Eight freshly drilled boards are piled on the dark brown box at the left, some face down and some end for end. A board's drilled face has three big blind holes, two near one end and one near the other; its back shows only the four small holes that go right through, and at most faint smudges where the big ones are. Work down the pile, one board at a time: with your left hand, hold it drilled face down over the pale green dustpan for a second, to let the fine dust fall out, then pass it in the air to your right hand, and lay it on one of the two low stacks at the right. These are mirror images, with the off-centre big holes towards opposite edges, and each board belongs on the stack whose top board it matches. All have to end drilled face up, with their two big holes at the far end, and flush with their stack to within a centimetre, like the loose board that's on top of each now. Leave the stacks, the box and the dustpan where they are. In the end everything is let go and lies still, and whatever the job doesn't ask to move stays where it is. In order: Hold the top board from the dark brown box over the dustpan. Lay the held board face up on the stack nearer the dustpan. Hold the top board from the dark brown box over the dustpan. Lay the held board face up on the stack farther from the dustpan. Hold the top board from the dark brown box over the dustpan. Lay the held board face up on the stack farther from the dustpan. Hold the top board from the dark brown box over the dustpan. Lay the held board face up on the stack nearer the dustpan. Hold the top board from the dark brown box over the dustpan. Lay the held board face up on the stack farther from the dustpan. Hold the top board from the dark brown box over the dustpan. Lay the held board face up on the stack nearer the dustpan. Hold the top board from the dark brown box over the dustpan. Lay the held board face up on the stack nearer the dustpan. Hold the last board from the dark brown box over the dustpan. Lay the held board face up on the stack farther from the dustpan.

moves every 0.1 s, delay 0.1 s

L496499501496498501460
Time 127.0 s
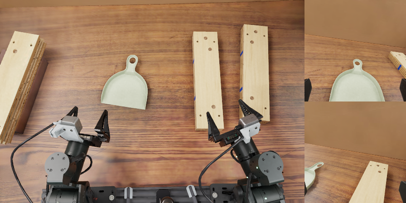C572 R551675306464500593593498536094 L457680306521509597595475481095

L492498502492497501460
L480491507483492503469
L470479511478489505487
L463473518475488505494
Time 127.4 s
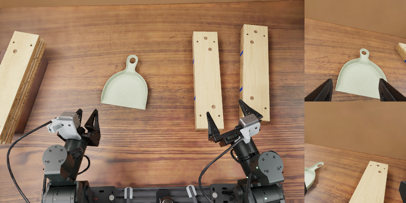C572 R551675306464500593593498536094 L452683307514532594596472495044

L458473523475488506500
L453474529477489505500
L448475534478490505500
L440476539480490504500
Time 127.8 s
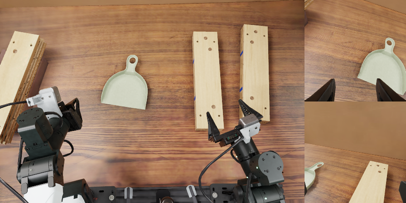C572 R551675306464500593593498536094 L437679314501563577595475519044

L434477542482491504500
L427479543486492504500
L424479543489493504500
L421483541492493504500
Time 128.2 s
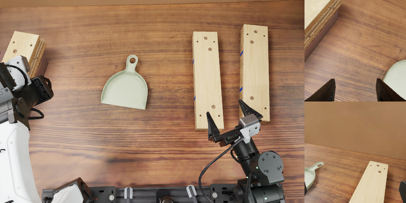C572 R551675306464500593593498536094 L415675327494580559591480537044

L420488539494494504500
L420503533496495505500
L420514529497497505500
L438527519497499504500
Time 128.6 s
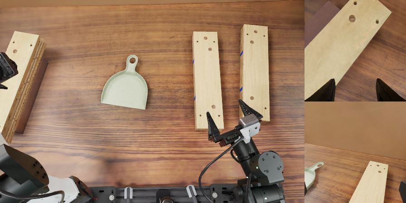C572 R551675306464500593593498536094 L388677339488585552587484546044

L455533513499501503500
L475526508500502503500
L485518506501502503500
L494512503
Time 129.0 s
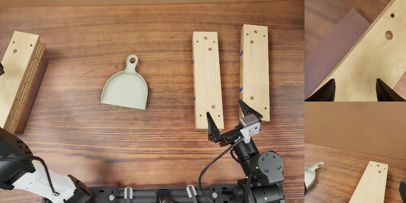C572 R551675306464500593593498536094 L377685342485585551587487548044

L497511500
L498509499
L497508500
L497507500
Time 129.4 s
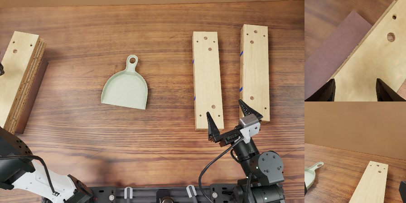C572 R551675306464500593593498536094 L377686342485585551587487547044

L497508500
L498507500
L500505500
hold
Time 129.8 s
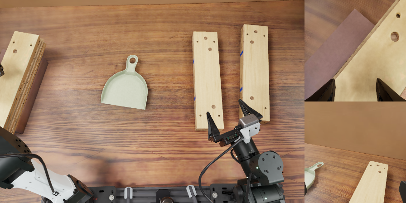C572 R551675306464500593593498536094 L376688341485585550587488547044

hold
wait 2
L493508503501501499500
L486517505
L486522504
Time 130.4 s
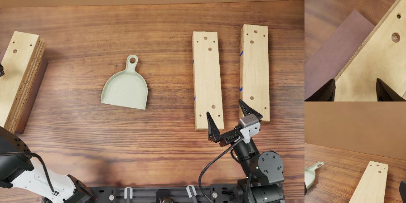C572 R551675306464500593593498536094 L374691342486585551588487546044

L490519503
L496512502
L500511501
L505512499
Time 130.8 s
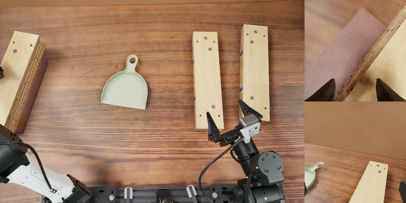C572 R551675306464500593593498536094 L371696343486584552588487546044

L509512498
L517512494
L524511490496500498500
L530511488495499497500
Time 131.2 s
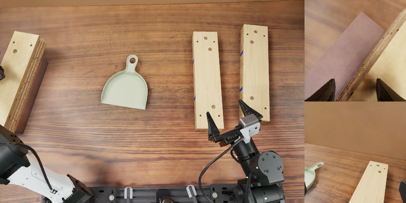C572 R551675306464500593593498536094 L372696343484582556588487545044

L533511489494500497500
L534511491495499497500
L535511491495499497500
L529511492495499496500
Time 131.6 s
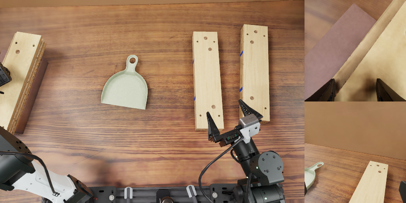C572 R551675306464500593593498536094 L378696341483582555589488545044

L522511494495499495500
L511479498502498500500
L505447501509498505500
L509441499504501511512
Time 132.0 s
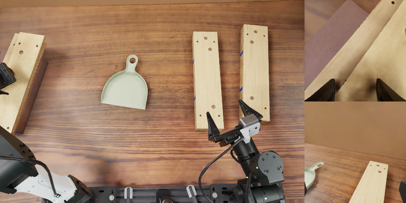C572 R551675306464500593593498536094 L381695340483582554589488545044

L511440498499503517512
L527466495478514520525
L539489490460523522519
L536503487459526534517
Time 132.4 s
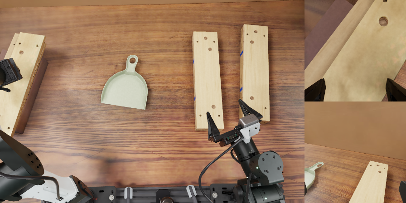C572 R551675306464500593593498536094 L393686336483591538595504532073

L526514485464526545509
L511520476471519552505
L499517472476514555500
L483503477486508554489
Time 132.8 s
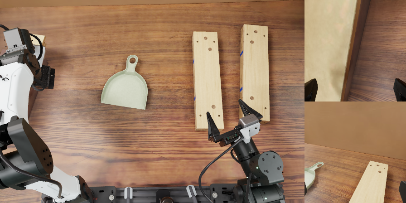C572 R551675306464500593593498536094 L404700334453587518588548496082

L474493483493503552489
L473487488497500545483
L475487487497497538489
L480486489497496531489
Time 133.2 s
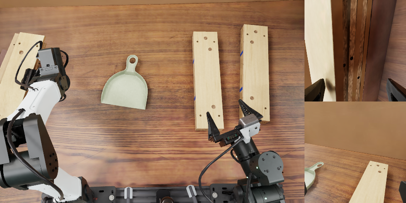C572 R551675306464500593593498536094 L397701333421557522557582495061

L485490489495496526493
L492492490493497518500
L497493491493498511500
L499492494496498507500
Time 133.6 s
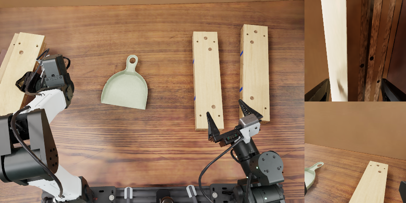C572 R551675306464500593593498536094 L393701331411542520541591493055

L500492497498498505500
L501493497499498504500
L501493498500498503500
L501494499
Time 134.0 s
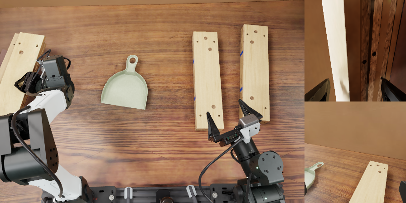C572 R551675306464500593593498536094 L393700330410540518539592491055

L501495499
L500496500
L500496501
L500497502
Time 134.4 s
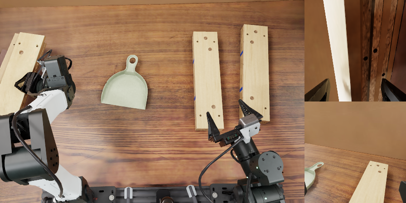C572 R551675306464500593593498536094 L393699330409539517538592491055

L500497502
L500497502
L500497502
L500497502
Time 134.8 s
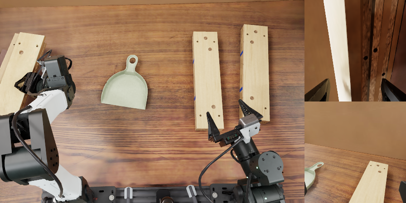C572 R551675306464500593593498536094 L393699330409539517538592491055

L500497502
L500497502
L500497502
L500497502
L500497502
L500497502
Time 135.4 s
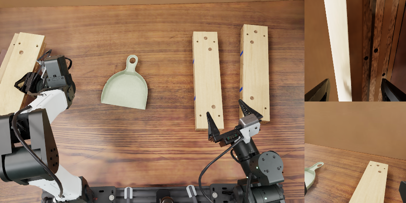C572 R551675306464500593593498536094 L393699330409539517538592492055

L500498501
hold
hold
hold
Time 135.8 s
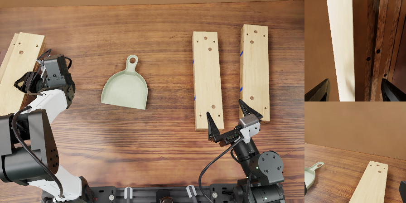C572 R551675306464500593593498536094 L393699330409539517538592492055

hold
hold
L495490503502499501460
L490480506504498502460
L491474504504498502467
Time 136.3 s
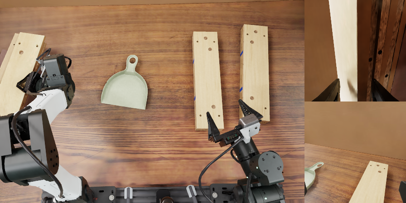C572 R551675306464500593593498536094 L393697331409538518537593494016

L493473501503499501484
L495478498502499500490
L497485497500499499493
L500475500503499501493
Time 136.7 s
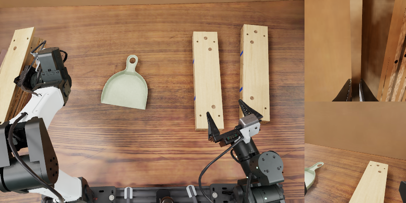C572 R551675306464500593593498536094 L393689332409537519537593494008

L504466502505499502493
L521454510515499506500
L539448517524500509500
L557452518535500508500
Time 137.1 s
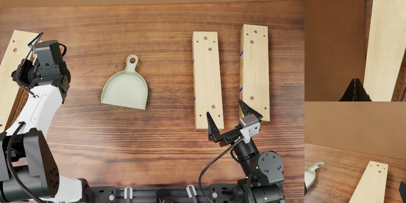C572 R551675306464500593593498536094 L399676336409531526533594506000

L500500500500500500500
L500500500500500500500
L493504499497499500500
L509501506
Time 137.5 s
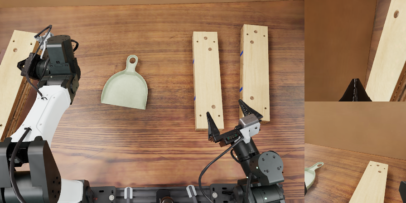C572 R551675306464500593593498536094 L404671338409527531532593515000

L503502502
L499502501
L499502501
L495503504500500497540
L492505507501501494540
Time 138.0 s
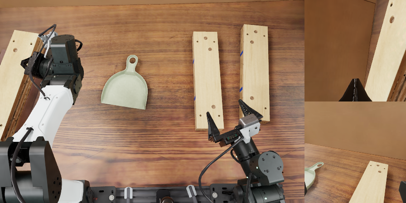C572 R551675306464500593593498536094 L405671339409527532533593515017

L481512514503504480524
L470520519504505468500
L466523520511503455500
L471527521515502446500
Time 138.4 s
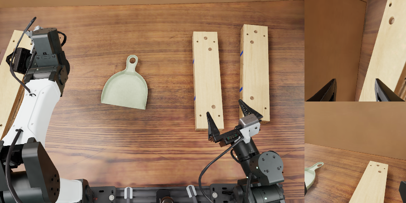C572 R551675306464500593593498536094 L395671341418547532554583517041

L478528517519498440500
L483525514522495436500
L486520511525492436500
L487516510526489437500
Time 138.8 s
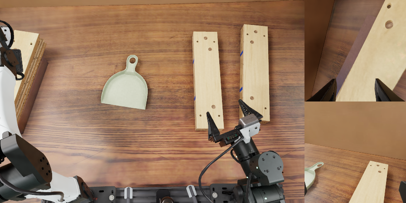C572 R551675306464500593593498536094 L383675340452579538587535536041

L490526512520493452500
L491537514515497466500
L497543512508501478500
L500543509503502486500
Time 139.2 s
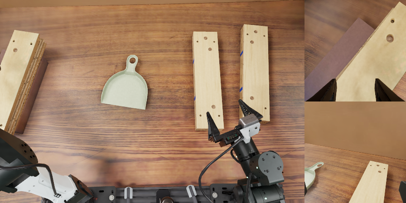C572 R551675306464500593593498536094 L376680343478583551588495547041

L502538502500502490500
L503536498498502492500
L503531495497501493500
L503527495496501494500
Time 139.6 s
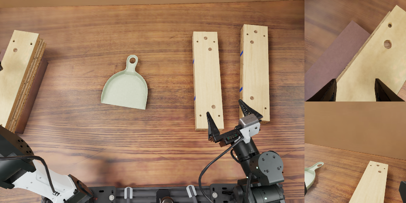C572 R551675306464500593593498536094 L376684345481582553588490546041

L502526495496501494500
L502525495496501494500
L502525495496501494500
L502523495497501495500
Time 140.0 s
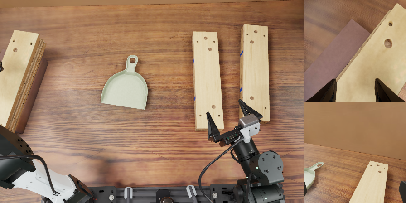C572 R551675306464500593593498536094 L376685345482583553588490546041

L502520495497501495500
L502512497498501497500
L502505499
L502502499
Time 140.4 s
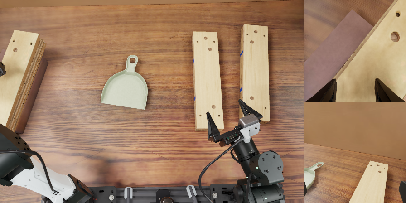C572 R551675306464500593593498536094 L376690344486585551588487546041

hold
hold
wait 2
L492503500
L484508500
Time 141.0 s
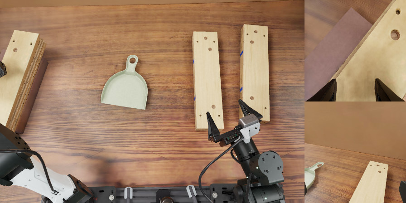C572 R551675306464500593593498536094 L377690343486585551588487545041

L482513501
L483513504
L490508506503500502500
L495506506503500502500
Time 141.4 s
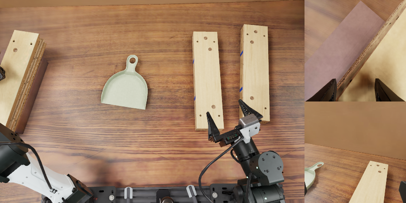C572 R551675306464500593593498536094 L372696343486585550588487546041

L502509501
L507511499
L515511495
L522511492497499498500
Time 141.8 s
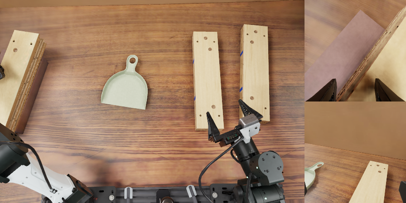C572 R551675306464500593593498536094 L372696344484582554588487545041

L527511490496499498500
L531511491496499498500
L532511492495499498500
L534511492495499497500
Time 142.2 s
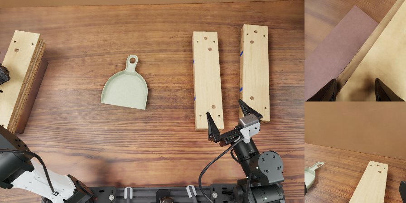C572 R551675306464500593593498536094 L377696342483582554589489545041

L526511494496499496500
L519511495496499496500
L509479499503498501500
L503447503510498506500
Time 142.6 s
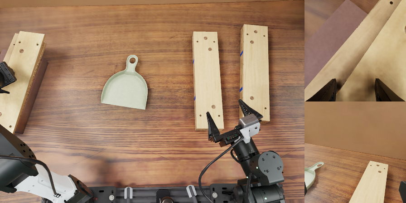C572 R551675306464500593593498536094 L381696341483583554589489545041

L507441500505500512514
L510441499499503517514
L525467496478513520526
L536490492460522523520
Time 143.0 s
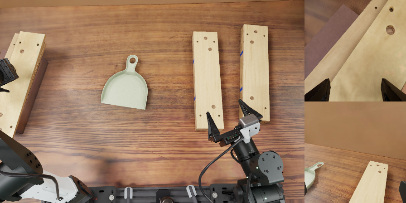C572 R551675306464500593593498536094 L388686338481586548591498540065

L533505489459525535517
L524516487464525545509
L509522478470519551500
L497519475476514555500
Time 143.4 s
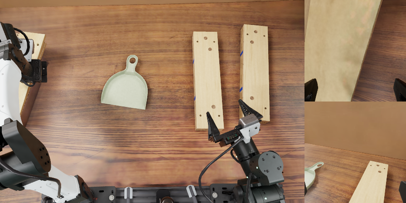C572 R551675306464500593593498536094 L404695336462591519592538503082

L481506480486508554489
L473495484493504552489
L471487489498500545483
L474487487498497538489
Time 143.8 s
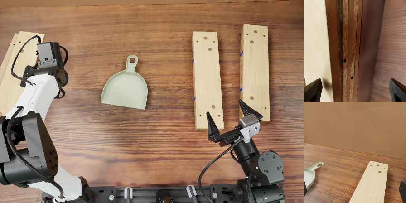C572 R551675306464500593593498536094 L400702334425563520563577492066

L479486489497496531489
L484489490496496526493
L491492491494497518500
L496494492493497511500
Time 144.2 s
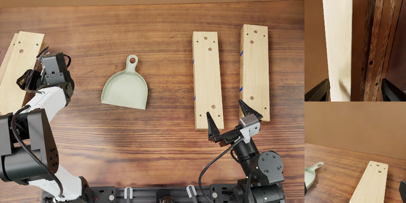C572 R551675306464500593593498536094 L394700333412542520542591495055

L498494495495498507500
L500494498499498505500
L500494498500498504500
L501495498500498503500
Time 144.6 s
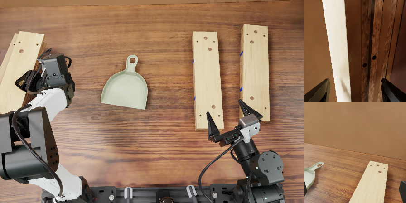C572 R551675306464500593593498536094 L393700332410540518539592491055

L501496499500498503500
L500497500
hold
hold
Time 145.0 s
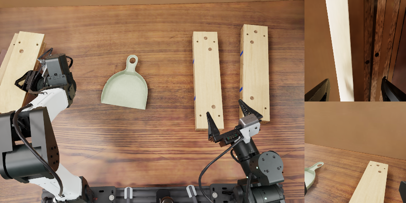C572 R551675306464500593593498536094 L393699331409537517536593491055

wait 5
L500499502
hold
L500499502
L500499502
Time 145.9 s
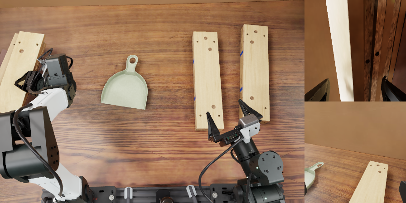C572 R551675306464500593593498536094 L393699331409537516536593491055

L500499502
hold
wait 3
L497488504504500498460
L493476508508500497460
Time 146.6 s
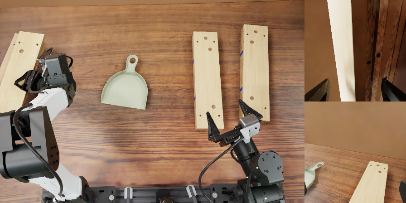C572 R551675306464500593593498536094 L393699331409537516536593492034

L494472507508500498467
L496471503507501498483
L499477499504501497490
L500481498503501497493
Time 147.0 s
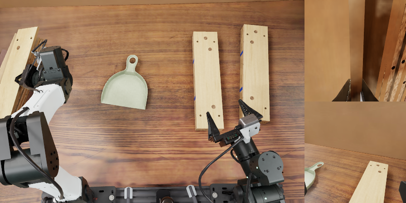C572 R551675306464500593593498536094 L393691334409537518536593496008

L503469499505501499493
L506459501507501501493
L522442507519499506493
L538428514531498510493
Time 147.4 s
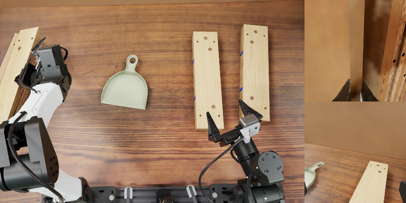C572 R551675306464500593593498536094 L395687334410538520538592496008

L556426513544497510493
L561429507553494508493
L564442499562493500493
L564454492567493493493
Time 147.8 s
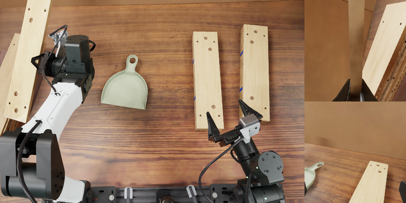C572 R551675306464500593593498536094 L419670344410519538534586537008

L559468487570496483493
L553481484569498476493
L547495483566502469493
L545502486565505464493
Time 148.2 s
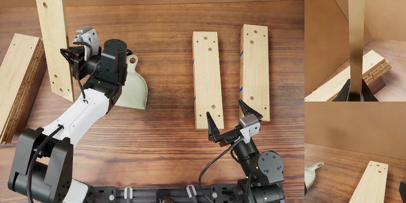C572 R551675306464500593593498536094 L442664345415507552551532580008

L544511487562509459493
L545517488559511457493
L546526488554515454493
L547532488548518453493
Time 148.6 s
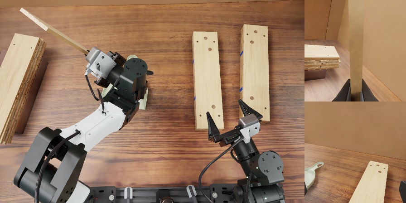C572 R551675306464500593593498536094 L459666343426503567557451566008

L546536486543522451493
L547535485542525447493
L541531484534524452493
L535528485526522458493
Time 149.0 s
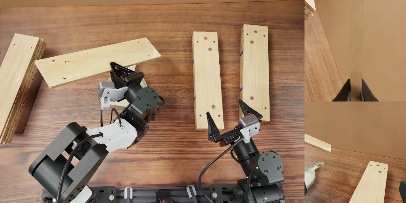C572 R551675306464500593593498536094 L475676338445501583527406519008

L523519489517517470493
L515513492511513478493
L508508495505508488493
L504505497502506494493
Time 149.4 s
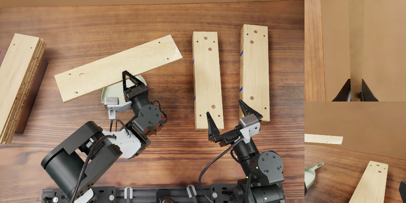C572 R551675306464500593593498536094 L481680335456500590502400501008

L502503498501504498493
L500503498500503501493
L500504497499503502493
L500504497498503503493
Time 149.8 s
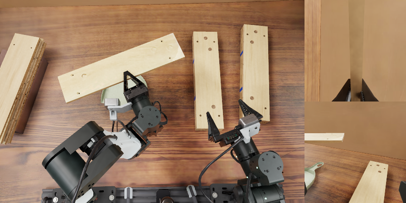C572 R551675306464500593593498536094 L482680335457500590498400499008

L500502498498502502493
hold
L500497499
L500496499
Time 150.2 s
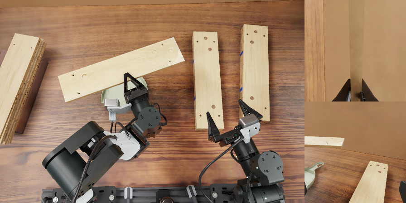C572 R551675306464500593593498536094 L482682335459501591501400502008

L499496499
L499495499
L499496500
L499498500
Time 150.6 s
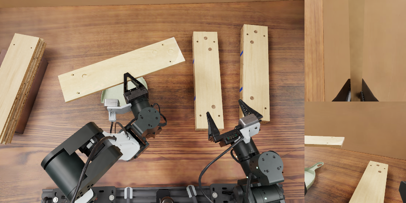C572 R551675306464500593593498536094 L482681335459501591500400501008

hold
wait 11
L501495502499501506493
L503489505497503512493
L509474511493507531493
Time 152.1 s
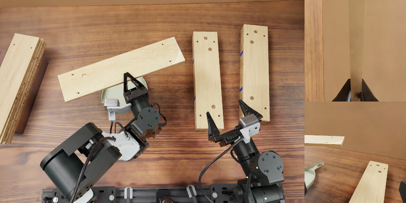C572 R551675306464500593593498536094 L482680335459500591503400502008

L515461516489510548493
L517453519488511562493
L519449520489511570493
L520455518490510577493
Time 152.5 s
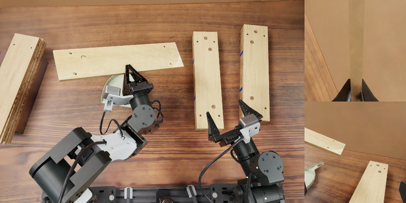C572 R551675306464500593593498536094 L484669339469494595549414511008

L521460516491510581493
L522469513493509584493
L522473511495509584493
L523486509496510584493
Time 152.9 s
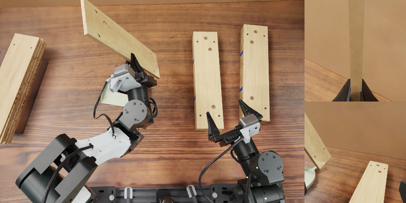C572 R551675306464500593593498536094 L488662342486488598596475511008

L523496508497511583493
L523510504498513582493
L522523500498516582493
R498499500495499498500 L522536494499521581493
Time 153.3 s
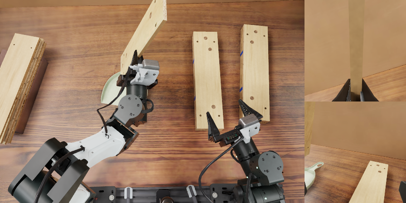C572 R551675306464500593593498536094 L492666344506494600584554498008

R497499500491498497500 L522543490501526579493
R494493500479495493500 L528544480505536572493
R490482499471491491500 L533545471507544567493
R485475501467488491500 L541530454512555549493
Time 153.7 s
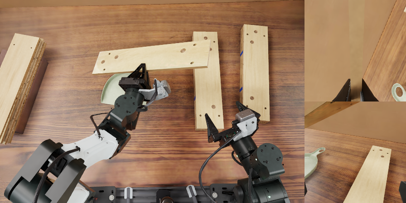C572 R551679305462529588592502539094 L496683339533517593519595476008

R483473503467486493500 L547514442515564533493
R481473506467485495500 L545494439514561515493
R480472509467485498500 L541483440513555503493
R477470514468484502500 L530481451509542498493
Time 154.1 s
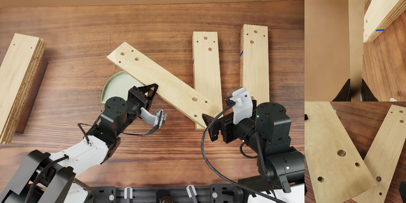C572 R546674305458570557588516546094 L507686324573522565483597485008

R476470517469485505500 L520486462506531497493
R473471521469486509500 L512492476503519497493
R471474523469487512500 L507496486502512498493
R468489518479490512500 L503498492501507499493
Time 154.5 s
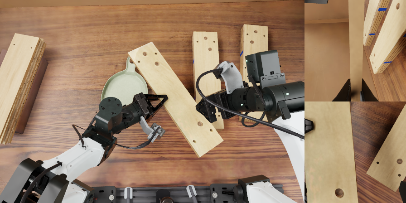C572 R540669310451586513582539542094 L512683316586518547483598492008

R466507511488493511500 L501498496502504499493
R473512500494496508500 L500499498502503499493
R477511496497497506500 L500499498
R486510494496499504500
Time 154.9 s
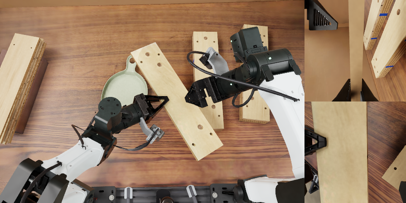C572 R533672314445584503576548543094 L512682315588516545484599494008

R491506494497500503500 L501502499
R493501497498500503500 L500502500
R494500496498499503500 L500502501
R494499497499499503500 L500503501
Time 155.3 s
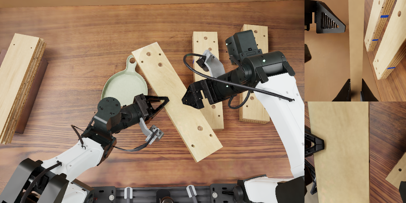C572 R532674313445584502577549541094 L513682315589516544485599495008

R494499497499499503500 L500503501
R495500497 L500503501
R497500498
R498499499
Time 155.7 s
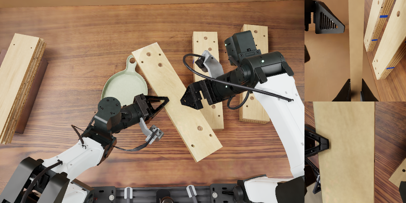C572 R530674313443582501575552541094 L513682315589516544484599495008

hold
hold
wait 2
R493509495502498499500
R486518490504497499500
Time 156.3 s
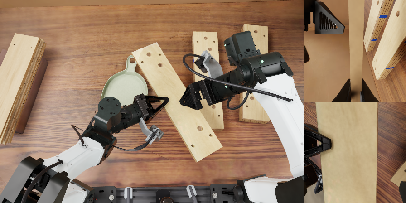C572 R529674313442582502574552542094 L513682315589516544484599495008

R483522485502498498500
R484520486
R487515490499502497500
R490513492499503497500
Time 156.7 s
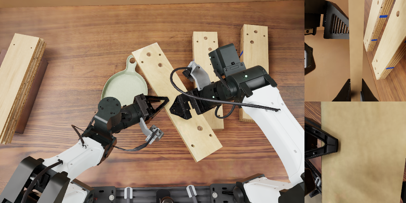C572 R522681309442582502573550547094 L513683315588517544484599494008

R491512492
R491511491 L501498500
R493515492498500499500 L501497500
R494518493498500498500 L501497501
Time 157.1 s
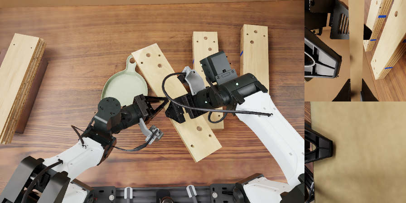C572 R520686307444583503575548545095 L512683315588517544484599494008

R498506499503500494500 L501497501
R501494504507501490500 L501497501
R504489507510502487500 L501497501
R505485509512502485500 L500497501
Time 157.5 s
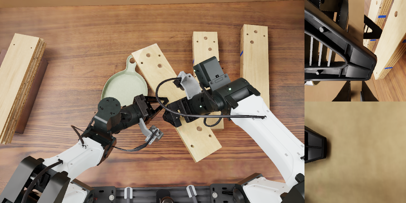C572 R519689306451587505578541547095 L512683315589517543484599494008

R506482510514503484500 L500497502
R506479511515503484500 L500498502
R505477512514503487500 L500499502
R504476513513503490500 L499500502
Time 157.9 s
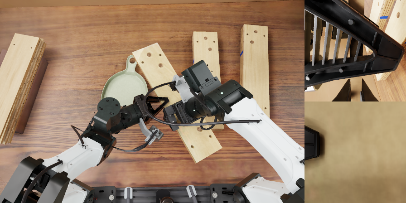C572 R521689306468594512584523549095 L513682315589516543485599495008

R503480511509502494500 L499501502
R503484509506501497500
R502486508504500498500
R501487507504500499500
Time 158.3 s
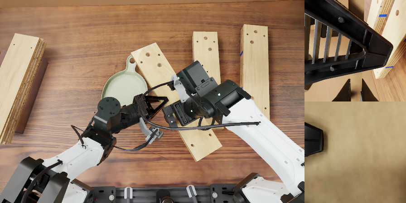C572 R522687306472595515585517549095 L512683315588517544484599494008

R501488507504500499500
R501489507504500499500 L501498499
R501489508504500499500
R500491507504500499500
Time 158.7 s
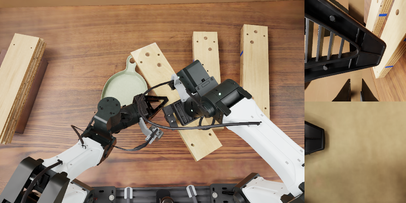C572 R522685307473595517585516549095 L512683315588517545484599494008

R501495504
R501498502
hold
hold
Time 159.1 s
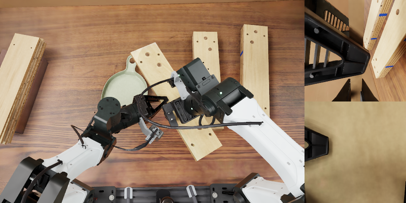C572 R521684308472594518585515550095 L512683315588517545484599494008

hold
hold
R500501499500500500460 L500499500500500500493
R499501499499500501460 L500500500
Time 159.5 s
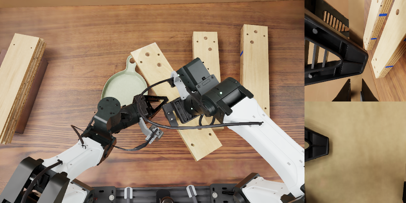C572 R522684308473594519585514550091 L512683315588517544484599494008

R499501499499500501460
R499501499499500501460
R499501499499500501460 L500500500500499501528
R499501499 L500500500500499500528
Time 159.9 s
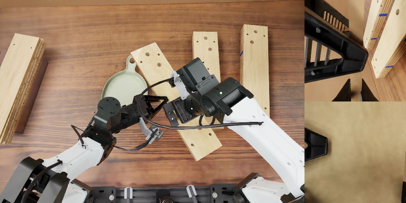C572 R522684308473594519585514550091 L512682315588517545484599494016

R499501499 L499501500500499500518
R499501499 L499507499
R499501499 L499508499
R499501500 L499508499
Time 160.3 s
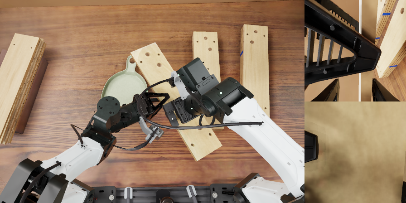C572 R522684308473594519585514550091 L512681316588515545485599496035

R500501500 L499508498
L499508498497500502500
L491506494497500502500
L483503491
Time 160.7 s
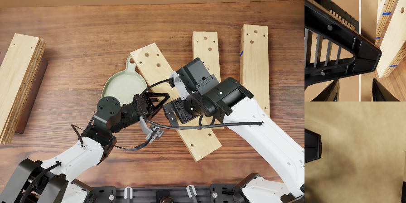C572 R521684308472594518585515550091 L512682315588517545484598494035

L460494497493494498500
L441488505488488496500
L435487522479480492500
L440488535473475488500
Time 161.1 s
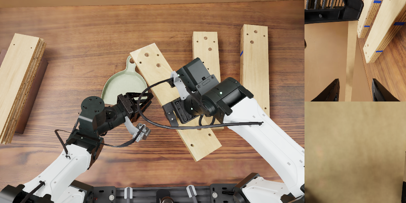C572 R521684308472594518585515550091 L494682318579525556486596477035

R505503507499503498490 L441488546468470484500
R510506514498507497490 L439484551468465482500
R527513534497517495490 L432489549466461480512
R540515551498525493490 L427492545465458479512
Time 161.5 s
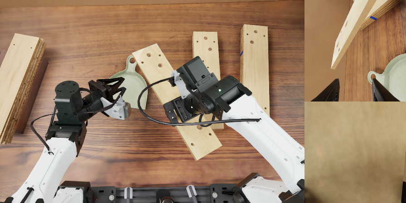C572 R524687311476596516588515545091 L474683331561539569514581442041

R550514563501530491490 L422494539466455477506
R553511566504530490490 L420493535467453476500
R556512565507529490490 L417493528469451475500
R558515563509528490490 L415493524472450475500
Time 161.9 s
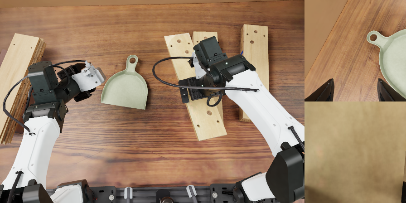C572 R540695330489598519598508517091 L449684341536559572559545433046

R543524544508520491490 L413491518476448476500
R528532527506513493490 L413490514478448477500
R515529510503507495490 L412486508481447478500
R510529497498505496490 L412484505484447480500
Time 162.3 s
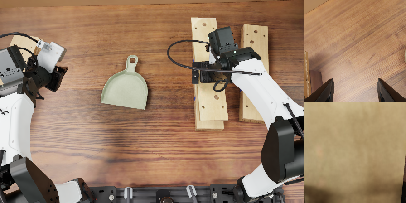C572 R549703342496596528600504503091 L422684344514574565594512467046

R509518496498504496490 L411484499488448483500
R508509500500504496490 L412485495491449485500
R508504501501504496490 L413495491493452487500
R508504501501504496490 L414504490495456489500
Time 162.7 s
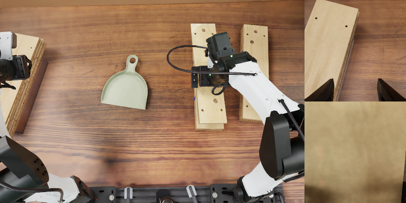C572 R549707341497596526600503503091 L395680342494582556598495518046

R508504500500504497490 L433520492496468492500
R507504500500504497490 L452530494498479494500
R506504500500503497490 L473526498500489497500
R505503500500502498490 L485519499500495498500
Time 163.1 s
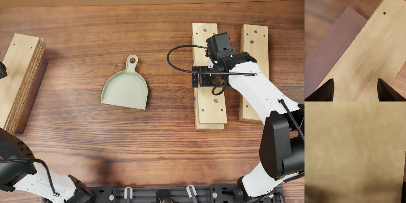C572 R550707341499596527600501500091 L377688341484585551589490544046

R503502500 L493514496499497498500
L495511496499498498500
L496509495499498498500
L496508495499498498500
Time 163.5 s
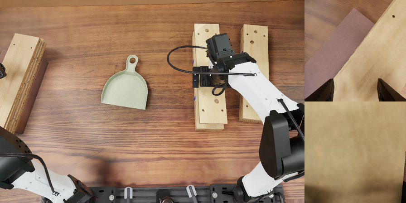C572 R551708341500596526600500499091 L376689342484584551589490544046

L496508495499498498500
L496507495499498498500
L497507496
L499504498
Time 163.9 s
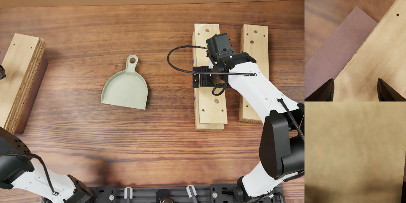C572 R551708341500596526600500499091 L375691340484585550588489546046

hold
hold
hold
R500503499 L494506503
R499507497 L488513506501501499500
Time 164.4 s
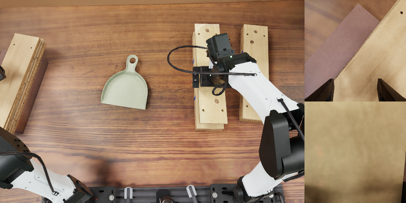C572 R551708341500596527600500499091 L375692340484585550588489547046

R499510495 L488517506
R499510493 L490514506
R498509494499501500490 L495507506502502501500
R498508495 L499506505502502501500
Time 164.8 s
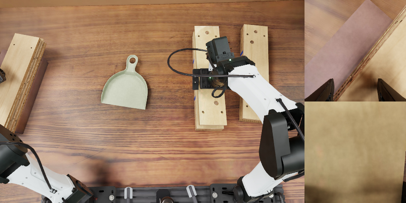C572 R551711340500596527600500499091 L371698341485585550587488548046

R498507497 L505509501
R498507498 L510512499
R498506498 L519512495498502499500
R498505498 L526512491496502499500
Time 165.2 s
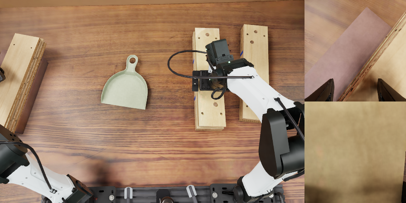C572 R551713339500596527600500498091 L370698343482582554587488547046

R497503498 L533512489495502498500
R497502498 L538511490494502498500
R498501498 L538511491495502498500
R498501498 L539511491495502497500
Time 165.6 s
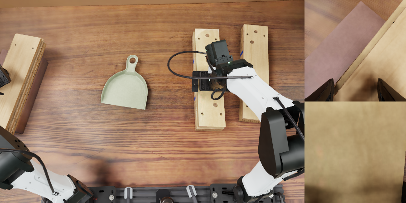C572 R551714339501596526600500498091 L376698341481582554588489547046

R498501498 L532511493495502496500
R498501498 L525512495496501495500
L513480499503501501500
L507448503509501506500
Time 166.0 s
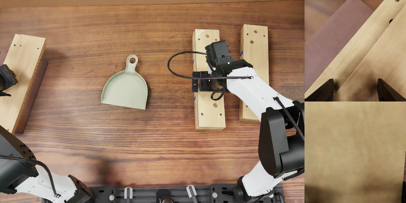C572 R552714339501597526600500498091 L380698340481582553587490547046

L511442501504503511509
L512440501498506517509
L526464497478516520523
L537487490461525521519
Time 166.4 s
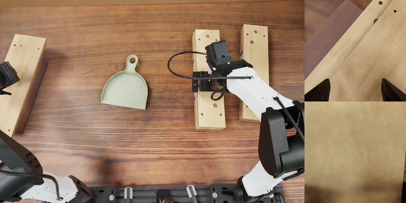C572 R552714339501597526600500497091 L387689337480586547590498543065

L536502486459528533517
L527513485464529543509
L513520478470523550505
L501518474475517554500
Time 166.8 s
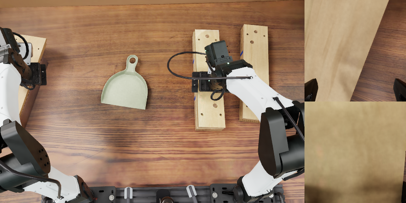C572 R551714339501597526600500498091 L403698334462591519593537506082

L485505478484510554490
L476494483491506552489
L474487488495502545483
L476487487495499538488
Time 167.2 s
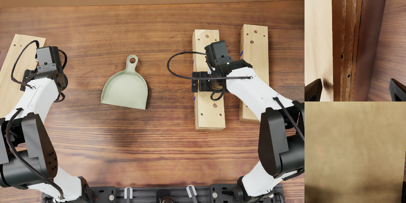C572 R551714339501597526600500498091 L399704331425563520564577495066

L481486490494498531489
L486491490492498525493
L492493491491499517500
L497493492491500511500
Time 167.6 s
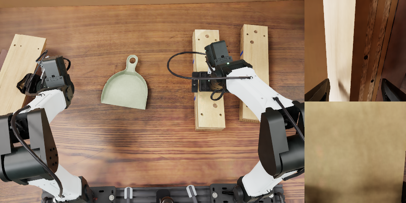C572 R551714339501597526600500498091 L393703330412542519543590497054

L500493495494500507500
L501493497496500505500
L502494498497499504500
L502494499498499503500
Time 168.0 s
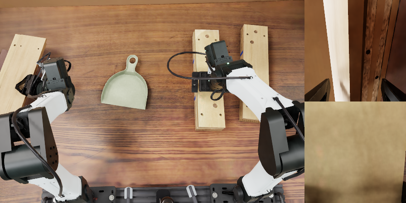C572 R551714339501597526600500498091 L393702329410540518539592494054

L502495500
L501495501
L500496502
L500497502
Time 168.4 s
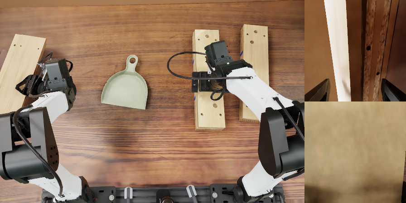C572 R551714339501597526600500498091 L393702329409538516538592492054

L500497503
L500497503
L500497503
L500497503
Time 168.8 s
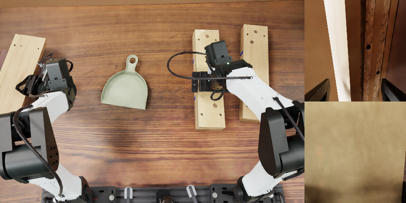C572 R551714339501597526600500498091 L393701329409538516537592492054

L500497502
L500498501
hold
hold
R500499500500500500514 L496499501
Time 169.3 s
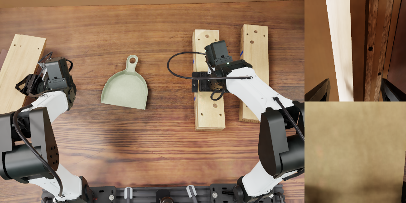C572 R551714339501597526600500498091 L393701329409538516537592492054

L492498500502500499500
R500497501501500500500 L492488504504501499460
R499495501502500501500 L493478507505501499460
R499488502504500501500 L495472507505501500467
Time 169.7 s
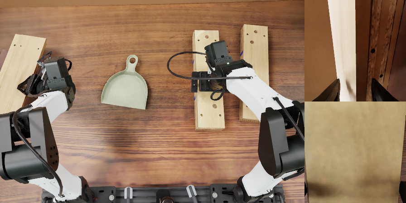C572 R551714339501596527600500498094 L392699330409538517537593493017

R499481503505500502500 L496472505505500500484
R498470504508500502500 L498479502504501498491
R498464506510500503500 L499483499503500497493
R498457508512500503500 L503472502503502499493
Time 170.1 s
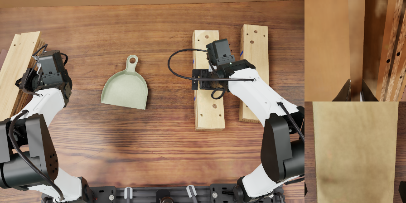C572 R551707341499594534600502498094 L392693331409538518537592493008

R498454509513500504500 L508465505503503501493
R498447501512497504500 L529469517504511505493
R498441493511495504500 L551475529503518509493
R497447479516488505500 L568489529501523511493
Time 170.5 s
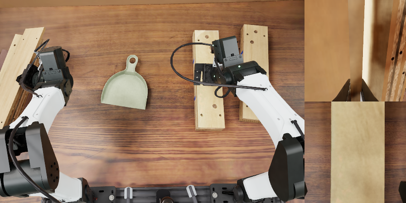C572 R551694340497590544600504499094 L401686338411535530535593493008

R494456470522481507500 L571504517496522513493
R494471459526477505500 L569512505494521514493
R493482456526475503500 L568514501495520515493
R494489463523478500500 L568514496495519514493
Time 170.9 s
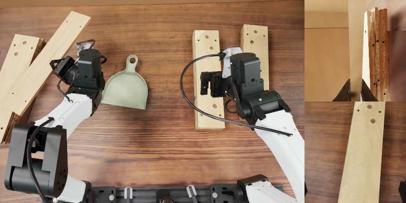C572 R550679330481569569598508518094 L428685347422523557522597491008

R495492470520481498500 L568512493496519514493
R496498480514486498500 L568506488500519513493
R497502487509489498500 L567504484501519512493
R497505493503492498500 L565505476500518512493
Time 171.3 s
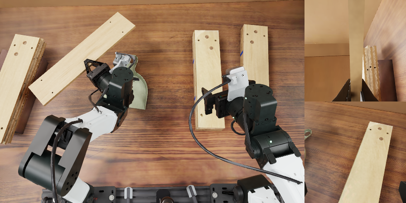C572 R549676322471553580594502533094 L455684346438512577512599494008

R498506496500495499500 L564504472501518512493
R499505497499496499500 L552503471502515511493
R499504498499497500500 L540505472500513511493
R499504498 L522508478498508510493
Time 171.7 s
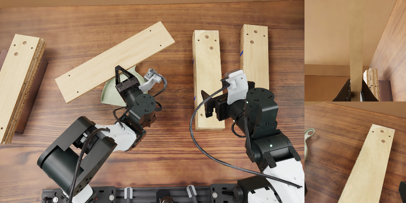C572 R549676322470553580594500535094 L477682339455501590506600502008

R500504498 L513507484498505508493
R500504498 L503507491498502506493
R499502499 L499507494497501505493
L496508496497500504493
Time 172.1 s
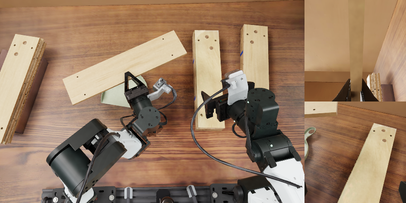C572 R549677322468553579593501537094 L481682335459499591502600502008

L497507496498501503493
L497506497498501503493
L497506497498501503493
L499505498
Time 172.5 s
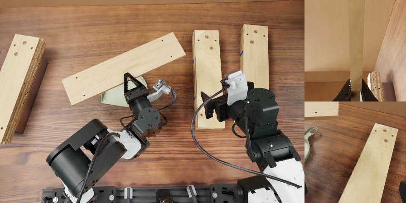C572 R548677321468553578593501538094 L480683335459500591500600500008

L499503499
hold
hold
hold
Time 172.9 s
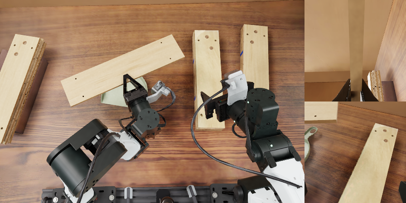C572 R548677321468553578593501538094 L480684334459500591499600499008

hold
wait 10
L505496505502504494493
L509492511505508488493
L522477523509518470493
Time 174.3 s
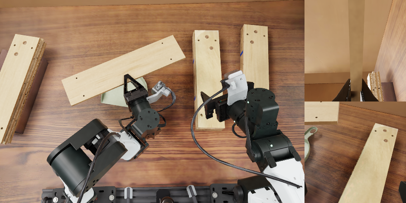C572 R548677321468553578593501538094 L481685335462501593500600499008

L532462534513527453493
L541442537514532436493
L548430535513536427493
L549429525505537425493
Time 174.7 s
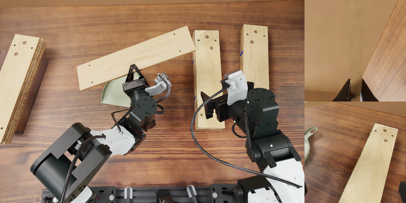C572 R548677321468553578593501538094 L489679345489508599541591497008

L548429517498538426493
L544429505489537427493
L540426497483537428493
L531436484473534433493
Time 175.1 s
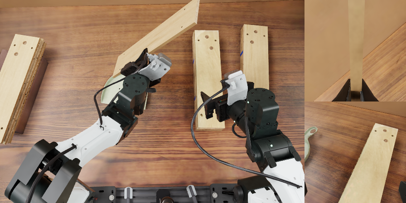C572 R548677321468553578593501538094 L499669350528518594582546467008

L525447474464532439493
L515468462455527448493
L509481455449523454493
L504485455454517462493
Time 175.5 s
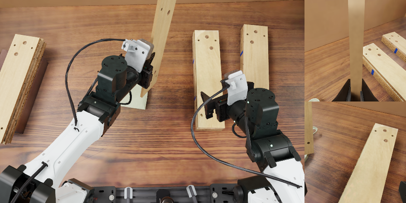C572 R548677321468553578593501538094 L501670340559540570580478444008

L503482459461513469493
L504474469474509476493
L504469479485507482493
L504465490496504487493
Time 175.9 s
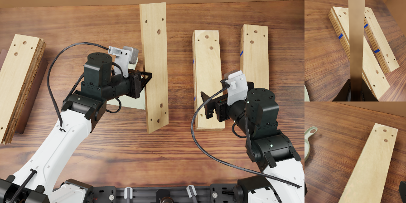C572 R548677321468553578593501538094 L500675329574549546567439458008

L504466496502503491493
L503467499505502494493
L502469500505501495493
L501469501506501496493
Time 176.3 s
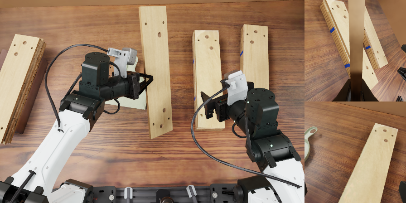C572 R548677321468553578593501538094 L501674327576548543564435459008

L501469501506501496493
L501473501506501496493
L500485500503501498493
L500497500
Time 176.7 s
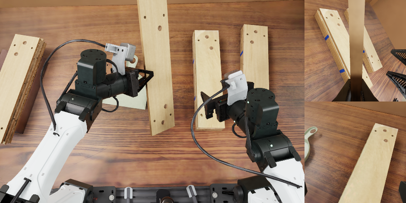C572 R548677321468553578593501538094 L501665328579542545561435455008

hold
L500502501
L500502501
L500502501
L500502501
L500502501
L500502501
L500503501
L500502501
L500503501
L500502501
L500502501
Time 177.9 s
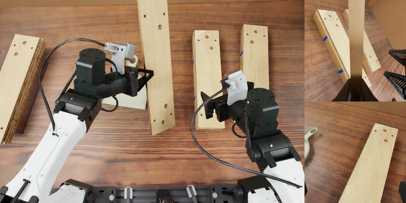C572 R548677321468553578593501538094 L501666328579543545561434455008

hold
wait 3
R496501500504495495500 L497504499499501504493
R491501500507490491500 L495507498498502508493
R477503499518474479500 L487515490496509519493
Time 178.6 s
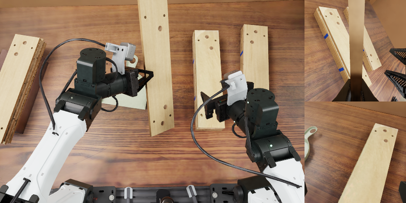C572 R548677322468552579592498539094 L501667327578547542563435457008

R465502497528461468500 L479521483495515528493
R454505489535452460500 L473520474495523531493
R449505482540448457500 L469518470496530531493
R448504475545448457500 L471511470497531525493
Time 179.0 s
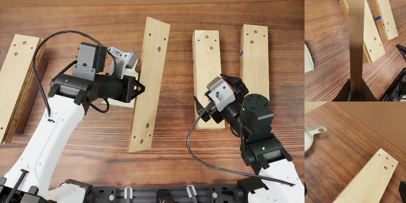C572 R538677321452537579565454561094 L492674315563576515574446458008

R447504470549448458500 L474507474498531519493
R448503462553450461500 L482504482499525512493
R449502456556451463500 L487503487500519508493
R448504455558453467500 L493503493501512504493
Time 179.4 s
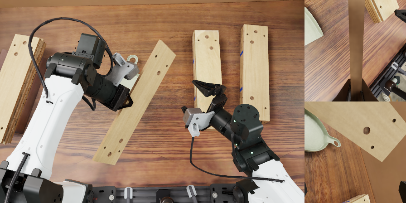C572 R524679313428524565510411544094 L485675308551586495569456442008

R447502457560455472500 L496503495500507502493
R452504474544467480500 L498503497500503501493
R458509490527479486500 L499504496
R470505501515488492500 L499504496
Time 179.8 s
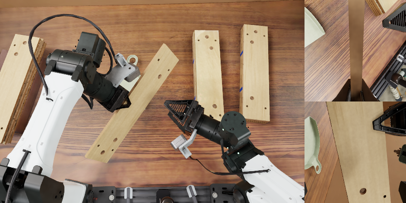C572 R510682305412517545480402498094 L484675308549587494566458438008

R476493506511493498500 L499503496
R483484505509496501500 L500503496
R488485502506497501500 L500503496
R491484502505498501500 L500503496
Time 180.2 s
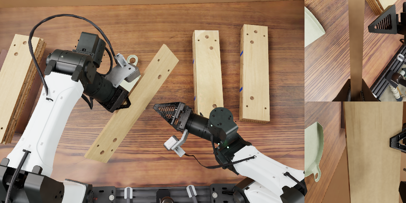C572 R506684306411518541477403492094 L484675307549587494566458438008

R492484502505498502500 L500503497
R492484502505498502500 L500503497
R492485501505498502500 L500503497
R494487501504498502500 L500503497
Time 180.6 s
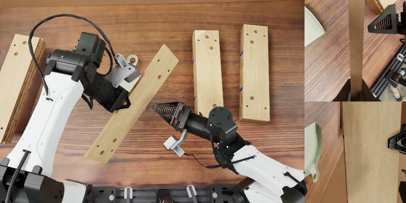C572 R504682306410517541477403490094 L484675307549587493566458438008

R496492501503499501500 L500502498
R498495501
R499497500
hold
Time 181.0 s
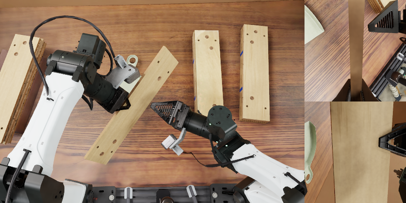C572 R504680307410515540478403488094 L484676307549587493566457438008

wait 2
R487496509502499500500
R473493518504499501500
R469496521501499500500
R474502519496501498500
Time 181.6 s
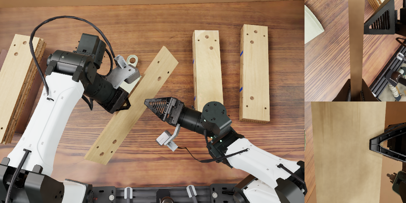C572 R496677310408512538480403483094 L484676307549587493566457438008

R481501516496502498500
R484496514498502500500
R485494513
R485493513500501502500
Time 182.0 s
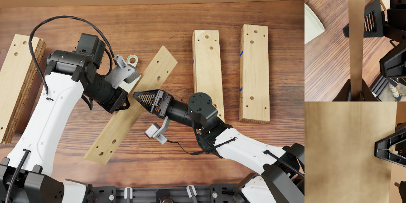C572 R491678314409515539478404486094 L483676307549587493567458439008

R486497513499501501500
R486502513499501499500
R492498508497503495500
R498494504496504492500
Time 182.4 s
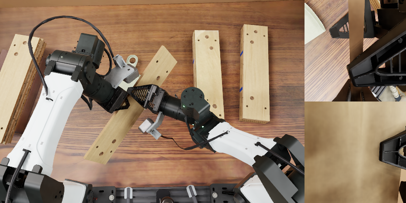C572 R486679318410518538475404488094 L483676307549587493567458439008

R505492500494505490500
R508489500495506489500
R508490500494506489500
R507490500494506489500
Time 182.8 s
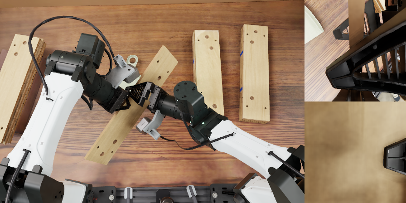C572 R488679316416537539460408500095 L484675307550586492566456439008

R507489499495506491500
R506488499497505494500 L498501501
R507493498498504497500 L498501501
R507498498498503499500 L498501501
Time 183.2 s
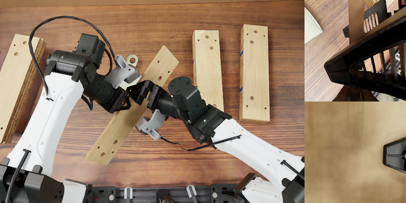C572 R490679316422548540451413508095 L484675306550586492566456439008

R505498498 L498501501
R504499499 L498501501
R504499498 L498501501
R504499498
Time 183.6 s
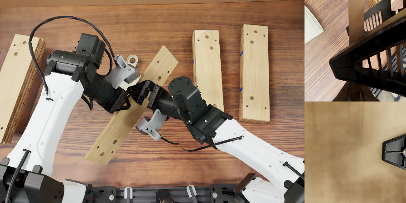C572 R490679316422548540451413508095 L484676307549587492566457439008

R504499498
R504499498
R503499499
R502500499
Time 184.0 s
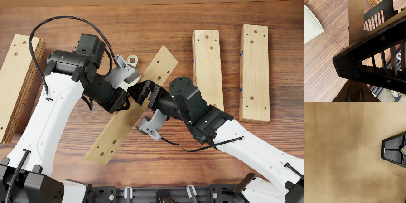C572 R491679316423549541451414509095 L484676307549587492566457439008

R502500499
hold
hold
hold
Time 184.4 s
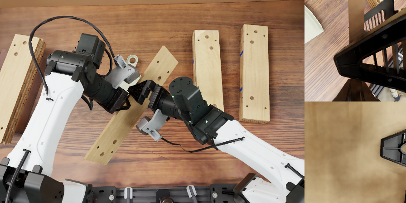C572 R491678316423549541451414510095 L484676306550586492566457439008

hold
hold
hold
hold
R499500499500499500460 L501500500
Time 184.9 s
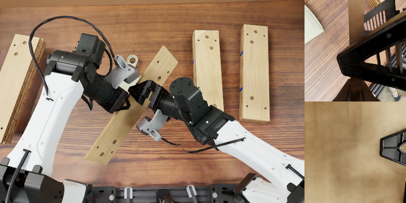C572 R491678315423548541451413510095 L484676307549587492566457439008

R498499500500499500460 L501500500500500499493
R498498500501499500460
R498498500501499500460
R498498500500499500460 L501500500499501499528
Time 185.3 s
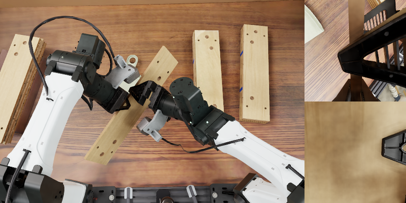C572 R492679315423549541451414510091 L484676306549587492566457439008

R498498501 L501500500500501499528
R498498501 L501500500500501499518
R498497501
R498497502
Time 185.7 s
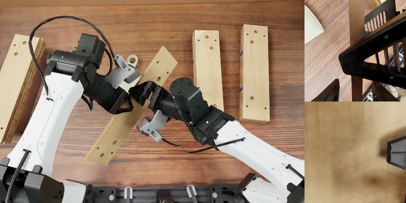C572 R491679315423549541451414510091 L484676307549587493566457439035

R499497502
R498496502
R498496502
R498496502 L496491500
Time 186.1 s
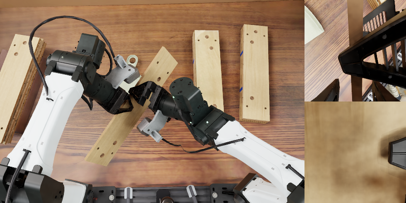C572 R492679315423549540450414511091 L484676307550587493566457438035

R499497502 L492483501
R499499502 L473465513503494500500
L458450524507488500500
L442458536512478503500
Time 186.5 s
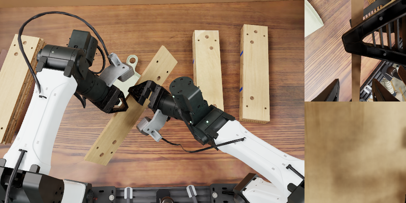C572 R491678315423549541451413510091 L476667307550586494570456444035

L434473542514472506500
R505504506494505501490 L427495541509468509500
R511507511488509501490 L423504540506465510500
R528514525472523503490 L421514537503465510512
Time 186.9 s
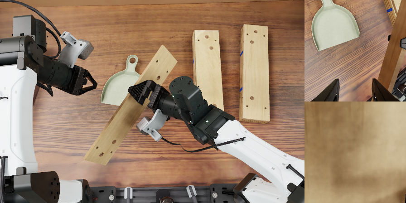C572 R492678316424550541450414514091 L454662321543588522587467462035

R544519538460535506490 L421521534500465510512
R556520543454545510490 L420526528498465509506
R559518541452550512490 L419529523498466508500
R563517536454554514490 L417529518498466508500
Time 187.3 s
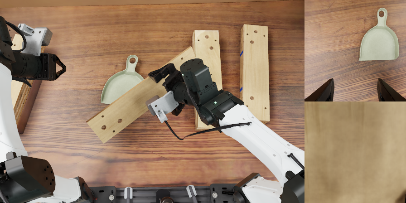C572 R510685329441568543469432566091 L428668334524589539597477493046

R565516534457557514490 L417528516500466507500
R570516530462559513490 L416526512501467507500
R572516528465561512490 L415526508502468506500
R577515525470561510490 L417531504502471506500
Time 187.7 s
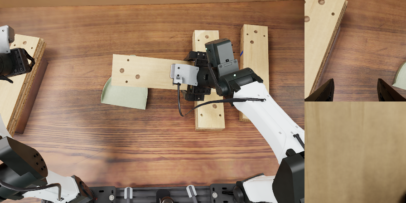C572 R532690339458582540523467591091 L401675341502586550596484523046

R579514523473561508490 L419538501501473505500
R582513518477561507490 L439545497499480502500
R583512515480560505490 L456549495497487500500
R584511509482559504490 L476540495497492499500
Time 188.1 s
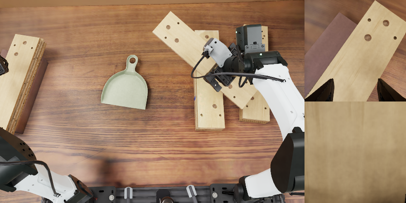C572 R558693346477590537575492565091 L379687343488584553590487541046

R585511506484558502490 L486530496497495499500
R585516500486556501490 L492517496497496500500
R584522496488555500490 L493509496498496500500
R562534492490542499490 L494506496498496500500
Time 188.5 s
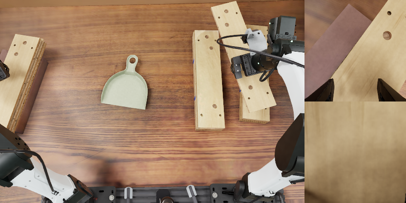C572 R585696349494594532599502514091 L377693343488585552589487543046

R541543491493529499490 L494506496498496500500
R520539492495516498490 L494506496498496500500
R507537485493509499490 L494506496498496500500
R504529483493506499490 L494506496498496500500
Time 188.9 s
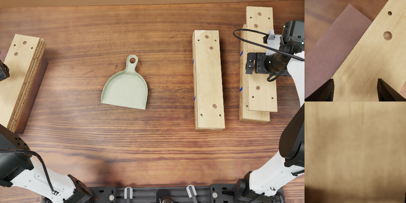C572 R594704350500595531600502493091 L377693342487585552589487543046

R504522486494504499490 L496505497499497500500
R504517487495503499490 L498503498
R504516487495503499490
R504516487495503499490
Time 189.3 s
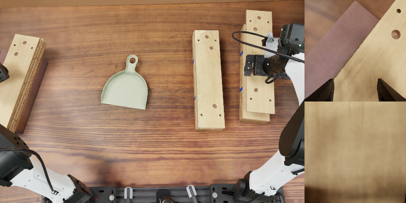C572 R594705350500595531600502491091 L376695342486585550588488546046

R504516486494503498490
R504513489495503498490
R504508493497502499490
R503504496
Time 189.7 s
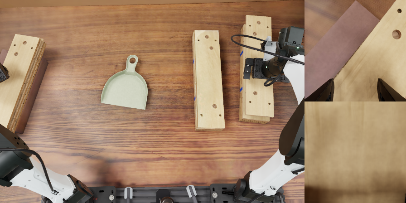C572 R594709347502596527599501489091 L376695342486585550588488546046

R502502498
hold
hold
hold
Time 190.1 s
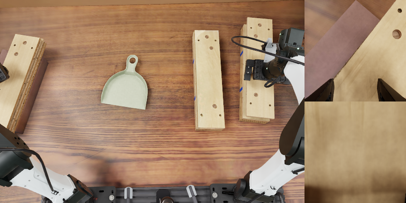C572 R595710346502596526599501489091 L376695342486585550588488546046

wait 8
R499503500 L492502502
R500505500499500500490 L485506503
R500507500 L484511504
R500508500 L486514507
R500507501499500500490 L493512508502503502500
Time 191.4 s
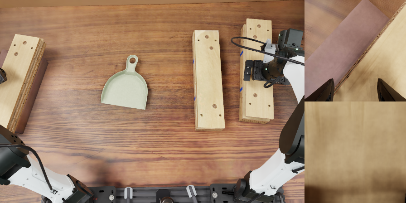C572 R595712346502597526599501489091 L372699341485586549587487548046

R499507500 L497511507501503501500
R499506500 L504513503
R499505500 L510517500499502499500
R499504500 L518515498499502499500
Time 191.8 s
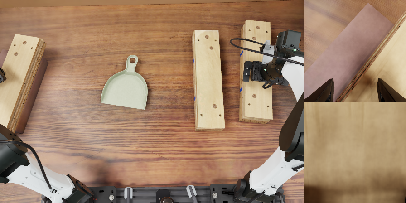C572 R595714346502597525599501488091 L371700342483584552587488547046

R499504500 L524511496498502498500
R499503500 L531511493496502497500
L535511493496502497500
L536510493496501498500
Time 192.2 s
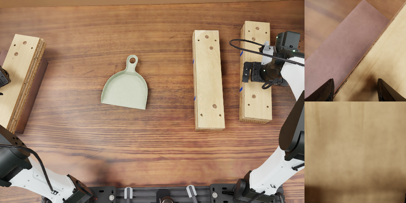C572 R595715346502597525599501488091 L375700341482583553588489547046

L538511493496501497500
L530511495496501496500
L521511497496501496500
L508479502504500501500
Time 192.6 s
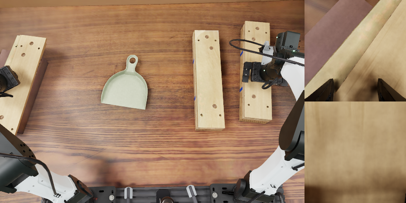C572 R595715346502597525599501488091 L381700340481583553588490546046

L502447506510499506500
L506441504505502511509
L510443502498505516509
L526471497477516519523
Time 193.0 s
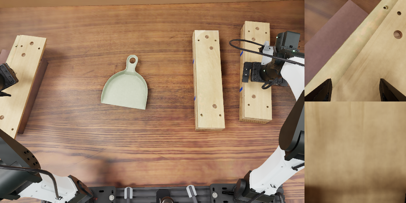C572 R595715346502597525599501488091 L383690339478581554589494545055

L539497489458525520519
L537510486457527532517
L527519486463527543509
L513526478469521550505
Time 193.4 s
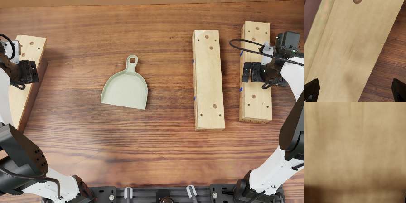C572 R595715346502597525599501488091 L400693336470592525595527515081

L502524473474516553500
L485511478483509553489
L477501484489505551489
L473493488494501544484
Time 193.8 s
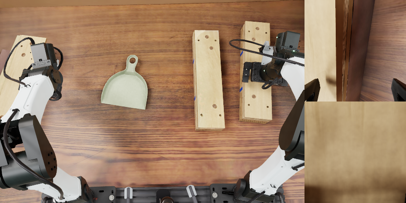C572 R595715346502597525599501488091 L401705332432570520571570495072

L476493488494498537489
L481495489492498530488
L487499490491498525493
L494499491490499516500
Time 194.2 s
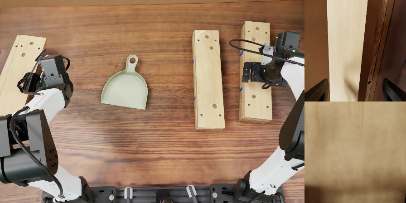C572 R595715346502597525599501488091 L393703332413544522545589500055

L498501491489499510500
L501500495492499506500
L502500497495499504500
L503501499496500503500
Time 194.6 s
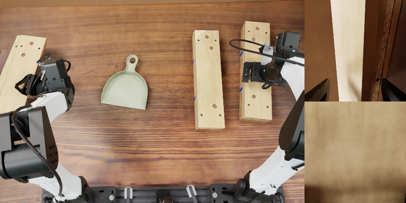C572 R595715346502597525599501488091 L392702330410539518539592495055

L503501499496500502500
L502502499497500502500
hold
hold
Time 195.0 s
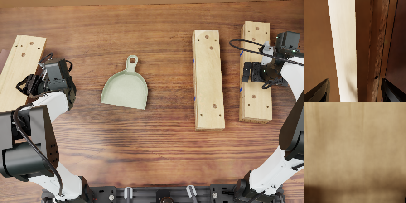C572 R595715346502597525599501488091 L393703329409538517537592491055

hold
hold
hold
hold
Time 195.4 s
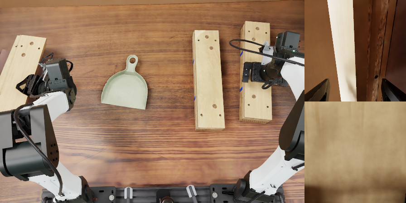C572 R595715346502597525599501488091 L393703329409538517537593492055

hold
R500500500499500500514 L498497505503499499500
L496493509506499498500
R501496501500500500500 L496485510507499499460
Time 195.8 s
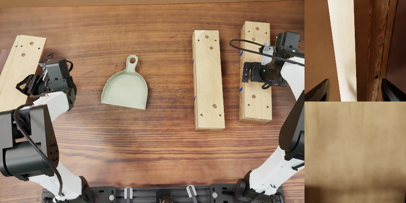C572 R595715346502597525599501488094 L393703330409538517537593492055

R501493501501501499500 L497476511509499499460
R501486503504500499500 L497473509508499499467
R502478505506500498500 L498469508508499499483
R503465507509500497500 L500473506506501497489
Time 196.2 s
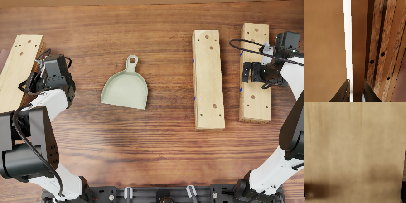C572 R595715346502597525599501488094 L392696331408535516534594496008

R503453510513500497500 L501478505505502496493
R504443512515500496500 L504467507507502498493
R504440513516500496500 L506457510508502500493
R492437507514497497500 L522440519520503504493
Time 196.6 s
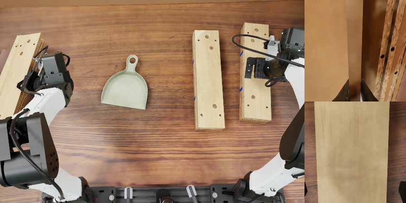C572 R596703349505593536599499488094 L393694330409538516537592492008

R479434499511495499500 L536424527532503507493
R457444486513490501500 L551418529545501507493
R438456480516485502500 L557420524554499505493
R428471466518481503500 L563432514562497497493
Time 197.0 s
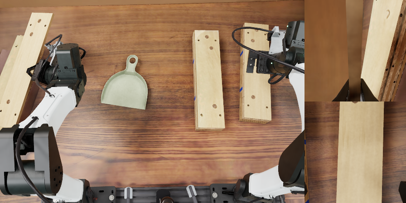C572 R586686346504587549600498495094 L411679341410525536533592519008

R425483460517479505500 L566444505566497490493
R427486455520478507500 L563459498570499479493
R428484454523477508500 L559472494570501472493
R440486456522479508500 L553487491567504464493
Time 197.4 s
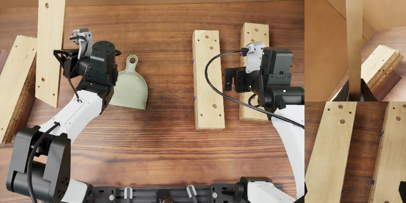C572 R563680333488572569598499518094 L436668346415508552548555569008

R450490461520482507500 L551493492566507459493
R466497471513487506500 L550504492564510454493
R477501478507490504500 L550510493561512451493
R487503488503494503500 L550520492555515448493
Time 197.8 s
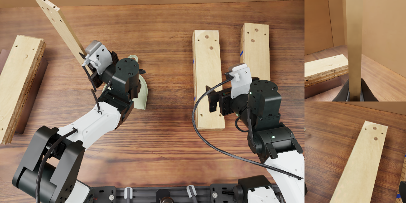C572 R552676324473555579595499533094 L455668344425503566564479573008

R490503492501495502500 L550523491552518446493
R492504494500496502500 L550524488550520441493
R493503494499497502500 L550525487546522440493
R493503494499497502500 L544522488538521444493
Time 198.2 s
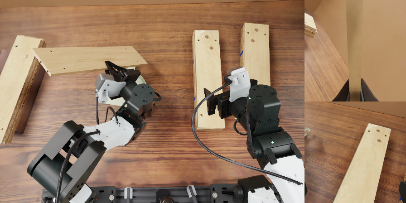C572 R551676323472554579594499534094 L471676339441501581544417534008

R494503494500497501500 L537518490530520450493
R495503495 L526511494521515462493
R497502497 L519505497515512471493
L513501500510508482493
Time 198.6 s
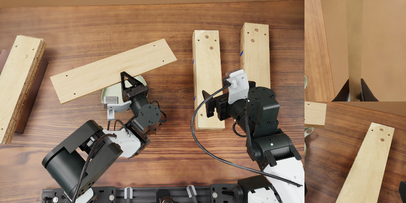C572 R549677322470554579593500536094 L480682335454501589510401506008

L509498502506506489493
L507498503503505495493
L505497503502504497493
L505497503501504498493
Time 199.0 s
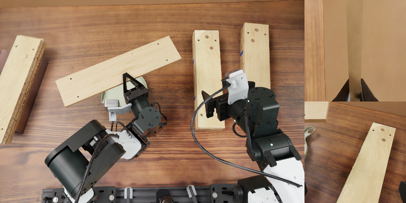C572 R549677322469554579593500536094 L481682335455501590502400502008

L505497503501504498493
L504497503501503498493
L503496502
L501496501
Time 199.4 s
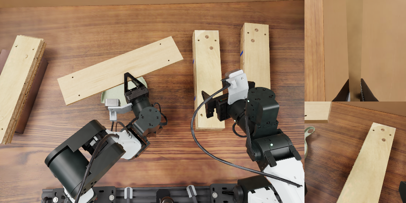C572 R549677322469554579593500536094 L482682335458501591501400501008

L500496501
L500496500
L499496500
L499496500
L499496500
L499496500
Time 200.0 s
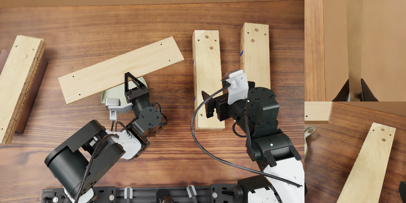C572 R549677322469554579593500536094 L482682336459501591501400501008

L500498500
hold
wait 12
L502500506498502502493
L505500512496503503493
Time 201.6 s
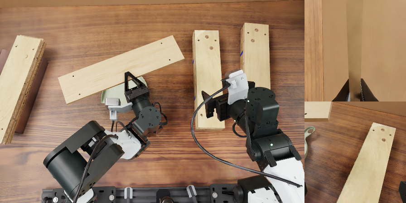C572 R549677322469554579593500536094 L483682336459501591501400502008

L509498526489507504493
L510494539485510503493
L506488541483511497493
L505486538482512492493
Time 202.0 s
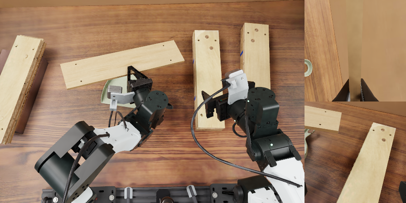C572 R549677322469554579593500536094 L484684346463518591516404525008

L498488527478511488493
L494487519477509485493
L488484505475506480493
L486481496473503476493
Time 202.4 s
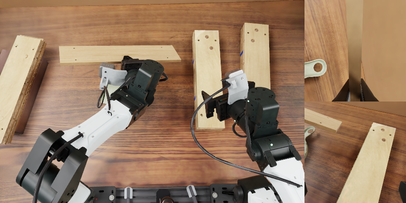C572 R549677322469554579593500536094 L479684350471551581515419556008

R495501501503496495500 L483479479470499471493
R490501501506491489500 L484477469468496468493
R477503501515480473500 L490481452463493462493
R467505501523472459500 L497486442458490457493
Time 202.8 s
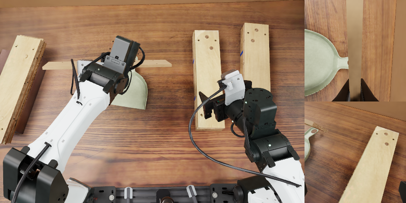C572 R544676322465550580589490545094 L468679338484586548495451587008

R460508497529467448500 L511492440455488450493
R460508495534467444500 L524495446453487445493
R459508489537468442500 L533498464460487447493
R457507485540468442500 L536499478466488451493
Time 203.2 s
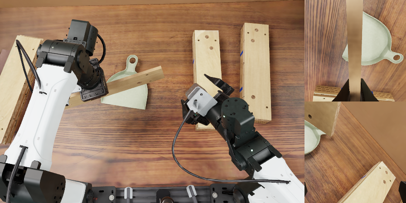C572 R527676319454539580549436559094 L467676317523597500468508595008

R455504477544469444500 L532494491477490461493
R453503472546469445500 L525491496484492470493
R450503465549470447500 L518493500492496480493
R448501462553470449500 L513496501495498487493
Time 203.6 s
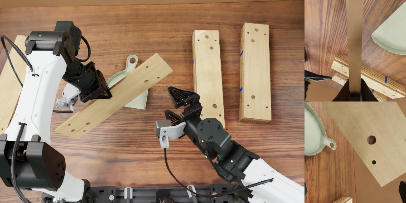C572 R507675308438525575492404525094 L472674315551585487466534588008

R457504485542479460500 L509499500496499491493
R466509509530488470500 L507501500495499493493
R479508521517496481500 L505502500495499494493
R483495521511498491500 L505502500495499495493
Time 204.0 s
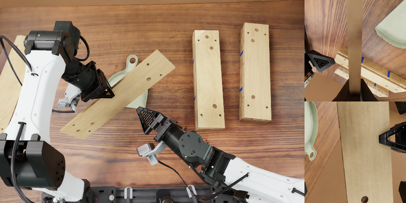C572 R495680304432523569457410488094 L474674315554583486467536588008

R489486517507499498500 L504502500497499496493
R492486512504499500500 L503500500498499497493
R494488509
R495488508
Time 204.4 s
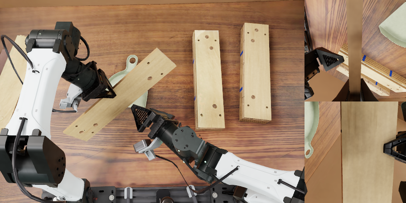C572 R493679306431522569455412483094 L475674315557580485468539586008

R495489508
R496489508
R497492506
R498497503
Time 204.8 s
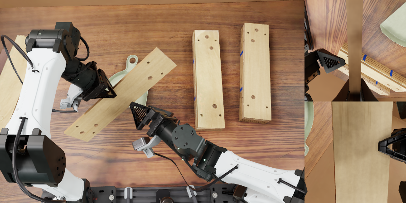C572 R492676308431519570457412482094 L475674315558580485468539586008

hold
hold
hold
hold
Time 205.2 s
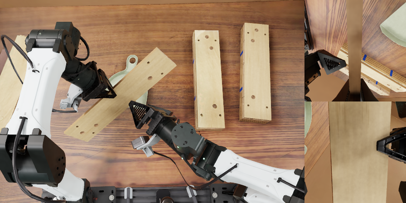C572 R492676308431520570456412482094 L475674315558580485468539586008

hold
R493496512501501500500
R485493524502501500500
R481493528
R481494524501500499500
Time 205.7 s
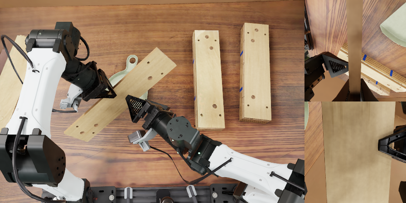C572 R488675315433520571455412482094 L475674315558580485468539586008

R483492517
R485491513
R489494512
R490495512501499502500
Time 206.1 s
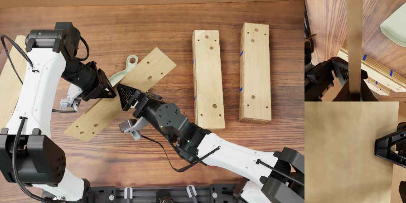C572 R483673320433521571454413482094 L475674315558580485468539586008

R491499513500500502500
R493504513498500501500
R496499506494503499500
R500493498492506498500
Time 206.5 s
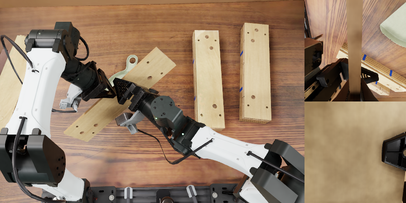C572 R481675324434525571452414485094 L475674315558580485468539586008

R502488494490509498500
R506486493489511498500
R506485493489512499500
R506485493490512499500
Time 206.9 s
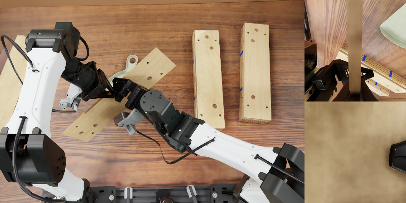C572 R482676323442542570442418501094 L475674315557580485468540586008

R506484493492511500500
R505483493495510501500
R505489493497508502500
R505495494499505502500
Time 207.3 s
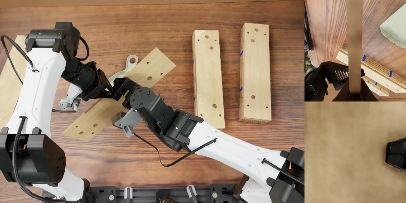C572 R483676321450552569438423513094 L475674315557580485468540586008

R504495495501504502500
R504495495501503502500
R504495495501503501500
R504495495501503501500
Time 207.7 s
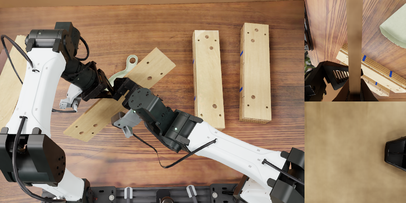C572 R483676321451552570439422514094 L475674315557580485468540586008

R504495495501503502500
R504495495501502502500
R503496496
R503499497
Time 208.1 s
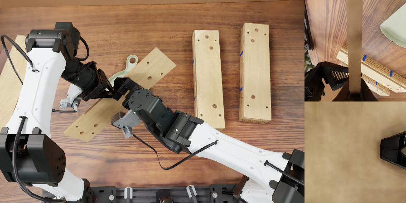C572 R484674321452551571440422515094 L475674315558580485468540586008

R501501497
R501501497
R500502498
R500503499
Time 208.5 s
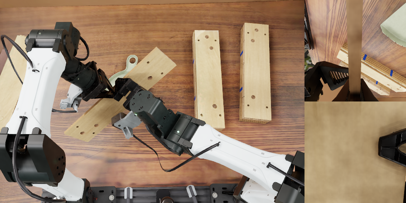C572 R484674320451550572440421515094 L475674315558580484468540586008

R499503500
R499502500
hold
R499502500
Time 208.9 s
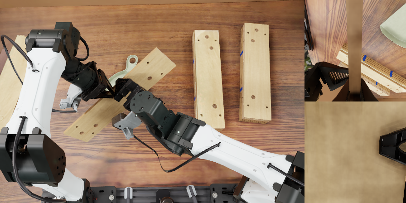C572 R484674320451550572441421515094 L475674315558580484468540586008

R499502500
R499502500
R499502500
R500502500
R500502500
R500502500
R500502500
R500502500
hold
R500501501500500500460 L499500500
R501500501500501500460
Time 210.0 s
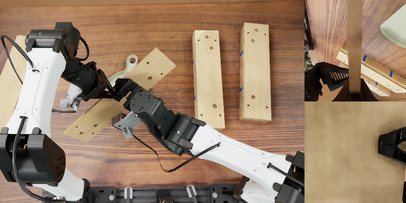C572 R485674320451550572440421515091 L475674315557580484468540586008

R500499501500501500460
R500498501500501500460
R500499501500500500460 L500500500500500500528
L500500500500500500528
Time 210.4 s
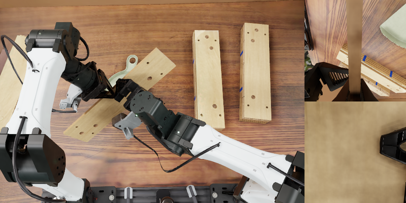C572 R485674320451550572440421515091 L475674315558580484468540586016

L500500500500500500518
R499497501
R499497501
R499497501
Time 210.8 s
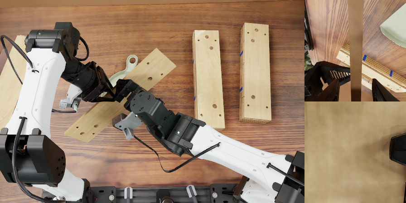C572 R485675320452551571440422515091 L475674315558580485468539586035

R499496501
R499496501
R499496501 L494494502501499501500
R499496501 L489487504503498501500
R499496501 L472469514518498502500
R499496501 L457453525533499504500
R499496501 L444449532549507511500
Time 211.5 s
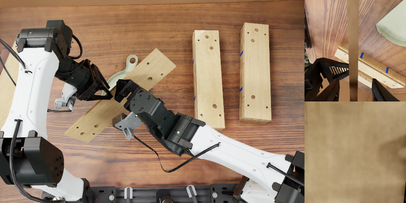C572 R485675320452551571440422515091 L468668318558581496464530588035

R499496501 L440453535557516518500
R505499507496504503490 L434470534554525529500
R512502513491508506490 L429484532548529537500
R532509528479519513490 L424503528537532543513
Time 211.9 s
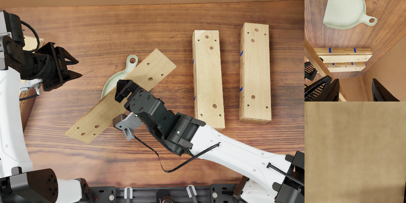C572 R486676320453554570440423519091 L447654330543581540479466591035

R550514541468530520490 L422519522527532546513
R562516544464540526490 L423534516516533547506
R562514539464544530490 L422541514509533547500
R562513530466547531490 L421547513503533546500
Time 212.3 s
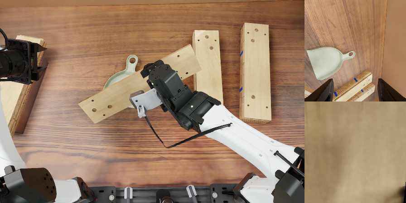C572 R508683334471572563466430563091 L423659337520581555525441577047

R564513527469549530490 L420550511499532546500
R566512523473551529490 L420549507496532545500
R568511520475553527490 L420547504494531545500
R570510516478554526490 L422551501492528540500
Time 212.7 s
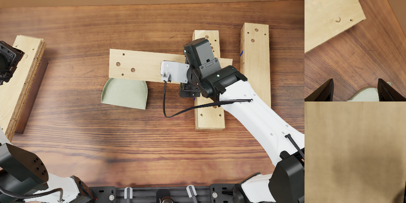C572 R533688342485585550523454585091 L398671342499583556567459562047

R571509514481555524490 L426557499490524534500
R573508510485555522490 L444560497490518523500
R574507507487555520490 L460559496491512514500
R575506502489555518490 L478547496492507508500
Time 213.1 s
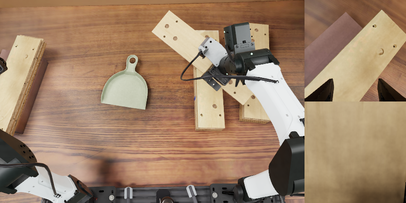C572 R560691346495592539575478562091 L379687342486583554586483549047

R576506500490554517490 L486536497494504504500
R575511495492553515490 L491524497495502503500
R574517492493553514490 L492518497496501502500
R551529491495540511490 L493515497496500501500
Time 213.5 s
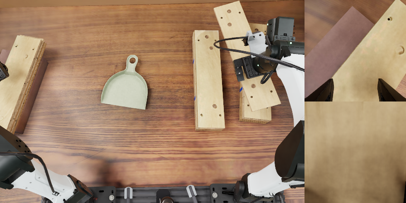C572 R587694345503595530599493511091 L377692342486584553588486545047

R530538493497527508490 L493514497496499501500
R510536495498514505490 L493514497497499501500
R499535489496507505490 L493514497497499501500
R497526489496504504490 L495513497497499500500
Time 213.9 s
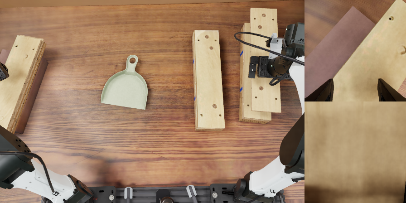C572 R595702345505596529599498490091 L376694342485584552588487546047

R498516491497502503490 L497508498
R499512492497502503490 L498503499
R499511492497501502490
R499511492497501502490
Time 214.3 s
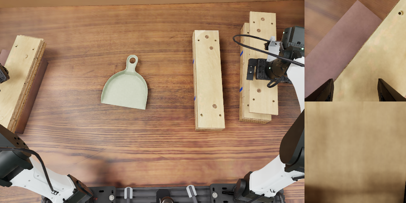C572 R595704344505596528599498489091 L375696341485585550588488546047

R499511492498501502490
R499510493498501502490
R500507495
R500503499
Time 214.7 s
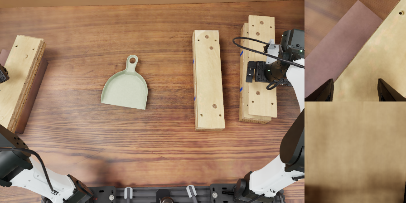C572 R595706343504596526599500488091 L375696341485585550588488546047

hold
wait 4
R500503500 L495505503
R499507500 L489511504
R499509500499500500490 L487516505
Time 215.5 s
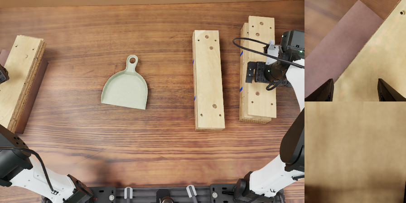C572 R595707343503596527599500488091 L374698341485585550588488547047

R499510499 L488515505
R499509500 L494509506
R498507500 L498507505
R498506500 L505509502
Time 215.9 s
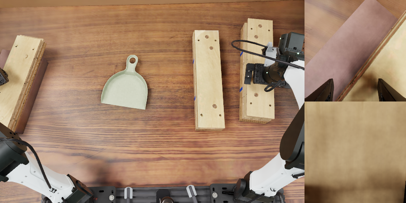C572 R595711343503597526599500488091 L370702342483585550587489547047

R499506500 L511513499
R498505500 L520511496
R498505500 L528511492497501497500
R498502500 L534511490496501496500
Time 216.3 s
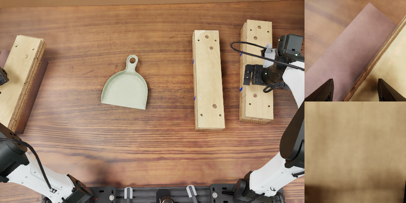C572 R595713343503597526599500487091 L371702342481583553588489547047

L538511491496501496500
L539511491496501497500
L541511491496500496500
L533511493496500496500
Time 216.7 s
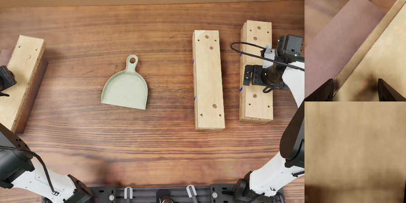C572 R595713343503597526599500487091 L379702341481583553588491546047

L524511494497500495500
L511479500504499500500
L504447504511499505500
L508441503505501510508
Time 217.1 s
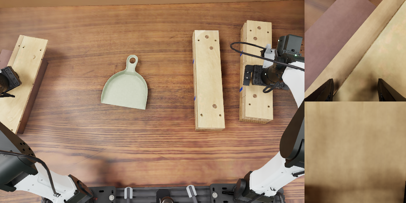C572 R595713343503597526599500487091 L381700340480582553588491546047

L511442501499504515508
L528470495478515518523
L541494487460524519520
L540506484459526531517
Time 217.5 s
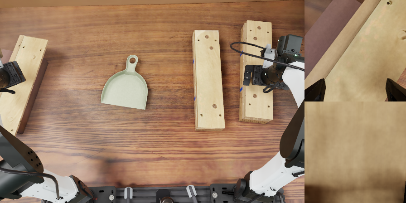C572 R595713343503597526599500487091 L392692336480591536594507534073

L529515485465527542509
L515523477470520549500
L503523472475515553500
L486511477485509552489
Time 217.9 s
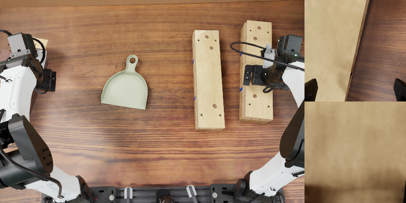C572 R595713343503597526599500487091 L403704333451585518586550498082

L478501482491504550489
L475493486495500543484
L477493487495498537489
L482496487494498530488
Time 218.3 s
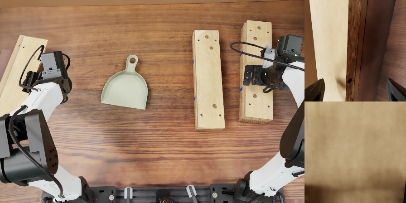C572 R595713343503597526599500487091 L397706333419555521556583497061

L487496488493498525493
L494496488492498516500
L499497490491498509500
L501497494495499505500
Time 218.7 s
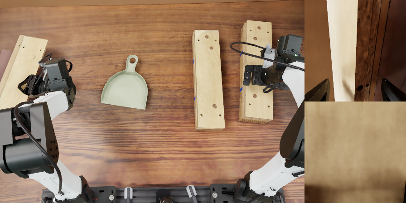C572 R595713343503597526599500487091 L393705331410540518540591494055

L502498496497499504500
L503498498498500503500
L503499498
L503499498
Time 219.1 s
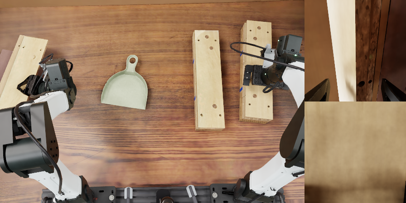C572 R595713343503597526599500487091 L393705330409539517538592492055

L502500498
hold
hold
hold
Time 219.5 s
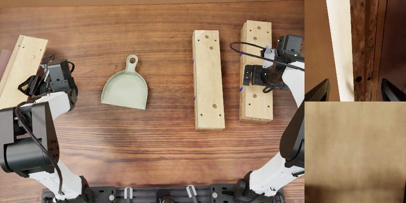C572 R595713343503597526599500487091 L393705330409538517537593491055

hold
R501500500499500500514 L496500501502499499500
L492500501502499498500
R501497501500500500500 L492490504504499498460
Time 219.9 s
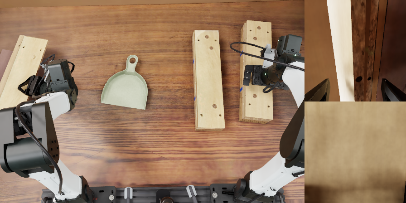C572 R595713343503597526599500487094 L393705330409538517537593492055

R501494502501500500500 L493479508506500499460
R501487503503500499500 L494472509507500499467
R502480504505500499500 L495469510507501498483
R503467507509500498500 L497472509505502497488
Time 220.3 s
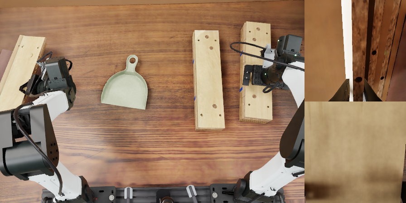C572 R595712343503596526599500487094 L392698330407534516534594495008

R503456510512500497500 L499479507505502496493
R504448512514500496500 L504471509504503497493
R505446512515501496500 L509462511504505499493
R493443506513498497500 L530463522504513503493
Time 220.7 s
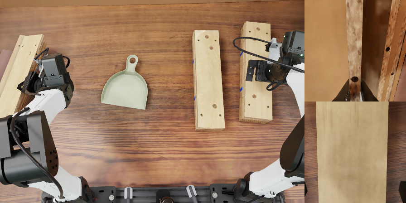C572 R596700345506592538599499487094 L393696329409539516537592491008

R482441499510495499500 L552466535505520507493
R460452490512490501500 L568476535504524509493
R445463484515486502500 L571488524500524511493
R433478472517482504500 L569493512500522512493
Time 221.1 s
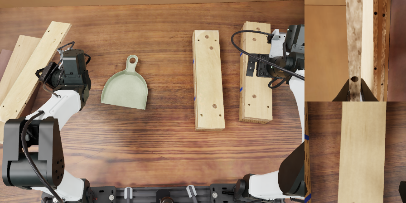C572 R585684343504586550600498496094 L414692342415531543529595487008

R431489466516480506500 L569494508500521513493
R433492462519479507500 L570493503501520513493
R434490460522479507500 L570493500501519513493
R444491462521481507500 L570491494502519512493
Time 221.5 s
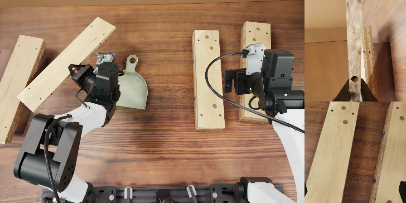C572 R562679332486570570598500520094 L441690345428519567515598488008

R455494466518483507500 L569490490504519511493
R471501475511489506500 L568488484505519510493
R480505481506492504500 L567489479504519510493
R490506490502495503500 L556490478503516509493
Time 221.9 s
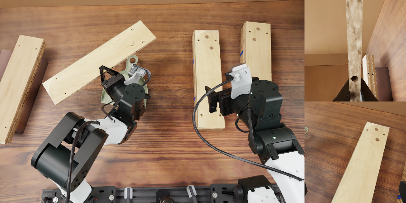C572 R551675323471555579594500534094 L466686341446506584506600497008

R495506495500497502500 L546491479503513508493
R497506497 L528494485501509506493
R498506497 L518496490500506505493
R498506497 L508496496500503503493
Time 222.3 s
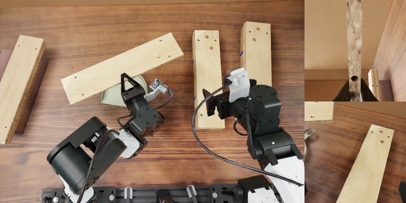C572 R550675323470554579593500536094 L479685335458501591500600499008

R498506497 L505495499
R499505498 L503496501
R499502499 L502496502
L503496502
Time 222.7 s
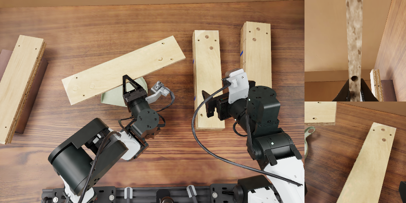C572 R549677322468554578593501537094 L479685334458500591498600499008

L503496502
L503496502
L503496502
L502497502
L502497502
L502497501
L502497501
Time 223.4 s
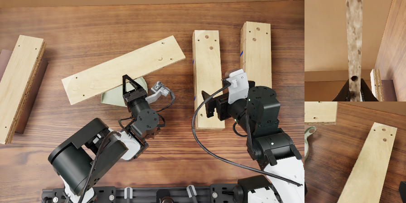C572 R549677322468554578593501537094 L479685334458500591498600499008

L502497501
L502497501
L501497501
L501497501
L501497501
L500497501
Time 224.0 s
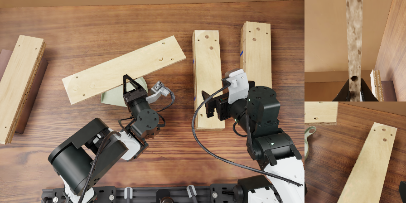C572 R549677322468554578593501537094 L480684334459500591499600499008

L500498501
L500498500
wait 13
L504496506502504494493
L509492511505508489493
L523480524509519471493
L533471534511528456493
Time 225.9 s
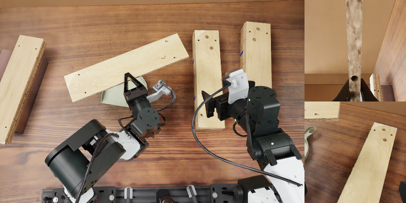C572 R549677322468554578593501537094 L482682337465501594506600501008

L539462535510534442493
L545456532507538434493
L547456522500540432493
L547455515494541431493
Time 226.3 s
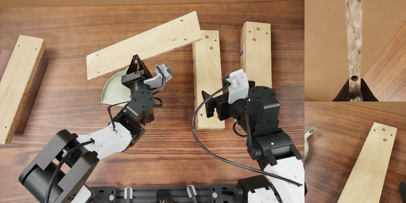C572 R549677322468554578593501537094 L492671348497506600557582497008

L543455503485540432493
L540455495478540434493
L531466482467537438493
L525477474458535444493
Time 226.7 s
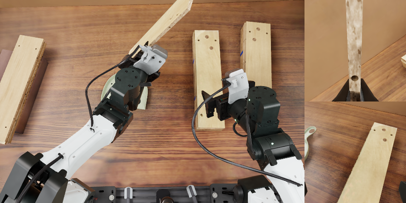C572 R549677322468554578593501537094 L500660349537515592586530460008

L515498463449529451493
L509510456444525457493
L505513455448519465493
L504509459455514470493
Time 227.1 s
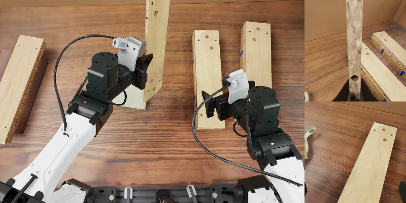C572 R549677322468554578593501537094 L500665337565540565576465445008

L505499469468510478493
L504494478478507484493
L505491488489505489493
L503491495495503493493
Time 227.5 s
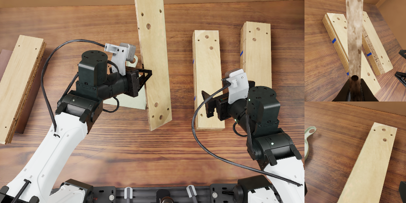C572 R549677322468554578593501537094 L500667328575545548565438456008

L502494498498503495493
L501495500499502497493
L501496500499502497493
L501496501
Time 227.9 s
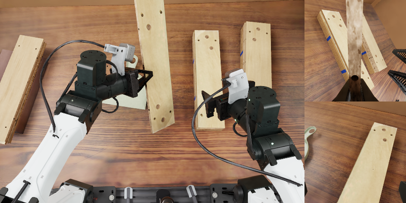C572 R549677322468554578593501537094 L501666328577543547563436456008

L501496501
L501498501
hold
L500503501
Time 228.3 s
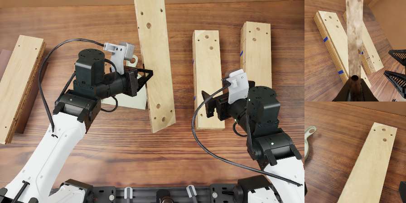C572 R549677322468554578593501537094 L501665328579542546561434455008

L500503501
L500503501
L500503501
L500503501
L500503501
L500502501
hold
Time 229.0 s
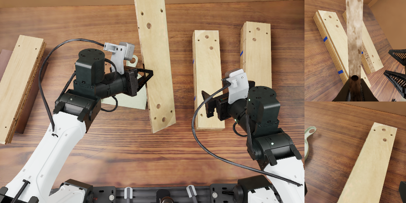C572 R549677322468554578593501537094 L501665328579542545561434455008

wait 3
R496501500504495495500 L497504499499501505493
R491502501507489491500 L495508497498502509493
R478504498518474478500 L487517489496509520493
R464506495527460467500 L479523483494515529493
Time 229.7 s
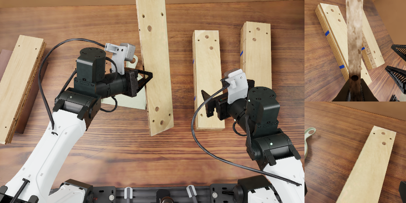C572 R548676323466549581590492543094 L500669325576553539565435461008

R454509487534451459500 L472523474494524533493
R451510482539448456500 L469520469496531533493
R450510475544449456500 L471513470498533526493
R450510470548449457500 L474509472498533520493
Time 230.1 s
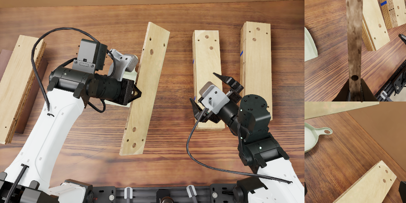C572 R534677321445533576551441563094 L490675312559580507574450456008

R451510463552450459500 L480505480500526513493
R452509458555451462500 L485503485500521508493
R450509455557453466500 L491502492501514504493
R448509455559455470500 L495503495501509502493
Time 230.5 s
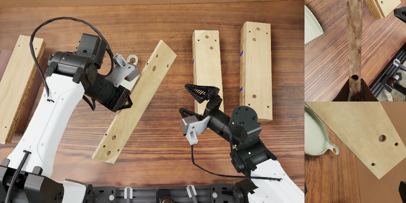C572 R520677310421519559498404528094 L485675307550586494568456442008

R453510474544467479500 L498503495500505501493
R460513492527479485500 L498503494499503501493
R472512502513490491500 L498503494498502501493
R478498507509494496500 L499503494498502501493
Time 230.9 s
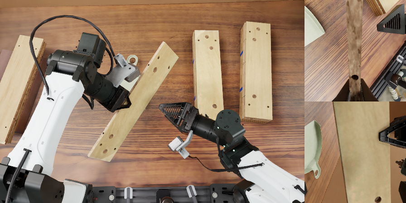C572 R507684305411518541477403493094 L484676308550587494567457439008

R485488508508497500500 L499502495
R490489507506498500500 L499502496
R493491504504499500500 L500502497
R494490504504499500500 L500502498
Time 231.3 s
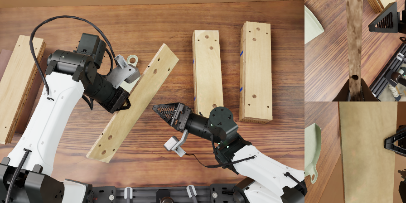C572 R505683306410517540477403489094 L484676307549587492566457438008

R494490504504499500500 L500502498
R494490504504499500500 L500502498
R496494503 L500502499
R498499502 L500502499
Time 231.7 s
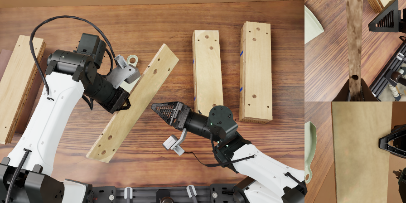C572 R504680306409515539478404486094 L484676307549587492566457438008

L500502499
L500502499
hold
hold
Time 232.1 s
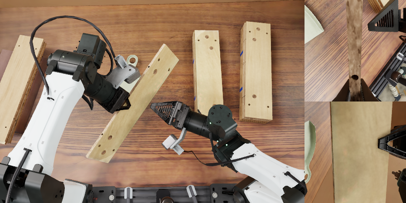C572 R504681307409516539477404486094 L484676306549587492566457438008

hold
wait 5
R486497509499499501500
R472494519500499502500
R469493522499500502500
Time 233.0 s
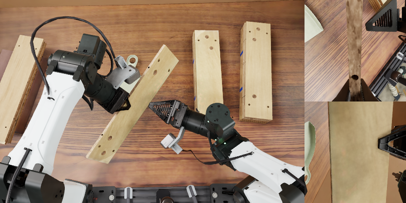C572 R499680309409516538477404485094 L484676306549587492566457439008

R474493519498501501500
R481491514
R484492512
R487494511499502502500
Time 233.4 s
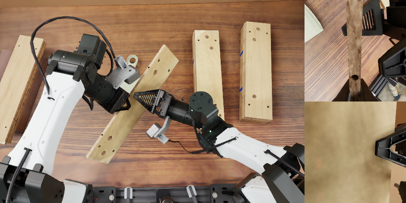C572 R491678314409517537477404486094 L484676306549587492566457439008

R487493511
R488498511500501501500
R489502511499501500500
R494497507498502496500
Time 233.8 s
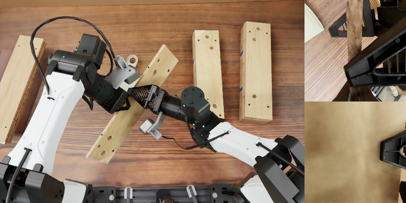C572 R487679318409517538476404486094 L484676306548587492566457439008

R500493503496504492500
R505488499496505491500
R508484498497506491500 L501498500
R507484499497505490500 L501498500
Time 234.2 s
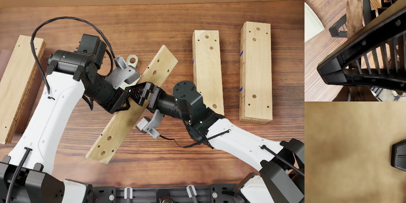C572 R487682317414535538462408499094 L484677306548587491567457439008

R507484500496505490500 L501498500
R506482500498505493500 L501498500
R506482499499505496500 L501498500
R506489498500503498500
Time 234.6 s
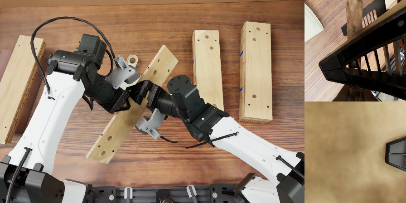C572 R490681316422549538450414508094 L484677306549587491566457439008

R507495498500502499500
R505495498
R504494499
R503493499
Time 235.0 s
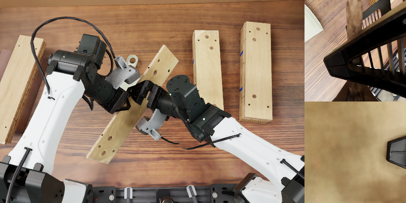C572 R490681316423551539448415510094 L484677306549587491566456439008

R503493499
R503493499
R503493499
R502495499
R502497500
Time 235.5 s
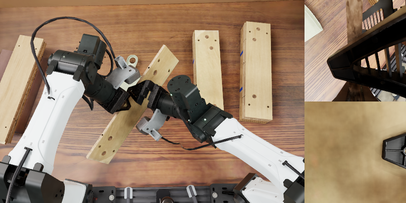C572 R491680316423551539449415510094 L484676306549587491566456439008

R502498500
R502498500
R501498499
R500498499
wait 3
R499501499499500501460 L499501500
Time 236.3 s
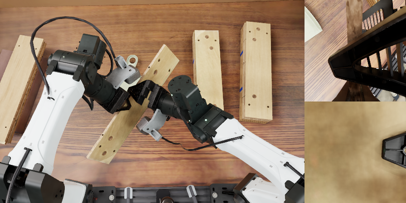C572 R491679316423550540449415509094 L484676306550586491566456439008

R499501500499500500460 L500502500499500500493
R499500500499500500460
R499500500499500500460
R499500500499500500460 L500502499499500500528
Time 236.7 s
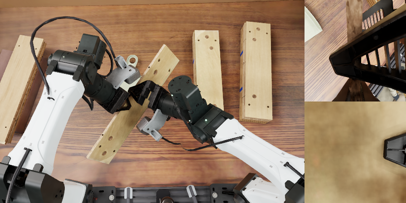C572 R491680316424551540449415509091 L484676306550586491566456439008

L501502499499500500528
L501502499499500500518
hold
hold
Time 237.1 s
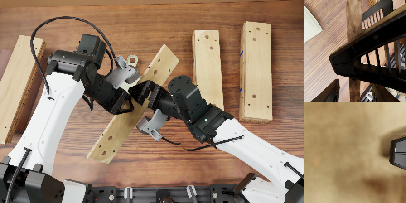C572 R491680316424551540449415510091 L484676306550586491566456439035

hold
hold
R499499501
R498499501 L495494501
R498499501 L490485502
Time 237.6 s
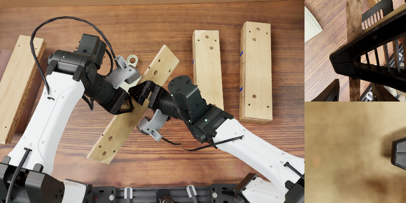C572 R491680315424551540448415510091 L484676306550586491566456439035

R499499501 L472468513502495501500
R499499501 L456456524507490502500
R499499501 L440468536510480505500
R499499501 L431486541511473507500
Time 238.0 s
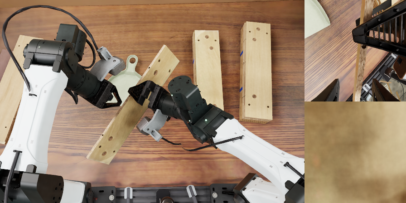C572 R491680315424551540448415510091 L472664311549587500574458448035

R502501505494504501490 L426506540507469510500
R505503507489508502490 L425514540505468511500
R514509515473521505490 L425521536502468510508
R524514523460533507490 L424528533500468509508
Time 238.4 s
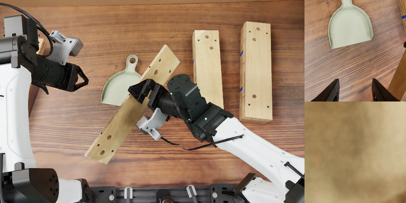C572 R492680316426555539450416523091 L447665325536590525592471473038

R532516529454544510490 L423532528499468508500
R535514530453551511490 L423534524499468507500
R539515529455556511490 L421533520500469506500
R542515529457559510490 L420531517501469506500
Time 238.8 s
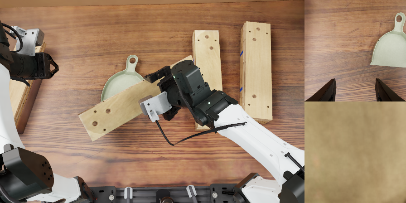C572 R503685324440570538479440577091 L421673336517590541598480504042

R548516528460562509490 L419530513502470506500
R551517527463564508490 L419529510503471506500
R555516526467567507490 L421535506503474505500
R558516524470568506490 L423542503503476504500
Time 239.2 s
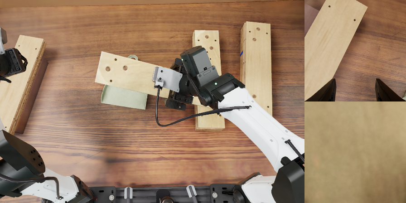C572 R518689331460584536537479591091 L394679343495585552594486532042

R562514522474570504490 L442550498500483501500
R566513520477571502490 L460555495497489499500
R569517517481572499490 L480546495496495498500
R571522515484573497490 L490535496496498498500
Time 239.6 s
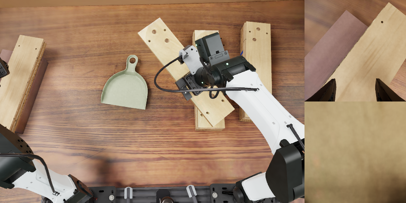C572 R536693336481593531588502547091 L377693344486584553589487544042

R554534509489555496490 L495521496497499499500
R538543505494538495490 L496514496
R521539500497520495490 L497511496
R516538490495510495490 L498511495
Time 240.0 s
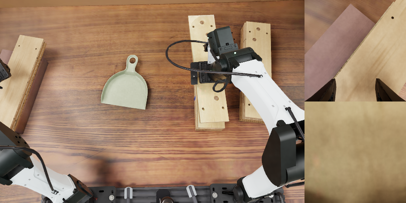C572 R547701341494595529600505503091 L377696344486584552588487545042

R515529489495505494490 L497511496
R514521490496503494490 L498511496
R513516492497502494490 L498509496
R514516491497502494490 L498507497
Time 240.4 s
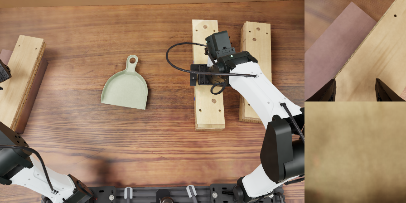C572 R547704341495596528600506499091 L377697343487585551588487545042

R514516491497502494490 L498504499
R514516491497502494490
R511512493497501495490
R507507497499500496490
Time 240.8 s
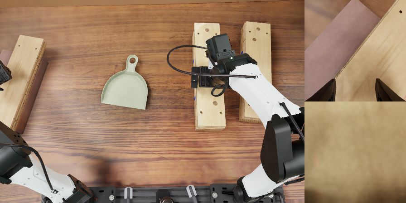C572 R550707339498596526600502498091 L376699343486585550588487546042

R504504498
R502502499
hold
hold
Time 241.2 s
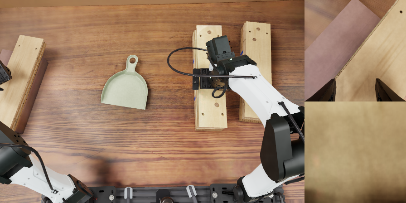C572 R551708338501597526600500497091 L376699343486585550588487546042

hold
R499502502 L494504502
R499505503 L487508503501500500500
R498507504499499500490 L485512503
R499508503 L486511505
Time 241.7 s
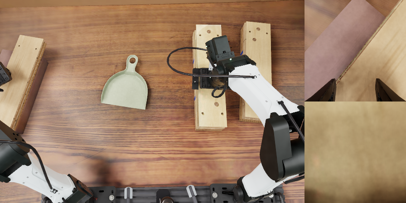C572 R551709339501597526600500498091 L374703342486586549587487547042

R499507504 L493506506503501501500
R498504505 L498505506503501500500
R498503504 L505508502
R499503503 L511511499
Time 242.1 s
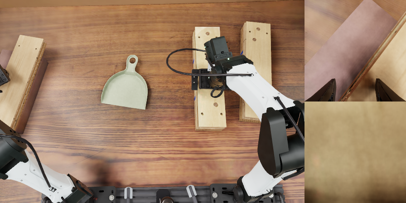C572 R551712340501597525600499498091 L371705344484584552588488546042

R499503502 L519511496
R499503500 L526511492498500497500
R500503499 L532511490497500496500
R500502499 L537511490496500495500
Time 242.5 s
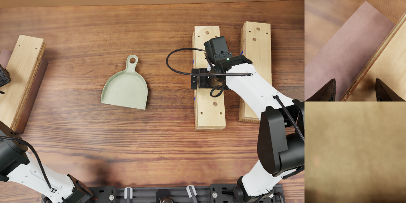C572 R551712341501597526600500498091 L373705344482582555588488546042

R500502499 L538511491496500496500
L538511491496500495500
L531511492496500495500
L523511494496500495500
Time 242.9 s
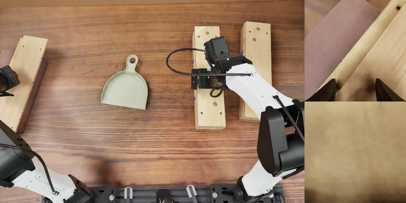C572 R551712340501597526600500498091 L380705342482582554588490546042

L511479499503499500500
L504446504510499505500
L507440503505501510513
L510440503499504515513
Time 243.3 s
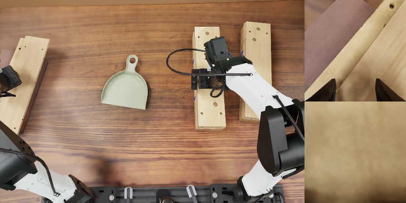C572 R551712340501597525600499498091 L381699341480581555588491546049

L528467496478514518525
L543490488460524521520
L541502485459526532517
L530511486465527543509
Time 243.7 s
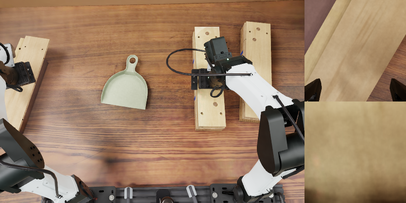C572 R551712340501597525600499498091 L397696338477593529596516523078

L514519479471520549500
L502522472476515553500
L486511478485508552489
L477502482490504549489
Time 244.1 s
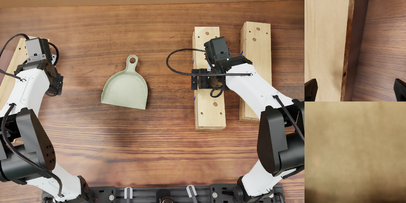C572 R551712340501597525600499498091 L403708334440578518579561493077

L474494488495500542483
L477496488495497536489
L482495488495497529489
L486493490495497524493
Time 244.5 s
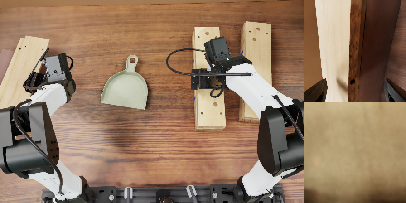C572 R551712340501597525600499498091 L395709334415549521550587497058

L493493491494498516500
L497495492493499509500
L500496495495499505500
L502496498498499503500
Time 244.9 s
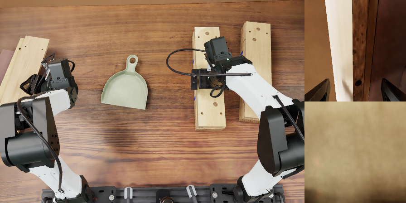C572 R551712340501597525600499498091 L393708332410540518539592493055

L502496499
L502497500
L502498500
L501498500
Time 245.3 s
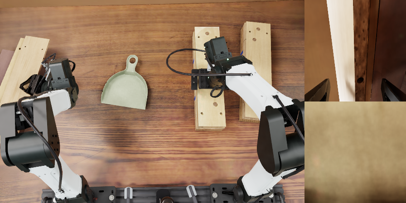C572 R551712340501597525600499498091 L393707332409538517537592492055

hold
hold
hold
hold
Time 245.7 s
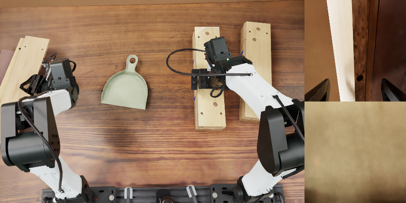C572 R551712340501597525600499498091 L394707331409538516537592492055

hold
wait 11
R500500500499500500514 L497499502
L493499503501500499500
R500497501500500501500 L493489506503500499460
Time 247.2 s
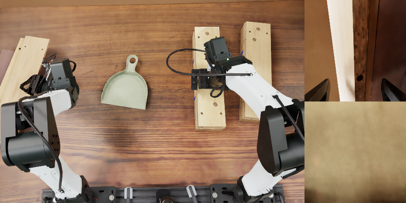C572 R551713340501597525600499498094 L394707331409538517537592492055

R500494502501500501500 L494479510505501499460
R499487503503499501500 L495473508505501500467
R498480504506499502500 L495470506505501500483
R497467507509499503500 L497476504504501498489
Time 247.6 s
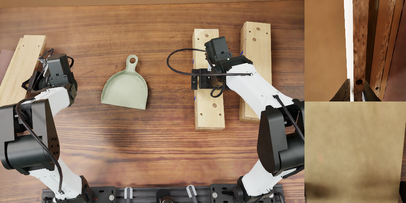C572 R551712340501597525600500498094 L393699334408536518535593496008

R497456509513500503500 L498483501502501497493
R497448511515500504500 L503472503503502499493
R496445512516500504500 L507464505502504501493
R497439503515497504500 L529465516503511505493
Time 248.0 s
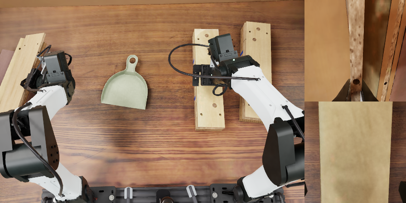C572 R551701342498593536600503498094 L394697333410540518539592491008

R497433495514494505500 L551467527503518509493
R496440479519488506500 L569479528501523512493
R495452468524482507500 L572493516497523513493
R495469456527479505500 L569500504495522515493
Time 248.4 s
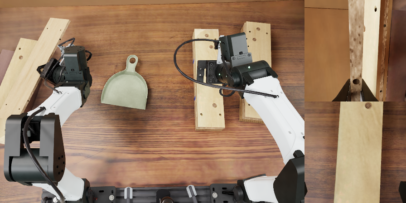C572 R550684338489583555599508508094 L416691345416531544530595490008

R494480454528477503500 L568501499496520515493
R494487462526480501500 L568498495497520515493
R494490468523482499500 L568498492499519515493
R494496478516487498500 L566498486500519514493
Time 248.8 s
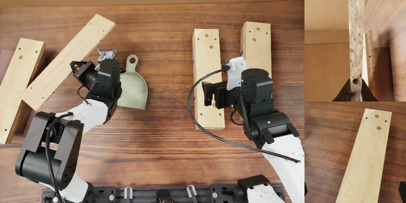C572 R550677326474560575596505529094 L442689348429518568517598492008

R495499484510490498500 L565499482499518514493
R496501491505494499500 L564498476500518513493
R497501494502496499500 L563496472502519513493
R498501496 L551497471501516512493
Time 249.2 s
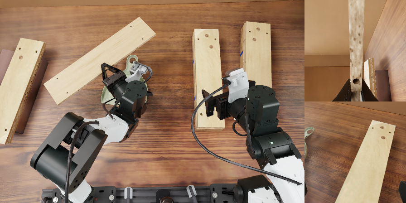C572 R549677322469554578593501536094 L468685342448506585510599500008

R498500497 L540500473499513512493
R498500497 L523502480498508511493
R498500497 L514503485499505509493
R499501497 L504505491498502507493
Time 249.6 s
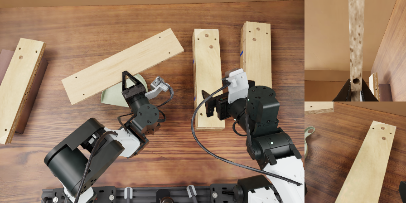C572 R549676322469554578593501537094 L480683336459500591505600503008

R499501498 L499506495497500507493
R499501499 L497505497497500505493
L497505497498500504493
L497504497498500503493
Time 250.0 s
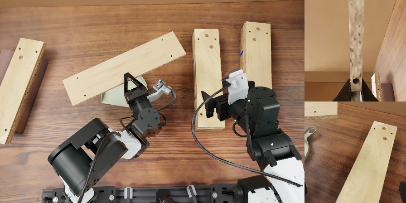C572 R549676322468554578593501537094 L481683335459499591501600501008

L498504498498500503493
L498503498
L499502499
hold
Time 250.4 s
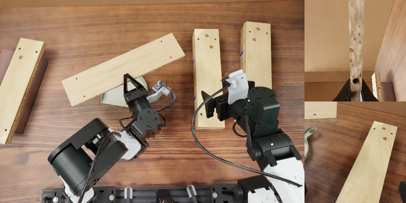C572 R549676322468554578593501537094 L480684334459500591499600500008

hold
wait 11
L505496506502504494493
L509492511505508488493
L522476524510519469493
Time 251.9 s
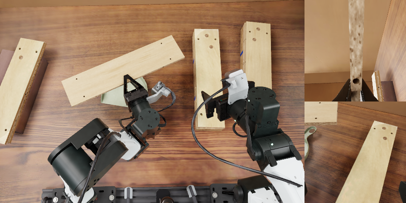C572 R549677322468554578593501537094 L481686335461502592499600498008

L534459535514528452493
L542442539514533436493
L549431537513537427493
L549430527506538425493
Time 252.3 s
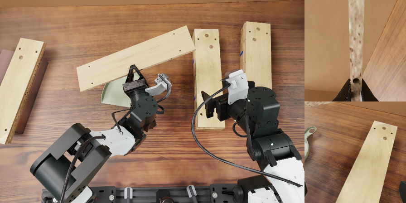C572 R549677322468554578593501537094 L489679345488509599540592497008

L549430519499539425493
L545429506489538426493
L542426497483538428493
L533435485473534433493
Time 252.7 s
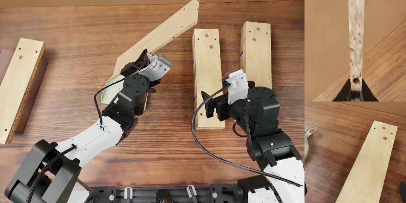C572 R549677322468554578593501537094 L499670349527519594582546467008

L526445476465532438493
L515467464456527447493
L509480456450523453493
L505484456454518462493
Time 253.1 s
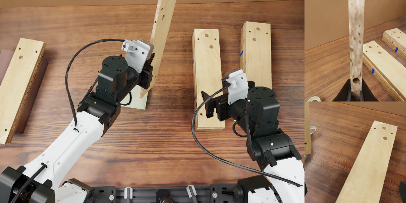C572 R549677322468554578593501537094 L501670340558541570581478445008

L504481460462514468493
L505472471476510475493
L505467480486507481493
L505464491496505486493
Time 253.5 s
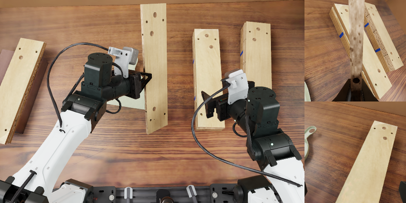C572 R549677322468554578593501537094 L500675328573551546568439459008

L504465498503504490493
L503467501506503493493
L502468502507502494493
L502468503507502494493
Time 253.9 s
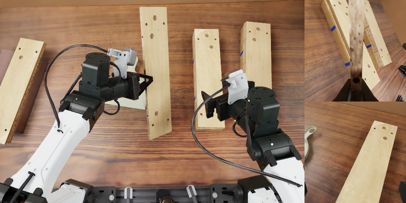C572 R549677322468554578593501537094 L501674327576549543565435460008

L501469503507502495493
L502473503506502496493
L501483501504501497493
L501494500
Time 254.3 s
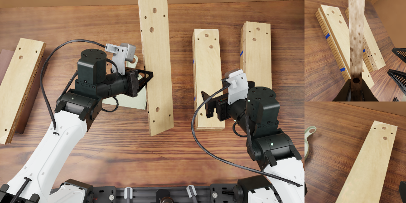C572 R549677322468554578593501537094 L501666328578543545561435455008

hold
L499502501
L499503501
L499503501
L500503500
L500503500
L500503500
L500503500
L500503500
L500503500
L500503500
L500503500
L500503500
L500503500
L500503500
L500503500
R494499500498498507500 L500503500
R487498501497496513500 L500503500
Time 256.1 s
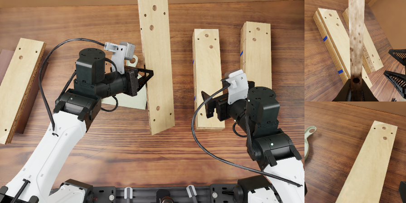C572 R549677322468554578593501537094 L501665328579542545561434455008

R469488499492489530500 L500503500
R454478497488483544500 L500503500
R442467491484474552500 L500503500
R435457483483468554500 L500503500
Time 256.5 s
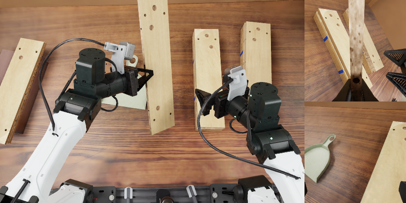C572 R539674323443546568582535545094 L501665328579542545561435455008

R438470485486473540500 L500503500
R444486489489480525500 L500502499
R458499492491488513500
R472504496494494507500
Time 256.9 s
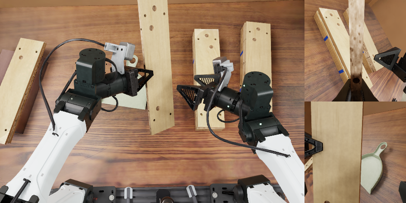C572 R522669322418529549555562556094 L501666328578543545561434456008

R486502497497498504500
R493502498498499502500
R497503498
R497503498
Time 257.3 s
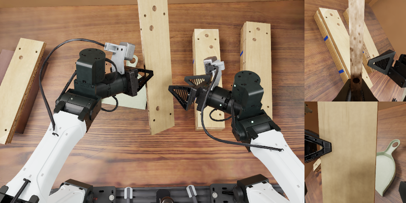C572 R519669322416527547552565555094 L501666328578543545561434456008

R498503498
R498503498
R498504498
R499504498
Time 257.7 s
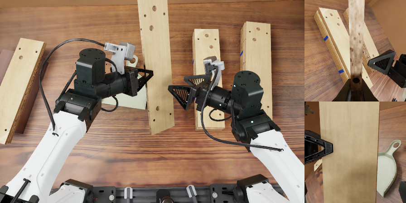C572 R519668322416526547551565556094 L501666328578543545561434456008

R500505498
R500504499
R500503500
hold
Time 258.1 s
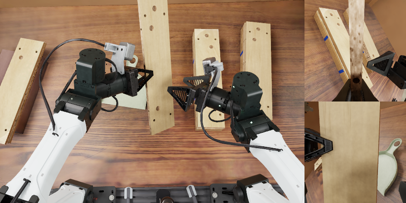C572 R519669321416527546551566555094 L501666328578543545561434456008

hold
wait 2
R488503503500499499500
R476507507500498498500
R470508507
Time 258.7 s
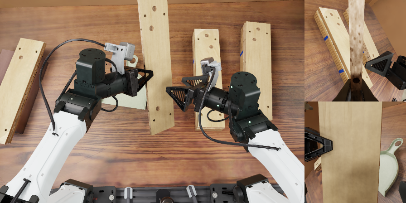C572 R515672321415528544551565556094 L501666328578543545561434456008

R471502508
R475492508502502501500
R479489509502503501500
R483488511503503502500
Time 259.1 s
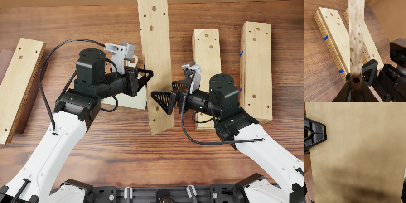C572 R506677320415531542551566555094 L501666328578543545561434456008

R485488513503503502500
R487493515503503501500
R487495516504503500500
R493489513506506495500
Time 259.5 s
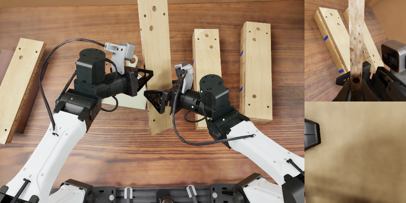C572 R502679322415532543552565555094 L501666328578543545561434456008

R500482510508509491500
R506477510509511488500
R509473511511513488500
R509472512512514487500
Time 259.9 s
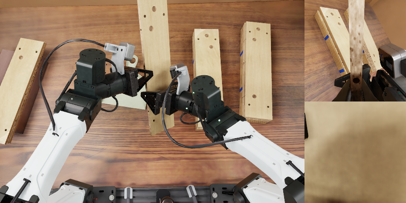C572 R502680321424543549564558550094 L501666328578543545562434456008

R509473511512514487500
R509471511511512489500
R509470511510511492500
R509474510508508495500
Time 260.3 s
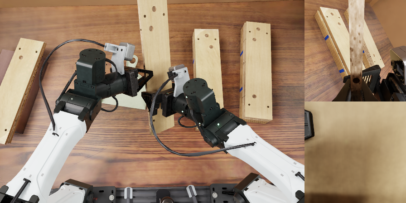C572 R504680321436551557577546544094 L501666328578543545562434456008

R508480508506506498500
R507481508505504500500
R507481508505504500500
R506481508505503500500
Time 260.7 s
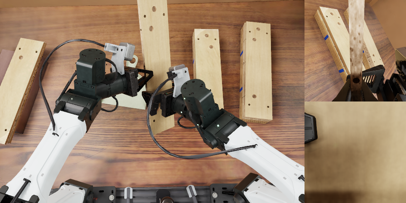C572 R504679321438552559578544543094 L501666328578543545561434456008

R506482508505503500500
R506482508505503500500
R506482508505503500500
R504482508505503500500
R503485507504502501500
R501492504
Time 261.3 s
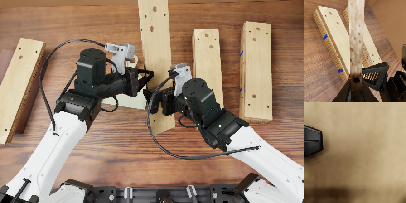C572 R505675323440550563580542543094 L501666327579543544561434456008

hold
R498501499
R498501499
R498501499
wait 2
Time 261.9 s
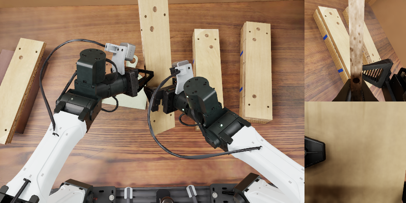C572 R506674323440549563580542543094 L501666327579543544561434456008

R499501499
R499502499
R499502499
R499502499
R499502499
R499502499
hold
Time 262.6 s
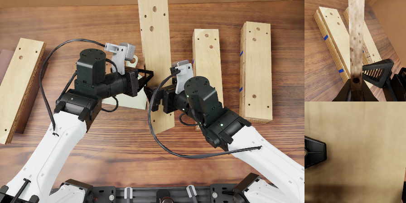C572 R506674323440549563580542543094 L501666328578543545561434456008

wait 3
R500501500500500500460 L500501500
R500501500499500500460 L500503500500500501493
R501501500499500500460 L500503500
R501500500499500500460 L500503500
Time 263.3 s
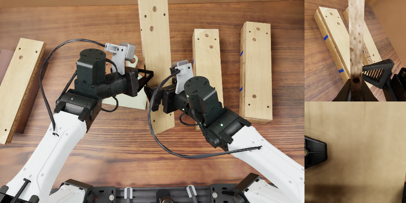C572 R506674323440549563579542543092 L501666328578543545561434456008

R501500500499500500460 L500503500500500501528
R501500500 L500503500500500501528
L500503500500500501519
R500493502 L500503500
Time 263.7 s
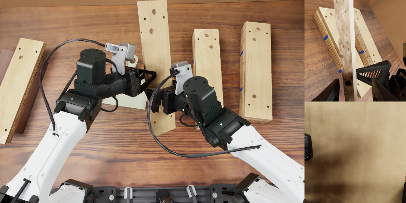C572 R506676323440552561580542542092 L501666328578543545561435455035

R500493501 L500503500
R499493501 L500503500
R499493501 L500503500
R499493501 L500503500
R500494501 L492499496
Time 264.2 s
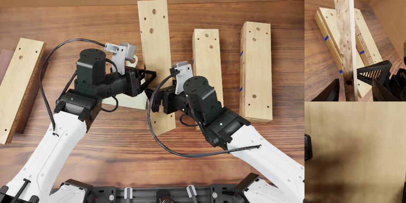C572 R506676323440552561580542543092 L501666328578543545562435455035

R500494501 L484495492
R500495500 L461484492500496501500
R500495500 L444473494502493502500
R500496500 L434470512505488505500
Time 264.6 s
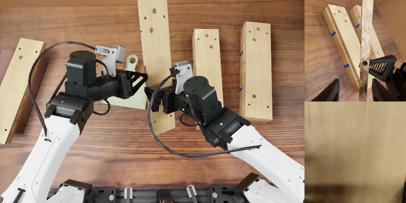C572 R506675323440551562580543543092 L489665325573549548567435464035

R500497501 L434471527508485508500
R507502507499501497490 L432487533504483511500
R514506513497502493490 L429505535498480513500
R537514527491505486490 L425520532493479514509
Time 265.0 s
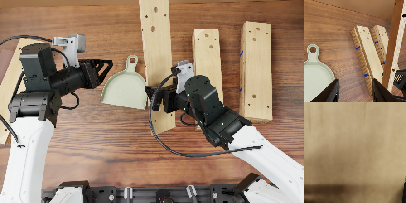C572 R508674325442552563581542540092 L466658334556552564579443477035

R553525536486506479490 L423527528490479514509
R567530539483507477490 L420530522489480514500
R570530535482505478490 L419531518488481515500
R572525528483504481490 L418531513488482515500
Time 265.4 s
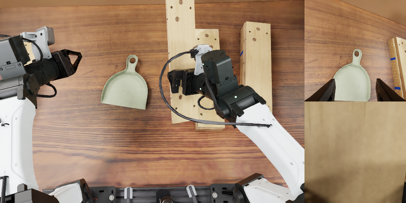C572 R531681337464574557593529520092 L440667341533566567588453503043

R573523525484504483490 L418530510488482515500
R576522519484505485490 L417529506489483514500
R578522515484506486490 L416528502488484514500
R581521510484506487490 L415528498488485514500
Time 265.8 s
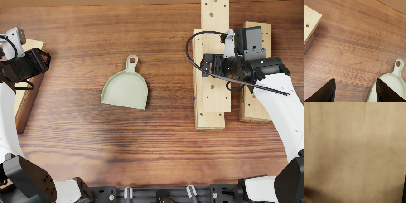C572 R557685345483587545598518504092 L414676344509577563591468526043

R583521506484507487490 L416529496489486514500
R584525501484507488490 L419535493490487512500
R584530496484507488490 L422541493490489510500
R560543492487504491490 L440545496492493507500
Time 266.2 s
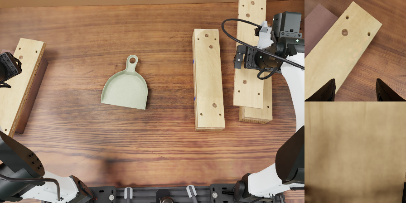C572 R586688348497594535599507488092 L387685342490583555589483543043

R537553490489500494490 L457547498495496504500
R514551490491497497490 L477538500497499502500
R500551483488496499490 L489533497496500499500
R497542482488497500490 L498528494495500497500
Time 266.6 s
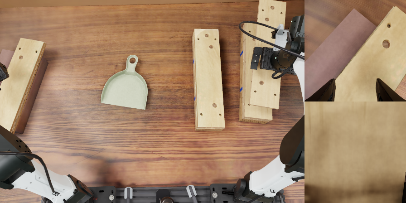C572 R596696349504594534599501486092 L375694343483583554588489545043

R497532484490498501490 L500524494496500497500
R497526486491498501490 L500520494496499497500
R497526486491498501490 L500519494496499497500
R497526485491498501490 L501519494496499497500
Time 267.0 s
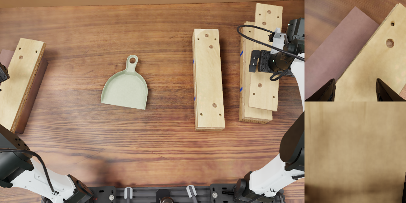C572 R596698349504594533599501486092 L375695343483583553589489545043

R497526485491498501490 L501519494496499497500
R497522487492499500490 L501517495497499497500
R499513492495499500490 L500510497
R500504496 L500503499
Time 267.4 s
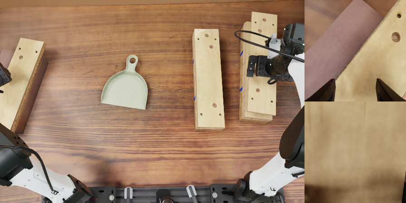C572 R595704346503596526599501487092 L376700341485585550588488546043

R499501498
hold
R499501498
hold
hold
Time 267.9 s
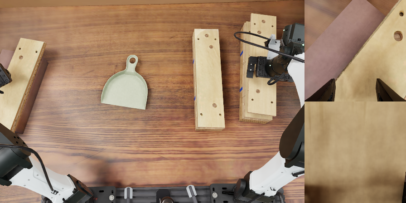C572 R595704346503597526599500488092 L375700341485585551588488546043

hold
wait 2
R500503500 L494505501
R499507499 L489511503500500499500
R499509499500499500490 L487517503
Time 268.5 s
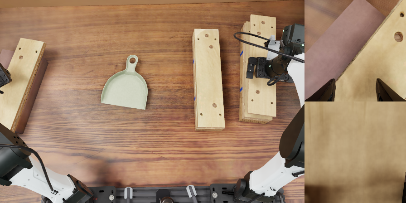C572 R595705345502597525599501488092 L374701341485585550588488547043

R500509501 L489517504
R500507503 L493510507502502500500
R500508503 L497506507503503501500
R500508503 L503508504502503500500
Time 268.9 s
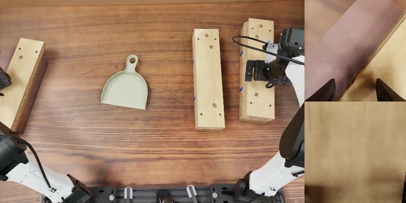C572 R595708344502597524599501488091 L371707342484585550587488548043

R501507503 L508511500
R501506503 L517511496
R501504504 L525511492497502498500
R501503504 L531511490496501497500
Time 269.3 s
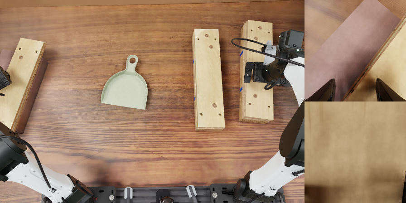C572 R595710344502597524599501488091 L372707342483582554587487547043

R500502504 L535511490495501497500
R500501504 L536511492495501497500
R501500504 L538511492496501496500
R501500505 L531511493496501496500
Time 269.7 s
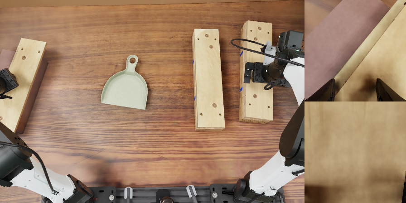C572 R595710344502597524599500489091 L378707341482582553588489547043

R500500503 L523511495496501495500
R500500502 L510479501503500500500
L502447507510500505500
L506442506505503511512
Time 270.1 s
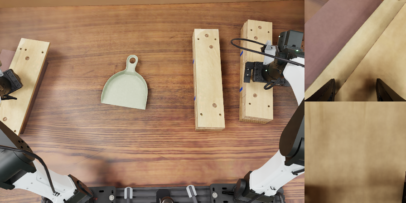C572 R595711344503597525599500489091 L381705340481583553587489547044

L509441506499506516512
L528468497477516519524
L542491487459525521519
L540503484459528533517
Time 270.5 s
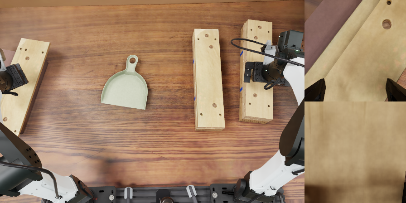C572 R595711344503597525599500489091 L393698336482592536594505535073

L528510485465528544509
L512520478470521550505
L501521473475516554500
L484510479484510553489
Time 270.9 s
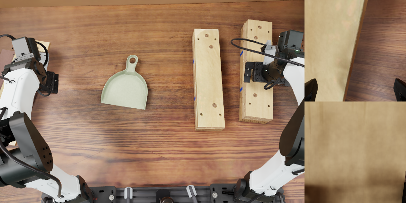C572 R595711344503597525599500489091 L404708333451585519587550499082

L476503483489505550489
L473496488493501543483
L476497487492498537489
L482496488492498530489
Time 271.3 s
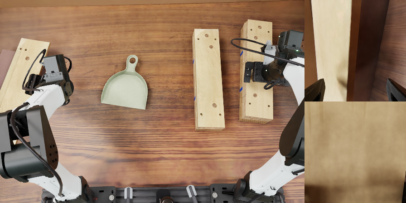C572 R595711344503597525599500489091 L397711332420556521556582497061

L486494491493498525493
L492494491492498517500
L497496492491499510500
L500496495493499506500
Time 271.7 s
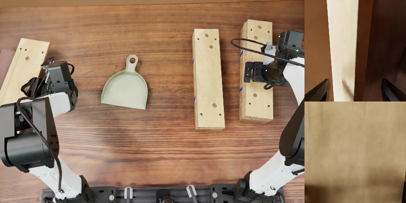C572 R595711344503597525599500489091 L393710330410541518540591495055

L501496498496500504500
L502497499497500503500
L502498499498500502500
L502498500
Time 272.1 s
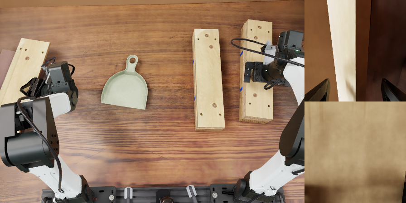C572 R595711344503597525599500489091 L393709330410539518538592493055

hold
hold
hold
hold
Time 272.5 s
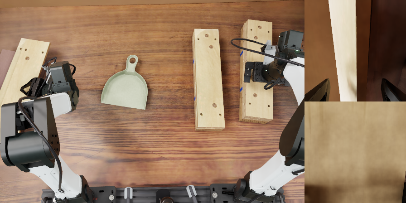C572 R595711344503597525599500489091 L393709330409538517537592492055

hold
hold
R500500500500499500514 L496498502501499501500
L492496504502498501500
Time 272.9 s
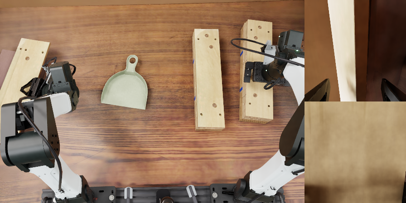C572 R595711344503597525599500489092 L393709329409538517537592492055

R500497501 L492486506503498501460
R500495501501500500500 L493474511506499502460
R501487502503500499500 L494469510507499502467
R501480503505500499500 L496469507506500500483
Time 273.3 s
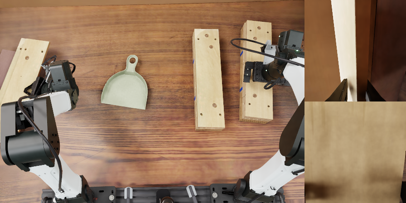C572 R595711345503597526599500489094 L392705330407534515534594494012

R502467505509500498500 L498473506504501498489
R502455508512500497500 L500478505504502497493
R502447509515500496500 L503468508506502498493
R503445510515500496500 L506458510508502500493
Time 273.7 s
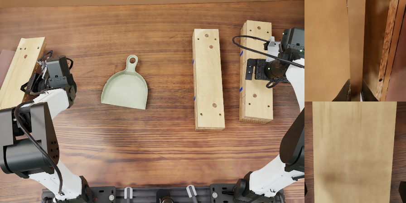C572 R595702346505594534599499489094 L393701330408537515536593492008

R492442504513498498500 L519441520521503503493
R480440499511495499500 L533425530533504505493
R458451487512490501500 L548417534547503505493
R440463481515485502500 L554416531555501503493
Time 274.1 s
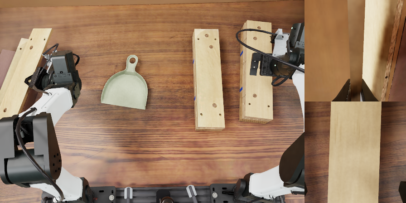C572 R591686346506589545600497493094 L403689338409531529534594505008

R429479469516481505500 L560426521561499496493
R427491463516480507500 L564435513564500489493
R428493459519479508500 L565444506570501479493
R429492456522478508500 L563453500573502471493
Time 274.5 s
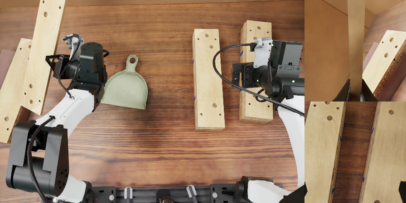C572 R569680336492576564599498515094 L428673347414514550542573553008

R441492458521481509500 L559469494571504463493
R452495463518484509500 L556484490568507458493
R468500473511489507500 L553497488565509453493
R477504480505492506500 L552504488561512449493
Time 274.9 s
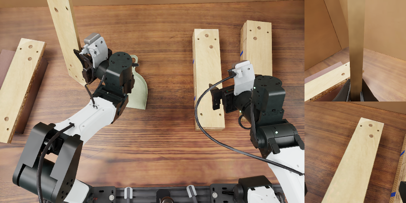C572 R553675324473556579594497534094 L450668347424504565565502576008

R487505488501495505500 L550516487556514446493
R491505493499497504500 L550523487553516443493
R493505495498498503500 L549527485549518439493
R494505496498499503500 L549528483546520437493
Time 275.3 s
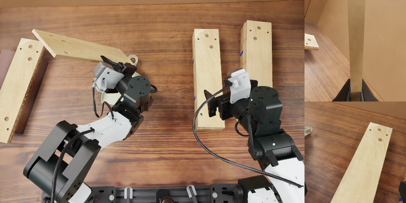C572 R551676322470553579593498536094 L468674342438502578557432547008

R494505496498499503500 L541523484539519441493
R495505496498499503500 L535519486531518448493
R496503497 L523512491522514460493
R497501498 L517506495515511470493
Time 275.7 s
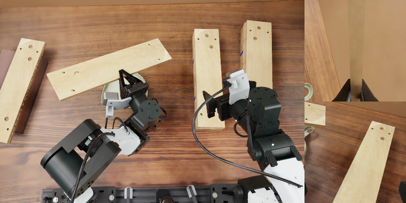C572 R550677322469554578593500537094 L479682336452501588517402511008

R498500498 L511502499509507481493
L508498501506505488493
L505498502504504493493
L504498502503504496493
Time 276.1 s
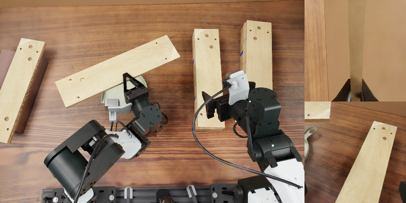C572 R549676321468553578593501537094 L481682335455502589504400504008

L504498502502504497493
L504497502501504498493
L504497502501503498493
L502496501
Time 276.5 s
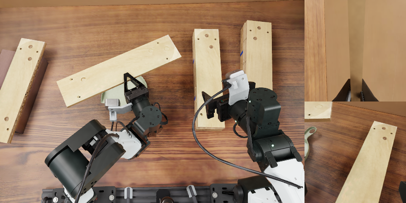C572 R549676321468553578593501537094 L482683336457502591502400503008

L501496500
L500496500
L499496500
L499496500
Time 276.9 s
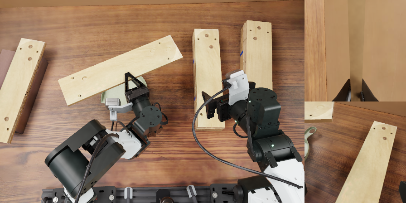C572 R549676321468553578593501537094 L482683336459502591501400502008

L499496500
L499497500
L499498500
hold
hold
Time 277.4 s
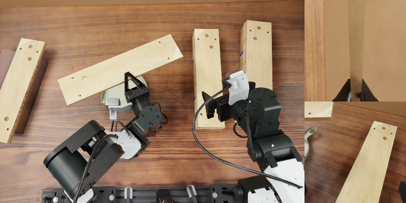C572 R549677321468553578593501537094 L482682336459501591501400502008

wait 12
L501495502499501506493
L502489505497502512493
L506475512492504530493
L509462518488506545493
L510453522486506557493
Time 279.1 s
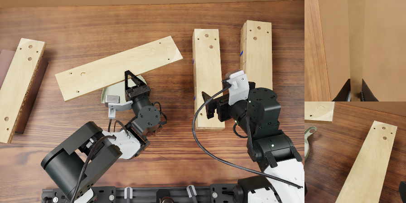C572 R549677321468553578593501537094 L483677337460499592521403508008

L512450523485506565493
L512457521483506572493
L512461520483505576493
L512469518484505578493
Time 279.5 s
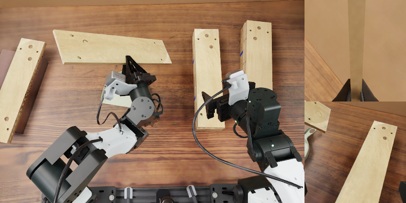C572 R549677321468553578593501537094 L484665343468493594575437521008

L513474517485505579493
L514486516485507579493
L515493514485508579493
L516504512486511577493
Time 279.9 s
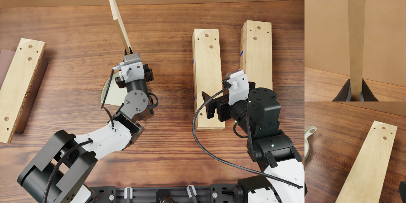C572 R549677321468553578593501537094 L485663347480493598597512521008

L517513509487514576493
L517527504487518575493
L516539499487521574493
L520546491489529571493
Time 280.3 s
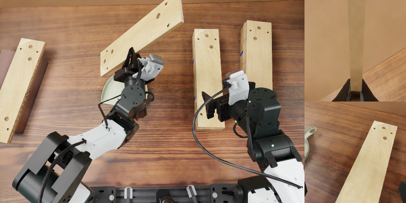C572 R549677321468553578593501537094 L487672348497504600563578499008

L524548485491536568493
L535540471498548556493
L546531459502558545493
R498500500496498500500 L555511444507565526493
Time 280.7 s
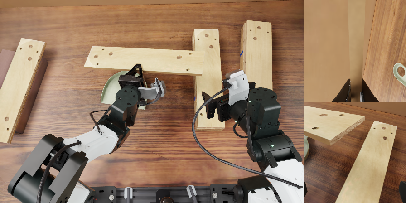C572 R549677321468553578593501537094 L493689341529525592500596474008

R496500500491497500500 L560494432510568511493
R488491500480493501500 L553480433510561499493
R482477502472489504500 L544478436508552495493
R476465502469487508500 L529483450505538494493
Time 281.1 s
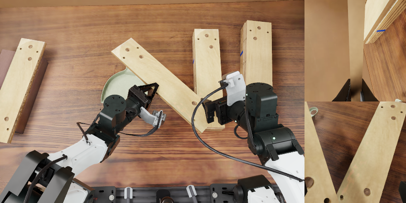C572 R547680317466575557591511540094 L508685324574522563481598488008

R473462500469487512500 L518489462502528495493
R470457497469489517500 L510495477501517497493
R467455496469490520500 L505498486500510498493
R466476498480494517500 L503501492500506499493
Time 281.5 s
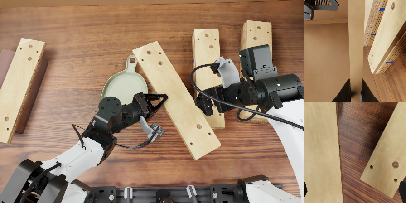C572 R540672311454588512584539537094 L512682316587518547484598494008

R466499502491496514500 L501501495500504500493
R474508499497499509500 L500501497
R481513496497500506500 L500501498
R490508498497501504500
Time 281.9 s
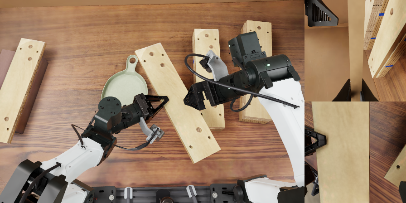C572 R532674311446584504579549537094 L512682315588518545483598494008

R494501500499501504500
R495497502500501503500
R496497502500501503500
R496497502
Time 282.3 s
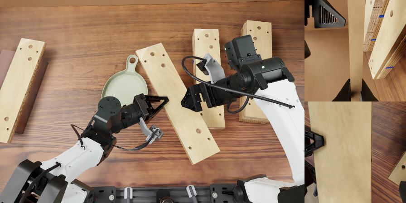C572 R531675311446584503579550535094 L513682315588517544483598494008

R496497502
R497498502
R498498501
hold
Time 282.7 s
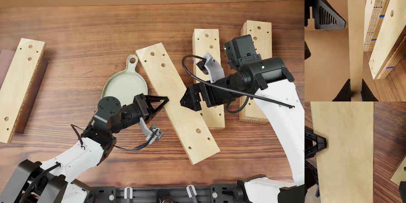C572 R531674311444583504578551535094 L513682315588517544484598495008

hold
hold
hold
hold
hold
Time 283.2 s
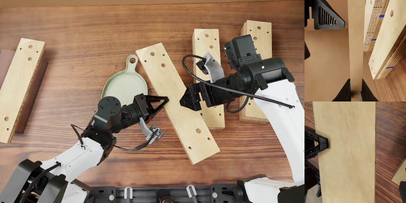C572 R530674311444583504578552535094 L513682315588517544483598494008

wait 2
R492508496502498500500
R485517491503497501500
R481522485501497500500
R481520484
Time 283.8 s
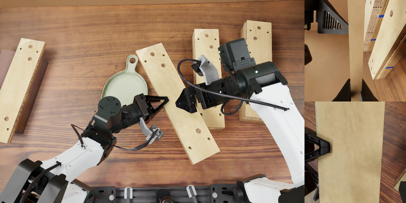C572 R526678310442581504576551540094 L513682315588517544483598494008

R484515487
R488513489499502498500
R491512491498503498500
R491513491 L501498500
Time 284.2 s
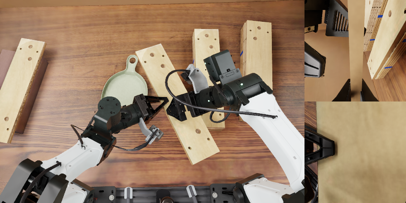C572 R521683308443582506577550540094 L512683315588518544483598494008

R493517491497501499500 L501497501
R494521492497500498500 L501497500
R498509497502500494500 L501497501
R502497503506501489500 L501497501
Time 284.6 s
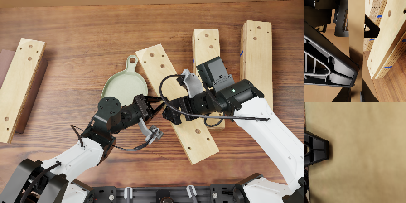C572 R519687307444583506578549540094 L512683315588518544483598493008

R505493504509501485500 L501497501
R506489507510502483500 L501497501
R506489509511502482500 L500498502
R505490511511502482500 L500498502
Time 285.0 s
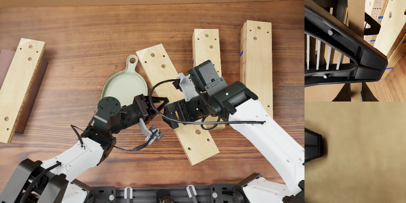C572 R520688305459591510584533542094 L512682314589517543484599494008

R504489512510502484500 L499500502
R503487512509502487500 L499500502
R504486510507502492500
R504487508506501496500
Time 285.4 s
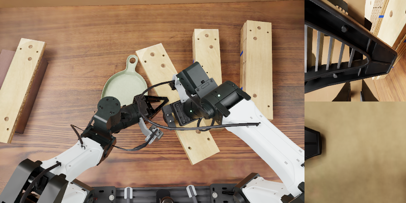C572 R521687306472595516588519544095 L512683315588518544483598494008

R503490506504501498500
R503491505503501498500 L501497499
R503491505503501498500 L501497499
R502491505503501498500 L501497499
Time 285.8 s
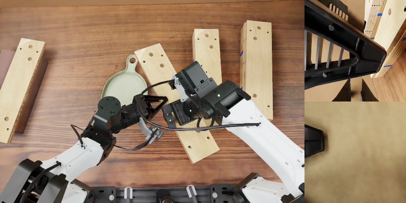C572 R521686306472595516588518544095 L512683315588518545483598493008

R502491505504501499500 L501497499
R502491505503501498500 L501498499
R502493504503500499500 L501498499
R501495504 L501498499
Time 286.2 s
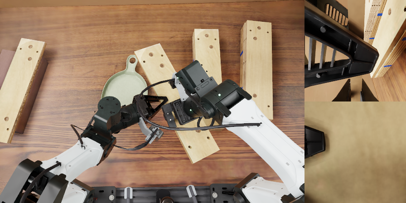C572 R521685307473595518588517544095 L512683315588518545483598493008

R501498502 L501498499
R501498501 L501498499
R500498501 L501498499
hold
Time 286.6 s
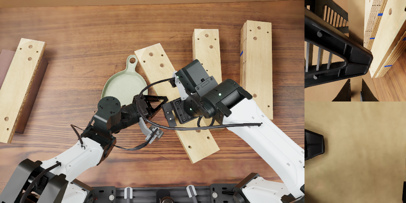C572 R522685308474595519589516543095 L512683315588518545483598493008

hold
R500500500500500500460 L500500500
R501501500500500500460 L500502501500499500493
R501502501500500500460 L500502500
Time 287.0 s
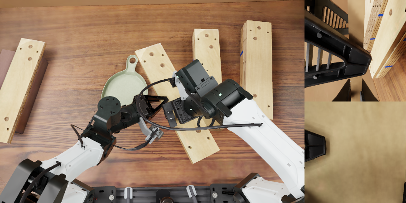C572 R521684308473595519588516544091 L512682315588518544483598494008

R501502500500500500460 L499502500
R501502500500500500460 L499503500499499500528
R501502500 L499503500499499500528
R501502500 L499505500498499501519
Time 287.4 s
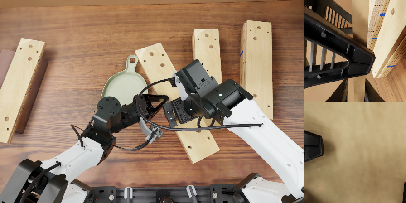C572 R521684308473594519588516544091 L512681316588515545485599496035

R501502500 L499508499497499501500
R501502500 L499508499497499501500
R501502500 L499508500497499501500
R501502500 L499508499497499501500
R500502499 L499507499497499501500
R500502499 L491506496497499501500
R501502499 L482503492
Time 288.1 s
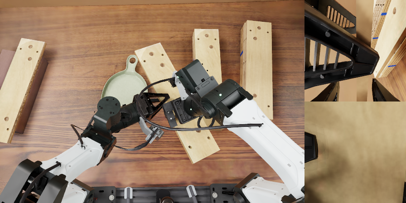C572 R521684308473594519588516544091 L512682315588517545484598494035

L460498497492493499500
L441493504486488497500
L435493523477479493500
L440495536472474489500
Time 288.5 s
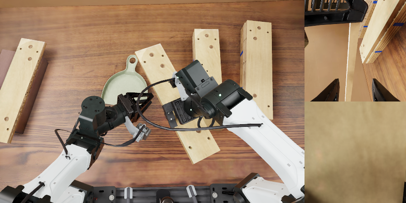C572 R522685307474595519588516544091 L494683318579526555486596475035

R505502507499503499490 L442496547468469485500
R510504514498506498490 L439494552467464483500
R526509534497514494490 L432501549465460481510
R538513552496521492490 L427504546465457480510
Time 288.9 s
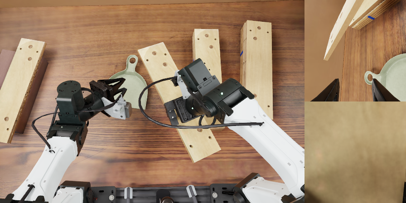C572 R525686310476595519591516539091 L474685332560541569515579440040

R548512563498525490490 L423506539466454478505
R552507565501525490490 L420506534467453477500
R553508562504524490490 L417505528469451476500
R553512560506523490490 L415504524472450476500
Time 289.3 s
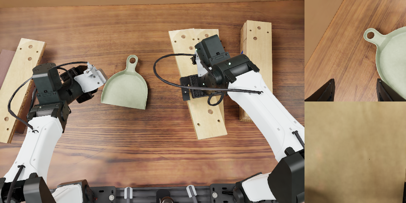C572 R541691330490597522599507514091 L449689341536560572561543434044

R538525543505517493490 L414501518476449477500
R524535527503511495490 L413500514478448478500
R511534510499506497490 L412498509482448480500
R507534497495504497490 L412496506485448481500
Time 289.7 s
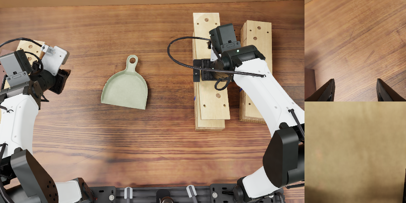C572 R549698342497595530600502502091 L422691344513575565595510469044

R506524497495504498490 L411496501488449483500
R506514499497504498490 L411496498490450485500
R505510500498504498490 L413506494493454487500
R505510500498504498490 L415514493495458489500
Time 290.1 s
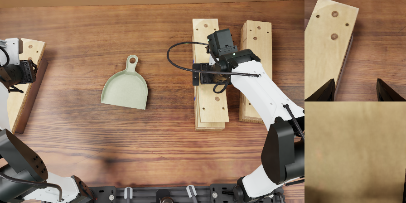C572 R550702341498596529600501502091 L395690344494582557598493521044

R505509500497504498490 L434528493496471492500
R505509500497504498490 L453536496497482495500
R504507500498503499490 L473531500499491498500
R503503500 L483523501500496500500
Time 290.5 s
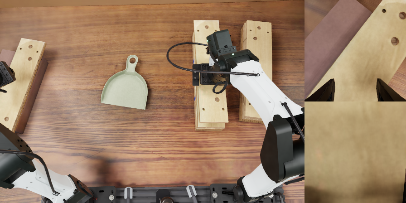C572 R550704341500596527600500500091 L378700342487585550588487545044

R502501501 L490512500
R502500500 L494510497
R501500500 L495511495
L495511495
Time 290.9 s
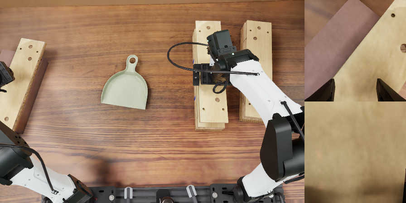C572 R551704341500596527600500499091 L377700343485584552588488545044

L495511495
L497510495
L499507497
L500503499
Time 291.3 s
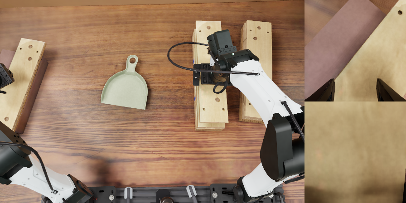C572 R551704341500596527600500499091 L376703342485585550587487547044

hold
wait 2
R499504499 L493504502
R499508497 L487509505
R499511496 L485513506
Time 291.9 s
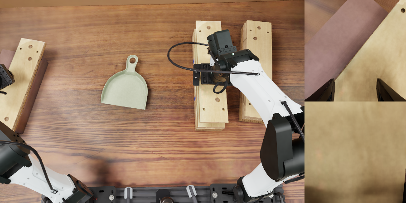C572 R551704341500596527600500499091 L375706341486586549587487548044

R499513494 L486509508502502501500
R499511495 L492506508502502501500
R499511496 L496505507502503501500
R498510497 L502508505
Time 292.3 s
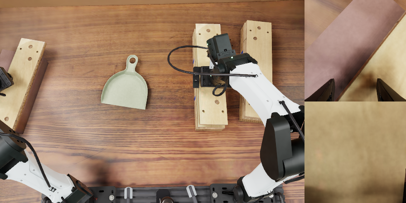C572 R551707340500596527600500499091 L372709342485585550587487547044

R498509497 L507511502
R498508497 L516511498
R498508498 L524512494
R498506499 L531511491497501498500
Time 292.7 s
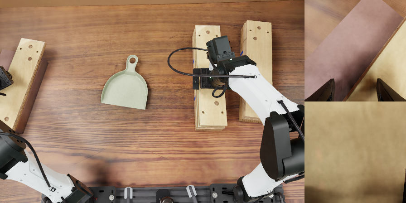C572 R551709340500596527600500499091 L371709344483582554588488547045

R498505498 L538512490496501496500
R498503498 L540511491495501496500
R498503498 L540512491495501496500
R498503498 L533512493496501495500
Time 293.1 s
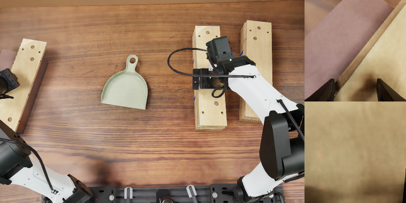C572 R551710340500596527600500499091 L378709341481582553588490547045

R498503498 L526512495496502495500
R499502498 L513480502503501499500
L505448508510501504500
L509442507505503510510
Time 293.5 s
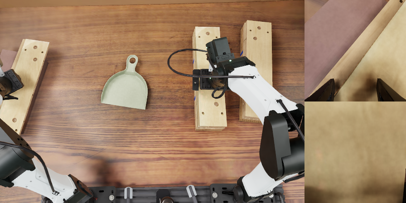C572 R551710339501596527600500499091 L380707341480582553588490547045

L511440508499506515510
L530465498478516518524
L543487488461525521520
L542499483460528533518
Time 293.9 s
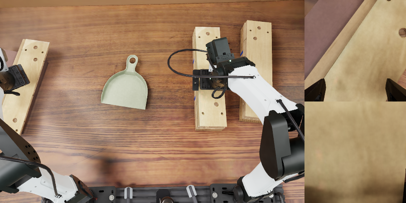C572 R551711339501596527600500498091 L392701336481592535594506534073

L530506486466528543509
L514517480472522549500
L502519475476517553500
L487510479484510552489
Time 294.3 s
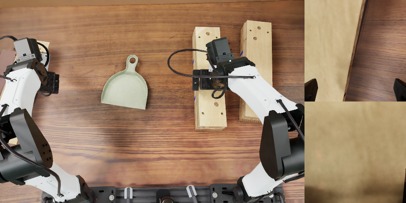C572 R551711339501596527600500498091 L403710334450585518586551499082

L479502484489505549489
L475497489494500543484
L477497488494498536489
L482494490494498529488
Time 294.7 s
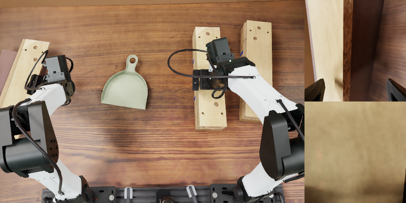C572 R551711339501596527600500498091 L397713333419555521556583497061

L487492492494498524493
L493493493493499516500
L498495494492499510500
L501494497495500505500
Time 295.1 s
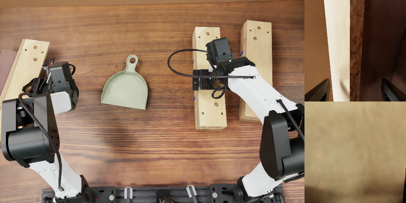C572 R551711339501596527600500498091 L393713331410540518540591494055

L502494500498500503500
L503495501
L503495501
L503496501
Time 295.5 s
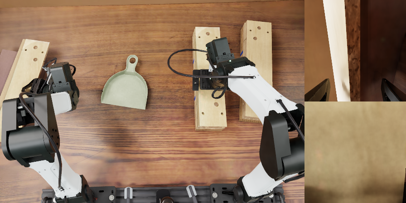C572 R551711339501596527600500498091 L393712330409539517538592492055

L502496501
L501497501
L500497501
L500498501
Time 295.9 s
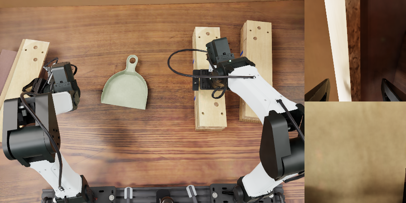C572 R551711339501596527600500498091 L393712330409538517537592492055

L500498501
L500498501
L500498501
L500498501
L500498501
L500498501
L500498501
L500498501
L500498501
L500498501
L500498501
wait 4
R499500500500500500514 L495498504502500500500
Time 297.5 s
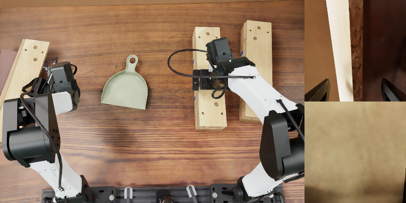C572 R551711339501596527600500498091 L393711331409538517537592492055

R500500500 L490497507503500499500
R499497501 L490488509504500500460
R499495501501500500500 L492479511505500500460
R499488502503500501500 L494475509505500500467
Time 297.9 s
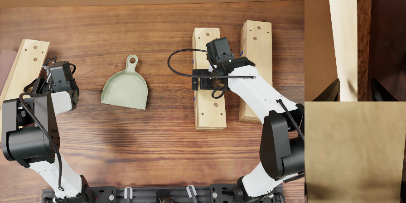C572 R551710339500596527600500498094 L393710332409538518537592494016

R499481503505500501500 L495474508504500500484
R498471505508500502500 L496479505503500499490
R498466507510500502500 L497486502502500498493
R498461508511500503500 L500472504504500500493
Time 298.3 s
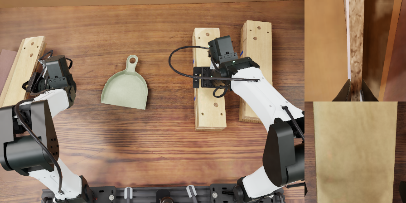C572 R551703341498594535600502498094 L392703333409538519538592494008

R497458509512500503500 L503462507507500502493
R497451502511497503500 L516445518519500504493
R497445494510494503500 L530432527530500506493
R496453480515488504500 L546428530542500505493
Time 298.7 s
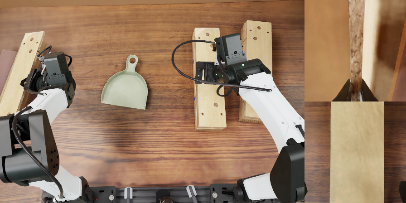C572 R551690340496589545600505499094 L398692336410535526537593501008

R493466470521481506500 L552431526549499503493
R493483460524477504500 L558439518555498497493
R492494457524475501500 L562447510558498491493
R493499465521478499500 L564458503563500481493
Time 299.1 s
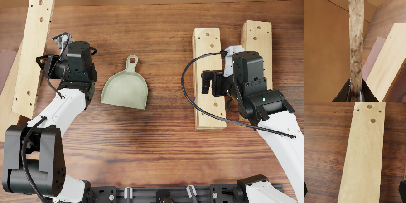C572 R550677330481569570598508519094 L420674347413517547540579547008

R494501472519481498500 L563467498566502474493
R494505481512485497500 L560484492564504466493
R495509486507489497500 L557498490560507461493
R495509493502492497500 L555510488558509455493
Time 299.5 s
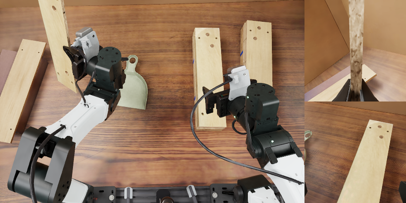C572 R549674323471553580594502533094 L444665348422505562562519576008

R497509496499495498500 L554516489558512451493
R497509499498496498500 L552525487554514447493
R498509499498497499500 L552534486548516446493
R498509499497497499500 L551542484543518444493
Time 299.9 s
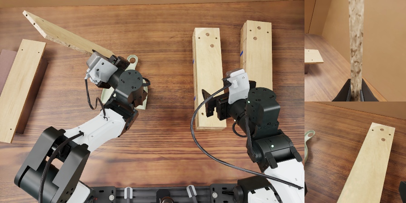C572 R549675322470552580594500535094 L463668343435501576562442553008

R498509499497497499500 L550542483541520440493
R499508499497498499500 L541538483533518446493
R499506499 L535533485527517452493
R500505499 L524525490518513464493
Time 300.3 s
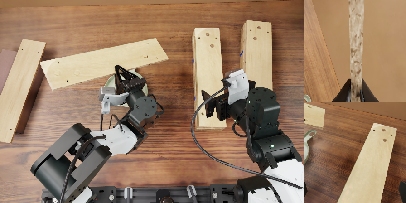C572 R549675322468552580593500537094 L477676336451500587522403512008

R500504499 L518521494511510475493
R500503499 L510515499506507485493
R500502500 L507512501503505492493
L504511502500503498493
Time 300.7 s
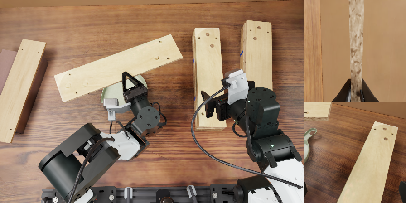C572 R549676322468553579593500537094 L481679335456500590501400500008

L504511502499503500493
L504511502499503501493
L504511501498503502493
L503509501498502502493
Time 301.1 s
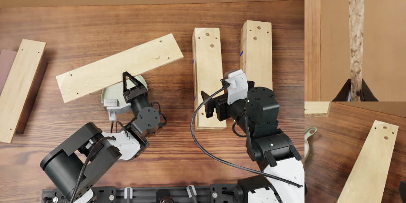C572 R548676322468554578593500537094 L481680335457500590499400500008

L502504501
L501503500
hold
hold
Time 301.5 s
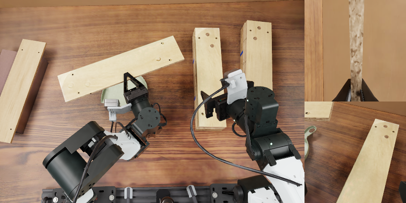C572 R548677322468554578593500537094 L482681335458501591500400501008

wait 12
L502499506498501502493
L505499512496503503493
L509495528491506503493
L513486542487509501493
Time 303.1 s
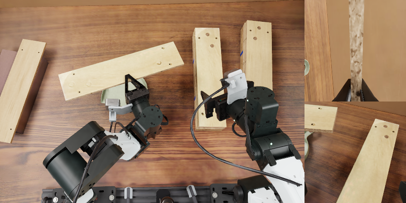C572 R548677322468554578593500537094 L483688337460508591513402514008

L509473546486510494493
L506464543487510488493
L499462532485508484493
L494464524482506482493
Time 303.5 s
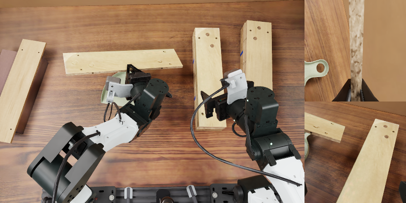C572 R548677322468554578593500537094 L482689347466536587521413544008

L488461511480503478493
L485457503479501474493
R496500500504496495500 L483453487477497470493
R491501501507492489500 L483452475475494467493
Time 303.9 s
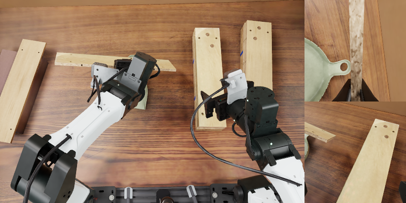C572 R548677322468554578593500537094 L473687343473572564511436576008

R476502500517480473500 L489458458470490460493
R465506499525471458500 L495465447465487455493
R458509494531466447500 L509474445461485449493
R457510491535466442500 L523479450459484445493
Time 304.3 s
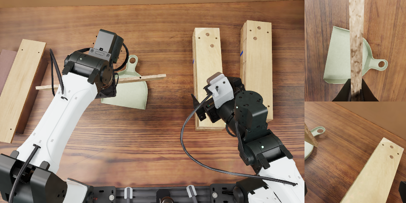C572 R536675321460544581575465556094 L464680322496598517481482597008

R456509486539466441500 L533483469466484447493
R455508482541467441500 L536485483472485451493
R453506473545468442500 L531482496483488462493
R451505466548468444500 L524479502491490471493
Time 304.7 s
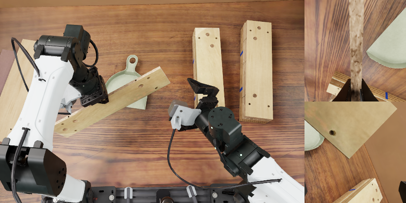C572 R517676314448532579521415548094 L470679312539590482466532589008

R450504459551469446500 L517481506498494481493
R449504456554470448500 L511484506501496487493
R458505480543479460500 L507486506502498491493
R467509504531488470500 L505488506502498493493
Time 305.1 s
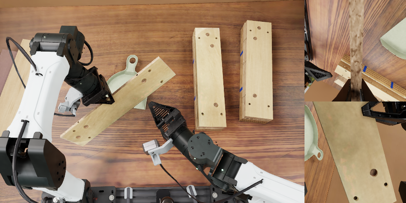C572 R499674301431518571472404497094 L473677312550584481467539586008

R479508517519495480500 L503489506503498495493
R482497517512496490500 L503490506503498495493
R489487513508497497500 L502492505502499496493
R492487507505498500500 L502494503502499497493
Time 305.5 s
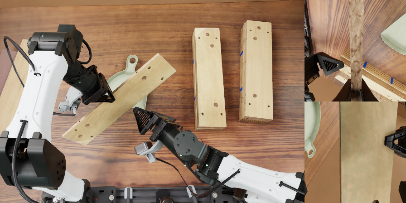C572 R494680305432521571456412484094 L474675313553583483467539586008

R493488504504498501500 L501497501
R494489503504498501500
R494488503504498501500
R494489503503499501500
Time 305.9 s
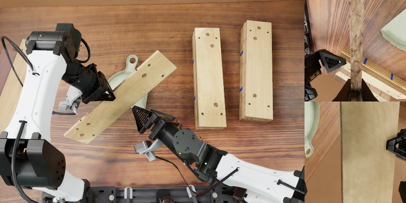C572 R494679305432520570456412482094 L474674313555582484467539586008

R495491503
R497495502
R499498501
hold
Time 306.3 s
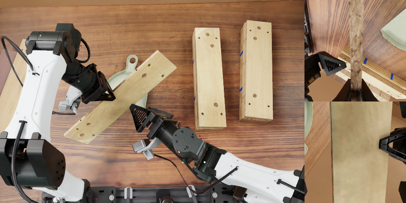C572 R493677306431519570456412481094 L474674313555582484467539586008

hold
R491495513501500501500
R481492525501500502500
R478494528
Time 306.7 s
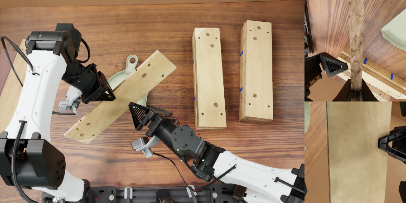C572 R490675310432517571457412480094 L474674313555582484467539586008

R479497523499499499500
R483497516
R486496512
R489496511
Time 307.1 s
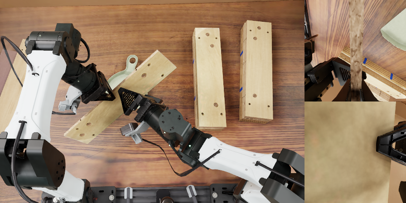C572 R484674318432517571457412480094 L474674313555582484467539586008

R489494511500498501500
R490499512499499501500
R491504512497500501500
R495499505494503499500
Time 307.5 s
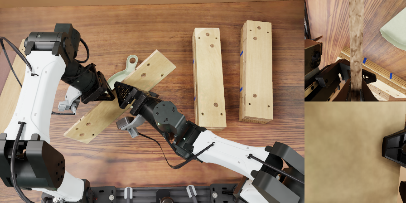C572 R481674322432519571456412481094 L474674313555582485467538586008

R499494498491505498500
R504492494488508497500
R506485492488510498500
R507485492488512498500
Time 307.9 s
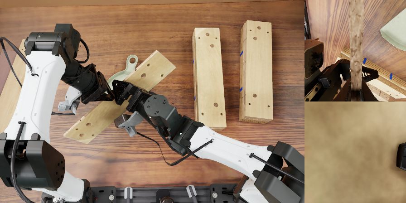C572 R481676322438535570447416495094 L474674313555582485467538586008

R506485492489512498500
R506485492491511500500
R505484492493510501500
R506490492496507501500
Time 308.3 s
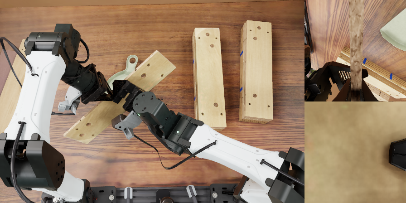C572 R482676320447548570440420510094 L474674313555582485467538586008

R506496493498505501500
R505496493500503501500
R504496494
R504496493
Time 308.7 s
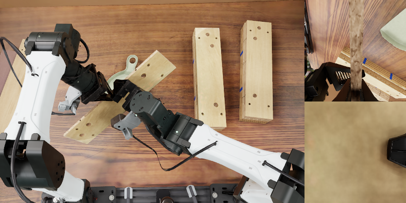C572 R483676320449549570441420513094 L474674313555582485467538586008

R504496493
R504496493
R504496493
R503497495
R502498496
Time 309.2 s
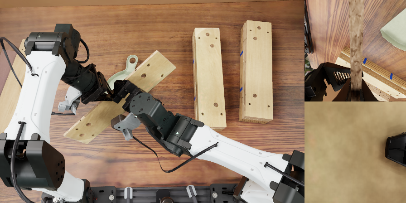C572 R483675319450549571441421513094 L474674313555582484467538586008

R501499496
R501500497
R500500498
hold
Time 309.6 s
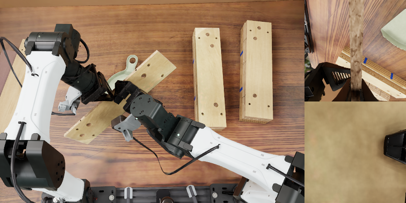C572 R484674319450549572441420514094 L474674313555582484467539586008

hold
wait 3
R500500500500500500460 L500500500
R500499501500500501460 L500500499
R500497501501500501460
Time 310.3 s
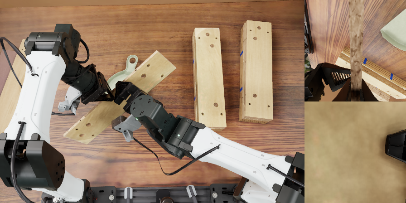C572 R484675318451549572441420514091 L474674313555582484467539586008

R500497501501500501460
R500498501501500501460 L500500498499500500528
R500497501 L500500499500500500528
R500497501 L500500499500500500519
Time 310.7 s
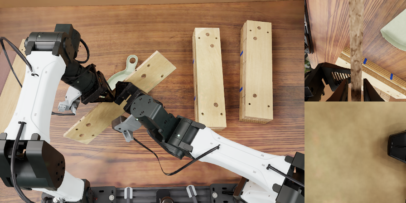C572 R484675318451549572441420514091 L474674313555582484467539586035

R500496502
R500497501
R500498501
hold
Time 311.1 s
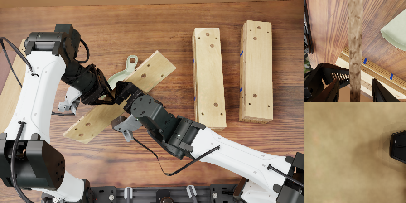C572 R484674318450548572442420513091 L474674313555582484467539586035

hold
L495492501502499500500
L490485503503498500500
L474468515518499502500
L457455529534499503500
L443455538549508510500
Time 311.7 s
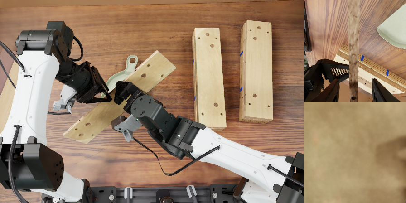C572 R484674318450548572442420513091 L467667316555584497463528589035

L438461543556517518500
R505502505494504503490 L433478541551526528500
R509504509488508507490 L428491537545530536500
R522509518474522518490 L425511530533533540506
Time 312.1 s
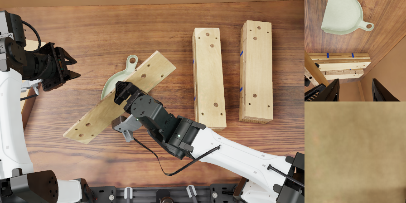C572 R485676318451552570441421517091 L446656332538582542477465591035

R533508528463534528490 L426527522523534543506
R540505533458546536490 L428541516514535543500
R541504532457553539490 L428550515507536543500
R544508527459558539490 L427557512502536543500
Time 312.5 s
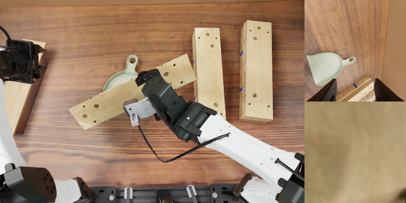C572 R502681327466569564476428565091 L422663339517582555522443579040

R546514524460561537490 L427558510499536543500
R551516521463565534490 L427557506497536543500
R554515519466567531490 L427555503495535542500
R557512516471570528490 L430560500492531537500
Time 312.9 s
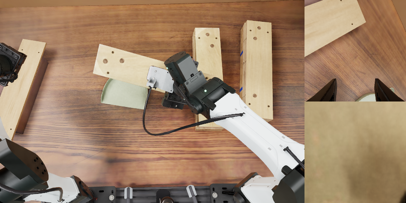C572 R521686332483585550544461581091 L398678343498583556565459563040

R560511514474572525490 L433564498491528533500
R562515510478574522490 L449565497491521522500
R564519507480575519490 L464563495491515514500
R545532504485558514490 L481550496493510507500
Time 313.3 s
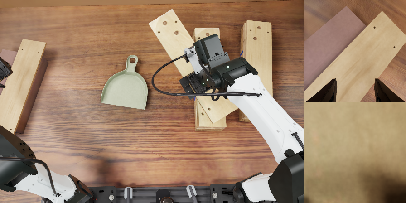C572 R544690335497594534594491533091 L379694343486583554585482550040

R526541504490540510490 L490538497494507503500
R510540500494522506490 L495526497496504501500
R504539492492511503490 L496519497497503501500
R504528492493506501490 L497517496497502500500
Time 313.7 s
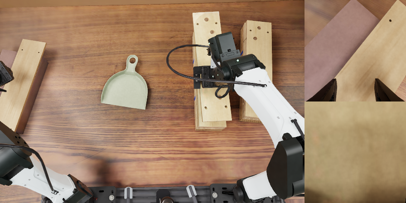C572 R550698336499595531600500502091 L377700344485583553587485547040

R504519496494504500490 L498516496497502500500
R505515496495503499490 L497515497497501500500
R505514497495503499490 L497515497497501500500
R505514497495503499490 L498513497497501500500
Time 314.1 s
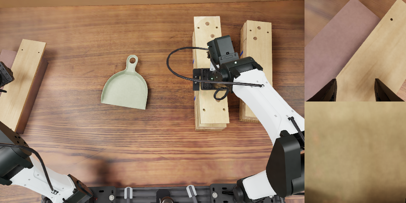C572 R550700336499595531600501501091 L377702343486584553588486546040

R505514496495503499490 L499510497
R504512496496502499490 L499504499
R502507497497501499490
R501503499
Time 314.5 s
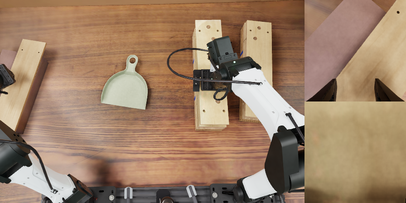C572 R550703335500596527600500499091 L377704342486585551588487546040

hold
hold
hold
hold
hold
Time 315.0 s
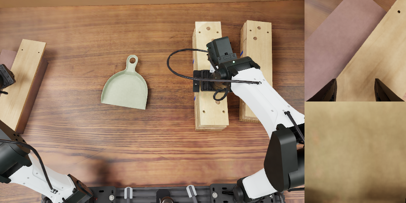C572 R550703335500596526600500499091 L376704342486585551588487546040

R500498501
R500498501
R500501502 L493505502
R500504503 L485511504501499499500
R500506504 L485515504
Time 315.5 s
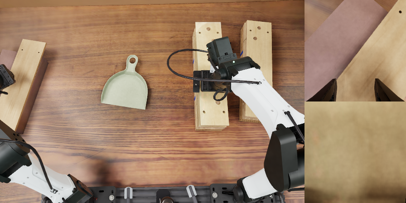C572 R551704335501597526600500499091 L375707342486586550587487547040

R500508504500501501490 L487512506
R500508504 L494506507503502500500
R500508503 L498505507503502500500
R499508502 L505508504
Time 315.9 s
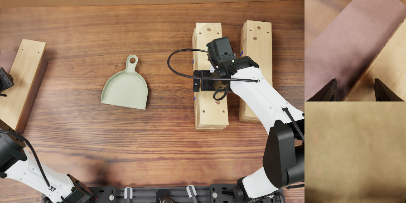C572 R551706336501597526600500498091 L371711343485585551587487548040

R499508500 L510511501
R500508498 L519511497
R500509497 L527511493498501497500
R500508497 L533511490496501496500
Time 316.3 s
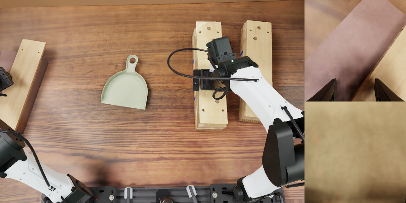C572 R551706337500596527600500498091 L371711344483582555587487547040

R500507497 L538511489495501496500
R500506497 L539511491496501496500
R500506497 L539511490496501496500
R500506497 L532511492496501495500
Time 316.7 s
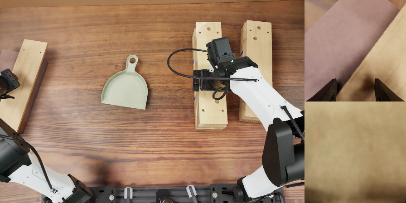C572 R551707337500596526600500498091 L378711342482582554588489546040

R500504497 L525511493496501494500
R500502499 L512479500503500500500
L504447506510499505500
L507441506504502510515
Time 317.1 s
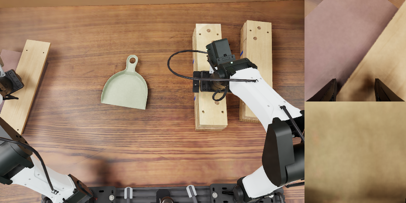C572 R551708336500597526600500498091 L380709342482582554588489546040

L510442506498504515515
L531469496477515519526
L548492484459524521519
L546503480458527532517
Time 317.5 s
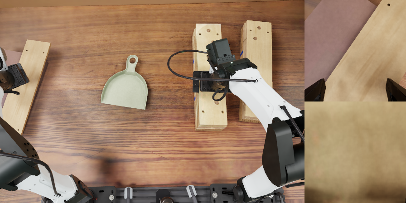C572 R551708336500597526600500498091 L392703338482592535594506534073

L532507484466528543509
L515518478472521550505
L504522471475516553500
L487513476484509551489
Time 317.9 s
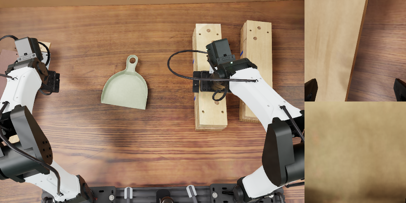C572 R551708336500597526600500498091 L403711335450585519586551499082

L478506481489504549489
L476502484492500542483
L479502483492498536489
L484497486493498529489
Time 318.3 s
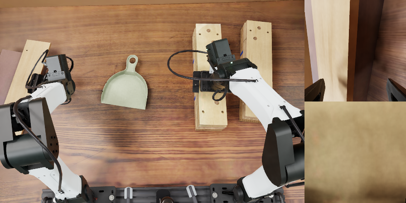C572 R551708336500597526600500498091 L397715334419555521556583497061

L487495488493498524493
L494495489492498516500
L499497490492499509500
L502497493494500505500
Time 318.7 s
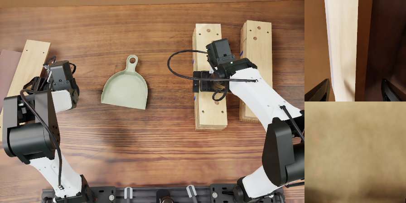C572 R551708336500597526600500498091 L393714332410540518540592495055

L503498496497500503500
L503499497
L504499497
L503499498
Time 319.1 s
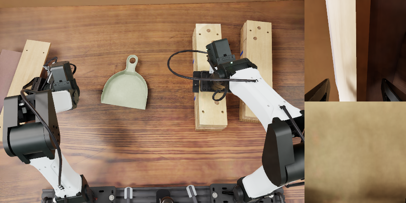C572 R551708336500597526600500498091 L393713332409539517538592492055

L502499499
hold
hold
hold
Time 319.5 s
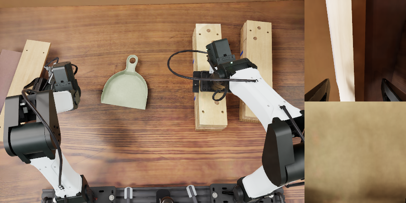C572 R551708336500597526600500498091 L393713331409538517537592492055

R500500500500500500514 L496500499
L492502498500500499500
R500498500 L492493501502500499460
R500496499501500500500 L493484504503500499460
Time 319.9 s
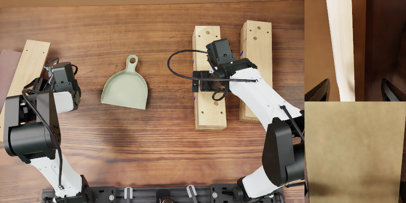C572 R551708337500596526600500498094 L393713331409538517537593492034

R500489501503500500500 L495476508505500499467
R500482501505500501500 L495470512506500499483
R499470504509500502500 L497472512505502497488
R498460506512500503500 L499480509504503496493
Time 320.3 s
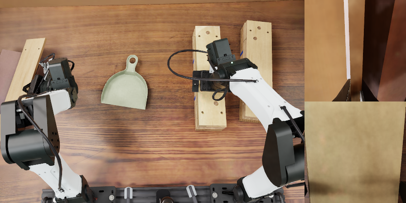C572 R551706337500596529600501498094 L392706332408535515535594495008

R498453507514500504500 L504471510504505497493
R497450508515500504500 L508463513503506499493
R497445501514497504500 L530461522503513503493
R497439495513494504500 L552460533505519507493
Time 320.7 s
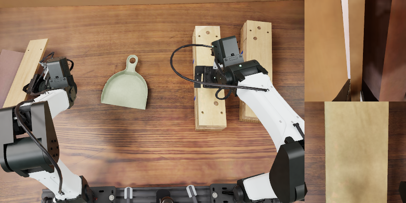C572 R551694338497591541600505498094 L395703332410538519537592488008

R496449483518488505500 L570468534505524509493
R495461475524481505500 L573479523502524511493
R496477465528477503500 L571485511501522512493
R496488462528476500500 L570485507501521513493
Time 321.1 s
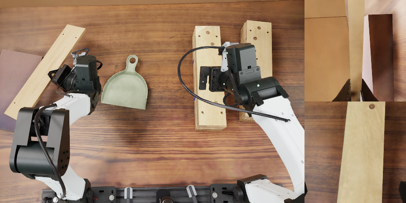C572 R550680332484577562599510512094 L422698343418529549524596484008

R495492468525478498500 L570482502503520512493
R495494473522481497500 L570480500504519511493
R495497482516486496500 L569480494505519510493
R495500486510489496500 L569480490506519509493
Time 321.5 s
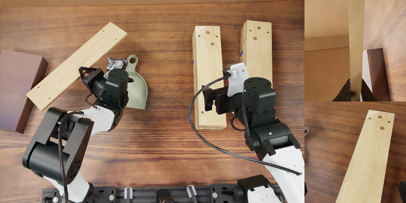C572 R550677323472557578595504531094 L448693345432517572511599488008

R497501492505493497500 L567482483506519509493
R498501495503495498500 L567483478505519509493
R499500497502497498500 L556486477504516509493
R499501497501497498500 L545488479503513508493
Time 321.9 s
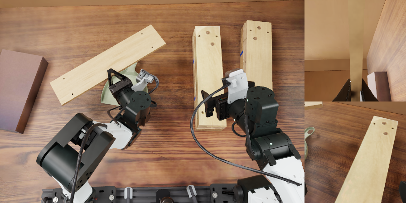C572 R549677322470554578594502535094 L472686338452504587505600498008

R499500497 L528492485501508507493
R499500497 L518495490500506505493
R499501498 L509496496500503503493
R500502498 L504496499
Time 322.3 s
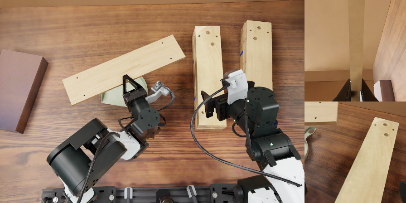C572 R549677322469553578593500537094 L480685334458501591499600498008

R500502499 L502496501
L502496502
L503496502
L503496502502501498493
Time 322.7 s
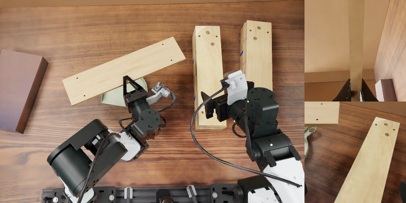C572 R549677322468554578593500538094 L480685334458501591497600498008

L503496502
L503497502
L503498502
L502498502
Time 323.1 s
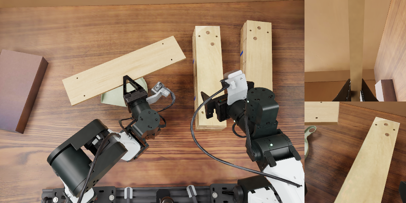C572 R549677322468554578593500538094 L480685334458501591498600498008

L502498502
L502498502
L502498502
L502498502
L502498501
hold
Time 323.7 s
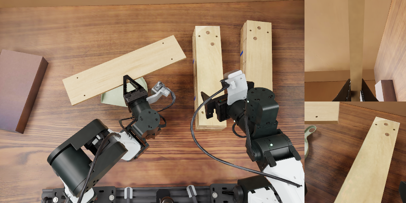C572 R549677322468554578593500538094 L480684334458500591499600499008

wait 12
L504496506502504494493
L509492511504508489493
L521479523509519470493
L530464533513527453493
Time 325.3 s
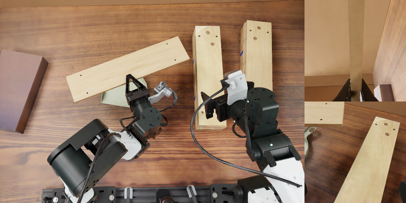C572 R549677322468554578593500538094 L484686337466504594502600497008

L536449535512532438493
L542444532509535431493
L543443522501537428493
L542442514495538428493
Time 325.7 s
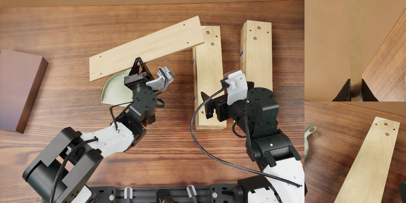C572 R549677322468554578593500538094 L494675348499510600554584492008

L537441502486537429493
L535439494480537430493
L527450481470533436493
L520462472461531441493
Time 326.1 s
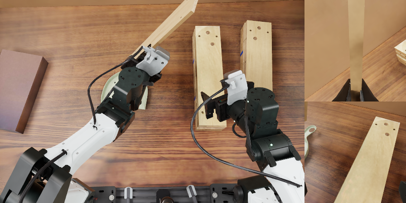C572 R549677322468554578593500538094 L502664349539520590585530457008

L510482461452526450493
L503494455446522455493
L500497454451516463493
L499494458459511469493
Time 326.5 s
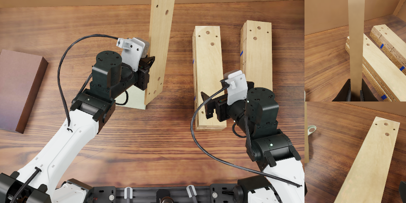C572 R549677322468554578593500538094 L501669337566544562576463446008

L501486468472508477493
L501482477482506483493
L501479488493504488493
L500479493499502492493
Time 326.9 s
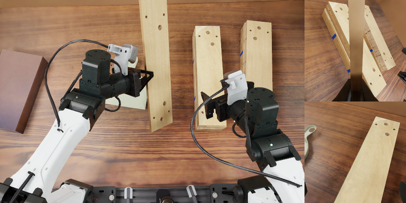C572 R549677322468554578593500538094 L501671329576547545565437457008

L499481497502501495493
L498482498503501496493
L498483499503500497493
L498484499503500497493
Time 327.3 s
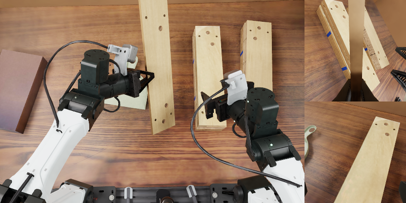C572 R549677322468554578593500538094 L502669328577545544563435457008

L498486500503500498493
L499492500
L499497500
hold
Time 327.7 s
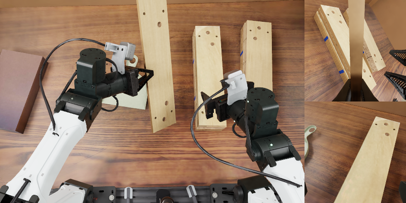C572 R549677322468554578593500538094 L501666328578543545561435455008

hold
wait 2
R495500500504495496500 L498504499499502504493
R490501500507489492500 L496508497498503508493
R477503498518474480500 L488516490496510519493
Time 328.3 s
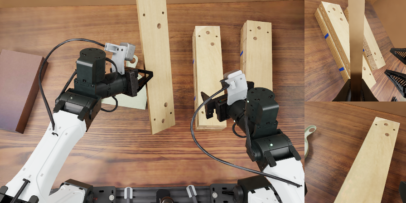C572 R548676322468552579592497539094 L500666326577547542563435458008

R464509495527460469500 L481525484494516528493
R454514486534452460500 L473529477493524533493
R449514480539448456500 L469530473494530533493
R449514473544449456500 L471523473495532527493
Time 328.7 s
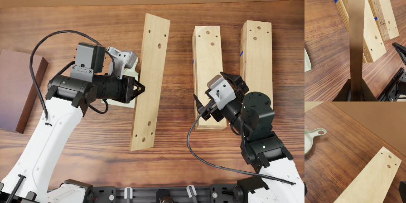C572 R538676322451537579564454562094 L492672314565575515573445459008

R449513468548449457500 L474517477497532521493
R450513460552451460500 L481513485498526514493
R451512454555451463500 L486512490499521510493
R450512452557454467500 L492512496499514506493
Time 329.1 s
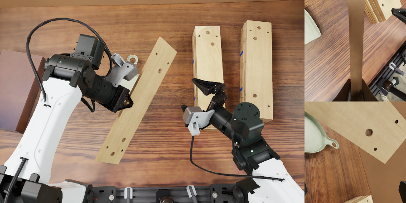C572 R523676314427522565510410542094 L485673307552585496568455443008

R448512453559456471500 L495512498499508504493
R453513471543468479500 L497512500498505502493
R461518488526480485500 L497511499497503502493
R472513499513489491500 L498511499496502502493
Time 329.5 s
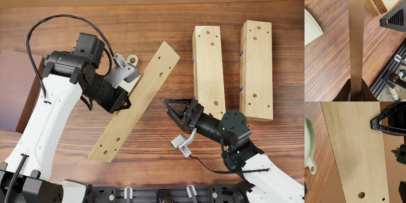C572 R509680306411516544481402496094 L484673307551586495566457438008

R479500503509494496500 L499511499496502502493
R486491503507496500500 L499510499496502502493
R491491500506498501500 L499506498
R494493499504498501500 L500503498
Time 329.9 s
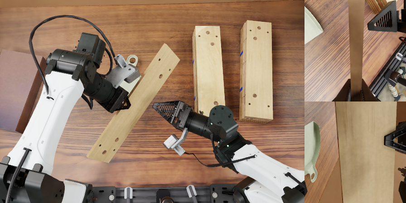C572 R505682307410517541478403490094 L484676307549587491565456438008

R494493499504498501500
R495494499503498500500
R495494499503499500500
R495494499503499501500
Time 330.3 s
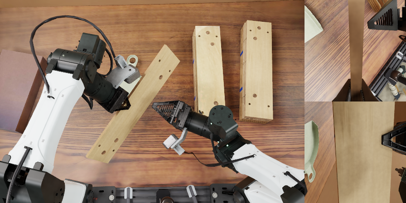C572 R504681307410516540478403488094 L484676306549587491565456438008

R497497499
R499498500
hold
hold
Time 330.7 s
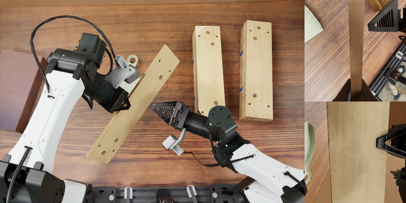C572 R504680306409515539479403487094 L484676306549587491565456438008

R489498509501500499500
R477496517502500498500
R473495520500501499500
R476496519498502499500
R482496515498502499500
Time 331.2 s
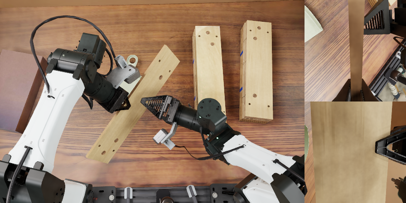C572 R495679311409515538478404485094 L484676306549587491565456438008

R485496513498502500500
R487496511
R487494511500501502500
R488499511499501500500
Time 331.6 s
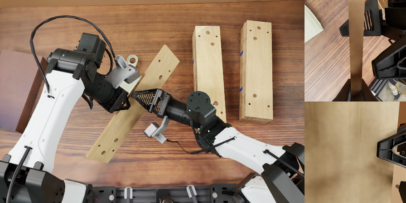C572 R490679315409517539476404486094 L484676307549587491566456438008

R488503512498501499500
R494499507497503495500
R500495503495504492500
R505491499495505490500
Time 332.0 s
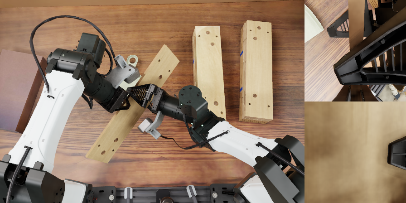C572 R487681317411525539469405493094 L483676307549587491566457438008

R508487498495506490500
R508487498495506489500
R507487499495506489500
R507486500496506492500
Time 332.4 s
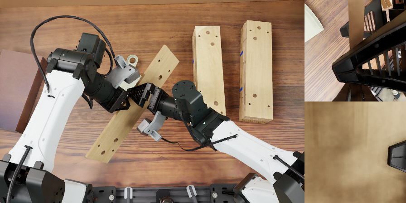C572 R489681315419544538454411505094 L484676307549587491566457438008

R507486500497505495500
R508492499498504497500
R508497497498503499500
R506499497
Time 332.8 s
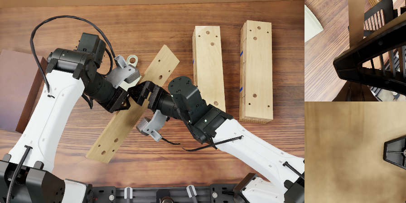C572 R491680315423550540449414509094 L484676307549587490566456438008

R505498497
R505499497
R505499497
R505499497
R505499497
R504500497
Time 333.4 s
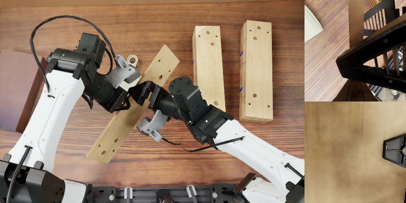C572 R492679315423550540449414509094 L484676306550586490565456439008

R503501498
R502502498 L498501500
R502502498 L498501500
R501503499 L498501500
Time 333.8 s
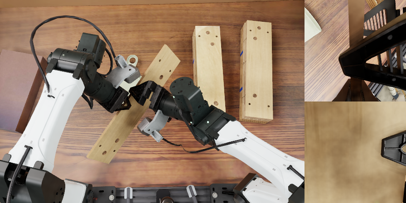C572 R492679315424550541450414510094 L484676306550586490565455439008

R500503499 L498501500
R500503499 L498501500
R500503499
R500502500
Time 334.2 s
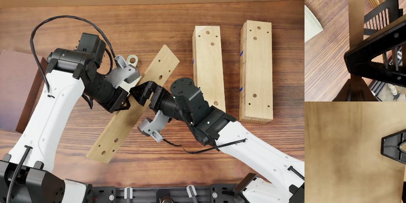C572 R492679315424550541450414511094 L484676307549587490566456438008

hold
hold
hold
R499501500500500500460
R500501500500500500460
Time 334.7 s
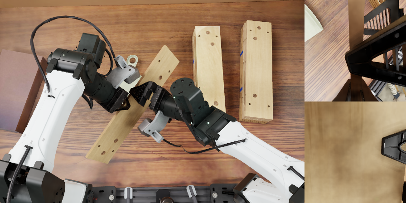C572 R492679314424550541450414511091 L484676306549587490566456439008

R500500501500500500460
R500500501500500500460
R499500500500500500460 L500500500500500500528
L500500500500500500528
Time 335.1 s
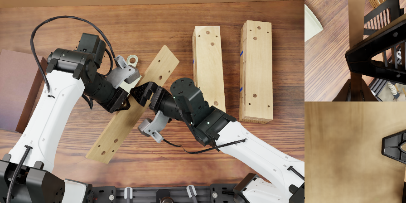C572 R492679314424550541449414511091 L484676306549587490566456439016

L500500500500500500518
R500499502
R500499502
hold
R499498500
R499498500
R499498501 L495492502
R499498501 L490483503
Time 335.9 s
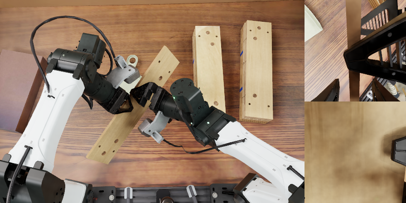C572 R493680314424551540449415511091 L484676306549587489566455439035

R499498501 L472468513511492502500
R499498501 L457459525523485504500
R500498501 L449476537533473508500
R500498501 L448494547540465510500
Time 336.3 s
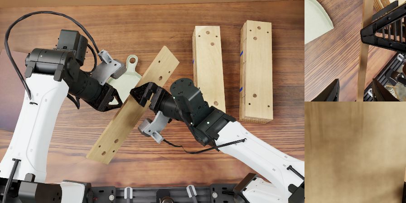C572 R493680314424551540449415511091 L473666313548586516575470441035

R506502507495505499490 L449515540533458506500
R513506513489510499490 L448527534525454501500
R535514529474525499490 L455525525519459496540
R553515544463539500490 L461520516515464493540
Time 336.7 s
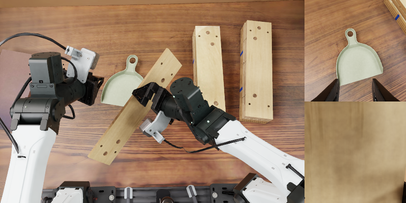C572 R497685316430560539446420527091 L460668327530567568594493466056

R566510550458551503490 L470514508510473493539
R569506549458558506490 L476511504506480494521
R573502545461563508490 L483508503501486497510
R576500542465566509490 L488506503499491499500
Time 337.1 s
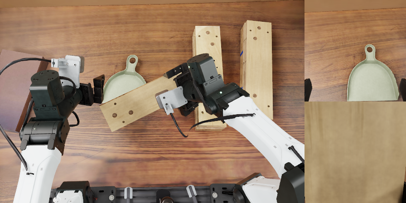C572 R521691330454581537478449583091 L455671329520556580598489484094

R580497537469568510490 L491504503499493500500
R581496534473570510490 L492504503499495501500
R583493530477570510490 L493504502499495501500
R585492527481570509490 L493504502499496501500
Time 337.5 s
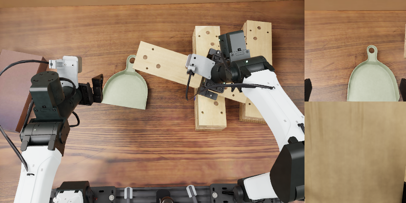C572 R548692341475591533546481587091 L454671329517557581598488487094

R587491522485569508490 L494504502499497501500
R588491519488569506490 L496503502
R589495512490567505490 L497503501
R590500507492566504490 L498503501
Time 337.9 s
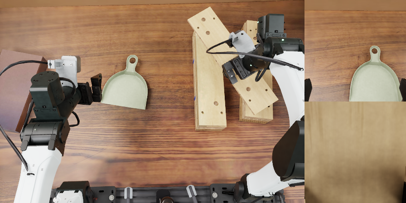C572 R576691347491595530593497537091 L453672329515557581599489489094

R568516502494551502490
R546529499496536501490
R522530498498520500490
R508529492496510500490
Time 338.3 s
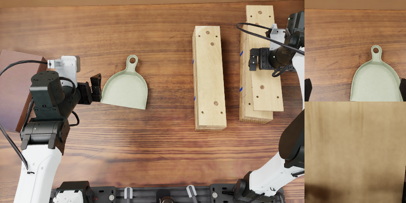C572 R594696350502595530600500493091 L452672330515557581599489490094

R504521490495505500490
R504512492496503499490
R504507493497502499490
R505506494498501498490
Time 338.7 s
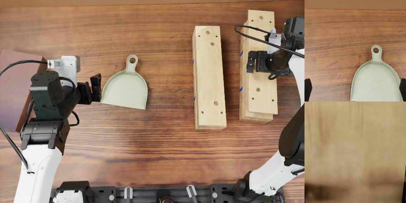C572 R594700349501596528599502490091 L452672330515557581599489490094

R504506494498501498490
R504506493497501498490
R504504494
R504502496
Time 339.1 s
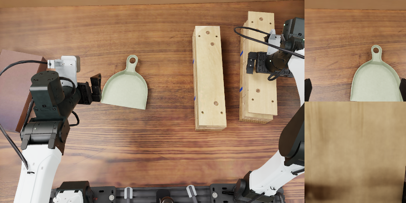C572 R594701348502596527599501490091 L452672330515557581599489490094

R503502496
R501502497
R500501498
hold
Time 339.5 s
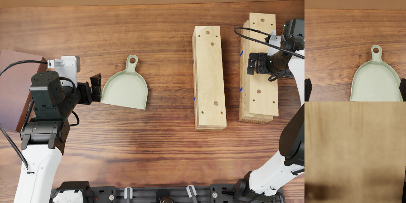C572 R595701348503596526599500489091 L452672330515557581599489490094

hold
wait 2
R500504500
R500507501
R500510501
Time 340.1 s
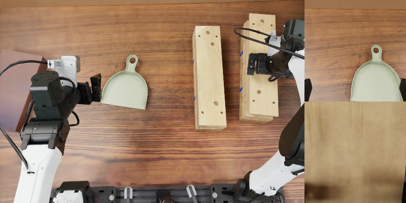C572 R595702347503597525599500489091 L452672330515557581599489490094

R501512503500500501490
R500512503
R500511502
R500509502
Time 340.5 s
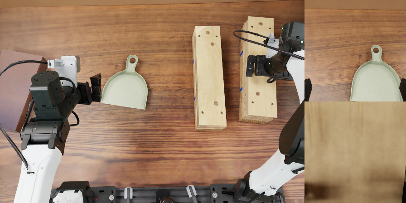C572 R595706347503597524599500489091 L452672330515557581599489490094

R500508503
R500507503
R500507503
R500505503
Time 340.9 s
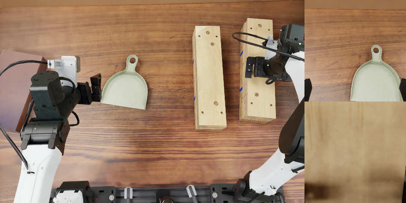C572 R595707347503597524599500489091 L452672330515557581599489490094

R500503503
R500502503
R500502503
R500502502
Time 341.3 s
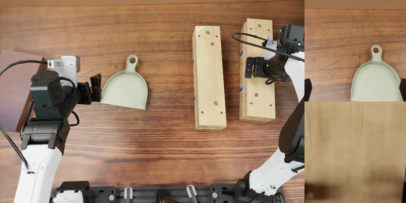C572 R595708347503597525599500489091 L452672330515557581599489490094

hold
hold
hold
hold
R500500500500500500514
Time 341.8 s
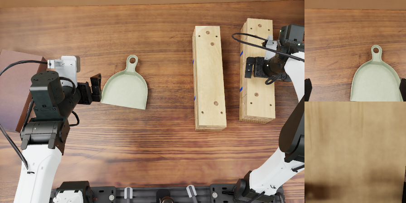C572 R595708347503597525599500488091 L452672330515557581599489490094

hold
hold
hold
hold
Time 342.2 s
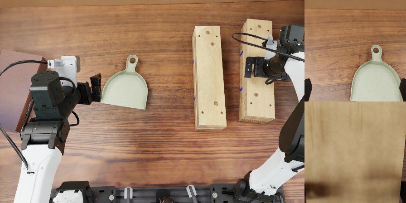C572 R595708348503597525599500488094 L452672330515557581599489490094

hold
R500498500
R500495500501500500500
R500487501503500499500
R500480502505500498500
R501466504509500497500
R501453506513500497500
R502444508515500496500
R502442508516500496500
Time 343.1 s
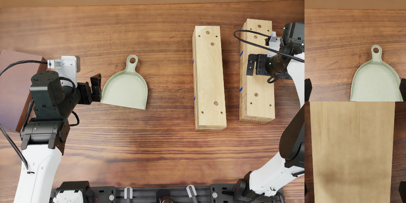C572 R596699349505594534599499488094 L452672330515557581599489490094

R490441503513498497500
R478437497511495499500
R457448487513490501500
R437460482517485502500
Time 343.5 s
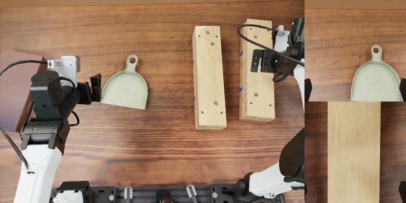C572 R592685347506590543600498491094 L452672330515557581599489490094

R424477469519481504500
R423488462518480505500
R426491458521479506500
R428489456525478507500
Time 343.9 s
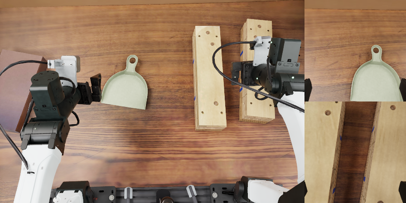C572 R568680336492578563599499513094 L452672330515557581599489490094

R440490459523480508500
R451493463520483508500
R466497474514488506500
R476500480509491505500
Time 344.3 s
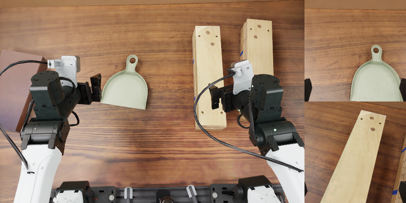C572 R552677325474557578595499532094 L452672330515557581599489490094

R486499490504495503500
R490499494502497502500
R492498496501497502500
R494498497
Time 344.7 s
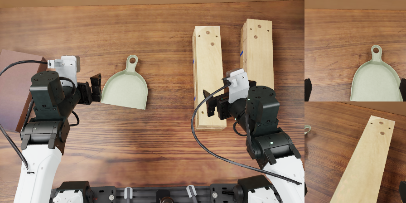C572 R550678323471555579594499535094 L452672330515557581599489490094

R494498497
R495498497
R496499497
R496499498
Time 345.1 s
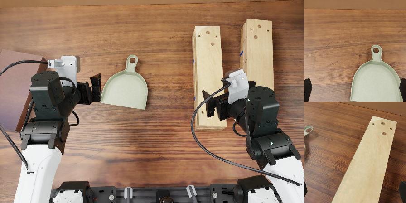C572 R550677322470554579593500536094 L452672330515557581599489490094

R497499499
hold
hold
hold
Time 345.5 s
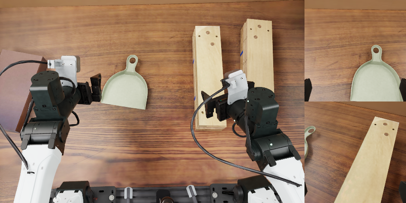C572 R549677322469554578593500537094 L452672330515557581599489490094

hold
hold
hold
hold
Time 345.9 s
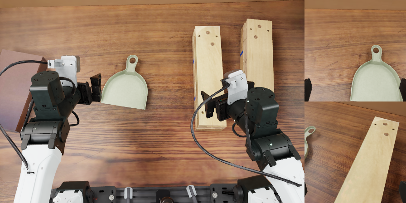C572 R549677322469554578593501537094 L452672330515557581599489490094

hold
hold
hold
hold
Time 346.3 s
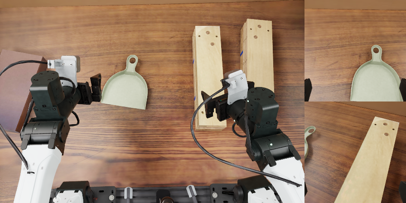C572 R549677322469554578593501537094 L452672330515557581599489490094

hold
hold
hold
hold
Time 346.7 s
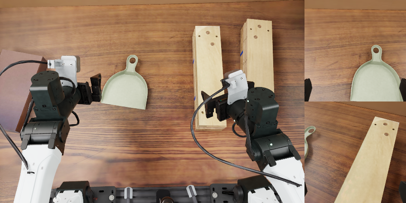C572 R549677322469554578593501537094 L452672330515557581599489490094

done
